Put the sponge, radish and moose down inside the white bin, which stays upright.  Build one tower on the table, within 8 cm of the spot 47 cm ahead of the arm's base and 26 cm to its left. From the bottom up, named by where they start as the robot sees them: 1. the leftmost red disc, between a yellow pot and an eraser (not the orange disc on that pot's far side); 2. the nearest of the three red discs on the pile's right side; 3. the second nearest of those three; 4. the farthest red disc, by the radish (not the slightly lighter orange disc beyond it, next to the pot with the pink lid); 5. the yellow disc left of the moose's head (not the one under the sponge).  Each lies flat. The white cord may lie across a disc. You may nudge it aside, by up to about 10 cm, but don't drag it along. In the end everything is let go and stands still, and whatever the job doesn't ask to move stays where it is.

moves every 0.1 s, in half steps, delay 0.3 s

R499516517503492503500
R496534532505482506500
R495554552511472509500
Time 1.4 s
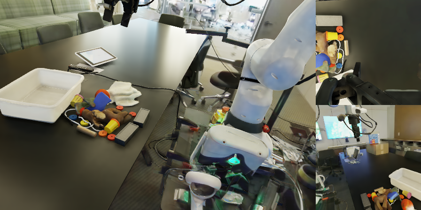C530 R476526394483597481465476409083e606452393

R493568569513466512500
R493566569515468514500
R492568570515466514500
R492566570516464515500
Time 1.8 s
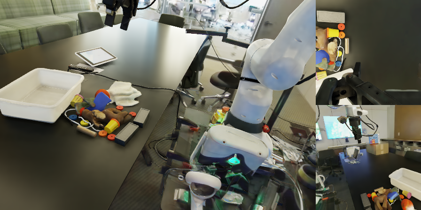C530 R476530397482597482473477406083e606452394

R492562565515464514500
R494564566516464513500
R492566567517462514500
R491562563516464513500
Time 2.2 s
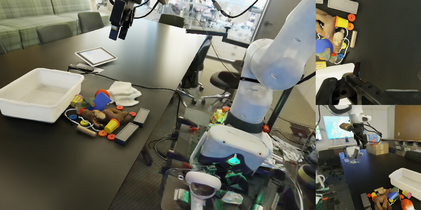C530 R475540407479596484490482402083e604452396

R491566566515464514500
R491568566516462515500
R490564562515464514500
R488566560515462514500
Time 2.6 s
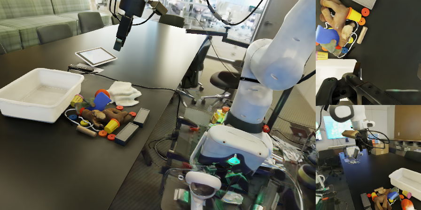C530 R474550417475596487507488401083e601451398

R487566561515462514500
R484562556513464515500
R486564560513464515500
R484566561513464515500
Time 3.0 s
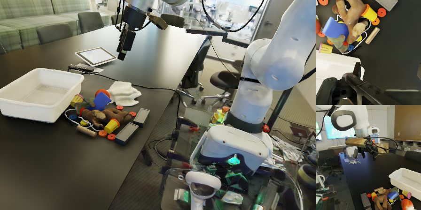C530 R474560427472595489525496403083e596451400

R484562558513466515500
R485566563515464514500
R485568566515464514500
R485564563515466514500
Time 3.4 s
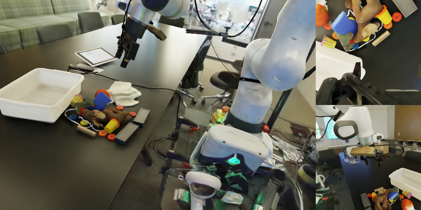C530 R473569435468594489541504409083e589451404

R479564568517466514500
R476564573517464514500
R473560570517466514500
R473564576519464513500
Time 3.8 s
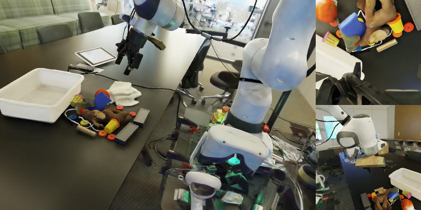C530 R474579443463592488555511418083e580452406

R473568579519464513500
R474566577519466513500
R472564569516466513500
R470560555512468511500
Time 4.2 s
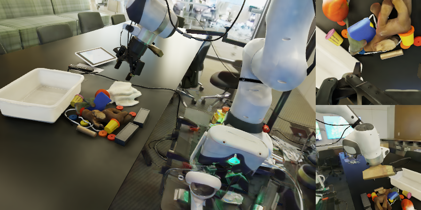C530 R473588451459590488567521429083e569455407

R467552541509472511500
R466542534506476510500
R470528523505482509500
R470522518504486507500
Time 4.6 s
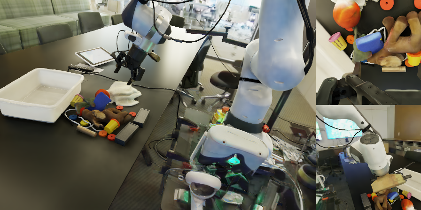C530 R472597460457589488576529442083e558459409

R472518513504488507500
R472516511502488509500
R474516509502488509500
R478510508501490507500
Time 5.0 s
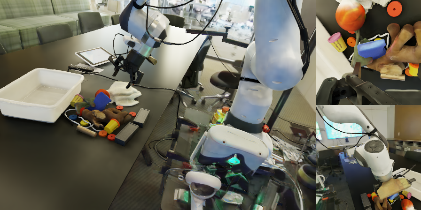C530 R470602463456589488580532449083e552463411

R478510508501492507500e490512522
R478510508501492507500e496510532
R478508508501492507500
R483506514502494506500
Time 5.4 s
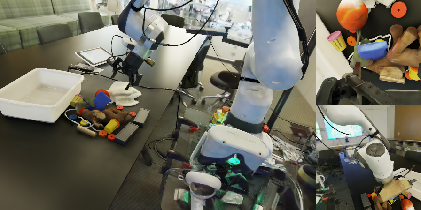C530 R469605463455589487582534453083e549464412

R487502516504496505500
R490500516505496503500
R490498513505496503500
R490498513504498502500
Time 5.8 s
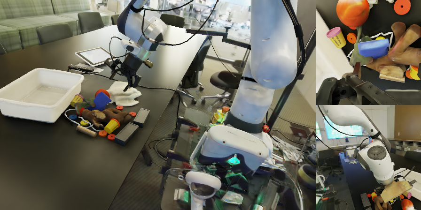C530 R467607462454587484582535455083e550465417

R492496515e496502501
R493498514e493502495
R495500507
R494502500
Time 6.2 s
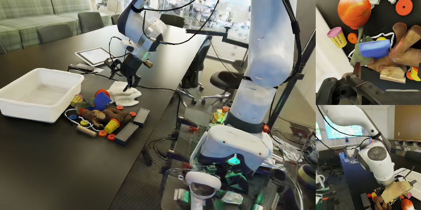C530 R467607462453587485582536456083e551465420

R497502497
hold
hold
hold
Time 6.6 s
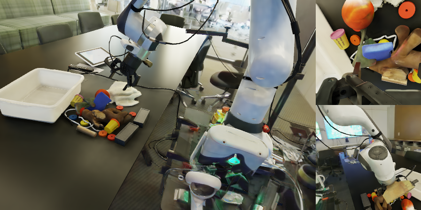C530 R466607464453587486582537457083e551466420

hold
hold
hold
R499498496
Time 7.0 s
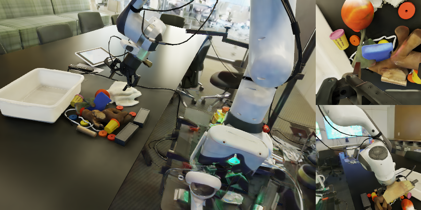C530 R466607464454587486582537457083e550466420

R497498497
hold
hold
hold
hold
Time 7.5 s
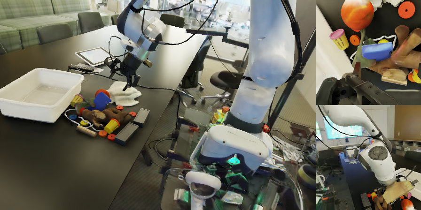C530 R466607464453587486582537457083e550466420

hold
R487522498
R470542496
R458566497
R454580502e481566606
R464572510e485560600
R466564513
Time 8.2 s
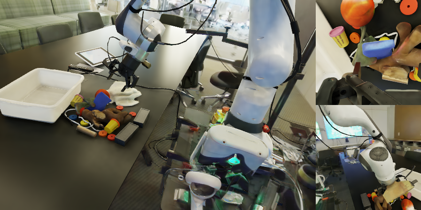C530 R464608462453587484582537456083e549467422

R469552513
R469544510
R472534508506500500500e496542554
R477530507508498501500e502540554
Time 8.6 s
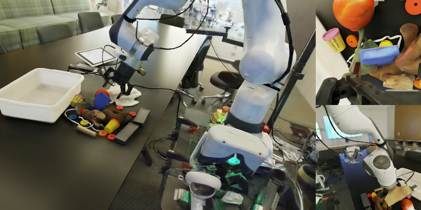C530 R459618461453587484582536456083e547474433

R481524508506500500500
R484520512
R484516512e508530543
R484514509503506500500e511530543
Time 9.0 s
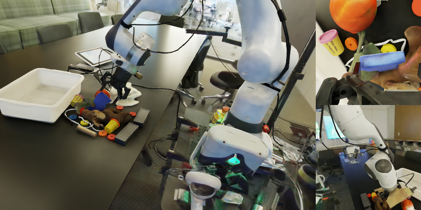C530 R456624460453587484583537458083e545479439

R485514507501508502500
R487512506500508500500
R487508509500508500500
R487502509500508500500e511516525
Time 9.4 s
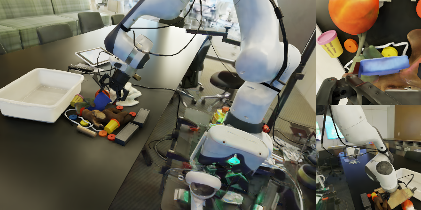C530 R455626460454587484584537460083e546483443

R489498509500508500500e511512522
R491496508500510500500
R495496507500510500500
R495494507500510500500
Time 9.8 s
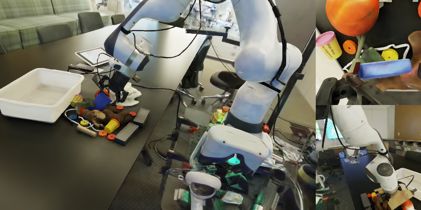C530 R454628460454587484584537460083e546485446

R495494504500506500500
hold
hold
R504500499
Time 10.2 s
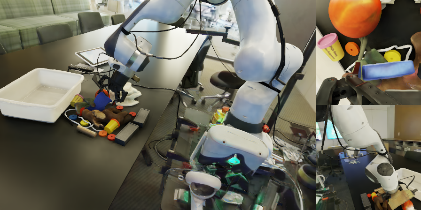C530 R453628461453587485583537458083e547486447

R505502496
R505502496
R503500497
hold
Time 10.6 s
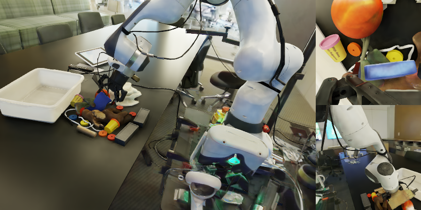C530 R453628462453587486582537456083e547486448

hold
hold
R500498500500500500460
R501498502500500500460
R500498500500500500460
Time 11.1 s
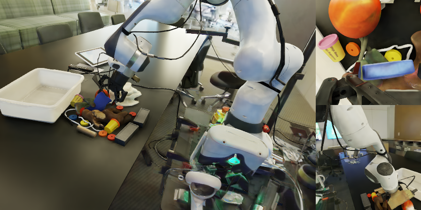C530 R453628461453587486582537456083e547486448

R500498500500500500460
R500498500500500500460
R500498500500500500460
R500498500500500500460
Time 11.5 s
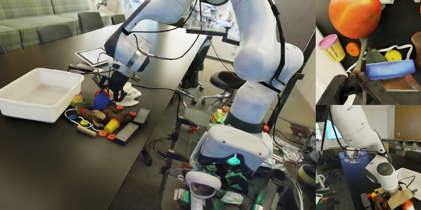C530 R453628461453587486582537456067e547486448

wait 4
R504482499
R507466496
R510442497
R510424494e538440470
R511410491e543432461
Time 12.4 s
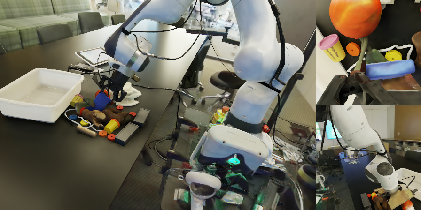C530 R453627462453587486582537456067e548485447

R514404488
R518400490
R518396490
R518408490
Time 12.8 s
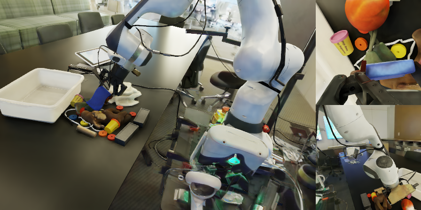C530 R453618462452587488581539456067e551479444

R519424492
R519454494
R516478494
R515494495
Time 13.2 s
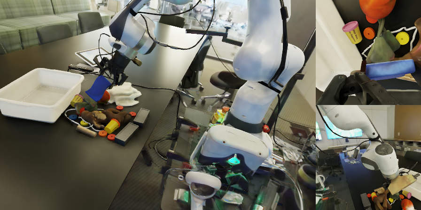C530 R453606462452586487581539456067e555471437

R509502495
R507502496
R505500496
hold
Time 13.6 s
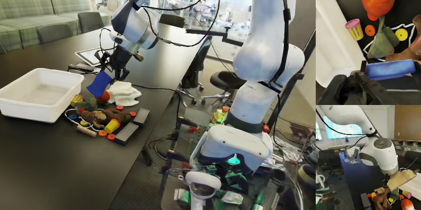C530 R454600461452587487581539456067e558467433

hold
R499496498
R497498500
hold
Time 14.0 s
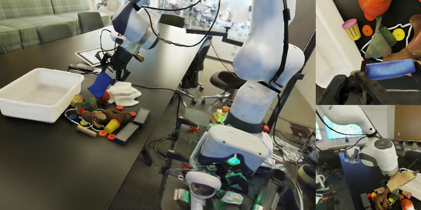C530 R455600461453587486582537456067e558467433

hold
hold
hold
hold
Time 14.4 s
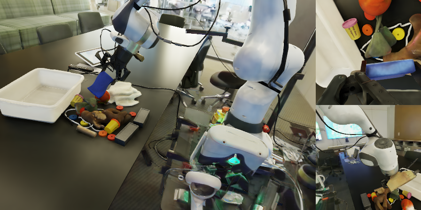C530 R455600461453587486582537456067e558467432

R481496508501510502490
R462490517501518502490
R434482528501532502490
R414478537503540503490
R421484534503536503490
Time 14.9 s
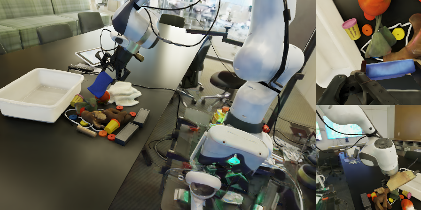C530 R455600461453587486581536455067e558467432

R415488536503538503490
R413494543503540503490
R422502544503536503490
R413504546503538503490
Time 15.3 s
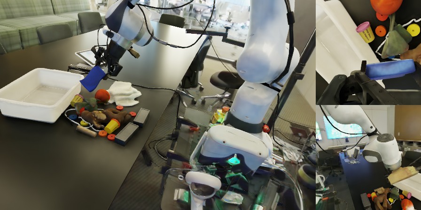C530 R446595464452587494573536442066e553467428

R407506548503542503490
R417510545504538502490
R410512546505538503490
R406514547504540505490
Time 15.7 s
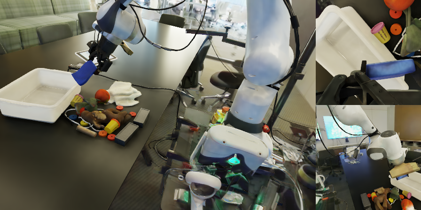C530 R436592468452587502561536429066e547469424

R416518543503536503490
R410520546504538502490
R406524547503540500490
R416526543503534500490
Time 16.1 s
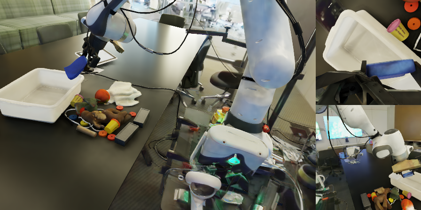C530 R425589473452587512546537419066e539474418

R409530544503534500490
R406534547503538500490
R416536546503532500490
R409538547504534499490
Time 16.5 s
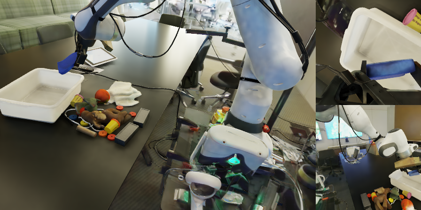C530 R415588478455587522529537412066e530481412

R403542547504538499490
R413540543504532499490
R413554540504532499490
R419570538504534499490
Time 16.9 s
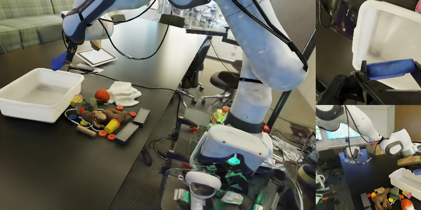C530 R406589482459587528514536408066e523489408

R435596535504526499490
R448618529504514499490
R463612521
R479618521
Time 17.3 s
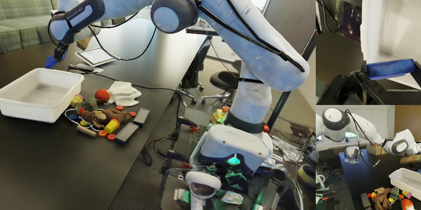C530 R395591487466587536495536407066e516505407

R489618520
R493596519
R493596516
R493592514
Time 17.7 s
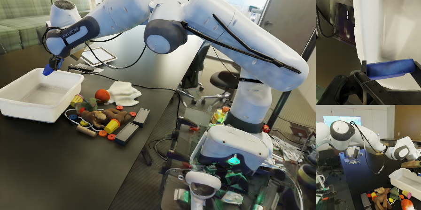C530 R391603488468587539491538408066e512518409

R492590512
R492582512500498506490
R492574512498498507490
R492568512498498507490
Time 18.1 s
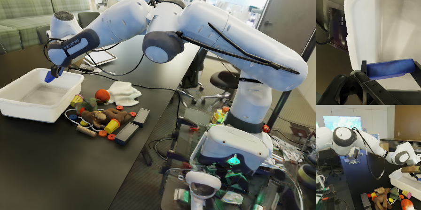C530 R391611488470587539491539408066e512525411

R495562512497498505490
R495558512497498505490
R495552512497498505490
R496552511497498505490
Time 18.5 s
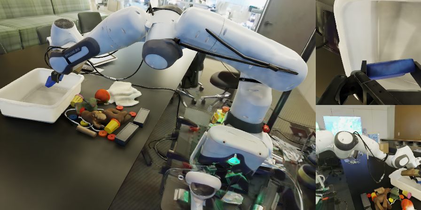C530 R391618488470587540491539408066e511530412

R496554511497498505490
R498550510497498505490
R498548510497498505490
R499546511497498505490
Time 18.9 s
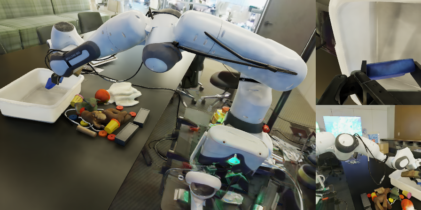C530 R390621488470587540491539409066e512533413

R499542511497498505490
R498540513497498505490
R498538513497498505490
R499538511497498505490
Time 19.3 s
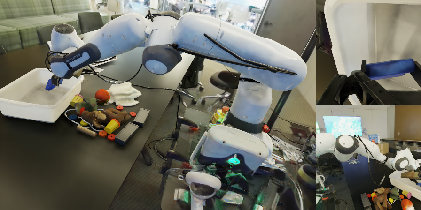C530 R390623488470587540492540409066e512535413

R499538511497500505490
R501538510497500505490
R499534511497500505490e507520526
R499524508e505514522
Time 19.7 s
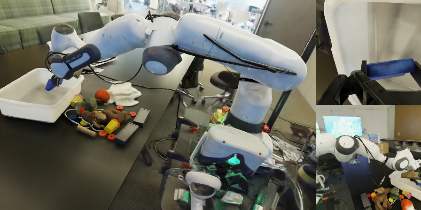C530 R390623488470586540492539408066e512536414

R500510506
hold
R498496494
R499496490
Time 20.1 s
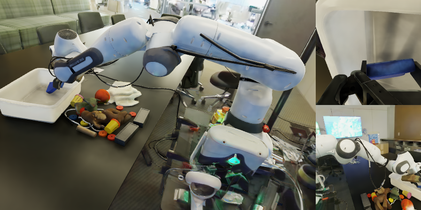C530 R391628489468586539491538408066e513538417

R501498492
R505500496
R506500498
R504500499
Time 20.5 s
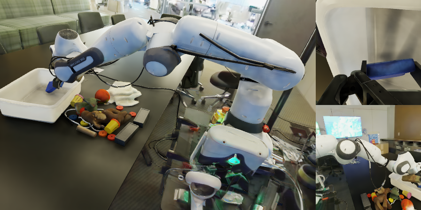C530 R390628490467586539491538408066e513539418

R504500499
R504500499
R504500499
R506500500500500497516
R506500500500500497516
R506500500500500497516
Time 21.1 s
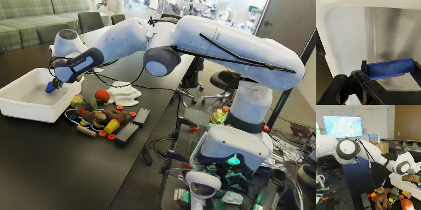C530 R390628490467586539491538408066e513539418

R506500500499500498511
R506498500
R504498502
R503496500
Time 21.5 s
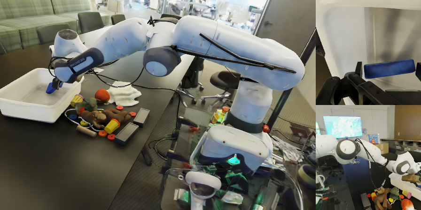C530 R390628489467586539491538408080e513539418

hold
hold
hold
hold
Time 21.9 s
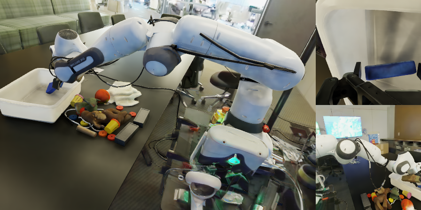C530 R390628490467586539491538408082e513538418

hold
R506482489
R513462481
R519438473
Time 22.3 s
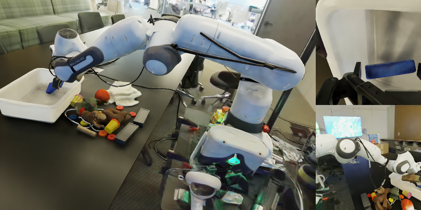C530 R390628490468586539490538408082e513538417

R524420469
R539400475
R554386483
R564406492497486497500
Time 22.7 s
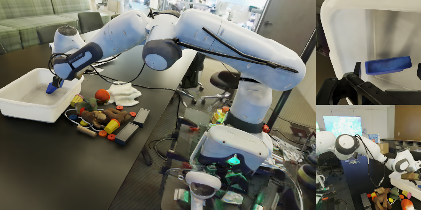C530 R391623488468587539491538408082e512531414

R571430497496472493500
R574460500494460490500
R574480503492452491500
R572490507491450492500
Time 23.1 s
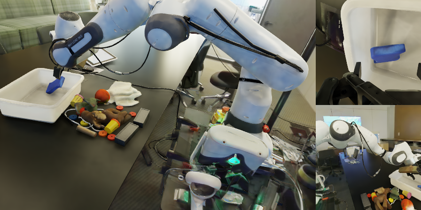C530 R396609485468587537495538407082e513514409

R570490511491448492500
R570488514492450491500
R567486516493450492500
R568488515492450491500
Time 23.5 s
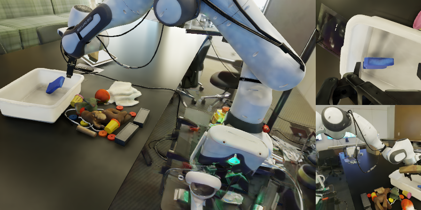C530 R408607484469592525520532408082e519500414

R570490514492450491500
R571490518492450488500
R571490521492450488500
R571490524492450488500
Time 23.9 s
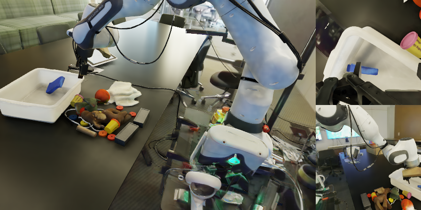C530 R418607484469594513545526415082e525492421

R569492525494452490500
R570494527495452488500
R569496528495452488500
R549496526496468493500e527494537
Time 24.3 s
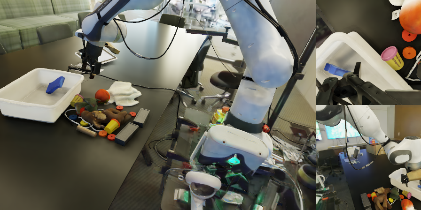C530 R427607483474597502566519427082e530488427

R542502527496468493500e521502537
R538506526496468493500
R529506528498472494500
R520510530498474494500
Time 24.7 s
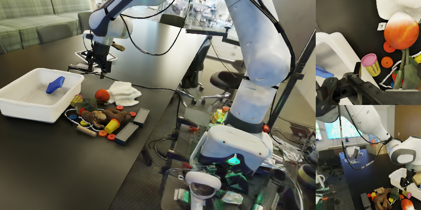C530 R438608483482598492584511446082e535485432

R513514531498474494500
R506516532498476494500
R497514537499484498500
R490518540499486498500
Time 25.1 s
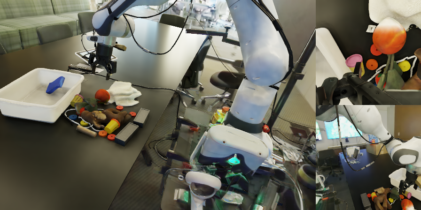C530 R444609482489599487592505461082e537485434

R487522540499486498500
R486522541499488498500
R483522541500492500500
R481522543500494500500
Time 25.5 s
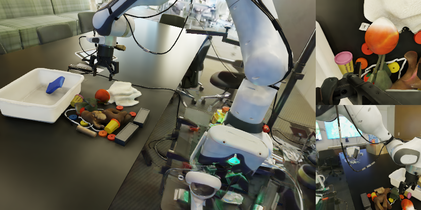C530 R447610481494599484596501472082e537485435

R481518543
R481516543501498502500
R481512543
R481510543
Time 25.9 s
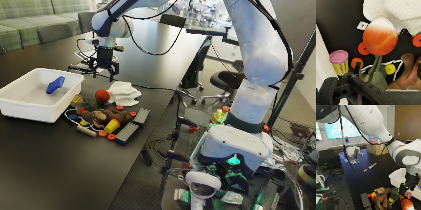C530 R447612481497598482598499478082e536487436

R481508543
R481508543
R481506540
R481500533
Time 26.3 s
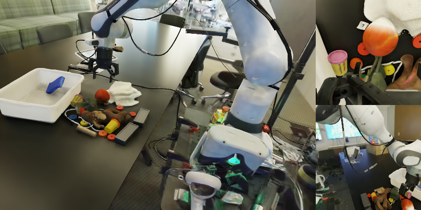C530 R447613481498598482598498480082e535489437

R480492523
R482488510
R489488502
R496492495
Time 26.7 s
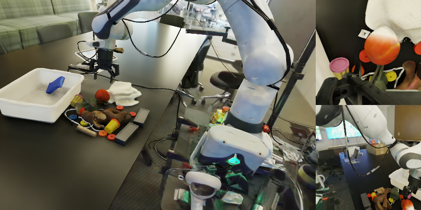C530 R447616485498598482598499479082e535491439

R502496496
R505500496
R506500498
R506500498
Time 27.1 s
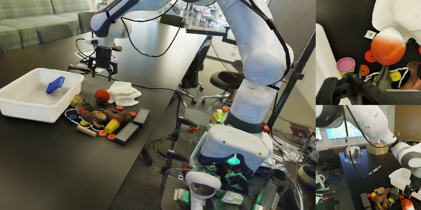C530 R444614486496598483598500479082e534492439

R506500498
R506500498
R506500498
R506500498
R506500498
R504498499
R503496500
R501496502
R500494500
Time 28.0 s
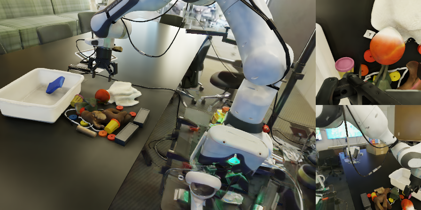C530 R444615486497598482598500479082e534492439

R500496500
hold
hold
hold
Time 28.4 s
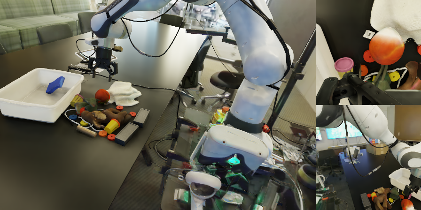C530 R445614486497598483598500479082e534492439

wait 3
R500526497
R503552492
R504580489
R501600486
R497606487
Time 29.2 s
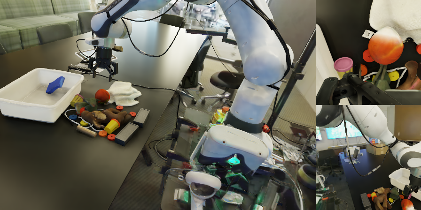C530 R445614486497598483598499479082e534492439

R491604489
R488586492
R483570496
R482550500
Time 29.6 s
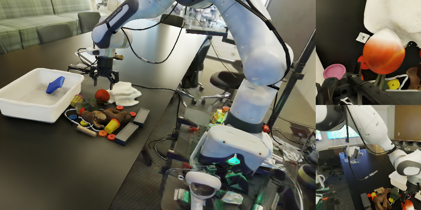C530 R447625483498599483598499478082e533495440

R480536504
R478526505
R478522508
R471518509498498504494
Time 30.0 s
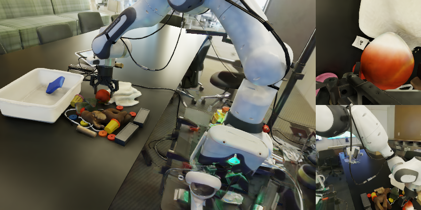C530 R448635481498599483598498478082e530500440

R467516510498498504494
R459516511498498504483
R458516510497500503489
R458516510497500503476
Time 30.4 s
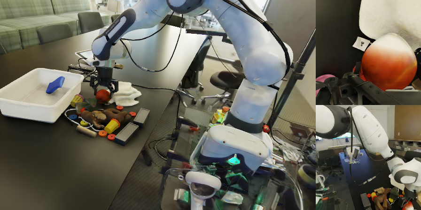C530 R448637481498599484598499479078e530501441

R460516508496500501485
R468516506496500498460
R477514504496500498460
R483514504496500498460
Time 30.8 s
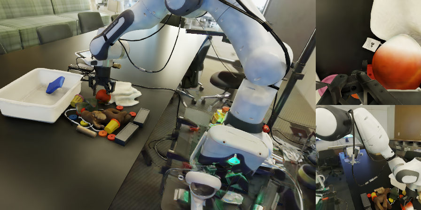C530 R444637482496599485598501479060e529503441

R487514503496500498461
R488514505496500498469
R490514503496500498475
R490512503497500500475
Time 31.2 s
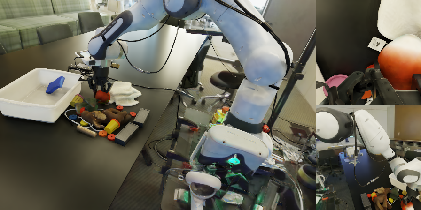C530 R442637482496599484598501479028e528505441

R490510503498500501475
R490508503
R493506504
R494506502
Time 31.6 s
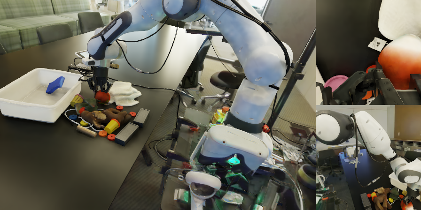C530 R442638482497599483598499479025e528507441

R496506501
R500484500
R506462498
R507428496
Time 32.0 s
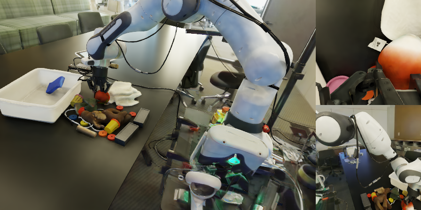C530 R441638483497598483598499479025e527508441

R510394497
R512356495
R516330491
R524360488
R529386485
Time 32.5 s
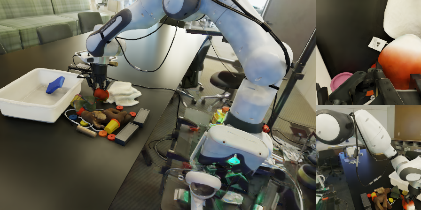C530 R439633484496599483598500479025e528505441

R532412485
R532442485
R531460487
R529470488
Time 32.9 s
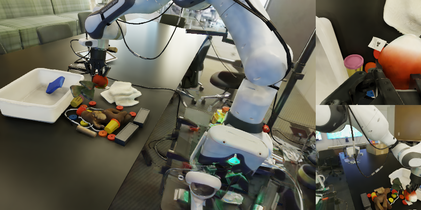C530 R438615484496599483598501479025e531496438

R528476489
R525476489
R523474490
R522474492
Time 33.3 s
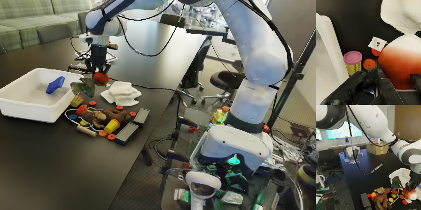C530 R439612484496598483598500479025e532493438

R518480490
R515492490
R509504489
R503510492
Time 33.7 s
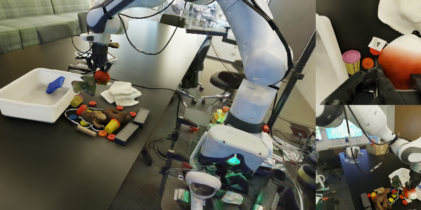C530 R440609484496599483598500479025e534491437

R496510498
R493508504
R490504506
R491504508
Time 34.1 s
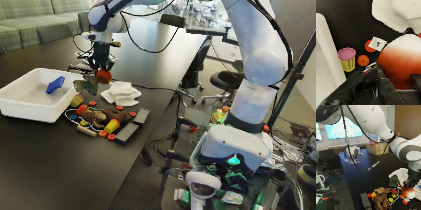C530 R443608482497598483598499479025e535488436

R491504505
R493504504
R494504502
R494504502
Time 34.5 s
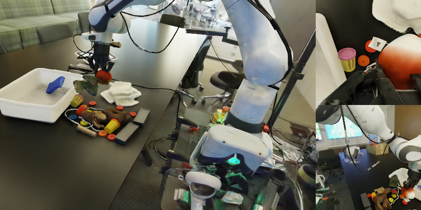C530 R443608482496598483598500479025e535488436

R494504502
R495502504
R495502504
R495500504
hold
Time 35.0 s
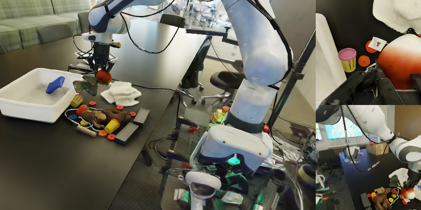C530 R442609482496598483598500479025e535489437

hold
hold
hold
hold
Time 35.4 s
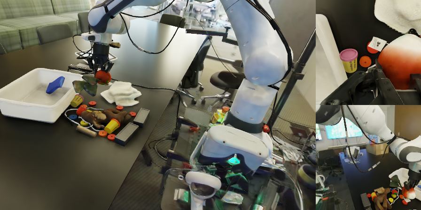C530 R442609483496598483598500479025e535489437

R503498497
R503498497
R503500497
R503498497
R512496505500510497490
R523492512500518497490
R541486523503534497490
R555480530505546496490
R566472533506556498490
R571466534509560498490
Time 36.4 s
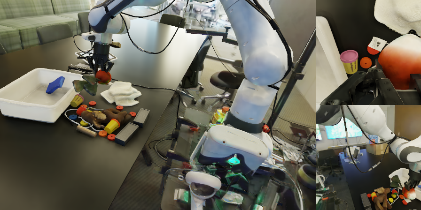C530 R442609483496599483597500478025e535489437

R574464531509562498490
R577464529509562498490
R577466526509562498490
R576468524510562499490
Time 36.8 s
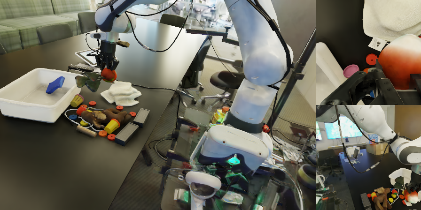C530 R449607491494599486589499454025e538486437

R576468524510564499490
R575470523510564499490
R575472523510564499490
R574474521510562499490
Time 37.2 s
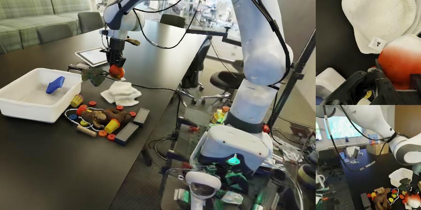C530 R458604498493599491573500431025e542480435

R573476524510562499490
R573478524510562499490
R572480525510562499490
R572482525510562499490
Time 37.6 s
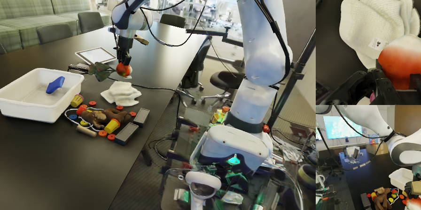C530 R468601504493600497550502414025e545476433

R572484525510562499490
R572486525510562499490
R572488525510562499490
R572490528510562499490
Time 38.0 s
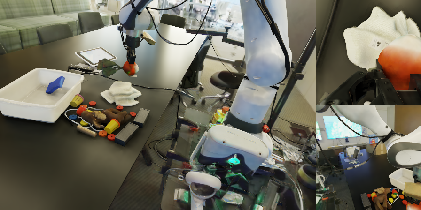C530 R476600509494600502527504404025e547473431

R572492528510562499490
R572494528510562499490
R572496528511562498490
R570496529511560498490
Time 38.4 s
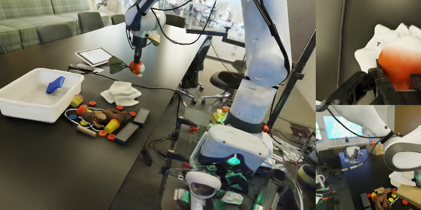C530 R486599516497600507496507400025e548472430

R570500529511560498490
R569504531511560498490
R560514527511558498490
R553524525513556497490
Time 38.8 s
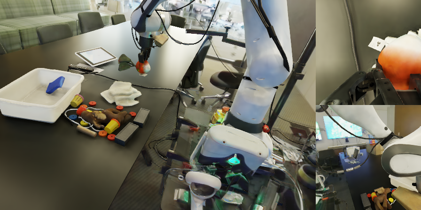C530 R495599521500600510471509405025e548472430

R541552517511540498490
R532576512509526498490
R522570507507516499490
R515578505506512500490
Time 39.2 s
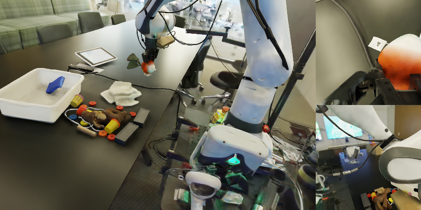C530 R504601526505599512445513418025e547473431

R510584502505508503490
R504568502505508503490
R505568503504506502490
R504562505504504502490e489532528
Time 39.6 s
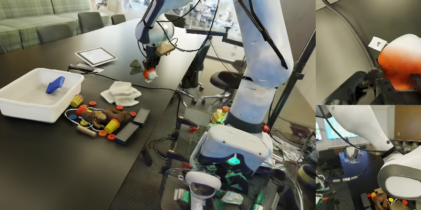C530 R507611527508599514440515422025e543478433

R501558507504504505490e492530528
R501546510504504505490
R502540511504504502490
R499532511504504502490
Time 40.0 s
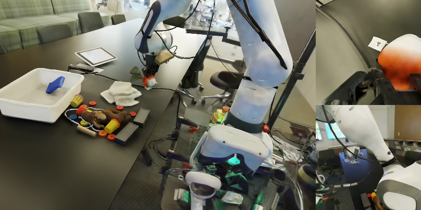C530 R508622526508599514439516422025e540483436

R495528510504504505490
R494524508504504505490
R497520508504504505490
R499518508505504503490
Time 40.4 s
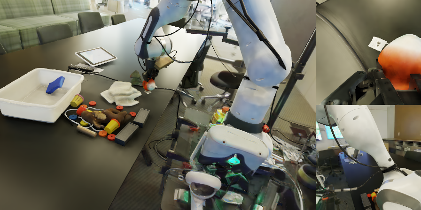C530 R509628526508599514439516422025e538486438

R499518508505504503490
R499514508503504503490
R499512508
R498510510503504503490
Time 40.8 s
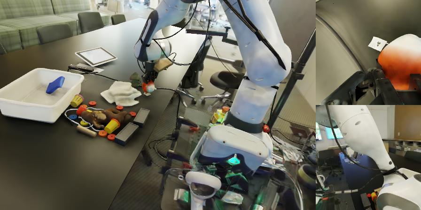C530 R508631526508599514439516422025e538488440

R499506508503504503490
R498504507503504503490
R498502507504504505490
R498500507504504505490
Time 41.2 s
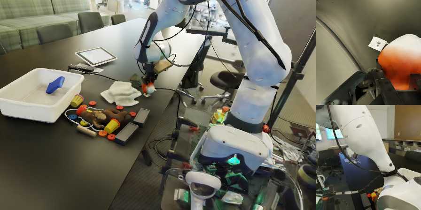C530 R508633526508599514439516422025e537490440

R500500506
R501500507
R501500504
hold
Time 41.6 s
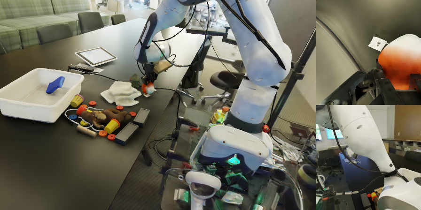C530 R508633526507599514438515423025e537490441

hold
R502500496
R502500496
R503498495
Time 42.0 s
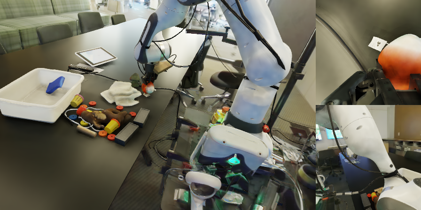C530 R508633528506599515437516424025e537490441

R503498497
R503498497
R500496497
R500496497
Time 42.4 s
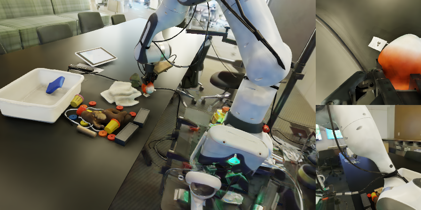C530 R508634527506599515437516424025e537490441

R500496497
R500496497500500500540
R500496497500500500540
R500496497500500500540
R499496498499500498534
R500496497499500498525
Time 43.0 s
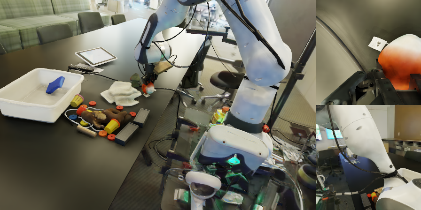C530 R508634527506599515437516424025e537490441

R500498497499500498517
R500498497499500498509
hold
hold
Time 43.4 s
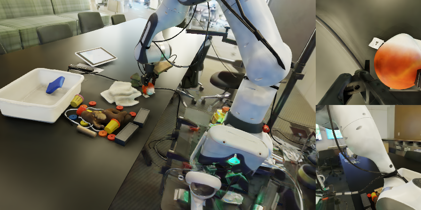C530 R508633527506599515437516424061e537490441

hold
R504500499
R504500499
R503500500
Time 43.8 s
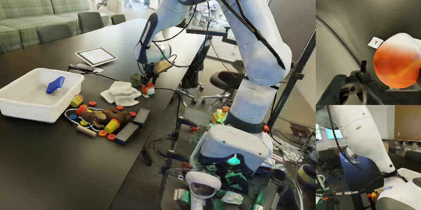C530 R508633527506599515437516424066e537490441

R503498500
hold
R499476498
R498454494
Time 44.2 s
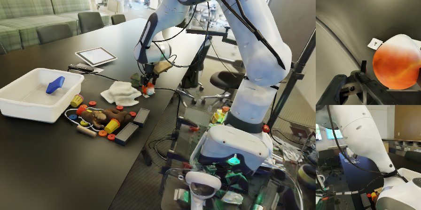C530 R508633527506599515437515424066e537490441

R498430491
R498412486
R506390482
R513374478
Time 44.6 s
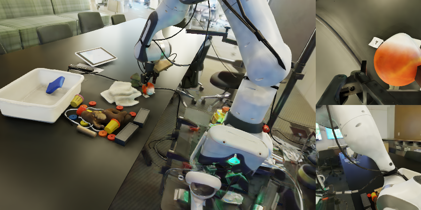C530 R508630527507599515437516424066e538488439

R495382449500494500512
R475398419500488500512
R455436399500486500511
R446470394500484500500
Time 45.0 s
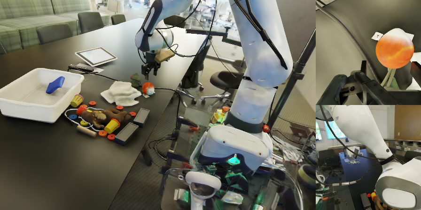C530 R508615526507599515437517424067e542479433

R445494402500484500500
R465502438500490500500
R466504448503490500500
R461500449503488500500
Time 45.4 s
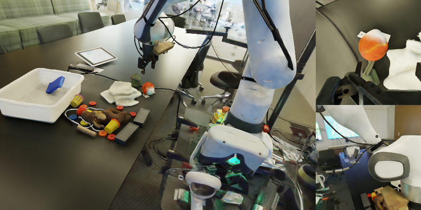C530 R501605513507599515443516420079e547470424

R451500440504486502500
R455498451504490502500
R452498447504490502500
R449498444503488503500
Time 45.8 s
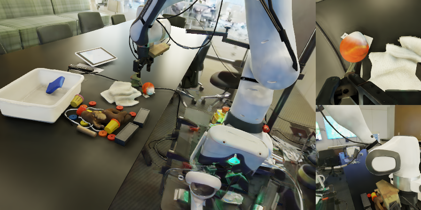C530 R496605502507599514447516416079e546468420

R444498435503486503500
R454498450503488503500
R450498445503488503500
R448500442503488503500
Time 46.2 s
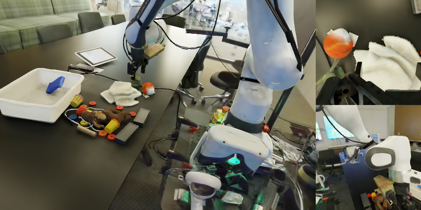C530 R490606493507599515452516414079e546468416

R443500433503486503500
R452500447503490503500
R449500444503490503500
R448500442503488503500
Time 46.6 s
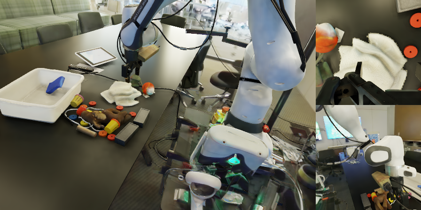C530 R483606484507599515457517411079e545467412

R441500432503486503500
R452498447501490502500
R449498444501490502500
R445498442501488502500
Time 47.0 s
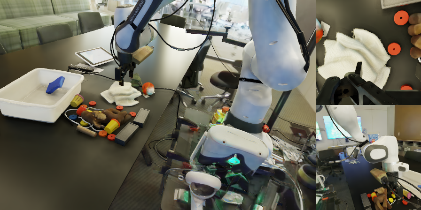C530 R477606474506599516462517409079e544467409

R438498434501486502500
R446498449501490502500
R443498446500490500500
R439500444500488500500
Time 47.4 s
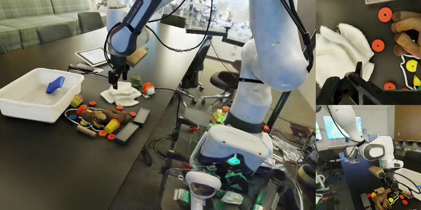C530 R472606466505599516466517408079e544467406

R432502437502486499500
R441504450503490500500
R439506447503490500500
R435510445502488499500
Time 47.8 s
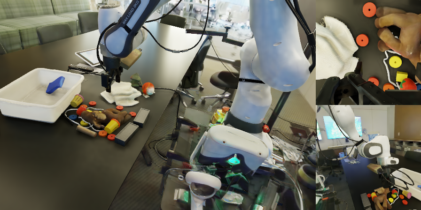C530 R465606455504599516472516405079e543467403

R428512438503486497500
R437512454503490497500
R438524458504490499500e462532493
R443532465503488500500e459534496
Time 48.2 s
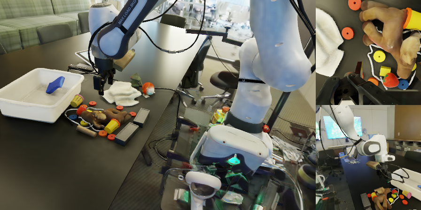C530 R460605446503599516476516404079e542467400

R445538470502488499500
R449538475502490499500
R456530488503492500500
R462532496501494502500
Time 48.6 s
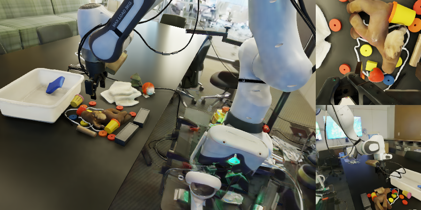C530 R453606436503599517483517403079e540469398

R467534502501494502500
R469536503501494502500
R469536503501494502500
R466532503500494503500
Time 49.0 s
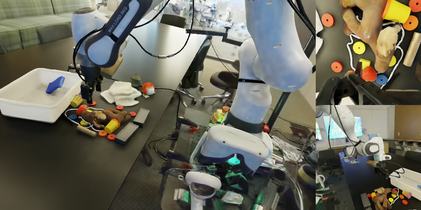C530 R451609433503598517486517403079e537472397

R467532505500494503500
R466532506500492506500
R468528506500492506500
R468526506500492506500
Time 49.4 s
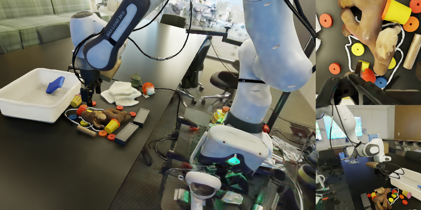C530 R451612433505598517487518403079e535473396

R470526508500492506500
R470522508500492506500
R468520509500494506500
R468518506498494504500
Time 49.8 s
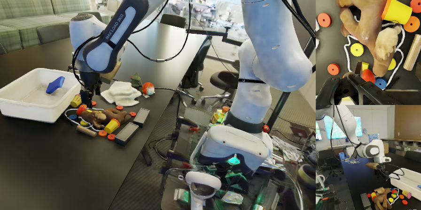C530 R450614433505598518487518402079e534474396

R468516506498494504500
R468516506498494504500
R471516506498494504500
R474516507498494504500
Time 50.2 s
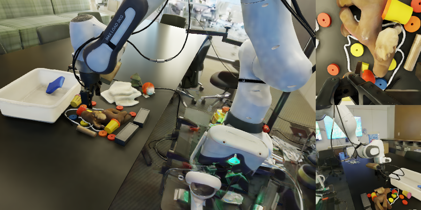C530 R450614433505598518487518403079e534475396

R481514506
R489508502
R495502497
R499498496
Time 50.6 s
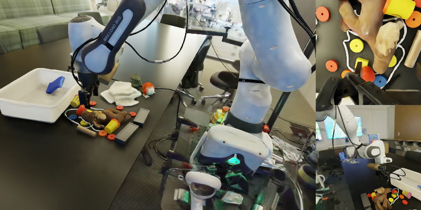C530 R448616434503598517489518402079e532476397

R500496494
R503496497
R505496496
R504496499
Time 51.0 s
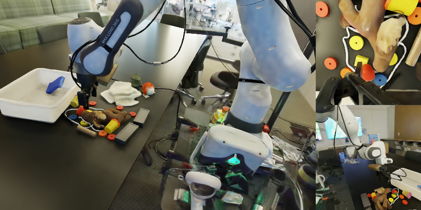C530 R446617434502598517490518402079e531478398

R504496499
R504496499
R504496499
R504496499
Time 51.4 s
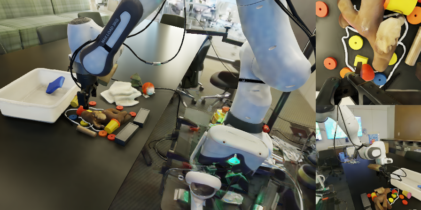C530 R446617434502599517490517402079e531478398

R504522502
R504548507
R502574511
R502594517
R499596517
R496590517
R490572513
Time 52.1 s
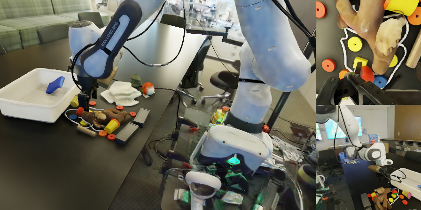C530 R447621434502599517490517402079e529480398

R486558512
R484544509
R485536507
R485530505
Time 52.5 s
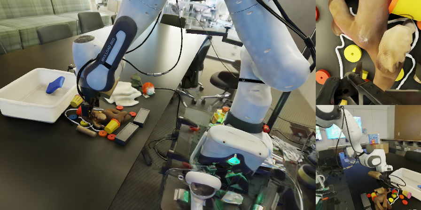C530 R448632436503598517490517402079e525486399

R488528505
R488524505
R488522505
R490520503
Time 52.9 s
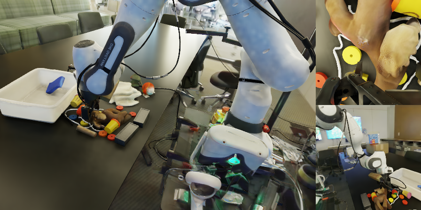C530 R448635437502598517490517402079e523488399

R490520503
R490518503500500500460
R490518503500500500460
R489516502500502500460
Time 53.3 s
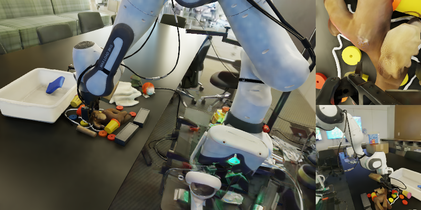C530 R448636437502598517490517402079e522489399

R491516502500502500460
R491516502500502500460
R496512501500500500460
R497508500500500500460
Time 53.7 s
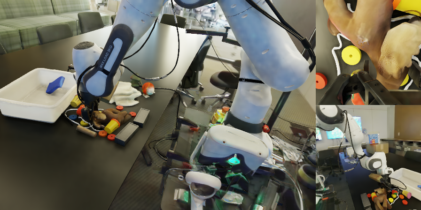C530 R447637437502598517490517402055e522490400

R499508498500500500460
R502508499500500500460
R502508499
R502508499
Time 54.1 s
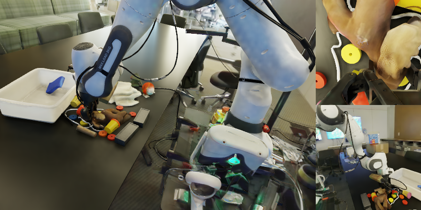C530 R446638438502598517490517402047e522491400

R502508499
R502508499
R507486496
R512464495
R512428495
R515394495
R517356496
R527330495
R536358496
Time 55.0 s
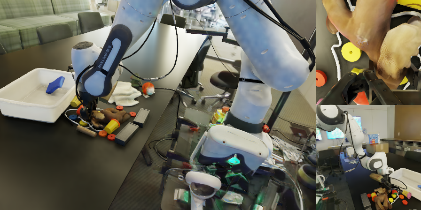C530 R445636438501599517489517402047e522489400

R543382492502498493490
R546408492502498493490
R546438495502498493490
R541456496502498493490
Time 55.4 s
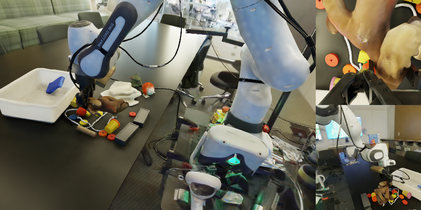C530 R442619438499599516488516402047e529481400

R540468497503498495490
R538474499503498495490
R537474497503498495490
R534472497503498495490
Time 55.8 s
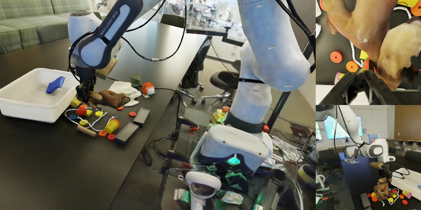C530 R443612437500599516488516402047e532476400

R530472495
R520476496
R511484498
R506494500
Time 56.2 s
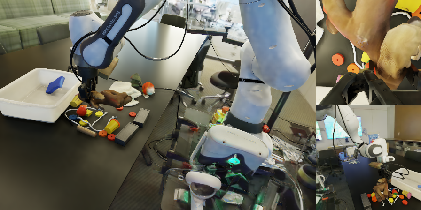C530 R446611438501599517489517402046e534475399

hold
R496508501
R493508501
R493506501
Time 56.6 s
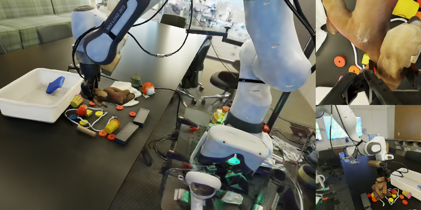C530 R448608437502599517490517402046e537472399

R493506501
R493506501
R493506501
R491506502
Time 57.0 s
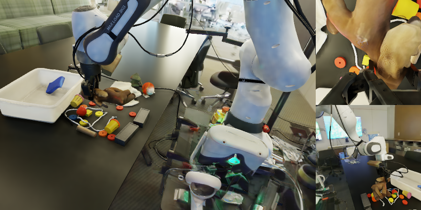C530 R449608437502599517489517402046e537472399

R491504502
R490502501
R490502501
R493500501
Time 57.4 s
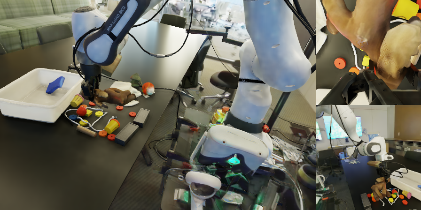C530 R449609437503598517489517402046e536472399

hold
hold
hold
hold
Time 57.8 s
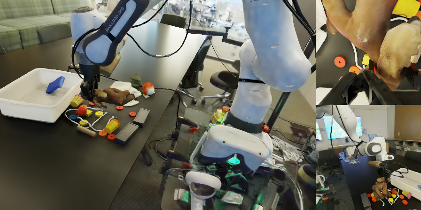C530 R448609437502598518489518402046e536473398

hold
R489496502500490500490
R476492502502482499490
R454484505504466499490
R440480507506454498490
R431478512507446496490
R428478514508442493490
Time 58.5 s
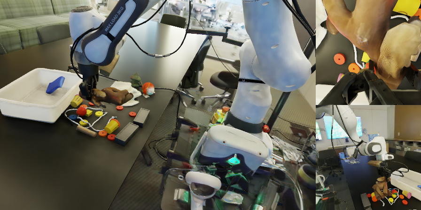C530 R446608437501598518493518402046e535473398

R426480516509442492490
R426482516508442491490
R425482514508442491490
R424484516508440491490
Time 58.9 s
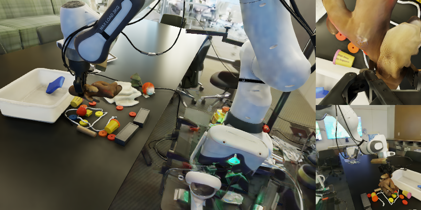C530 R437605437497598522513522403046e534475399

R424486516509440492490
R422488517509440492490
R422492517509440492490
R421494515509440492490
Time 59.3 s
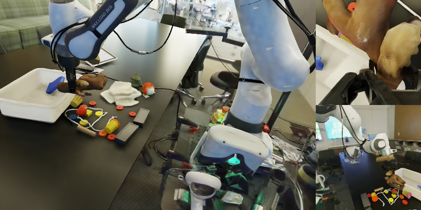C530 R425601438491596525542526413046e530479400

R420496514509440492490
R418498515511440491490
R417500514511440491490
R415502515509440492490
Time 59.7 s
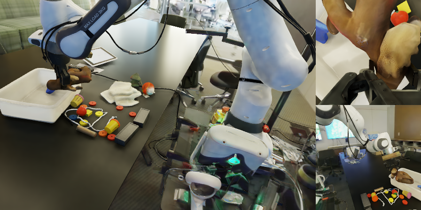C530 R414600439485595526565529430046e526484402

R414504513509440492490
R412506515509440492490
R414510516510440494490
R412512515510440494490
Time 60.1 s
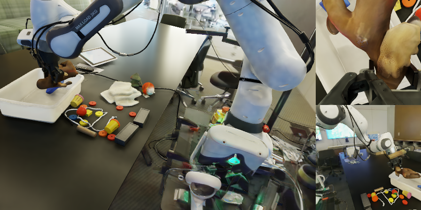C530 R402599440480595526582530452046e522490405

R421520513509442495490
R428528512509446495490
R444552511506460495490
R455574509505476496490
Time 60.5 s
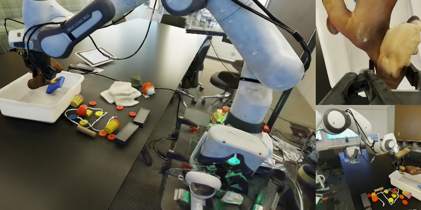C530 R391600441475594524593530478046e518499409

R467566507503486497490
R477574504502490499490
R483576502502492499490
R486560502500492500490
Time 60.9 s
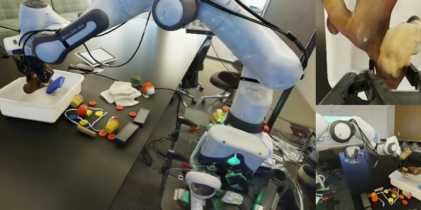C530 R385606442473594522596529494046e515509412

R486560502501492502490
R484556503501492502490
R483552502501492504490
R483542502501492504490
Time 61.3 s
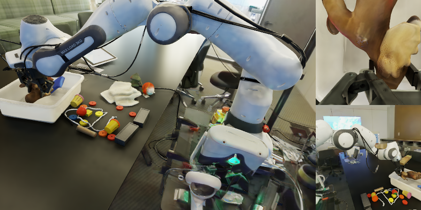C530 R385618442475594522596527495046e512519412

R483536502501492504490
R483528504501492504490
R483522504501494504490
R483518504501494504490
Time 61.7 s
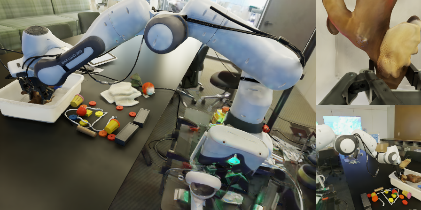C530 R385627442475594521596526496046e512526412

R485514505501494504490
R485514505501494504490
R487514503501492504490
R487510503501492504490
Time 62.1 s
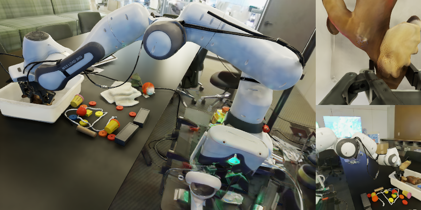C530 R385632442475594521596526496046e511530412

R487508503501492504490
R487506503503494503490
R487502503503494503490
R487500503503494503490
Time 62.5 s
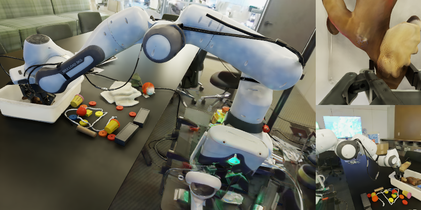C530 R385634442475594521596527496046e511533412

R487498503503494503490
R488496505503494503490
R490496503503494503490
R490496503503494503490
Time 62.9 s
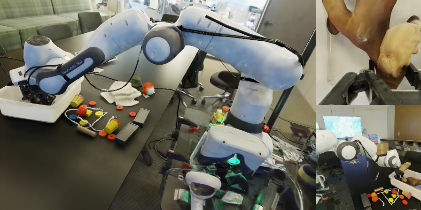C530 R385635442475594521596527496046e511534412

R491496502503494503490
R493498504
R497500503
hold
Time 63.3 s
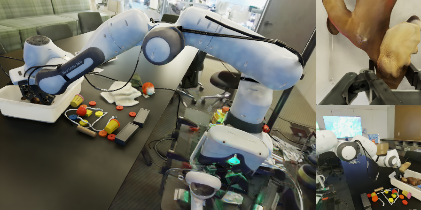C530 R384635442474594521596528497046e511534412

hold
hold
hold
hold
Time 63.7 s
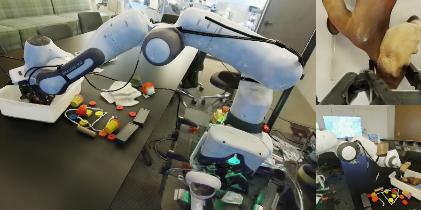C530 R383635442472594522596529499046e511535412

R500500497499500498521
R502500499499500498521
R502500499499500498521
R502500499499500498515
R502500499499500498507
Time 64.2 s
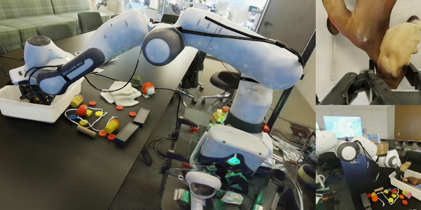C530 R383635442472594522596529499048e511535412

hold
hold
R503502497
R503502497
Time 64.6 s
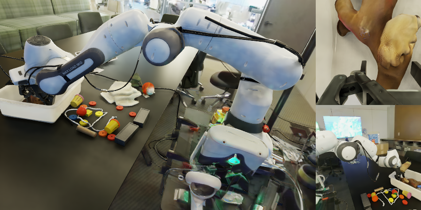C530 R383634442472594522596529499067e511535412

R503502497
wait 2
R506478492
R512456487
R520430483
R528410481
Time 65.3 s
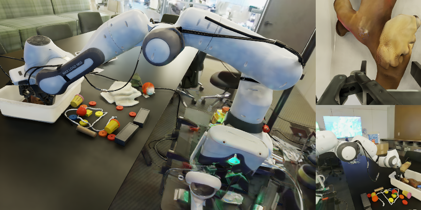C530 R383635442473594522596528499067e511534412

R538382483
R547364484
R571370500497510500517
R593382513494520500517
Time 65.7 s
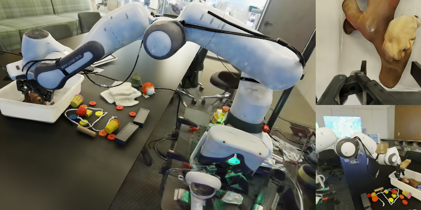C530 R382627441472594521596529499067e512528412

R614422531493532501515
R624456546490540503507
R617482544490538503500
R616496546490540506500
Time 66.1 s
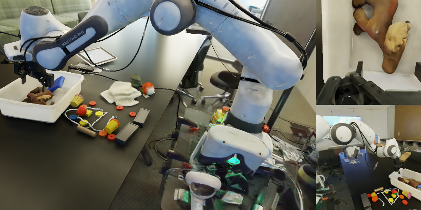C530 R384611441472593521596530498077e514512411

R614496544490542506500
R606494541491540508500
R607490542491540508500
R610488542489542509500
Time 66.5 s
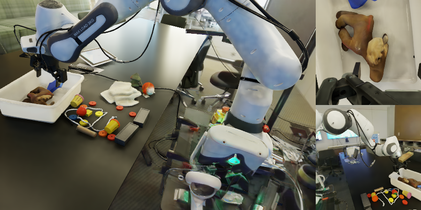C530 R396606448475594522594529481083e519499413

R605486539491540508500
R607486542489540509500
R609486544489542509500
R602488539489540509500
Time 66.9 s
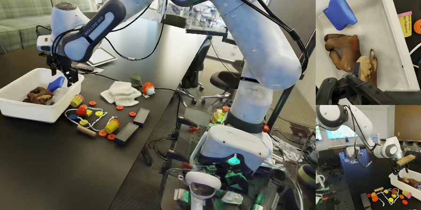C530 R409607457478595523587530461083e523492414

R606488541491540508500
R606488541489542509500
R601488535492540509500
R604488538491542511500
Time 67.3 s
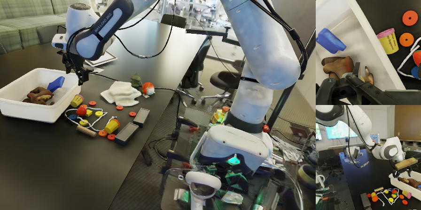C530 R420607465480595523578530445083e527486416

R606488541491542511500
R601488535491540511500
R604488538492540509500
R605488539491542511500
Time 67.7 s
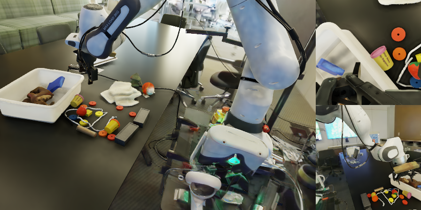C530 R430607472482596523566529430083e531482417

R598488534492540509500
R602488536492542509500
R604488538492542509500
R597488533492540509500
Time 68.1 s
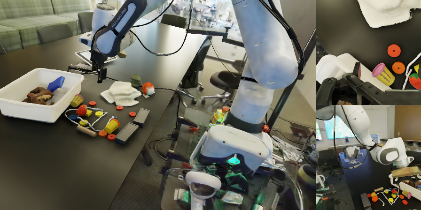C530 R441607480483596522551527419083e534479419

R599488536491542511500
R602488536491542511500
R597488533492540509500
R599488536492542509500
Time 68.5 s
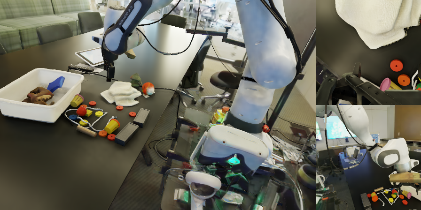C530 R452607487485597521535525410083e538476421

R601488535492544509500
R594488530494540508500
R597490533494542508500
R599490536494542508500
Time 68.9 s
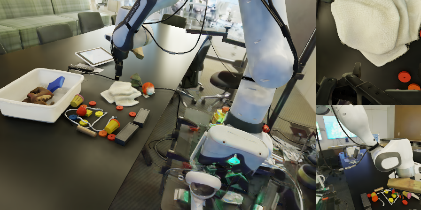C530 R463607495486597518518521404083e542474424

R594490530495540510500
R598490534494542508500
R601490535494544508500
R594490530494542508500
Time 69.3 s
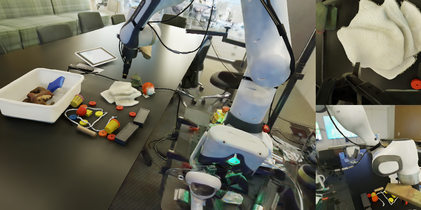C530 R474608502487598517500517401083e545472427

R598490532494542508500
R598490532492544507500
R594490527492540507500
R596490528492542507500
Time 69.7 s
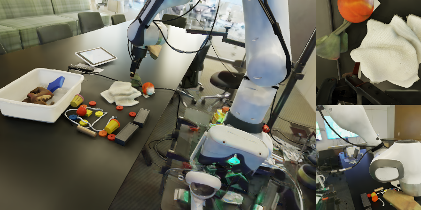C530 R483608509487598516484514402083e548472430

R596492526491542505500
R593492523491540505500
R573492508491530502500
R561500503491530502500
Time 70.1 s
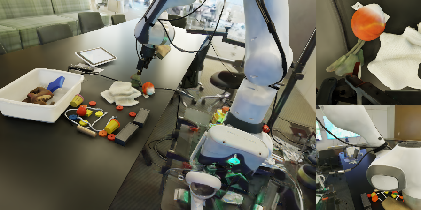C530 R495608518487598515464510407083e551471433

R551506498493530504500
R545510501493530504500
R545514503493528504500
R540520500493524501500
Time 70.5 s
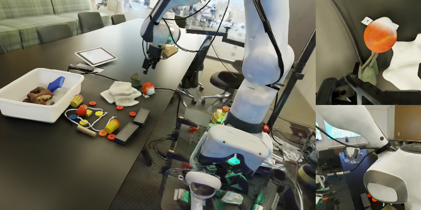C530 R504608523487598514452506413083e553471435

R533522498493522501500
R524522498494520500500
R519520497496518501500
R516518497496516501500
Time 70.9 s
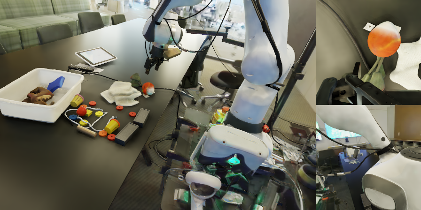C530 R507610524487598513443503418083e554472437

R514518498496516501500
R516514500497514500500
R514512498497514500500
R516508497497512500500
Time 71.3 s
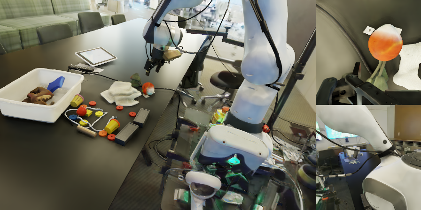C530 R508612524487598512439501421083e553473438

R516506497498510501500
R516504494500508500500
R516504494500508500500
R516502494500506500500
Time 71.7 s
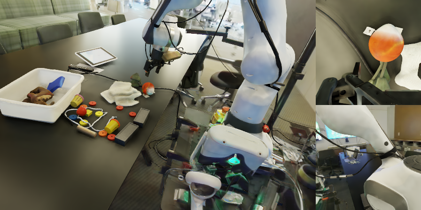C530 R508614525487598511437500422083e553474439

R513502494
R510500494
R508498493
R505496496
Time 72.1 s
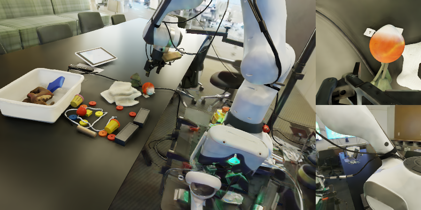C530 R509614525487599511435500424083e553474439

R500494497
R500492497
R502492499
R502494499
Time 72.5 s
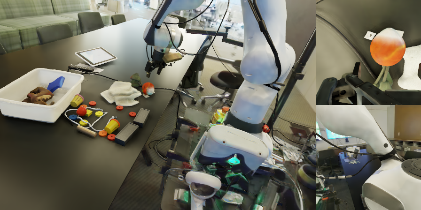C530 R510615524487599511434500425083e553474439

R502496499
hold
hold
hold
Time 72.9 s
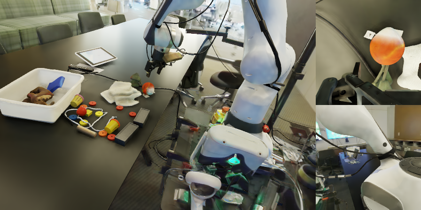C530 R510614524487598512434500425083e553473439

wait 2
R497528503
R494554502
R490580503
R487602506
R485608513
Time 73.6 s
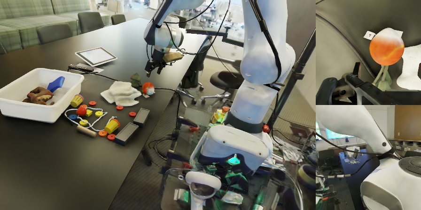C530 R510614524487598511435500424083e554473439

R480608523
R479590528
R481574530
R482556528
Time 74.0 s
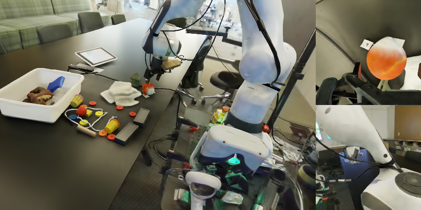C530 R510624522488599511434501425083e551478443

R482542526
R484530522
R486524517
R493520522500498503469
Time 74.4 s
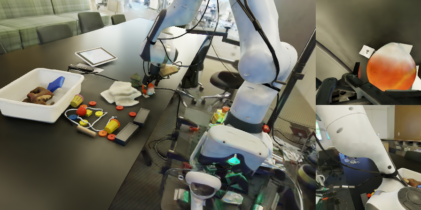C530 R509635523489599511433501425083e548486448

R499518527500498503469
R505518533500498503471
R507518536500498503480
R504518529500496503460
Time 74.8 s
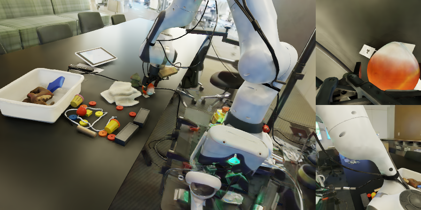C530 R508636524488599512433501425077e547487449

R497518521498496501460
R492518515497496503460
R489516509497496503460
R489516509497496503463
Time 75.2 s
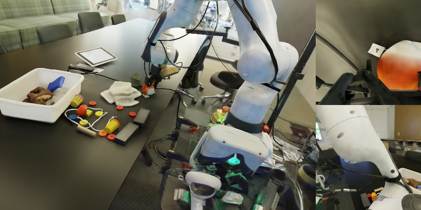C530 R511636527488599512433501426049e548488450

R491516508497496503471
R492516507497498503475
R494514505497498500475
R497512503497498500475
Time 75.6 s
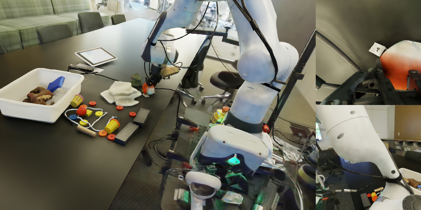C530 R510636528488598513433501425025e548488451

R497510500
R502510499
R503510497
R503510495
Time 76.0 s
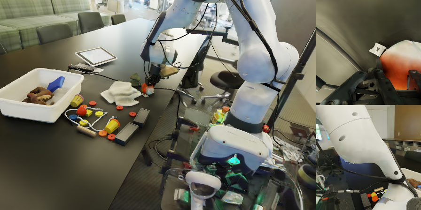C530 R509637529487598511434500425025e548490451

R508488493
R512466492
R512430492
R513398491
R513358491
R513332484
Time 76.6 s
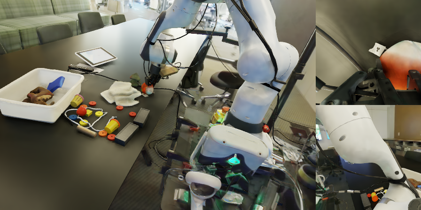C530 R509637529487598511435499424025e548489451

R516344476
R518370469
R521414463500506497490
R525452465499506496490
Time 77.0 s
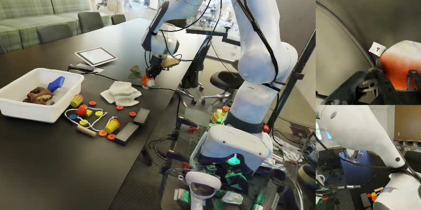C530 R508622533486598511436499423025e550482447

R525474468500506494490
R523484472500506494490
R519482476500506494490
R516478478502506496490
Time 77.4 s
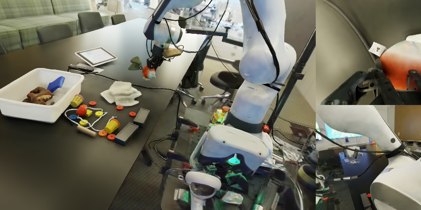C530 R508611532485598511436498423025e554475441

R513478481
R510482484
R509490489
R507496496
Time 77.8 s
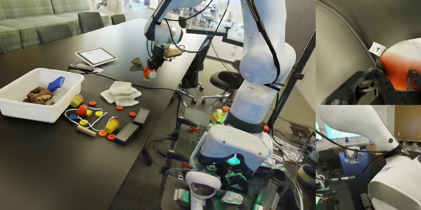C530 R509611530487599511435500424025e554475441

R503502503
R500506506
R497506508
R495506507
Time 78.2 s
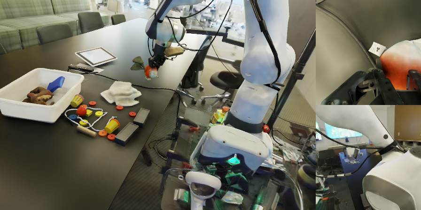C530 R511608528487599511434500425025e555472438

R495506507
R497506505
R495508504
R495506504
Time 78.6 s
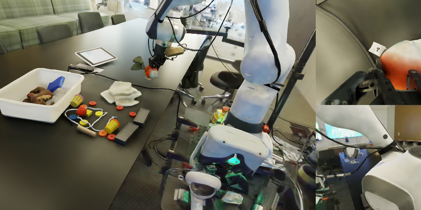C530 R511608528487599511434500425025e556471438

R495506504
R495502504
R495500504
R497498505
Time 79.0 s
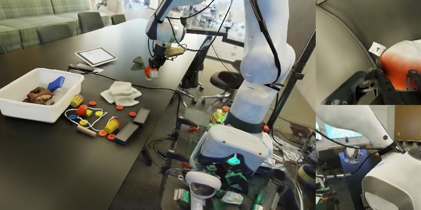C530 R511608528487599512434500425025e555472438

R497498505
R498500504
hold
hold
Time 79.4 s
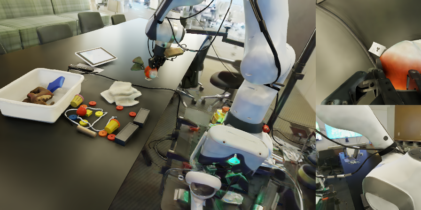C530 R511609528487598512434501425025e555472438

hold
hold
hold
hold
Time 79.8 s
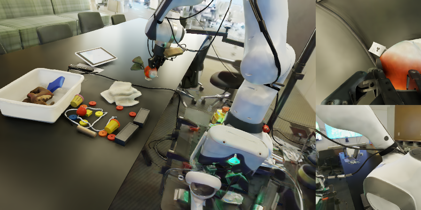C530 R510609529487598512434501425025e555472438

R475494487500498500490
R451488474502494499490
R426484463503492497490
R411480455505490496490
R407478450506490498490
R435482464505494496490
R441482469505494496490
R443480470506494498490
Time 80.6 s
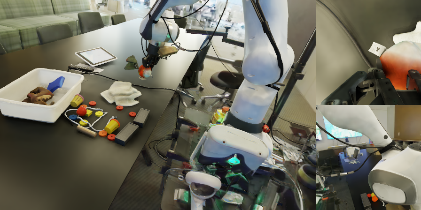C530 R502608525487598513437502423025e553472436

R434478467507494496490
R445482470505494496490
R439482468506494495490
R436482468506494495490
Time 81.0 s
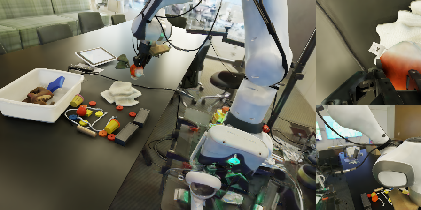C530 R489605519487598514440503420025e549472432

R427482465506494495490
R443488470503494495490
R440490470503494495490
R438490471505494493490
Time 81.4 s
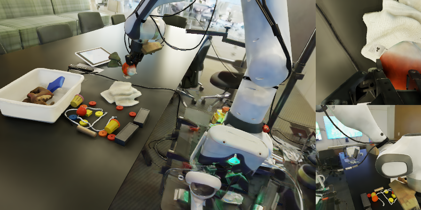C530 R480603514486598516443506418025e547472429

R429488469506492492490
R441490471505494493490
R437492470505494493490
R434492470505494493490
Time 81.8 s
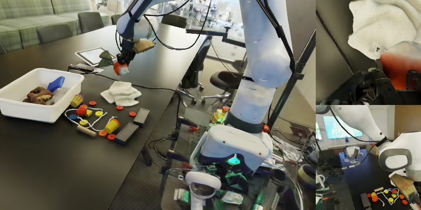C530 R468600508486597518447508416024e543473426

R426492469506494492490
R439494476505494493490
R435496474506494495490
R432500474508494493490
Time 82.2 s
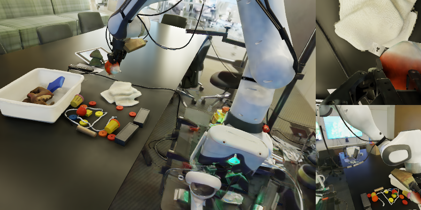C530 R457599503486597519450510414024e539475423

R424500470508494493490
R438500474506494492490
R432502474508494493490
R430502473508494493490
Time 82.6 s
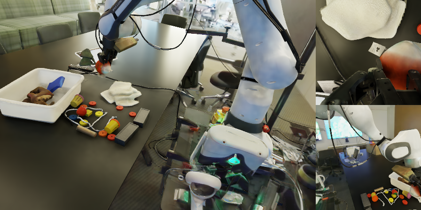C530 R447598498486597521453512412024e535478421

R423502471508494493490
R436502478508494493490
R432502476508494493490
R428504475508494493490
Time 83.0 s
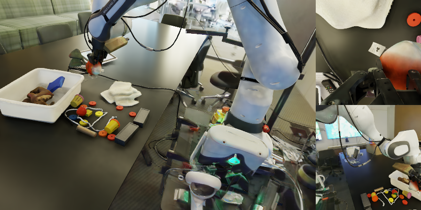C530 R436599493486596522457514411024e531482418

R419502470509494492490
R432502476508494493490
R427504473509494495490
R423504474509494495490
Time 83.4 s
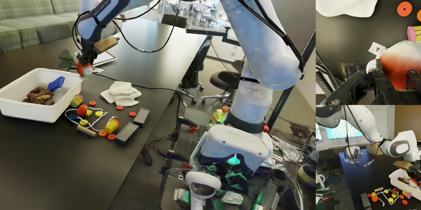C530 R426599488486596524460516410024e527487417

R414504471510492494490
R429502476508494493490
R425510475509494495490
R423518474509492495490
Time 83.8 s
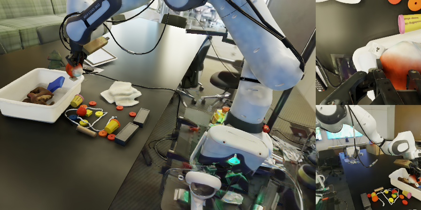C530 R415600483486596525464519409024e522494415

R420522474510492494490
R432546476509494495490
R447570482507496496490
R465564490506498498490
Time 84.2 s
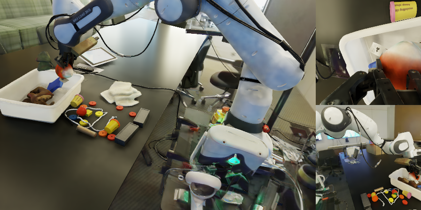C530 R405601478486595527468521408025e518502414

R479572497
R486574502
R488558505
R488558508
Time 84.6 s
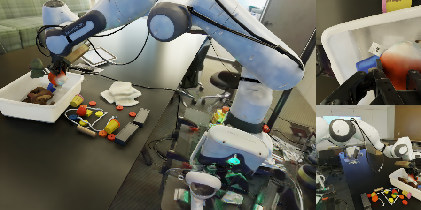C530 R399611475487595528470524408025e514514414

R487556506
R485552505
R484542503
R483536502
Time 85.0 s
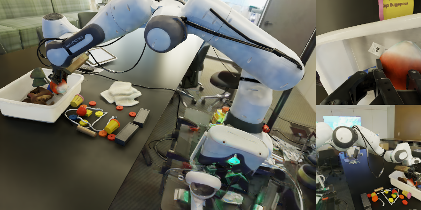C530 R400621475489595529470525408025e513522415

R483528502
R483522502
R484518500
R484514500
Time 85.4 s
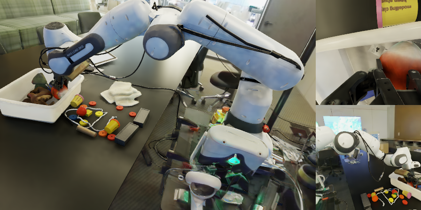C530 R400629475489595529470525408024e512527416

R484514500
R484514500
R484510500
R484508500
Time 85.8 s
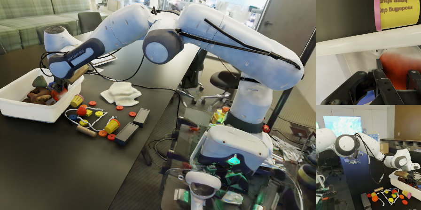C530 R400632475489595529470525408024e512530416

R486506499
R486502499
R489500499
R489500499
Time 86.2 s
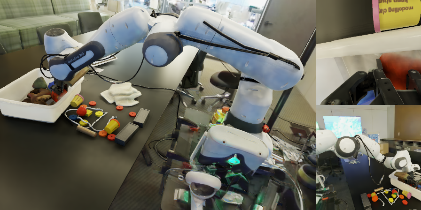C530 R400634475489595530470525408024e512532417

R489500499
R489500499
R489500499
R493500501
R496500501
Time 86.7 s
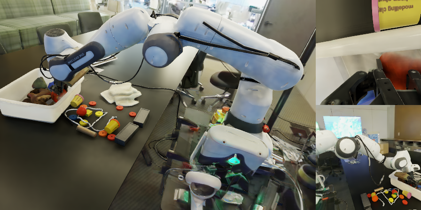C530 R399634475488595530470525408024e512533417

hold
hold
hold
hold
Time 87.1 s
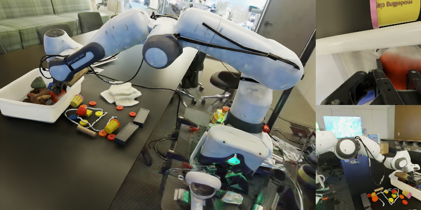C530 R398634475487595530470525408024e512534417

hold
R503500500500500500540
R502500499500500500540
R502500499500500500540
R502500499500500500534
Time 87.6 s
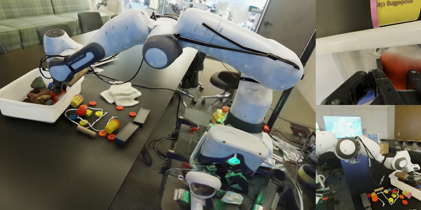C530 R398634475487594530470525408024e512534417

R502500499500500500526
R502500499500500500518
R504500499500500500510
R504500499
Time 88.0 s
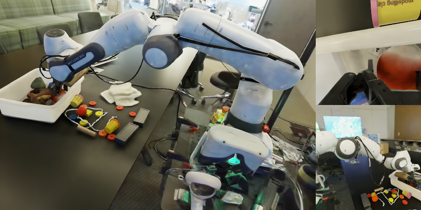C530 R398634475487594530470525408053e512534417

R504502499
R504500499
R503498497
R502496499
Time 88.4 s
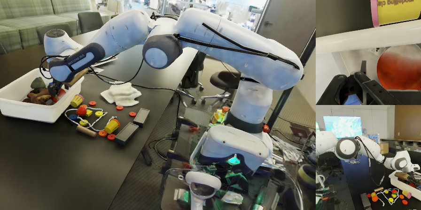C530 R398634475486594530470525408067e512534417

R502496499
R502496499
R502496499
R505474490
R507452484
R513428478
R518412474
R527390479
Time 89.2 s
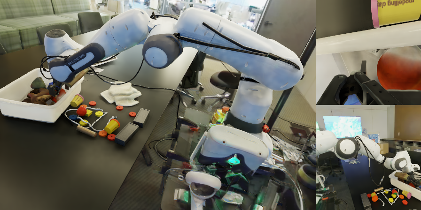C530 R398634475486594530470525408067e512534417

R535376483
R556392476498502494486
R575412465493504492486
R586438455492504491488
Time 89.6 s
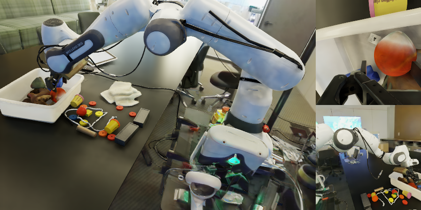C530 R397621472485594530470525408067e513521413

R595470448491502492500
R596492443491502492500
R597508441489504494500
R574510457493504495500
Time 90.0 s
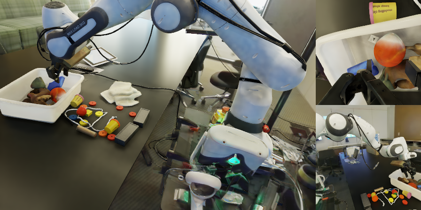C530 R404608466487595527469522408052e516504409

R570508456492504497500
R570508453490506498500
R575508446489506499500
R558504458490506501500
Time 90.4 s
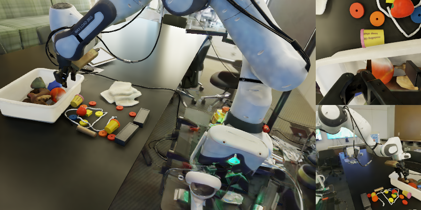C530 R416610458491597524469520407052e520493405

R560502453489506499500
R563504451489506499500
R568506444486508499500
R553504457490506501500
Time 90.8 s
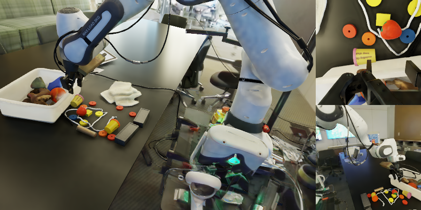C530 R424612452493598521469518407052e523488403

R554502456490506501500
R556504455489508499500
R565506447486508499500
R548502461490508501500
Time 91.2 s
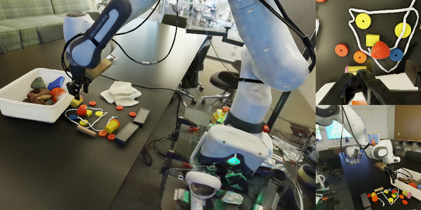C530 R434615443496599516468514406052e528482401

R550502460490508501500
R553502457490508501500
R561506448489508502500
R545502461491508502500
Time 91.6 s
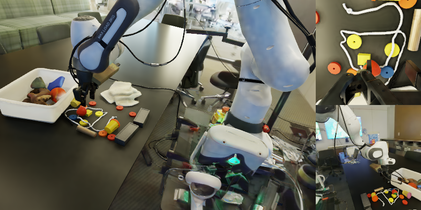C530 R444617435498599511467510406052e531478400

R542502463491508502500
R536500469490508501500
R533500471490508501500
R529500475493508501500
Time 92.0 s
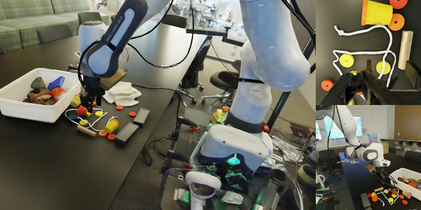C530 R452619428499600507466507406052e534474399

R515496487494506502500
R509496489494506502500
R503494492495506504500
R502496493495506504500
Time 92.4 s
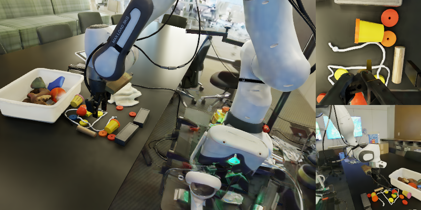C530 R459620423501600504465504406052e537472399

R502496493495506504500
R499496498497506503500
R496496498496506501500
R496496498496506501500
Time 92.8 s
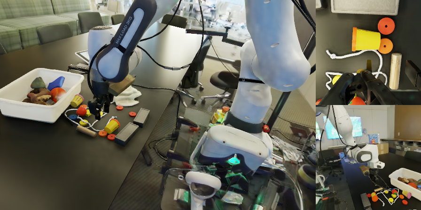C530 R462621420501600503464503407052e538471399

R494496500497506503500
R494494500497506503500
R491494502497506503500
R487492503497506503500
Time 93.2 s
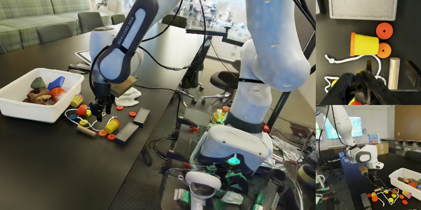C530 R464621419502600502464502407052e538471398

R484492506497506503500
R484494506497506503500
R484494506497506503500
R485494507497506503500
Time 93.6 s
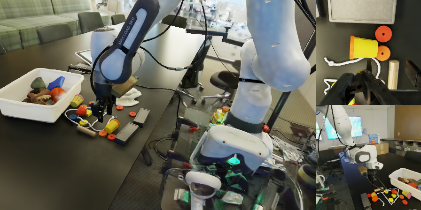C530 R465621418502600501464502407052e539470398

R485494507
R485496507
R488498508
R492500509
R497502508
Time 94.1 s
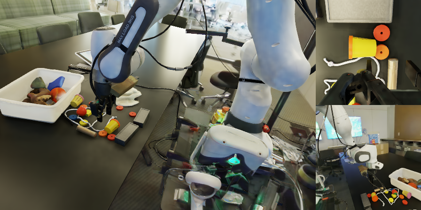C530 R464621418501600500461500408052e539470398

R500504506
R501506502
R502506499
R502506499
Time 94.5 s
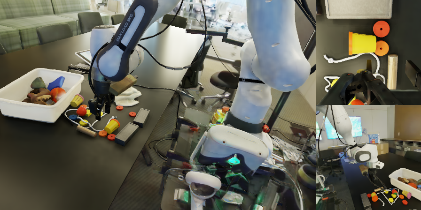C530 R463620418500600500461500408052e539470399

R502506499
R502504499
hold
hold
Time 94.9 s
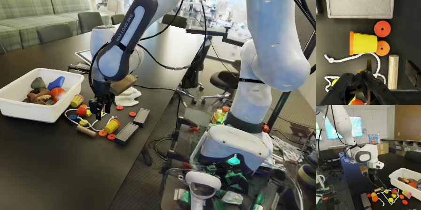C530 R463620419500600500461500408052e539470399

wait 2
R518512490
R537526481
R559542473
R572554467
R559544473
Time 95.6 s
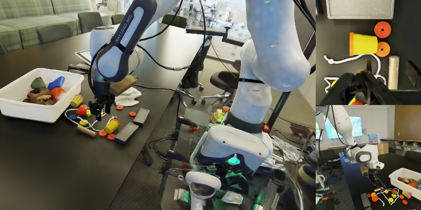C530 R464621419501600500461500408052e538471399

R541548480502500506500
R525548489502500506500
R512538495502500506500
R507540499502500506500
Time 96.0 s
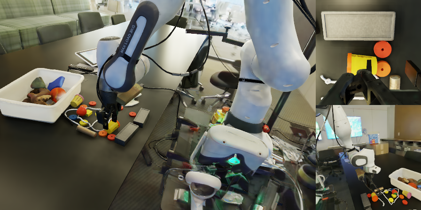C530 R472628415503600499461500408052e537472398

R503538503502500506500
R500538503501500507500
R497532503501500507500
R494528502501500507500
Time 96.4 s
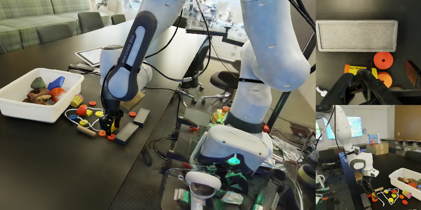C530 R475634413503600500461501408052e534475398

R493524501502500506500
R492522499502500506500
R492518499501500507500
R492516499501500507500
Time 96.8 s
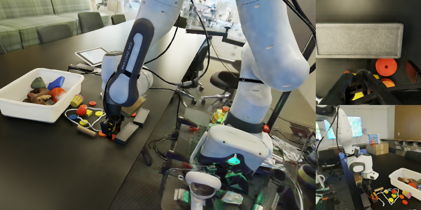C530 R476639414503600500461501408052e531478398

R494516500500500506500
R494512500
R493510501
R493506501502500506500
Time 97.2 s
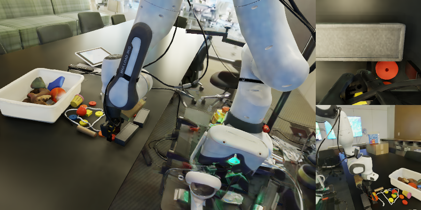C530 R476641414503600500461501408052e529480399

R493504501502500506500
R493502501502500506500
R493502501502500506500
R496500498
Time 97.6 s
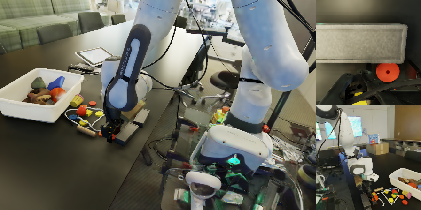C530 R476643414503600499461501408052e529481399

hold
hold
R504498499
R506498500
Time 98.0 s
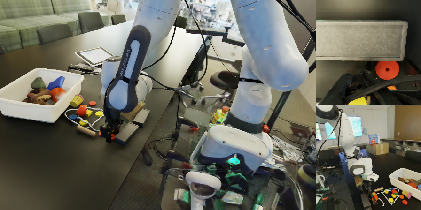C530 R474643414501600500461501408052e528481399

R506498500
R504498499
R503498500
hold
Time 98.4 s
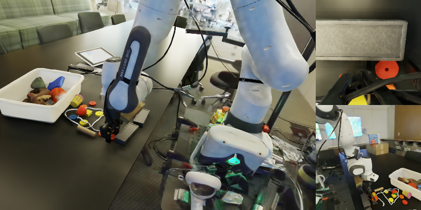C530 R474643414501600500461501408052e528481399

hold
hold
R500496500498500501460
R500496500498500501460
R502496499500500500460
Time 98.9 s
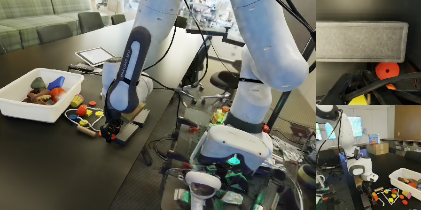C530 R475643414501600500461501408052e528481399

R502496499500500500460
R502496499500498500466
R502498499500498500466
R502498499500498500466
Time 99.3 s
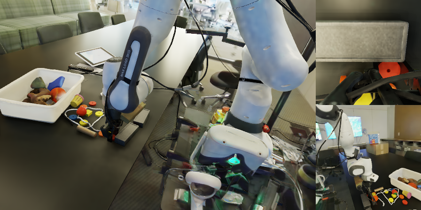C530 R475643414500600500461500408035e528481400

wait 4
R494488490
R489474478
R485438473
R487408472
R489410454
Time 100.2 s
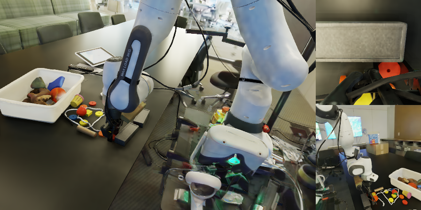C530 R475643413500600500461500408035e529480399

R492422436500498494490
R496444422500496494490
R497472413502496493490
R495490412503496495490
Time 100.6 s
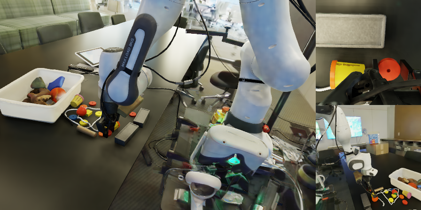C530 R470633408498600500463499407035e534475396

R492500412503496495490
R488504413503496495490
R481504413503496495490
R474504412503496495490
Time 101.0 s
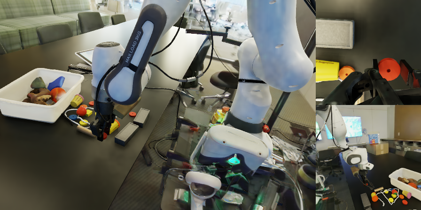C530 R469627394498600499467498406035e539471390

R471518411503496495490
R471532414503496495490
R474540430503496495490
R478558453505498493490
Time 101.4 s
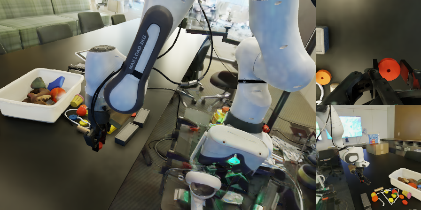C530 R468626380498600499470498405035e539471384

R481566472505500493490
R481568484503502495490
R481562490505502496490
R481556493
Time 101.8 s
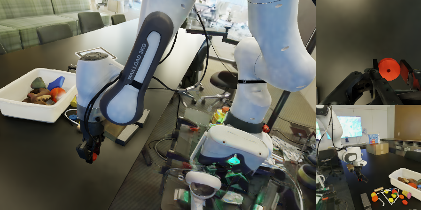C530 R466629369498600498473498404035e538474380

R479548494
R480544496
R480540496
R482534497
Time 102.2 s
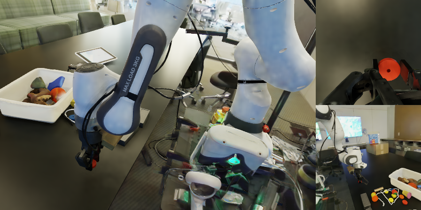C530 R466635368500600499474500403035e534478378

R482534497
R482534497
R483532496
R483532496
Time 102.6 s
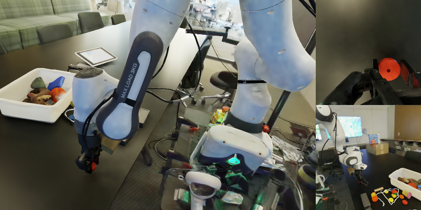C530 R466638368501600500474500403035e532481377

R483528496
R483524496
R483522499
R483520499
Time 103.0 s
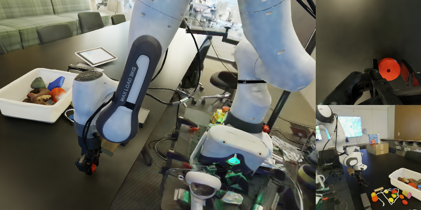C530 R466640368500600500474500403035e531482377

R486518499
R489514499
R494508500
hold
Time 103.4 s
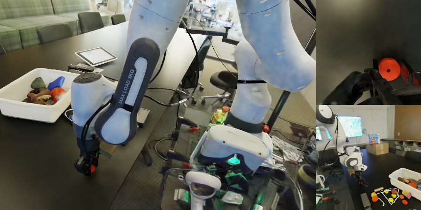C530 R465641368500600500473500404035e530483376

hold
R503496500
R503496500
R504496502
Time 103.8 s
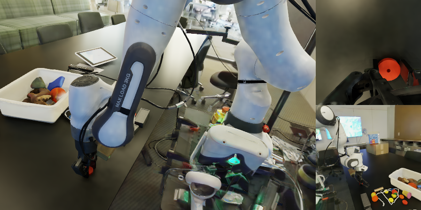C530 R464643368500600500472500404035e528485376

R504496502
R504496502
R504496502
R504496502
R503496500
R503496500500500500518
R503496500500500500518
R503496500500500500518
R503496500500500500512
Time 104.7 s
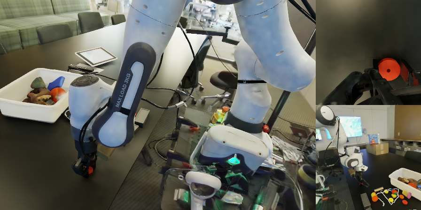C530 R464643368500600500473500404035e528485376

R503496500
R504496502
R503498500
hold
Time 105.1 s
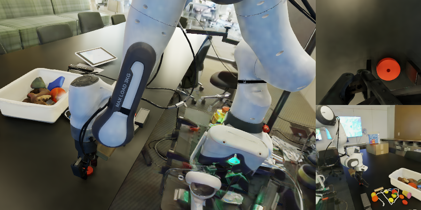C530 R464643368500600500473500404053e528485376

hold
hold
hold
hold
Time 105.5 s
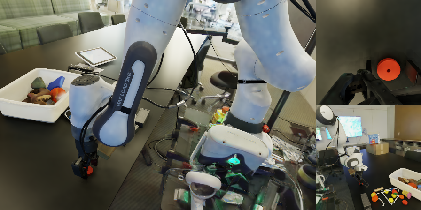C530 R464643368500600500473500404053e529484376

R500474500
R500446500
R502412506
R507386515
R521402546502502496500
R533428569500504494500
R542458588500504494500
R542482598
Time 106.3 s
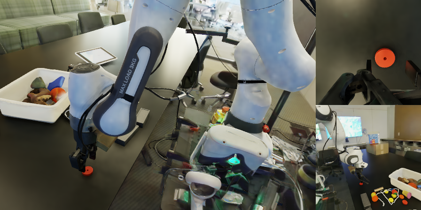C530 R462633369498600500473499404053e533479378

R541492602
R535494602500498497500
R521494574
R519494571
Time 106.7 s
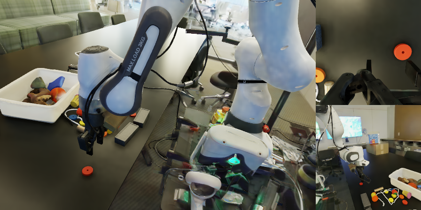C530 R467626380499600500469500405053e539472384

R519494574498498501500
R521494585
R516494571
R516494576
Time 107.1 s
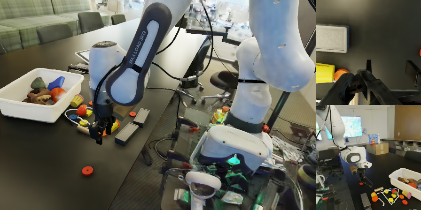C530 R471625393501600501468501405053e540470389

R517492578498498501500
R519494587
R515494569
R516494574498500501500
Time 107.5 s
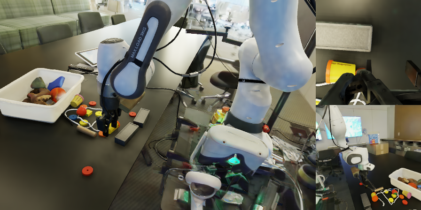C530 R474625404501600501467501406053e541469394

R516494576
R519494587
R513496570
R514494575500500503500
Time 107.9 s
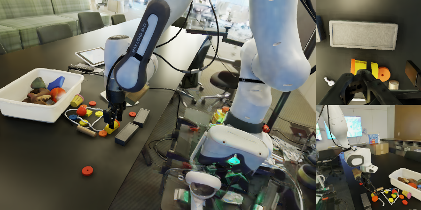C530 R477625416501600501466501406053e542468399

R516496576
R518496585
R512496569
R514496575497500503500
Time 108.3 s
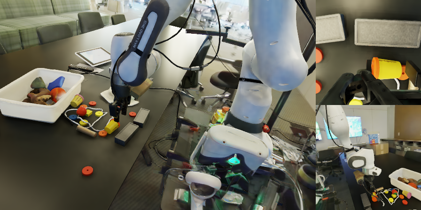C530 R480624427502600501465501406053e542468403

R513496579
R515496588
R509496572
R505500570498500501500
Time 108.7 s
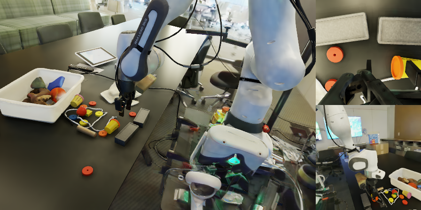C530 R483624438501600501464502407053e543467408

R499502564
R498504559
R497506558
R495508544
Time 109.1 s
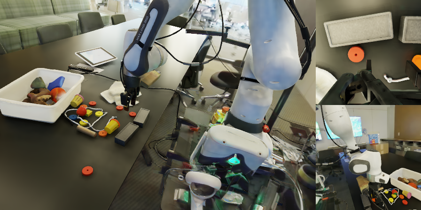C530 R487624449501600501463501407053e545467412

R494512539
R493514532
R492516531
R492516531496498498500
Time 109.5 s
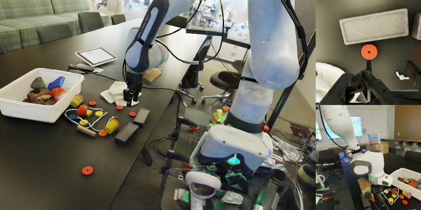C530 R489623455500600502462502407053e545468415

R491514526
R491514526
R491514526
R491514523
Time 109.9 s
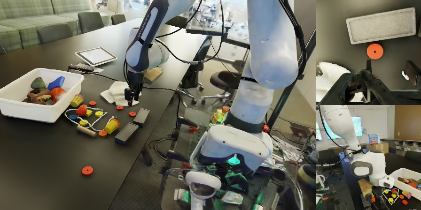C530 R489624458500600502462502408053e545468416

R490514522
R490514516
R489514512
R488512510
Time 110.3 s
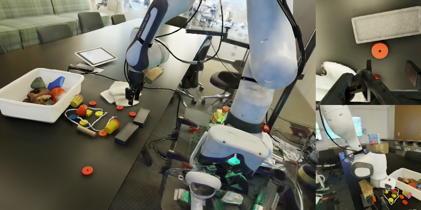C530 R490624461500600502462502408053e545468417

R487512509
R487512509
R488510508
R492510507
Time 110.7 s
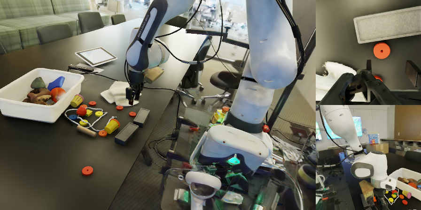C530 R490624462500600502462502408053e545469417

R497506505
hold
hold
R502496499
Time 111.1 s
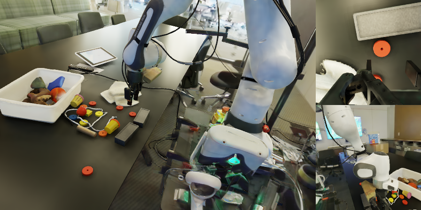C530 R488626462500600500463500407053e543470418

R503496497
R503496497
R503496497
R503496497
R503496497
R503496497
R503496497
R509520495500508500500
R515542493500512500500
R515544493501512502500
R509556495501508502500
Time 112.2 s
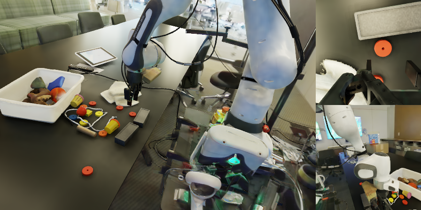C530 R488626463501600500463500407053e542471418

R502560499503506503500
R497560503
R494556505
R490542506
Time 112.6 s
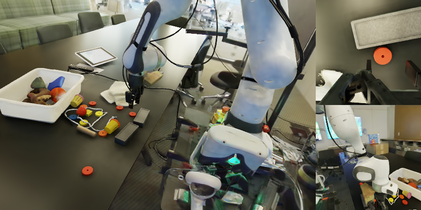C530 R491630461502600498459499409053e541473419

R487538509
R484534509
R484534509
R484532509
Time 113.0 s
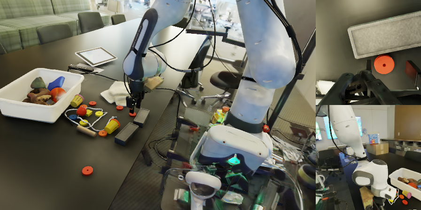C530 R493636461502600498457499410053e538476421

R484532509
R484532509
R487530509
R487528509
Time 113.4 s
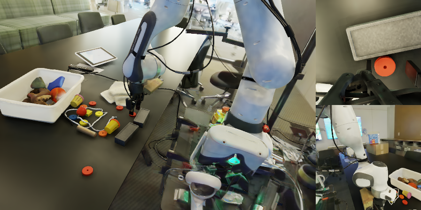C530 R492638461502600498457499410053e536478422

R487524509
R485520507
R485516507
R485516507
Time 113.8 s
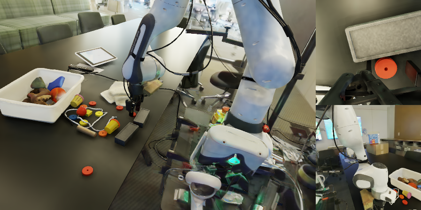C530 R492640461502600498457499410053e535479423

R490514506
R493512504
R497506503
hold
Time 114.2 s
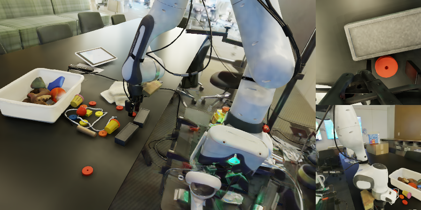C530 R491641461501600499457500410053e535480424

hold
R500496500
hold
hold
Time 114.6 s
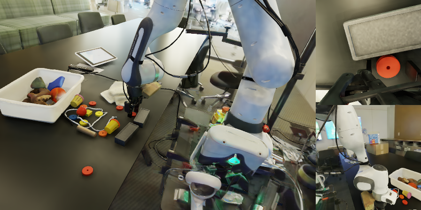C530 R491643462500600500457500410053e534482425

R502496499
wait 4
R502496499500500500460
R502496499500500500460
R502496499500500500460
R502496499500500500460
R502498499500500500466
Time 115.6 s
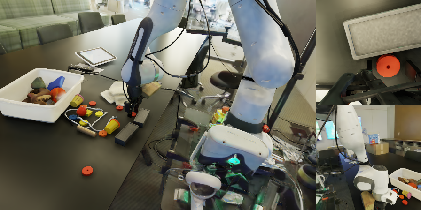C530 R490643462500600500457500410046e534482425

R503498497500500500466
R503500497502500499466
R503500497
R503500497
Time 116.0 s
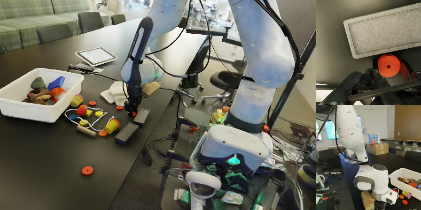C530 R490643462500600500457500410035e534482424

R503500497
hold
R502470499
R501442502
R493412474
R487392442499498498490
R482414415
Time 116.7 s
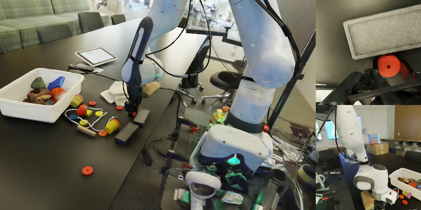C530 R490642462500600501458501409035e535480423

R481442398497498497490
R484472395496498495490
R494494423
R494502431499498496490
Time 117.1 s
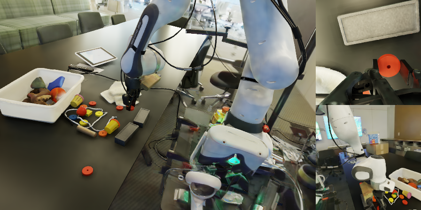C530 R486629455498600501459500409035e539473416

R488502431
R480500422500498497490
R481498432
R477498427
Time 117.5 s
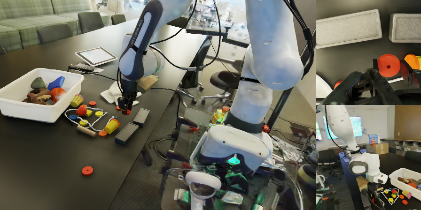C530 R484627442499600500461500408035e541469409

R477500425500498497490
R474500417
R478500432
R478500429500498497490
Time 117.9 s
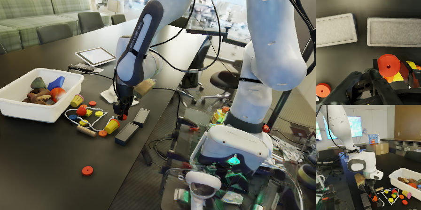C530 R482627432499600500463500407035e541469405

R476500426
R471500417502498499490
R474500433
R470500428
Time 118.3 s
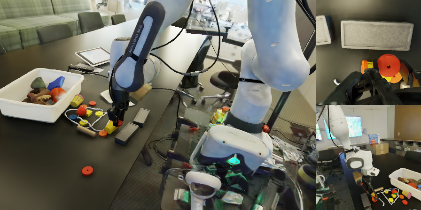C530 R478627419500600500465500406035e540469399

R466502427500498497490
R462502419
R467504434
R468508430502498496490
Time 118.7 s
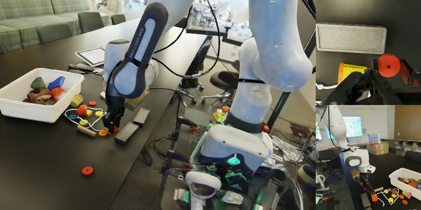C530 R476627407499600500467500406035e540469394

R466510427
R464512418502498496490
R467516434
R466518429
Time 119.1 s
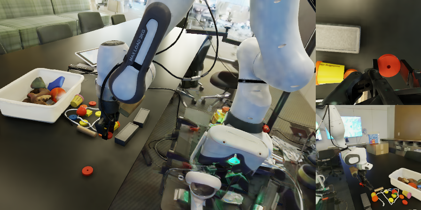C530 R472625396498600500469499405035e541469389

R464520428502498493490
R461520418503498495490
R464520433503498495490
R468536441
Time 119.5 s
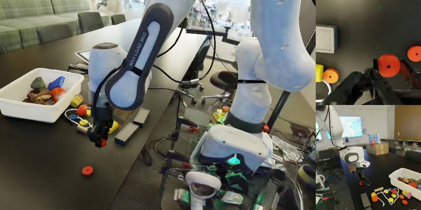C530 R469625385498600499470499405035e541470385

R472548453
R473556460503500495490
R475554468
R478554477
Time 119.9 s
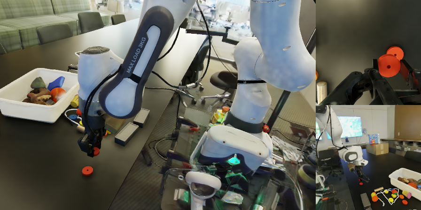C530 R466626374498600499472498404035e539472380

R478550487
R479548491
R481544493
R481540493
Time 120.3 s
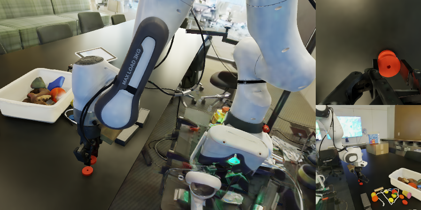C530 R465630369499600499473499404035e536476378

R482538494
R480538496
R480534496
R480532496
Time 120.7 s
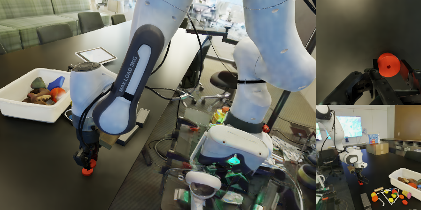C530 R465634369501600500474500404035e534479376

R480530496
R482526497
R482524497
R482522497
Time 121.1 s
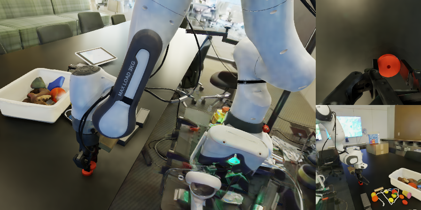C530 R465636369501600501474501403035e533480376

R483520496
R483520496
R485518497
R489516499
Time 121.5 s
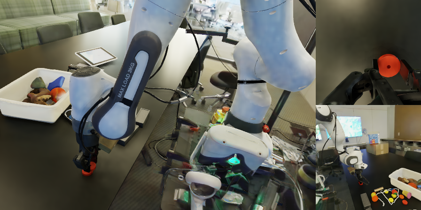C530 R465637369501600501474501404035e532481376

R493510501
R497502503
hold
R503494500
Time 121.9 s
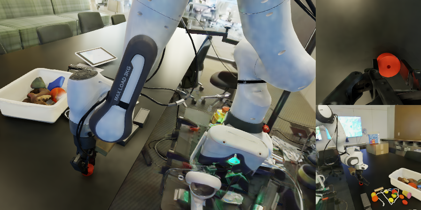C530 R463640368500600500472500404035e530483376

R503494500
R504494499
R503494500
R503494500
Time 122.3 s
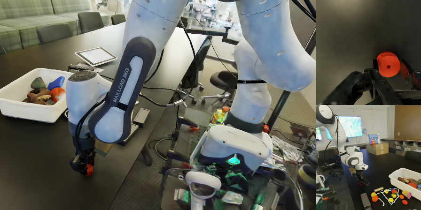C530 R462640368500600500472500404035e530484376

R503494500
R503494500
R503494500
R506496500
R506496500
R507498502
R507500502
R507500502
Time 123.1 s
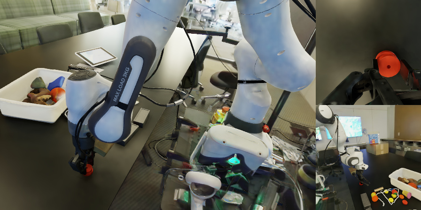C530 R462640368500600500472500404035e530484376

R506500500
hold
hold
hold
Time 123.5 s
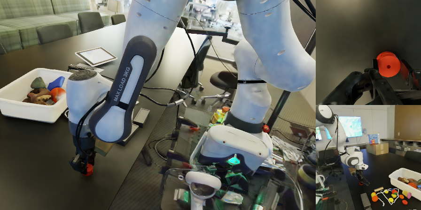C530 R462640368500600500472500404035e530483376

hold
R499500498500500500518
R499500498500500500518
R499500498500500500518
R499500498500500500512
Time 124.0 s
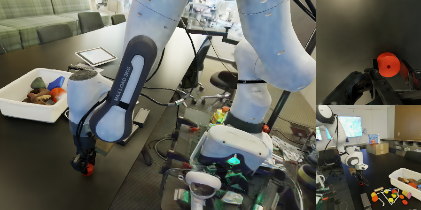C530 R463640368500600500472500404035e530483376

hold
hold
hold
hold
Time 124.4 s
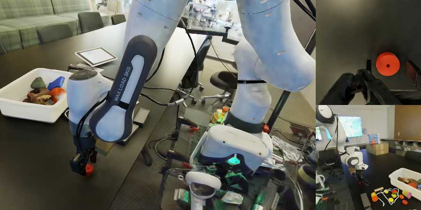C530 R463640368500600500472500404053e530483376

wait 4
R498472501
R498444501
R502418524500506500500
R510400549500512497500
R520420578500518497500
R524448595500522497500
R526476604500526497500
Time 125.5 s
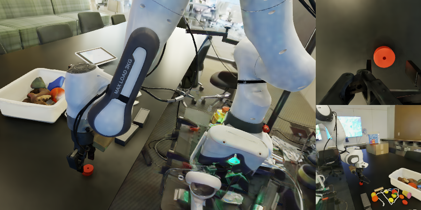C530 R461634369499600500471500404053e533480377

R524494583500522497500
R521500582500522497500
R517500581499524498500
R515498588497526500500
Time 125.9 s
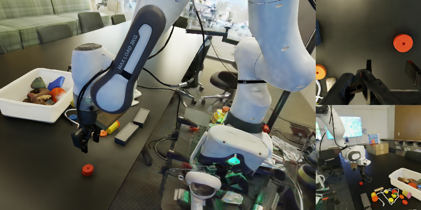C530 R462625381499600501461500408053e538473382

R511498575497522500500
R511496577497522500500
R511496580497524503500
R510496589497526503500
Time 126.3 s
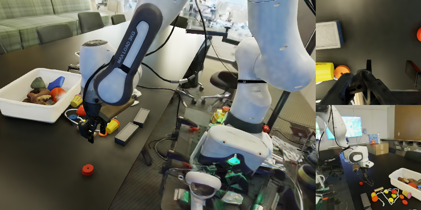C530 R464625392501600501452502412053e538472385

R510496576497520503500
R508496580498520501500
R509496582498522501500
R509496590498524501500
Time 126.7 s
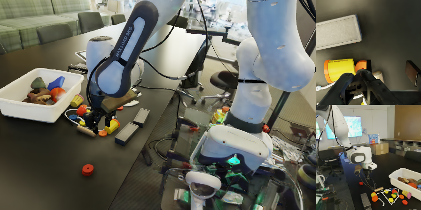C530 R465625405501600501441502419053e537472390

R509498574496520501500
R508498577496522501500
R508498580496522501500
R507498591497524500500
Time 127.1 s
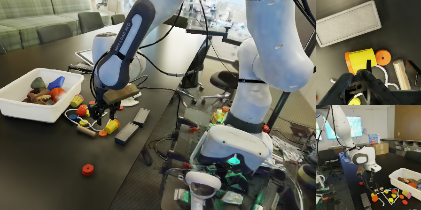C530 R466624418501600502432502426053e537472394

R504498575497518500500
R501500578497520500500
R498502581497522500500
R499502591497524500500
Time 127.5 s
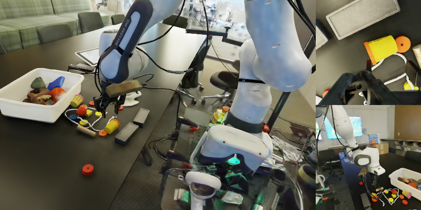C530 R469624430500600502424501435053e537472398

R497506579497520500500
R498510584497520500500
R496514588496522498500
R497516598496522498500
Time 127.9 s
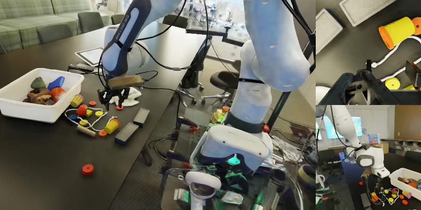C530 R470622441500600502418501443053e537472402

R495516583497518500500
R495518583497518500500
R494520576499518498500
R493520572499518498500
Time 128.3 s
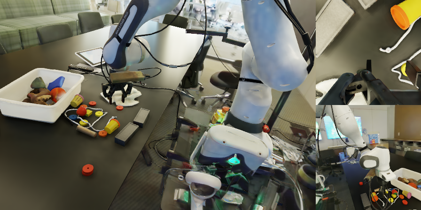C530 R471622453500600501412500452053e536473406

R492520567499516498500
R492520549497512500500
R491520542497512500500
R493520538497510500500
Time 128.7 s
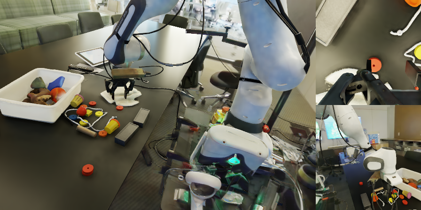C530 R472622463500600501408501460053e535475410

R493518535497510500500
R493518535497510500500
R494516529497508500500
R494518529497508500500
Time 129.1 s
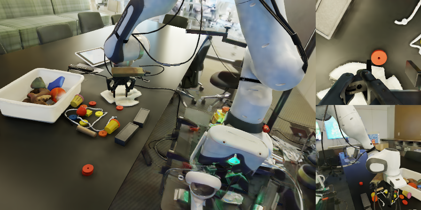C530 R472623468500600501406500465053e534477412

R494518529499508498500
R492518525499508498500
R493516522499506498500
R493516519
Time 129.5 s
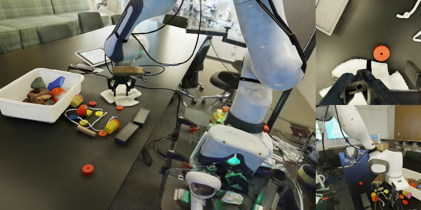C530 R472623471500600501405500468053e533478413

R493516516
R495516515
R495514515
R493514514
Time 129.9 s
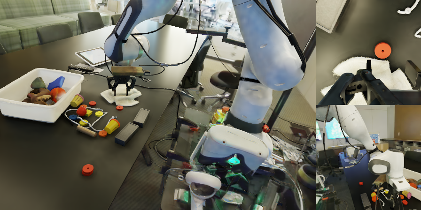C530 R472624473500600501405501470053e533478413

R495514512
R495512512
R497510508
R497506505
hold
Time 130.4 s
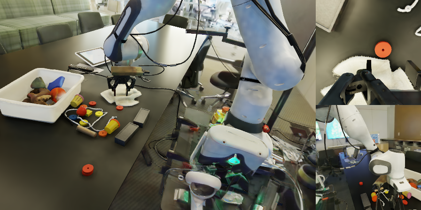C530 R472625474501600501404501471053e532479414

hold
R500496497
R502496496
R503496497
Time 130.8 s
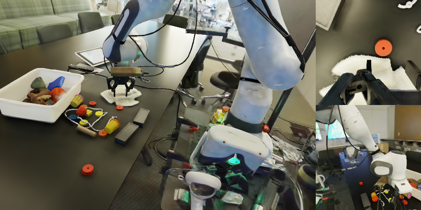C530 R471626475501600501404501472053e531481414

R503496497
R503496497
R503496497
R503496497
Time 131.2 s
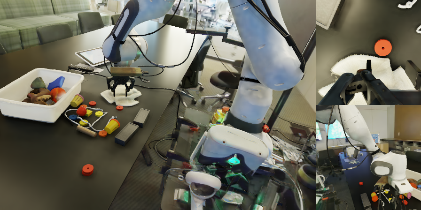C530 R471626475501600500404501471053e531481414

R503496497
R505522488498506501500
R507542481498512501500
R507546481500510500500
R505556488502508499500
R502560499504506502500
R498560504506506500500
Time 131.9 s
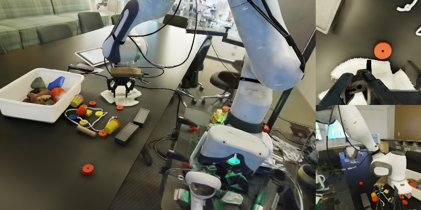C530 R472628473501600499404500473053e530481414

R495556507507504502500
R492542509507502502500
R486536512505502503500
R485532513505502503500
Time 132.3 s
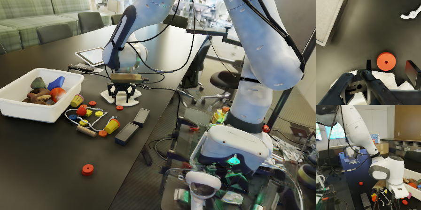C530 R473633471501600497403501475053e528484415

R485532513505502503500
R485532513505502503500
R486534512
R486534512
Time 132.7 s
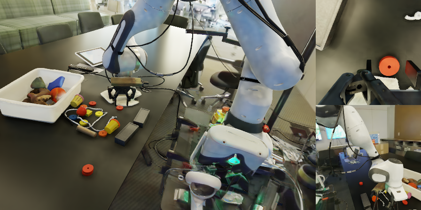C530 R474637471502600498403501476053e527487416

R486530512
R486526512
R486522512505500503500
R486518512505500503500
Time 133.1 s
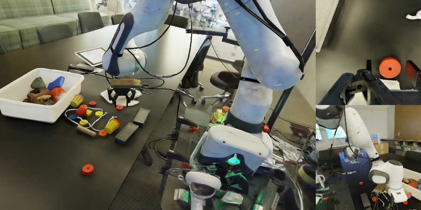C530 R474640471502600498403501476053e526488416

R488518510505500503500
R488516510
R491516508
R494512508
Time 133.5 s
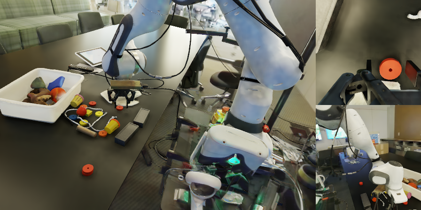C530 R474641471502600498403501476053e525489417

R495506504
hold
hold
R500496500
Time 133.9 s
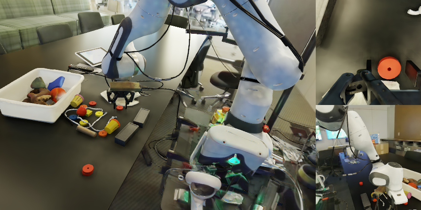C530 R473643472501600500403501476053e524491417

R502496499
R503496497
R503498497
R503498497
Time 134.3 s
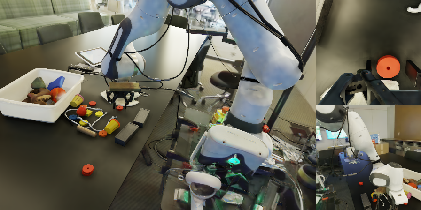C530 R472643472501600500403501476053e524491417

R503498497
R503498497
R503498497
R503498497498500501460
R503498497498500501460
R503498497500500500460
R502496499500498500460
R502496499500498500466
R503496497500498500466
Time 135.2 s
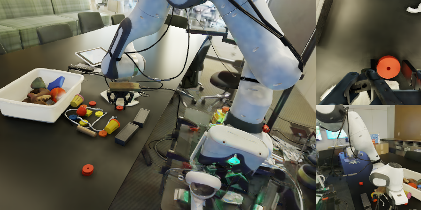C530 R472643472500600500403500477038e524491417

R503496497500498500466
R503496497
hold
hold
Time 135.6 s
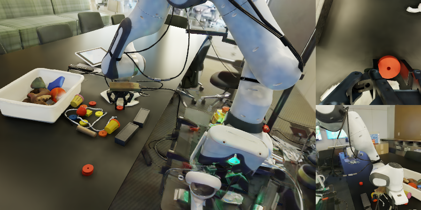C530 R472643472500600500403500477035e524491418

hold
R500474500
R498448501
R497416479500496500490
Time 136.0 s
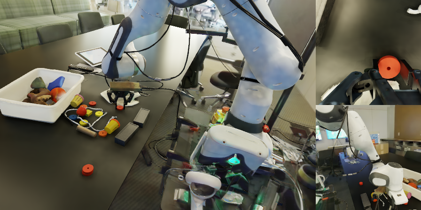C530 R472643472500600500403500476035e525490417

R499392456500492497490
R503412424499486496490
R505440401498484494490
R508472390499482493490
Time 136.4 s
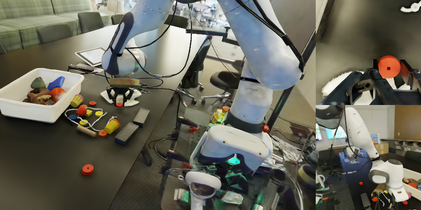C530 R471637472498600501403498475035e527487416

R514492422499488493490
R510500428502488493490
R504500431503488495490
R497498420503486497490
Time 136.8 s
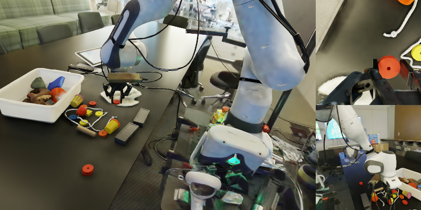C530 R469627459498600499406498465035e532478409

R496498437503490497490
R495496433504490499490
R495496430504488499490
R493498419504486499490
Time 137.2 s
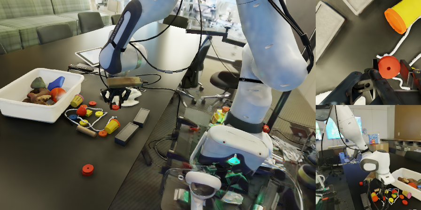C530 R470628447500600498410499457035e533476405

R495498436504490499490
R495498433504490499490
R495498430504488499490
R492498420504486499490
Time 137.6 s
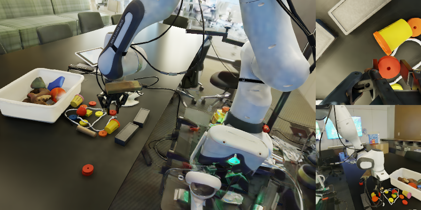C530 R469628437500600499413499450035e534475401

R493498437503490500490
R492498433503490500490
R493498430503488500490
R492498420504486499490
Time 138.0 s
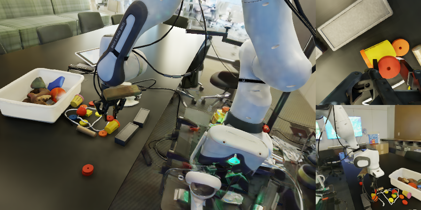C530 R468628426500600499418499443035e535474397

R492498438504490499490
R492498433504490499490
R493500430504488499490
R491500418504486499490
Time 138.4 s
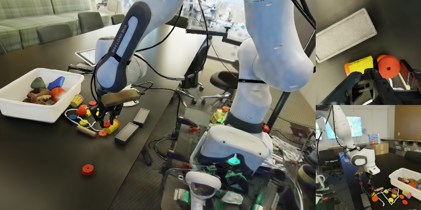C530 R467627413500600498424499435035e536473392

R492500438503492500490
R491500434503490500490
R488500431503488500490
R487500421504486499490
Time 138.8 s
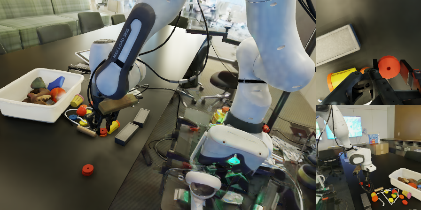C530 R467627402500600499430499429035e537473388

R488500437504492499490
R485502431504490499490
R481502426503488500490
R478502419503486500490
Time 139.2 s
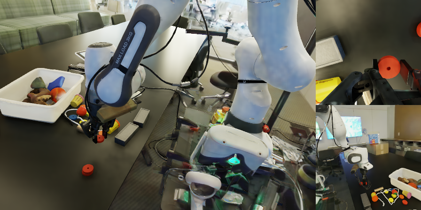C530 R466627391500600498436499423035e538473384

R479504436504490499490
R480518443504492499490
R481530453504494499490
R480538459504494499490
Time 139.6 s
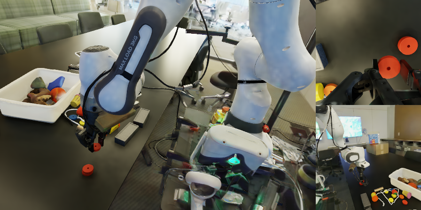C530 R466627381500600498442499418035e539473381

R480542464506494498490
R478546474506498498490
R477546483
R477544491
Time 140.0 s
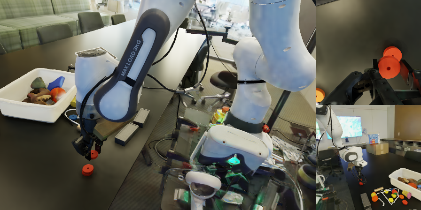C530 R466627371500600498448498415035e539474378

R478542495506504500490
R478536495504504502490
R479536497504504502490
R480536496503506500490
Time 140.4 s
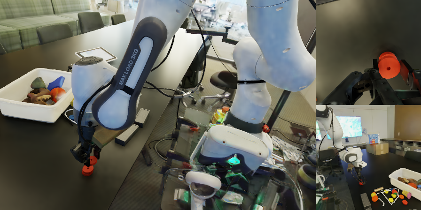C530 R466631369501600498450499413035e536476376

R482534497503506500490
R480532499503506500490
R480526499503506500490
R480524499503506500490
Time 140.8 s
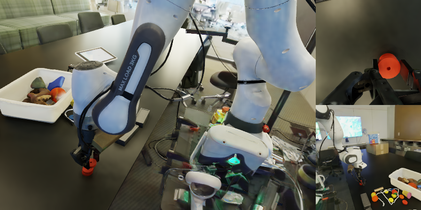C530 R466633368500600499451499413035e535478375

R480520499503506500490
R480520499503506500490
R480520499502506499490
R483518499
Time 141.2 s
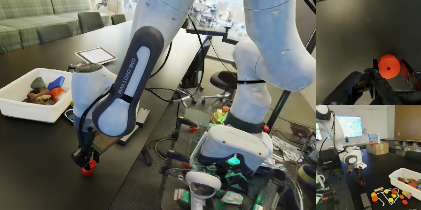C530 R466635368500600499451500413035e534479375

R487514500
R494508502
hold
R503496503
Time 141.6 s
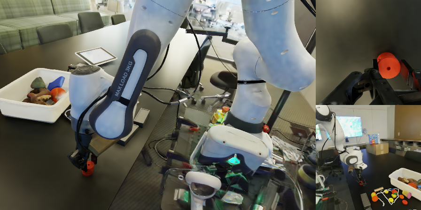C530 R464637368500600500449500414035e533481374

R504494502
R505494503
R507494502
R506494500
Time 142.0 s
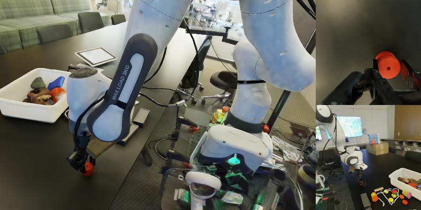C530 R462638368500600500448500414035e532482374

R504492499
R504492499
R503492500
R503494500
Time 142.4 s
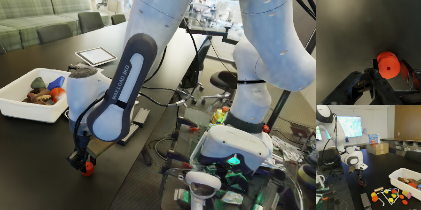C530 R463638368501600500448501414035e532482374

R503496500
R504498502
R504500502
R504500502
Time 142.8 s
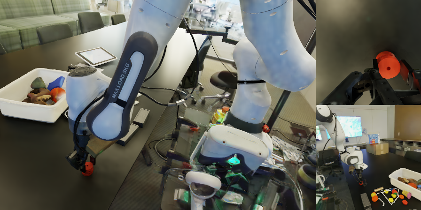C530 R463637368501600500448500414035e532482374

R504500502
R504500502
hold
hold
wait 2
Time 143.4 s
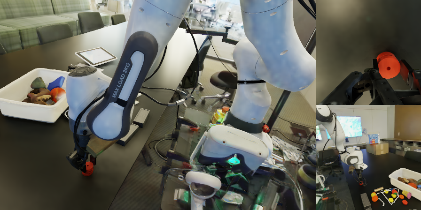C530 R463637368501600500448501414035e532482374

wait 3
R498502501501500502518
R498502501501500502518
R498502501501500502518
R499502498501500502512
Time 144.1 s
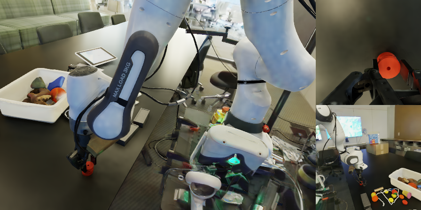C530 R463637368501600500448501414035e532481374

hold
hold
hold
hold
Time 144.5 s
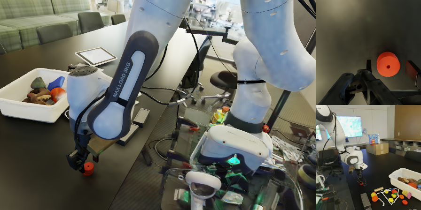C530 R463637368501600500449501414053e532481374

hold
hold
hold
hold
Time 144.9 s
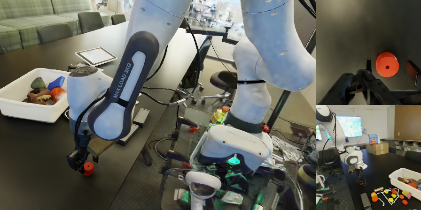C530 R463637368501600500449501414053e532481374

R498472501
R498444501
R492430525500496500500
R494426548497492497500
R497434561496490495500
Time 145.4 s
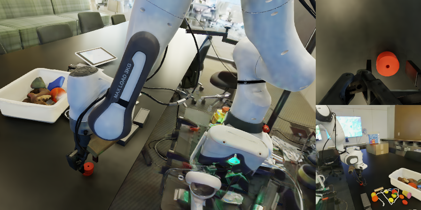C530 R463636368500600501448501414053e533481374

R496454578498484494500
R493472587496480493500
R490486593496478493500
R492492573496482493500
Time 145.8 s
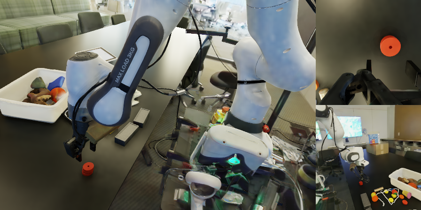C530 R460629373498600502449500414053e536477376

R488492571495480494500
R483492570495478494500
R476492576495476494500
R477492562495480494500
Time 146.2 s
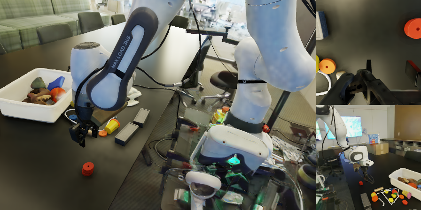C530 R458626387498600502455501411053e536475382

R475494566495480494500
R472498569495480494500
R469500577495478494500
R471502564495480494500
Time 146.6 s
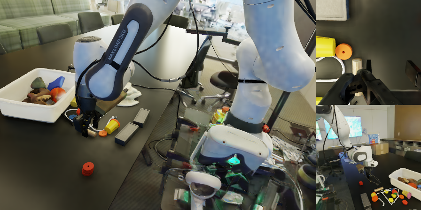C530 R456625398498600503462502407053e535475388

R469506569493480495500
R468508570493478495500
R466508580495478497500
R470508566496480495500
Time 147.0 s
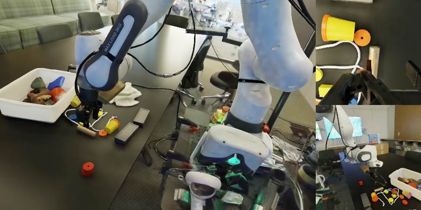C530 R453623411499600503470502405053e533476393

R468508570496480495500
R466506571495478494500
R463506579493478495500
R466506568493480495500
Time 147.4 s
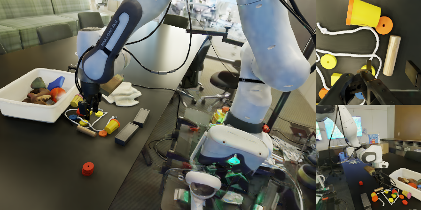C530 R450623422498600503476502403053e532477398

R466508571493480495500
R465508575493478495500
R461508581495478497500
R466508568495480497500
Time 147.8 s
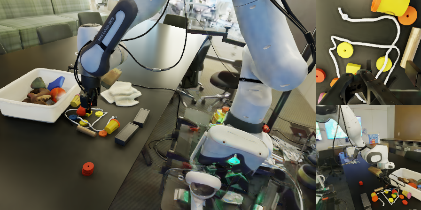C530 R447623433499600503484502401053e530479403

R465510573495480497500
R465510575493480495500
R461508584493478495500
R465508570492482497500
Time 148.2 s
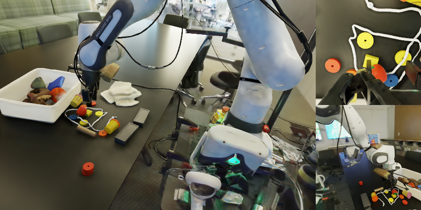C530 R444623446499600503492503400053e528483409

R465512573493482498500
R465514567493482498500
R467514563493482498500
R469514556493482498500
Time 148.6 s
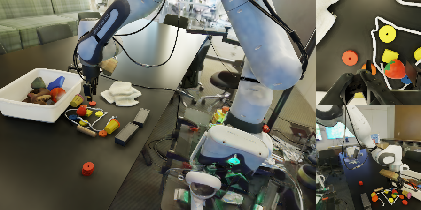C530 R441623457499600503499503400053e526487414

R473512539493486498500
R476512531493486498500
R478512527493488498500
R478510524493488498500
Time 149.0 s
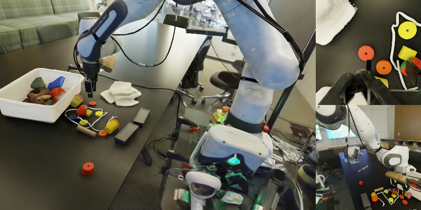C530 R438624466499600503505503400053e525491419

R481510524493488498500
R483508520493490498500
R486508520493490498500
R486508520493490498500
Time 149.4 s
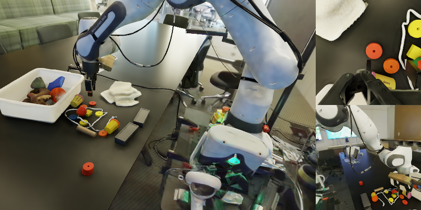C530 R436624470499600503508503400053e524494421

R486508515493490498500
R488508513493492498500
R488508510492492499500
R488506508492492499500
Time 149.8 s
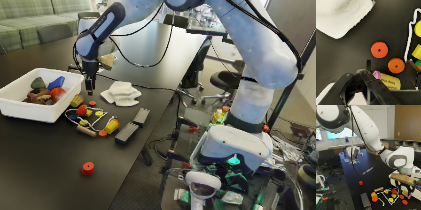C530 R436625473500600504510504401053e523495422

R490506506492494499500
R490504503493494498500
R491504502493494498500
R493504501493494498500
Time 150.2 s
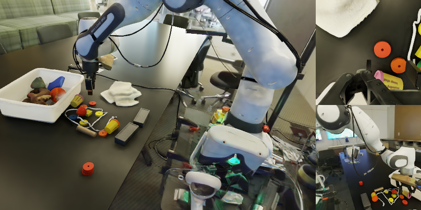C530 R435625474499600503511504401053e523496423

R493504501493494498500
R493504504493496498500
R493504504
R494504502
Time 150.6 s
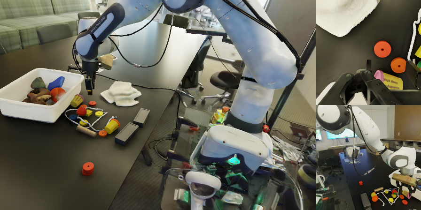C530 R435625474500600503512503401053e523497424

R497502500
R499500496
R500498494
R502498496
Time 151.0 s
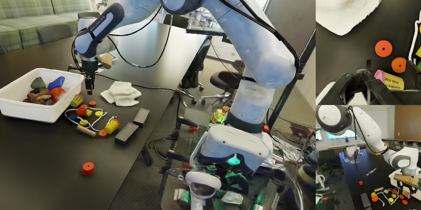C530 R434626475501600500513500401053e523499425

R503498497
R503498497
R503498497
R503498497
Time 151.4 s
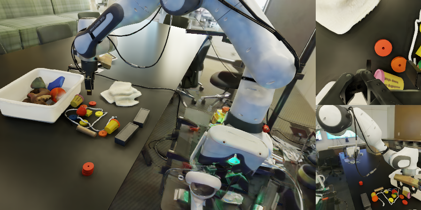C530 R434626475501600500514500401053e523499426

R503498497
R511522498500494500500
R517544498500490500500
R517546498500490500500
R511556501501492502500
R504554505501496504500
R500552506502498506500
R495546507502498506500
R492534507501498507500
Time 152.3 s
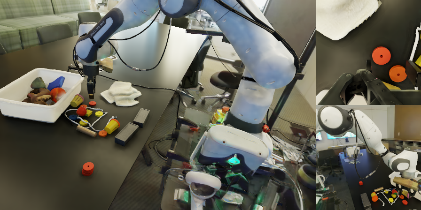C530 R437632474503600499518499402053e522501426

R490528506501498507500
R487524506501498507500
R487524506501500507500
R485524507501500507500
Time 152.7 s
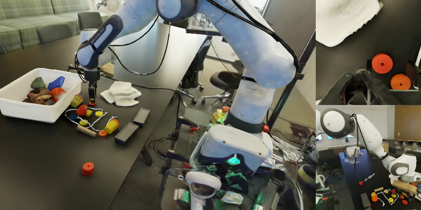C530 R438638474503600500518499402053e521504426

R485524507501500507500
R485524507501500507500
R484522509501500507500
R484518509501500507500
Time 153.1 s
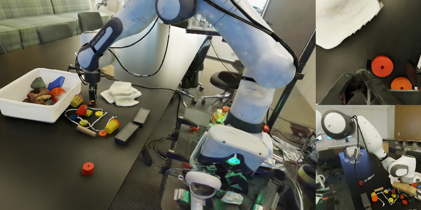C530 R438640473503600500519499402053e520505426

R484514509501500507500
R484512509501500507500
R482510507501500507500
R482508507501500507500
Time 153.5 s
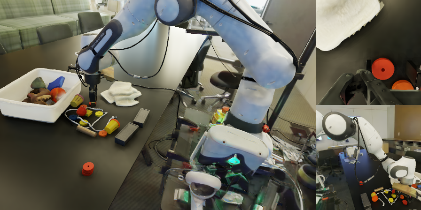C530 R438642473503600500519499402053e520507427

R487508506
R491506505
R497504503
hold
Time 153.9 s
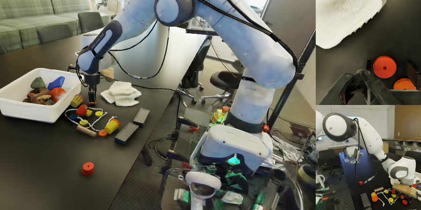C530 R437642474501600500518500402053e520508427

hold
hold
hold
hold
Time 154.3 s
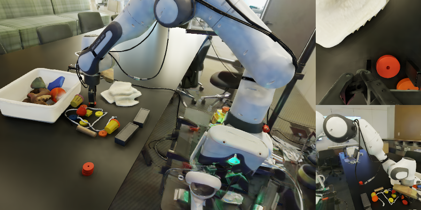C530 R436643475500600500519500402053e520509428

hold
R502498499499500498460
R502498499499500498460
R502498499499500498460
R502498499499500498460
R502500499499500498466
R503500500499500498466
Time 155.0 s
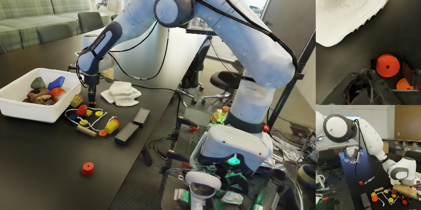C530 R436643475500600500519500402038e520509428

R503500500499500498466
hold
hold
hold
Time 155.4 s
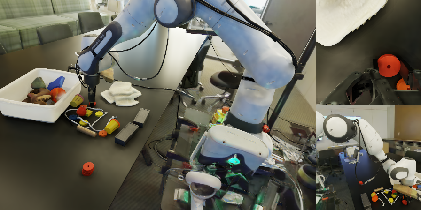C530 R436643475500600500519500402035e520509428

hold
R500472500
R499446498
R508414475500502500490
R515388450500506500490
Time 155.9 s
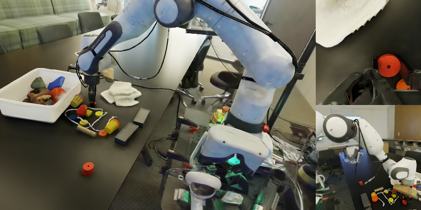C530 R436643475500600500519500402035e520508428

R529406420502510499490
R543434397500514497490
R553464383502516496490
R551484412503514497490
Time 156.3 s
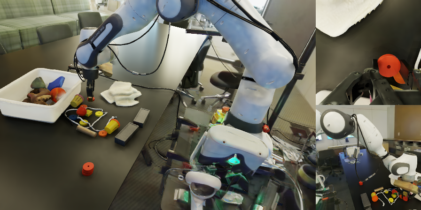C530 R434634473499600499519499402035e521503426

R547492420504514499490
R545492424506516500490
R547490417507518502490
R540486434507516502490
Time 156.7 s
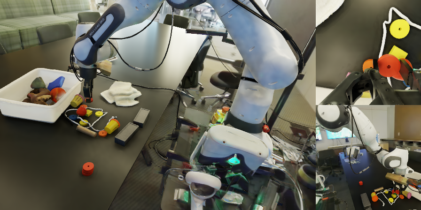C530 R437629458501600497515497401035e523494420

R541484428507516502490
R541484425505518503490
R542484417507518505490
R539486435507516505490
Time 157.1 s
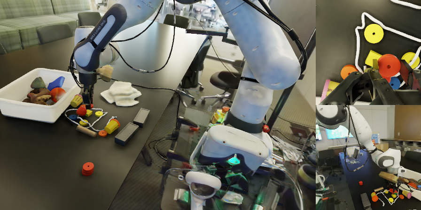C530 R440629447502600497510497401035e524490415

R541484431508516503490
R541484428507516502490
R543484418505518503490
R536486435505516503490
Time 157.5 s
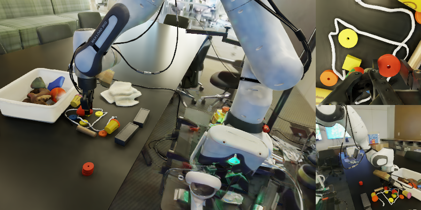C530 R443629435502600497505497400035e525486409

R538486433505516503490
R539486429507516505490
R540486421507518505490
R536486437507514505490
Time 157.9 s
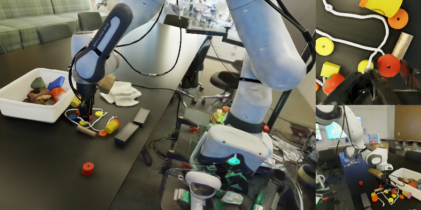C530 R446629424502600497500497400035e527483404

R538486433505516503490
R538484431504516505490
R541486422504518505490
R536486440505516506490
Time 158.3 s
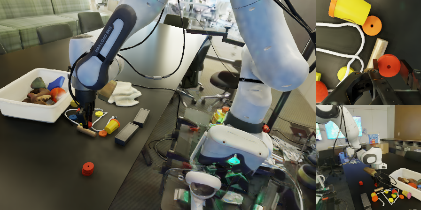C530 R449629413502600498495498400035e528481399

R536486435505516506490
R538486431507516505490
R541486422505518503490
R534486439504516505490
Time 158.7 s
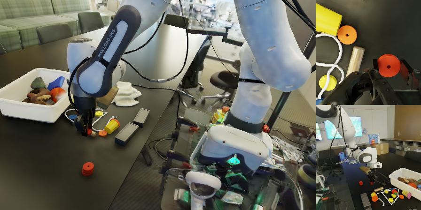C530 R452629402503600498490498400035e529480394

R535486436505516506490
R535486436505516506490
R538486425505518506490
R534488442504514505490
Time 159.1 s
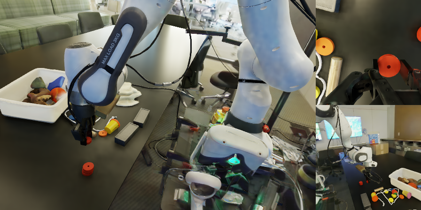C530 R455629389503600498485499401035e531478388

R532494446504514505490
R530498455504516505490
R527502461504516507490
R525504465504514507490
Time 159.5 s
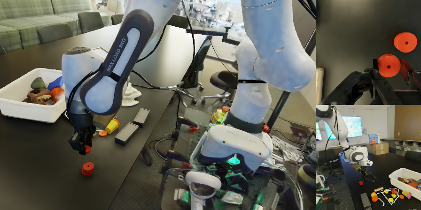C530 R458629378503600499480499402035e533477383

R523502478504512507490
R518508487504510505490
R515514495504508505490
R511518498504506505490
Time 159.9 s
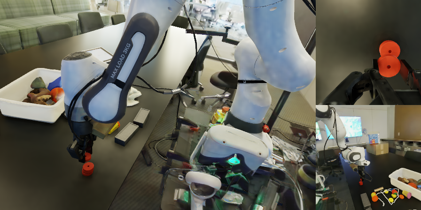C530 R460630370503600499476499403035e534477380

R511522498504506505490
R510518497504506505490
R507518496502506506490
R505520496502506506490
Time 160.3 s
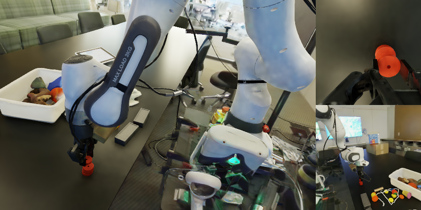C530 R462631369503600499475500403035e534478378

R503518497502506506490
R504516499502506506490
R502512499502506506490
R500508500502506506490
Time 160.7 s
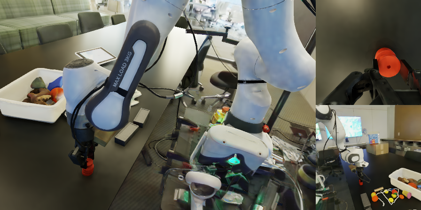C530 R462633368503600499475500403035e533479378

R499504498502506506490
R499504498502506506490
R499504498502506506490
R502504499501504504490
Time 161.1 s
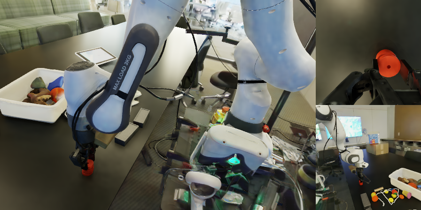C530 R463634368503600499474500403035e533480377

R506502500
R507500502
R508498503
R505496503
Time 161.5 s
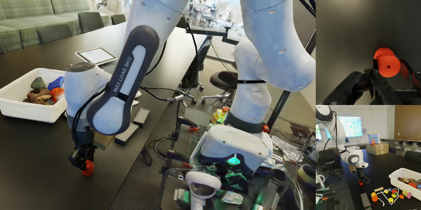C530 R462635368501600499472500404035e532480377

R503496503
R501494502
R501494502
R501494502
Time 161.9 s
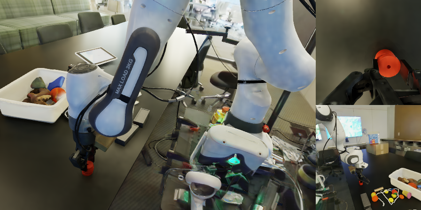C530 R463636368500600500472500404035e532480377

R501494502500500500518
R501494502500500500518
R501496502500500500518
R503498500502500499512
hold
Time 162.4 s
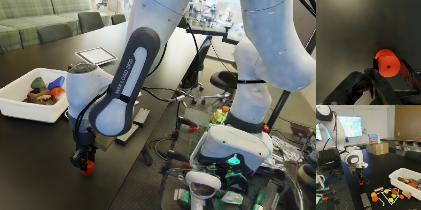C530 R462635368500600500472500404035e532480377

hold
hold
hold
hold
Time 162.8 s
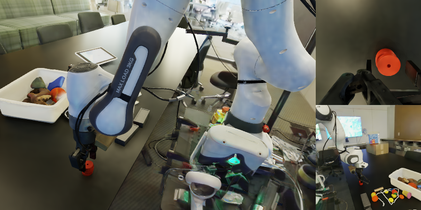C530 R462635368500600500472500404053e533480376

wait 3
R500474500
R498446501
R492432518500488500488
R486426536500476500488
R483446560500462500489
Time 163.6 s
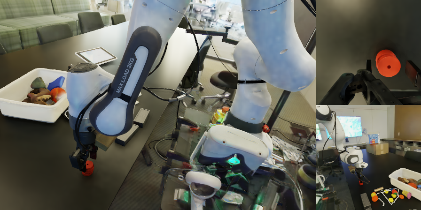C530 R463634368501600500472501404053e534479376

R480468578498450501500
R476486589497444500500
R473498592499442498500
R469500587499440498500
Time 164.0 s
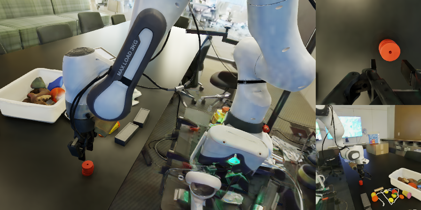C530 R460625372500600501481501402040e537475379

R463498579497438500500
R457498576497438500500
R455500576497438500500
R453504577497438500500
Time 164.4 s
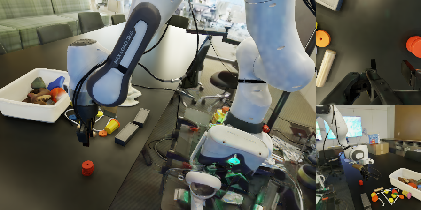C530 R457624387500600502507502400040e536474387

R452508579497438500500
R449510581497440500500
R447512583497440500500
R444514585497440500500
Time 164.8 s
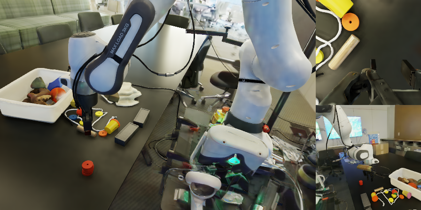C530 R454622399500600502535501406040e535474394

R442514586497438500500
R453516562497454500500
R453518559496456501500
R455518555496456501500
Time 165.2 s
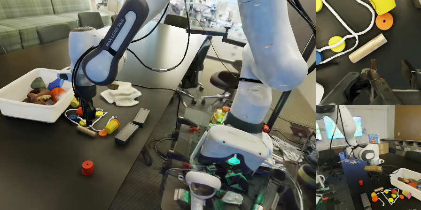C530 R449622412501600502559501419040e533476401

R457516545496460501500
R458516546496462501500
R460518542497464503500
R463518537497466503500
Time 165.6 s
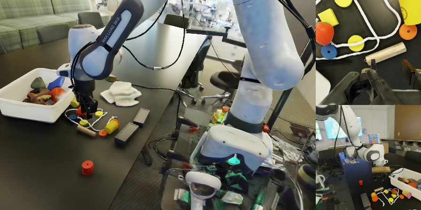C530 R445622421501600501574500433040e531479407

R465518533498470501500
R470516520497478500500
R470514518496480501500
R472512516496482501500
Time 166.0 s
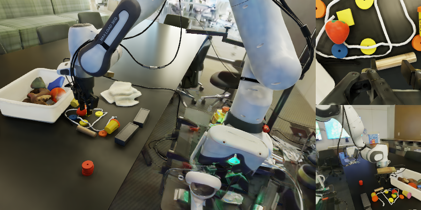C530 R443623428501600501583500444040e530481411

R472512519497480503500
R474512519497482503500
R475514517497484503500
R476514515497484503500
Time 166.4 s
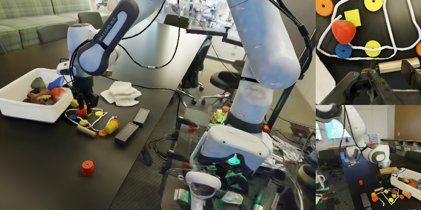C530 R442624430501600501587500450040e529483412

R476514512497486503500
R475512511496488501500
R478512508496490501500
R477510507497492503500
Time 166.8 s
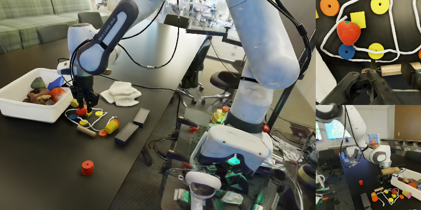C530 R441624432501600501589500455040e528483413

R478510505497492503500
R480510504497494503500
R480510504497494503500
R483510504497494503500
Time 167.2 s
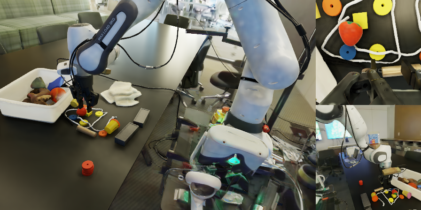C530 R440624433501600501590499457040e528484414

R488508505
R493506504
hold
hold
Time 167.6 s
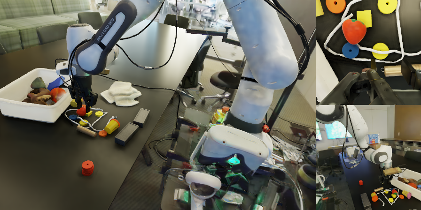C530 R439625433500600500591500459040e528485415

R502496496
R503496497
R502496499
R503496500
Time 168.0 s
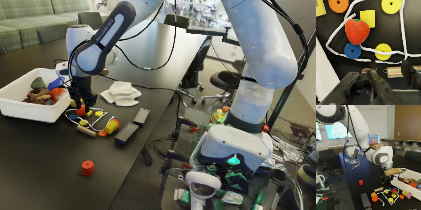C530 R438626433500600500592500460040e527486416

R503496500
R503496500
R503496500
R503496500
R513508518502504499490
R524520537502508499490
R527540543500508500492
R524558537500508500500
R515554524
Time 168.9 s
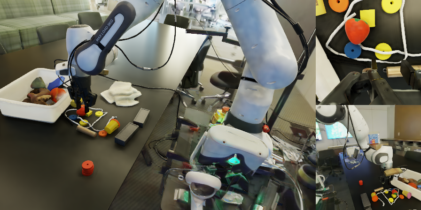C530 R438626434500600500591500459035e527487417

R505558512
R497554503
R493550501
R491544502
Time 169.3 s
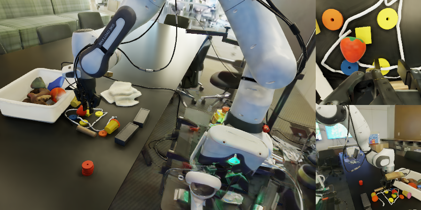C530 R442631439502600500590498456030e526488419

R488540505
R487536506
R485534507
R485530507
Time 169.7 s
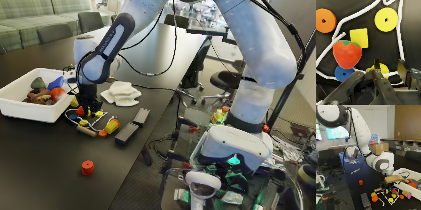C530 R443637439502600499590498456030e525491419

R485528507
R485528507
R485526507
R488524508
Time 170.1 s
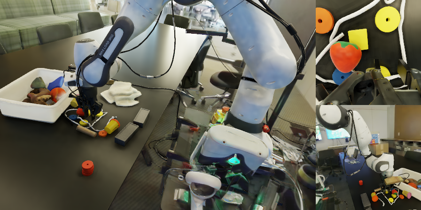C530 R443639438502600499590498456030e524493420

R488522508
R488518508
R488516508
R488514508
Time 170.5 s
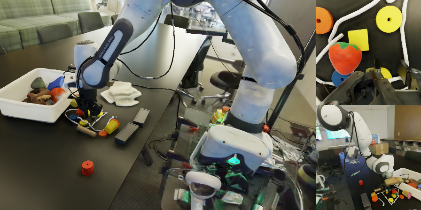C530 R443641438502600499590498456030e523494420

R488514508
R490514506
R493510504
R496506501
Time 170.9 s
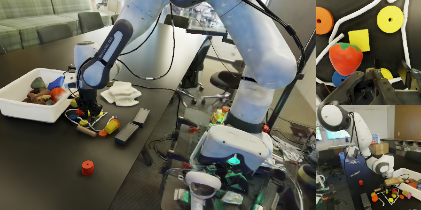C530 R442642439501600499590498456030e523495420

hold
hold
hold
hold
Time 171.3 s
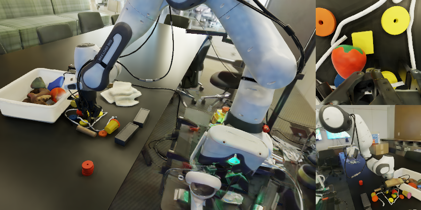C530 R441643439500600500590500456030e522497420

hold
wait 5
R503498500500500500512
R502498499500500500512
R502498499500500500510
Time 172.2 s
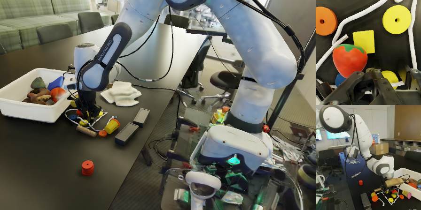C530 R441643439500600500590500456030e522497420

hold
hold
hold
hold
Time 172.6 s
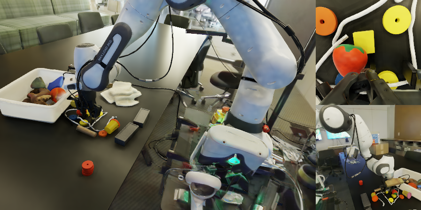C530 R441643439500600500590500456042e522497420

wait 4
R500500494
R498500489
R498502489
R495502485
R494502484
R494502487
R494502490
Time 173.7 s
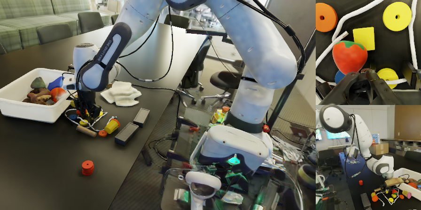C530 R441643438500600500590500457042e522497419

R494502490
R493502492
R495502494
R495502497
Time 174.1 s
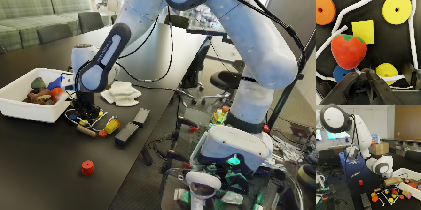C530 R440643436500600500591500457042e521497419

R496502498
R496502501
R496502501
R496502501
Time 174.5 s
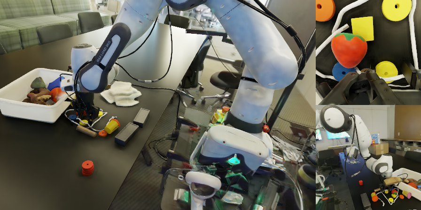C530 R440643435500600500591500457042e521497418

R496502501
R496502501
R497502500
hold
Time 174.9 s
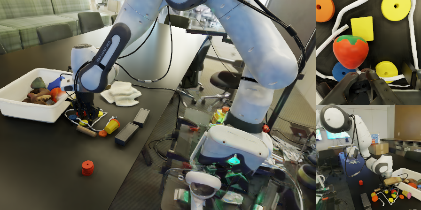C530 R440643435500600500590500456042e521497418

hold
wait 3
R500504500499500498460
R500504500499500498460
R500504500499500498460
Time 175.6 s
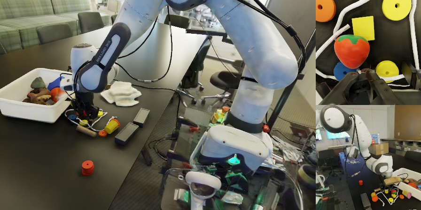C530 R439643435500600500590500456042e521497418

R500502500500500500466
R500502500500500500466
R500502500500500500466
hold
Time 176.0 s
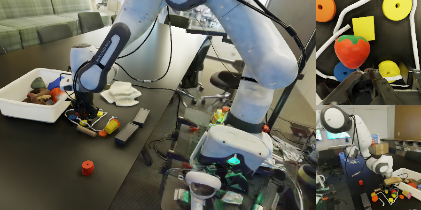C530 R439643435500600500590500456034e521497418

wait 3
R507500508
R510498512
R513496518
R514496519
R518496524
R521496524
R522496526
R524494524
R524494522
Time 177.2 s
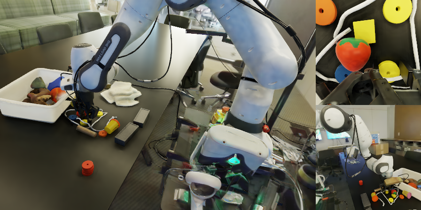C530 R440643437500600500590500455034e521497419

R522494516
R520494511
R521494509
R519494507
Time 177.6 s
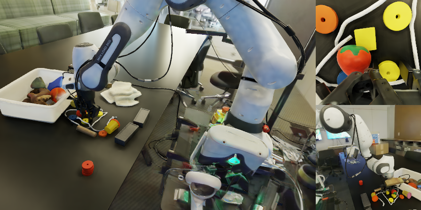C530 R440643439500600500589500454034e522497420

R519494507
R521494506
R517494504
R511496501
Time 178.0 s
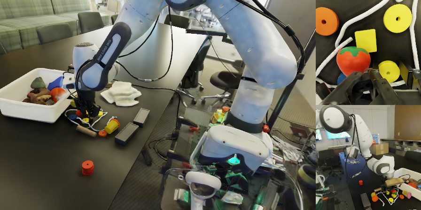C530 R440643440500600500589500455034e522497420

R503496497
R496496495
R493496495
R492496497
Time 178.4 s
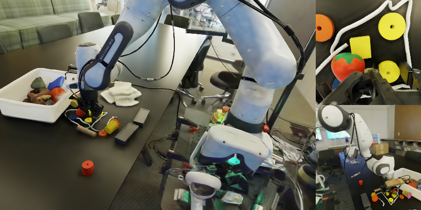C530 R443643441501600500590499456034e523496421

R492496497
R492496497
R492496497
R493496498
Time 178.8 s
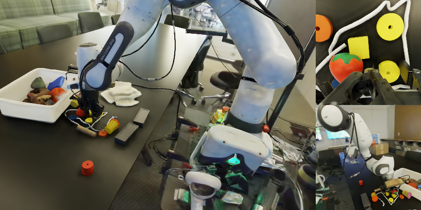C530 R444643441501600500590499456034e523495421

R496498498
hold
hold
hold
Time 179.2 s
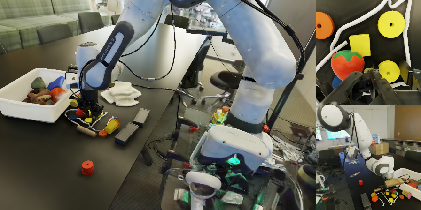C530 R443642440500600500590500456034e523495420

R498474501
R498446501
R506412482500506500490
R518388463499512498490
R536408432498520494490
R548436411498528494490
R554466398498532494490
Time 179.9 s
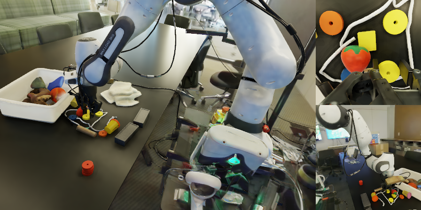C530 R441636440498600501590502456034e525491419

R549488419498528494490
R547496426499528496490
R542498429499532498490
R540496424500536500490
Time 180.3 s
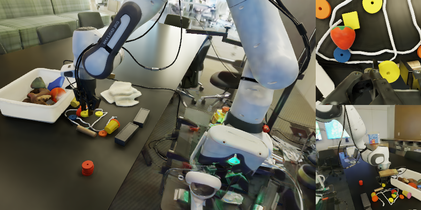C530 R444626428499600500585501447034e529482414

R533494437500528500490
R533492434500528500490
R532492430500530500490
R536492422500534500490
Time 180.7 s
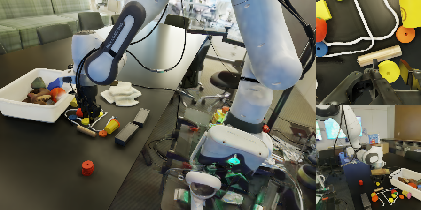C530 R449627416501600500578500437034e531479408

R530492437501528502490
R530492434501530502490
R534492432501532502490
R536492422498536501490
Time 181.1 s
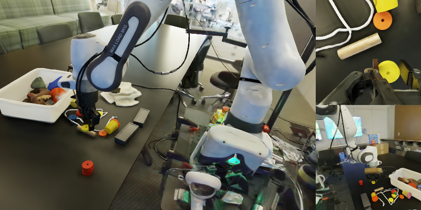C530 R453626405501600500570499428034e532477402

R529494438498528501490
R529494436500528500490
R530494434500530500490
R533494424501534502490
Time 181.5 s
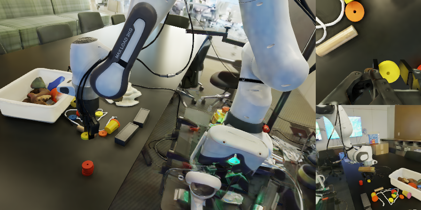C530 R456626395501600500561500421034e533475397

R529494438501528502490
R529498441501528502490
R525502449500528500490
R520506456500528500490
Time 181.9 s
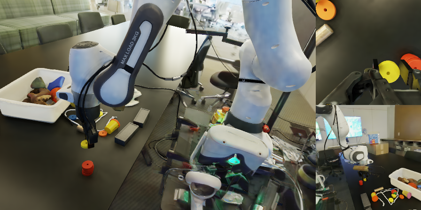C530 R460626383501600500550500413034e535474391

R519508460498526501490
R513506475498520501490
R510514487500514500490
R508518493500510500490
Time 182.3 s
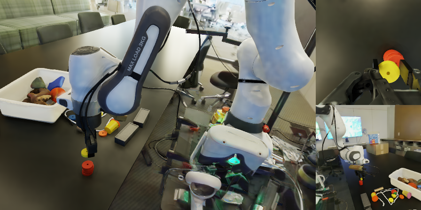C530 R463626373501600500540500408034e537473386

R503522495500508500490
R502526493500508500490
R502526493500508500490
R500528494500508500490
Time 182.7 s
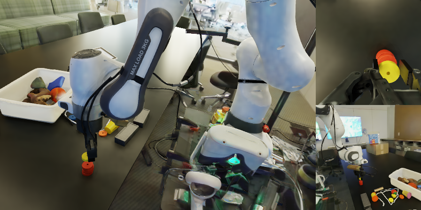C530 R465627370501600500536500407034e537473384

R499530496500506500490
R497524497500506500490
R496522498500506500490
R496520498500506500490
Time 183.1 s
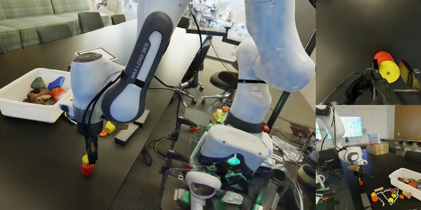C530 R466629369501600500535500406034e536474384

R494518500501506502490
R493516498500506500490
R493514498500506500490
R494514500500506500490
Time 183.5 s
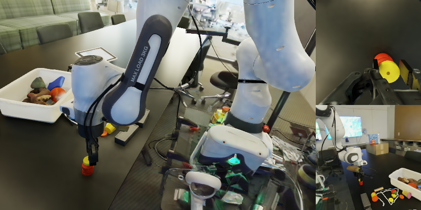C530 R466630369501600500535500406034e535475383

R494514500500506500490
R493512501
R492510499
R493506498
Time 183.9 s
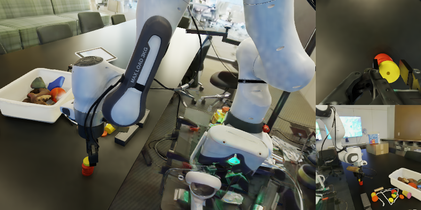C530 R466631369501600500534500406034e535475383

R494502500
hold
hold
hold
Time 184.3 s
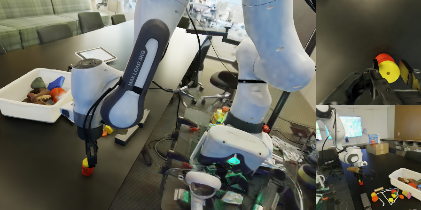C530 R465632369501600500533500405034e534477382

hold
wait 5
R503498500500500500518
R503498500500500500518
R503498500500500500518
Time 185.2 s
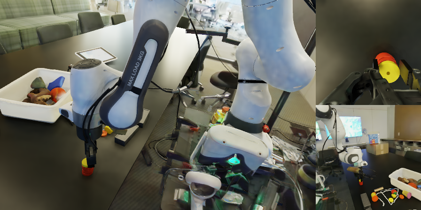C530 R465632369500600500533500405034e534477382

R503498500500500500512
hold
hold
hold
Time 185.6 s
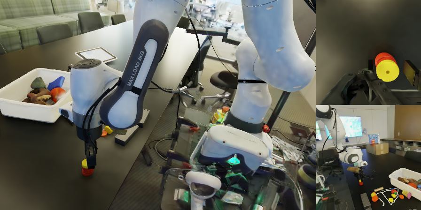C530 R465632369500600500533500405050e534477382

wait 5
R503472500
R502448499
R500412503
R502386509
R503372516
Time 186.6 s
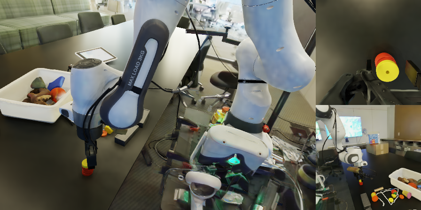C530 R465631369500600500532500405052e535476383

R503368521
R505390522
R505416522
R509452516
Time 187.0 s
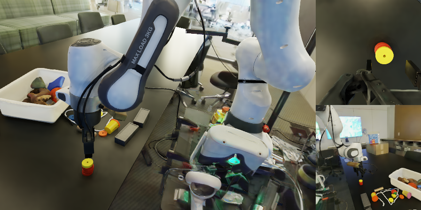C530 R463617369499600499532499405052e542469385

R509480513505496496500
R509498511505496496500
R506504510505496496500
R503504510505496496500
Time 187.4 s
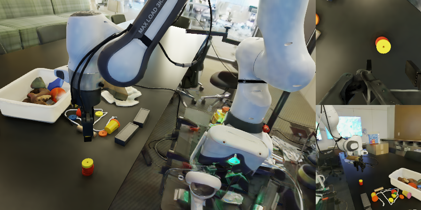C530 R463604371499600498531499405052e551463388

R502502509
R500500506
R498500504
R496500501
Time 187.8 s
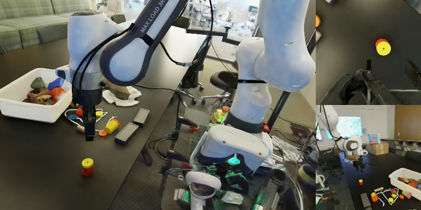C530 R464604372499600499532499405052e551462388

R494498500
R493498498
R493498498
R496500498
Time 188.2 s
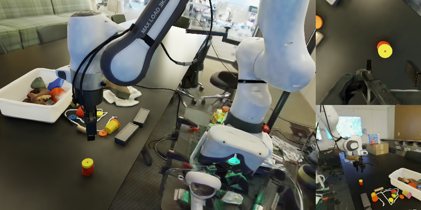C530 R464604373500600500533500406052e551462388

hold
hold
R500504500
R500504500
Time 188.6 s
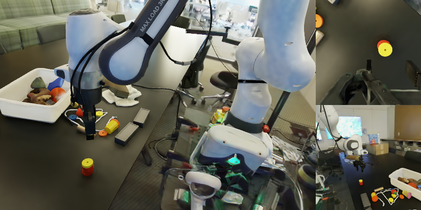C530 R464604372501600500533500406052e551462388

R500504500
R500504500
hold
hold
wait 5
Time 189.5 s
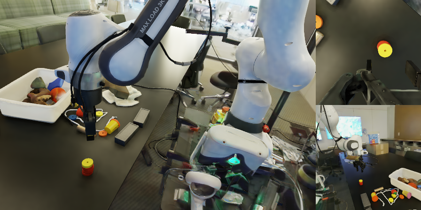C530 R464604372501600501533500406052e551462388

hold
hold
hold
hold
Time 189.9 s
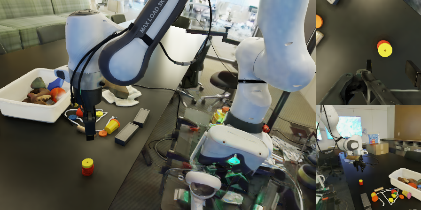C530 R464604372501600501533500406052e551462388

done
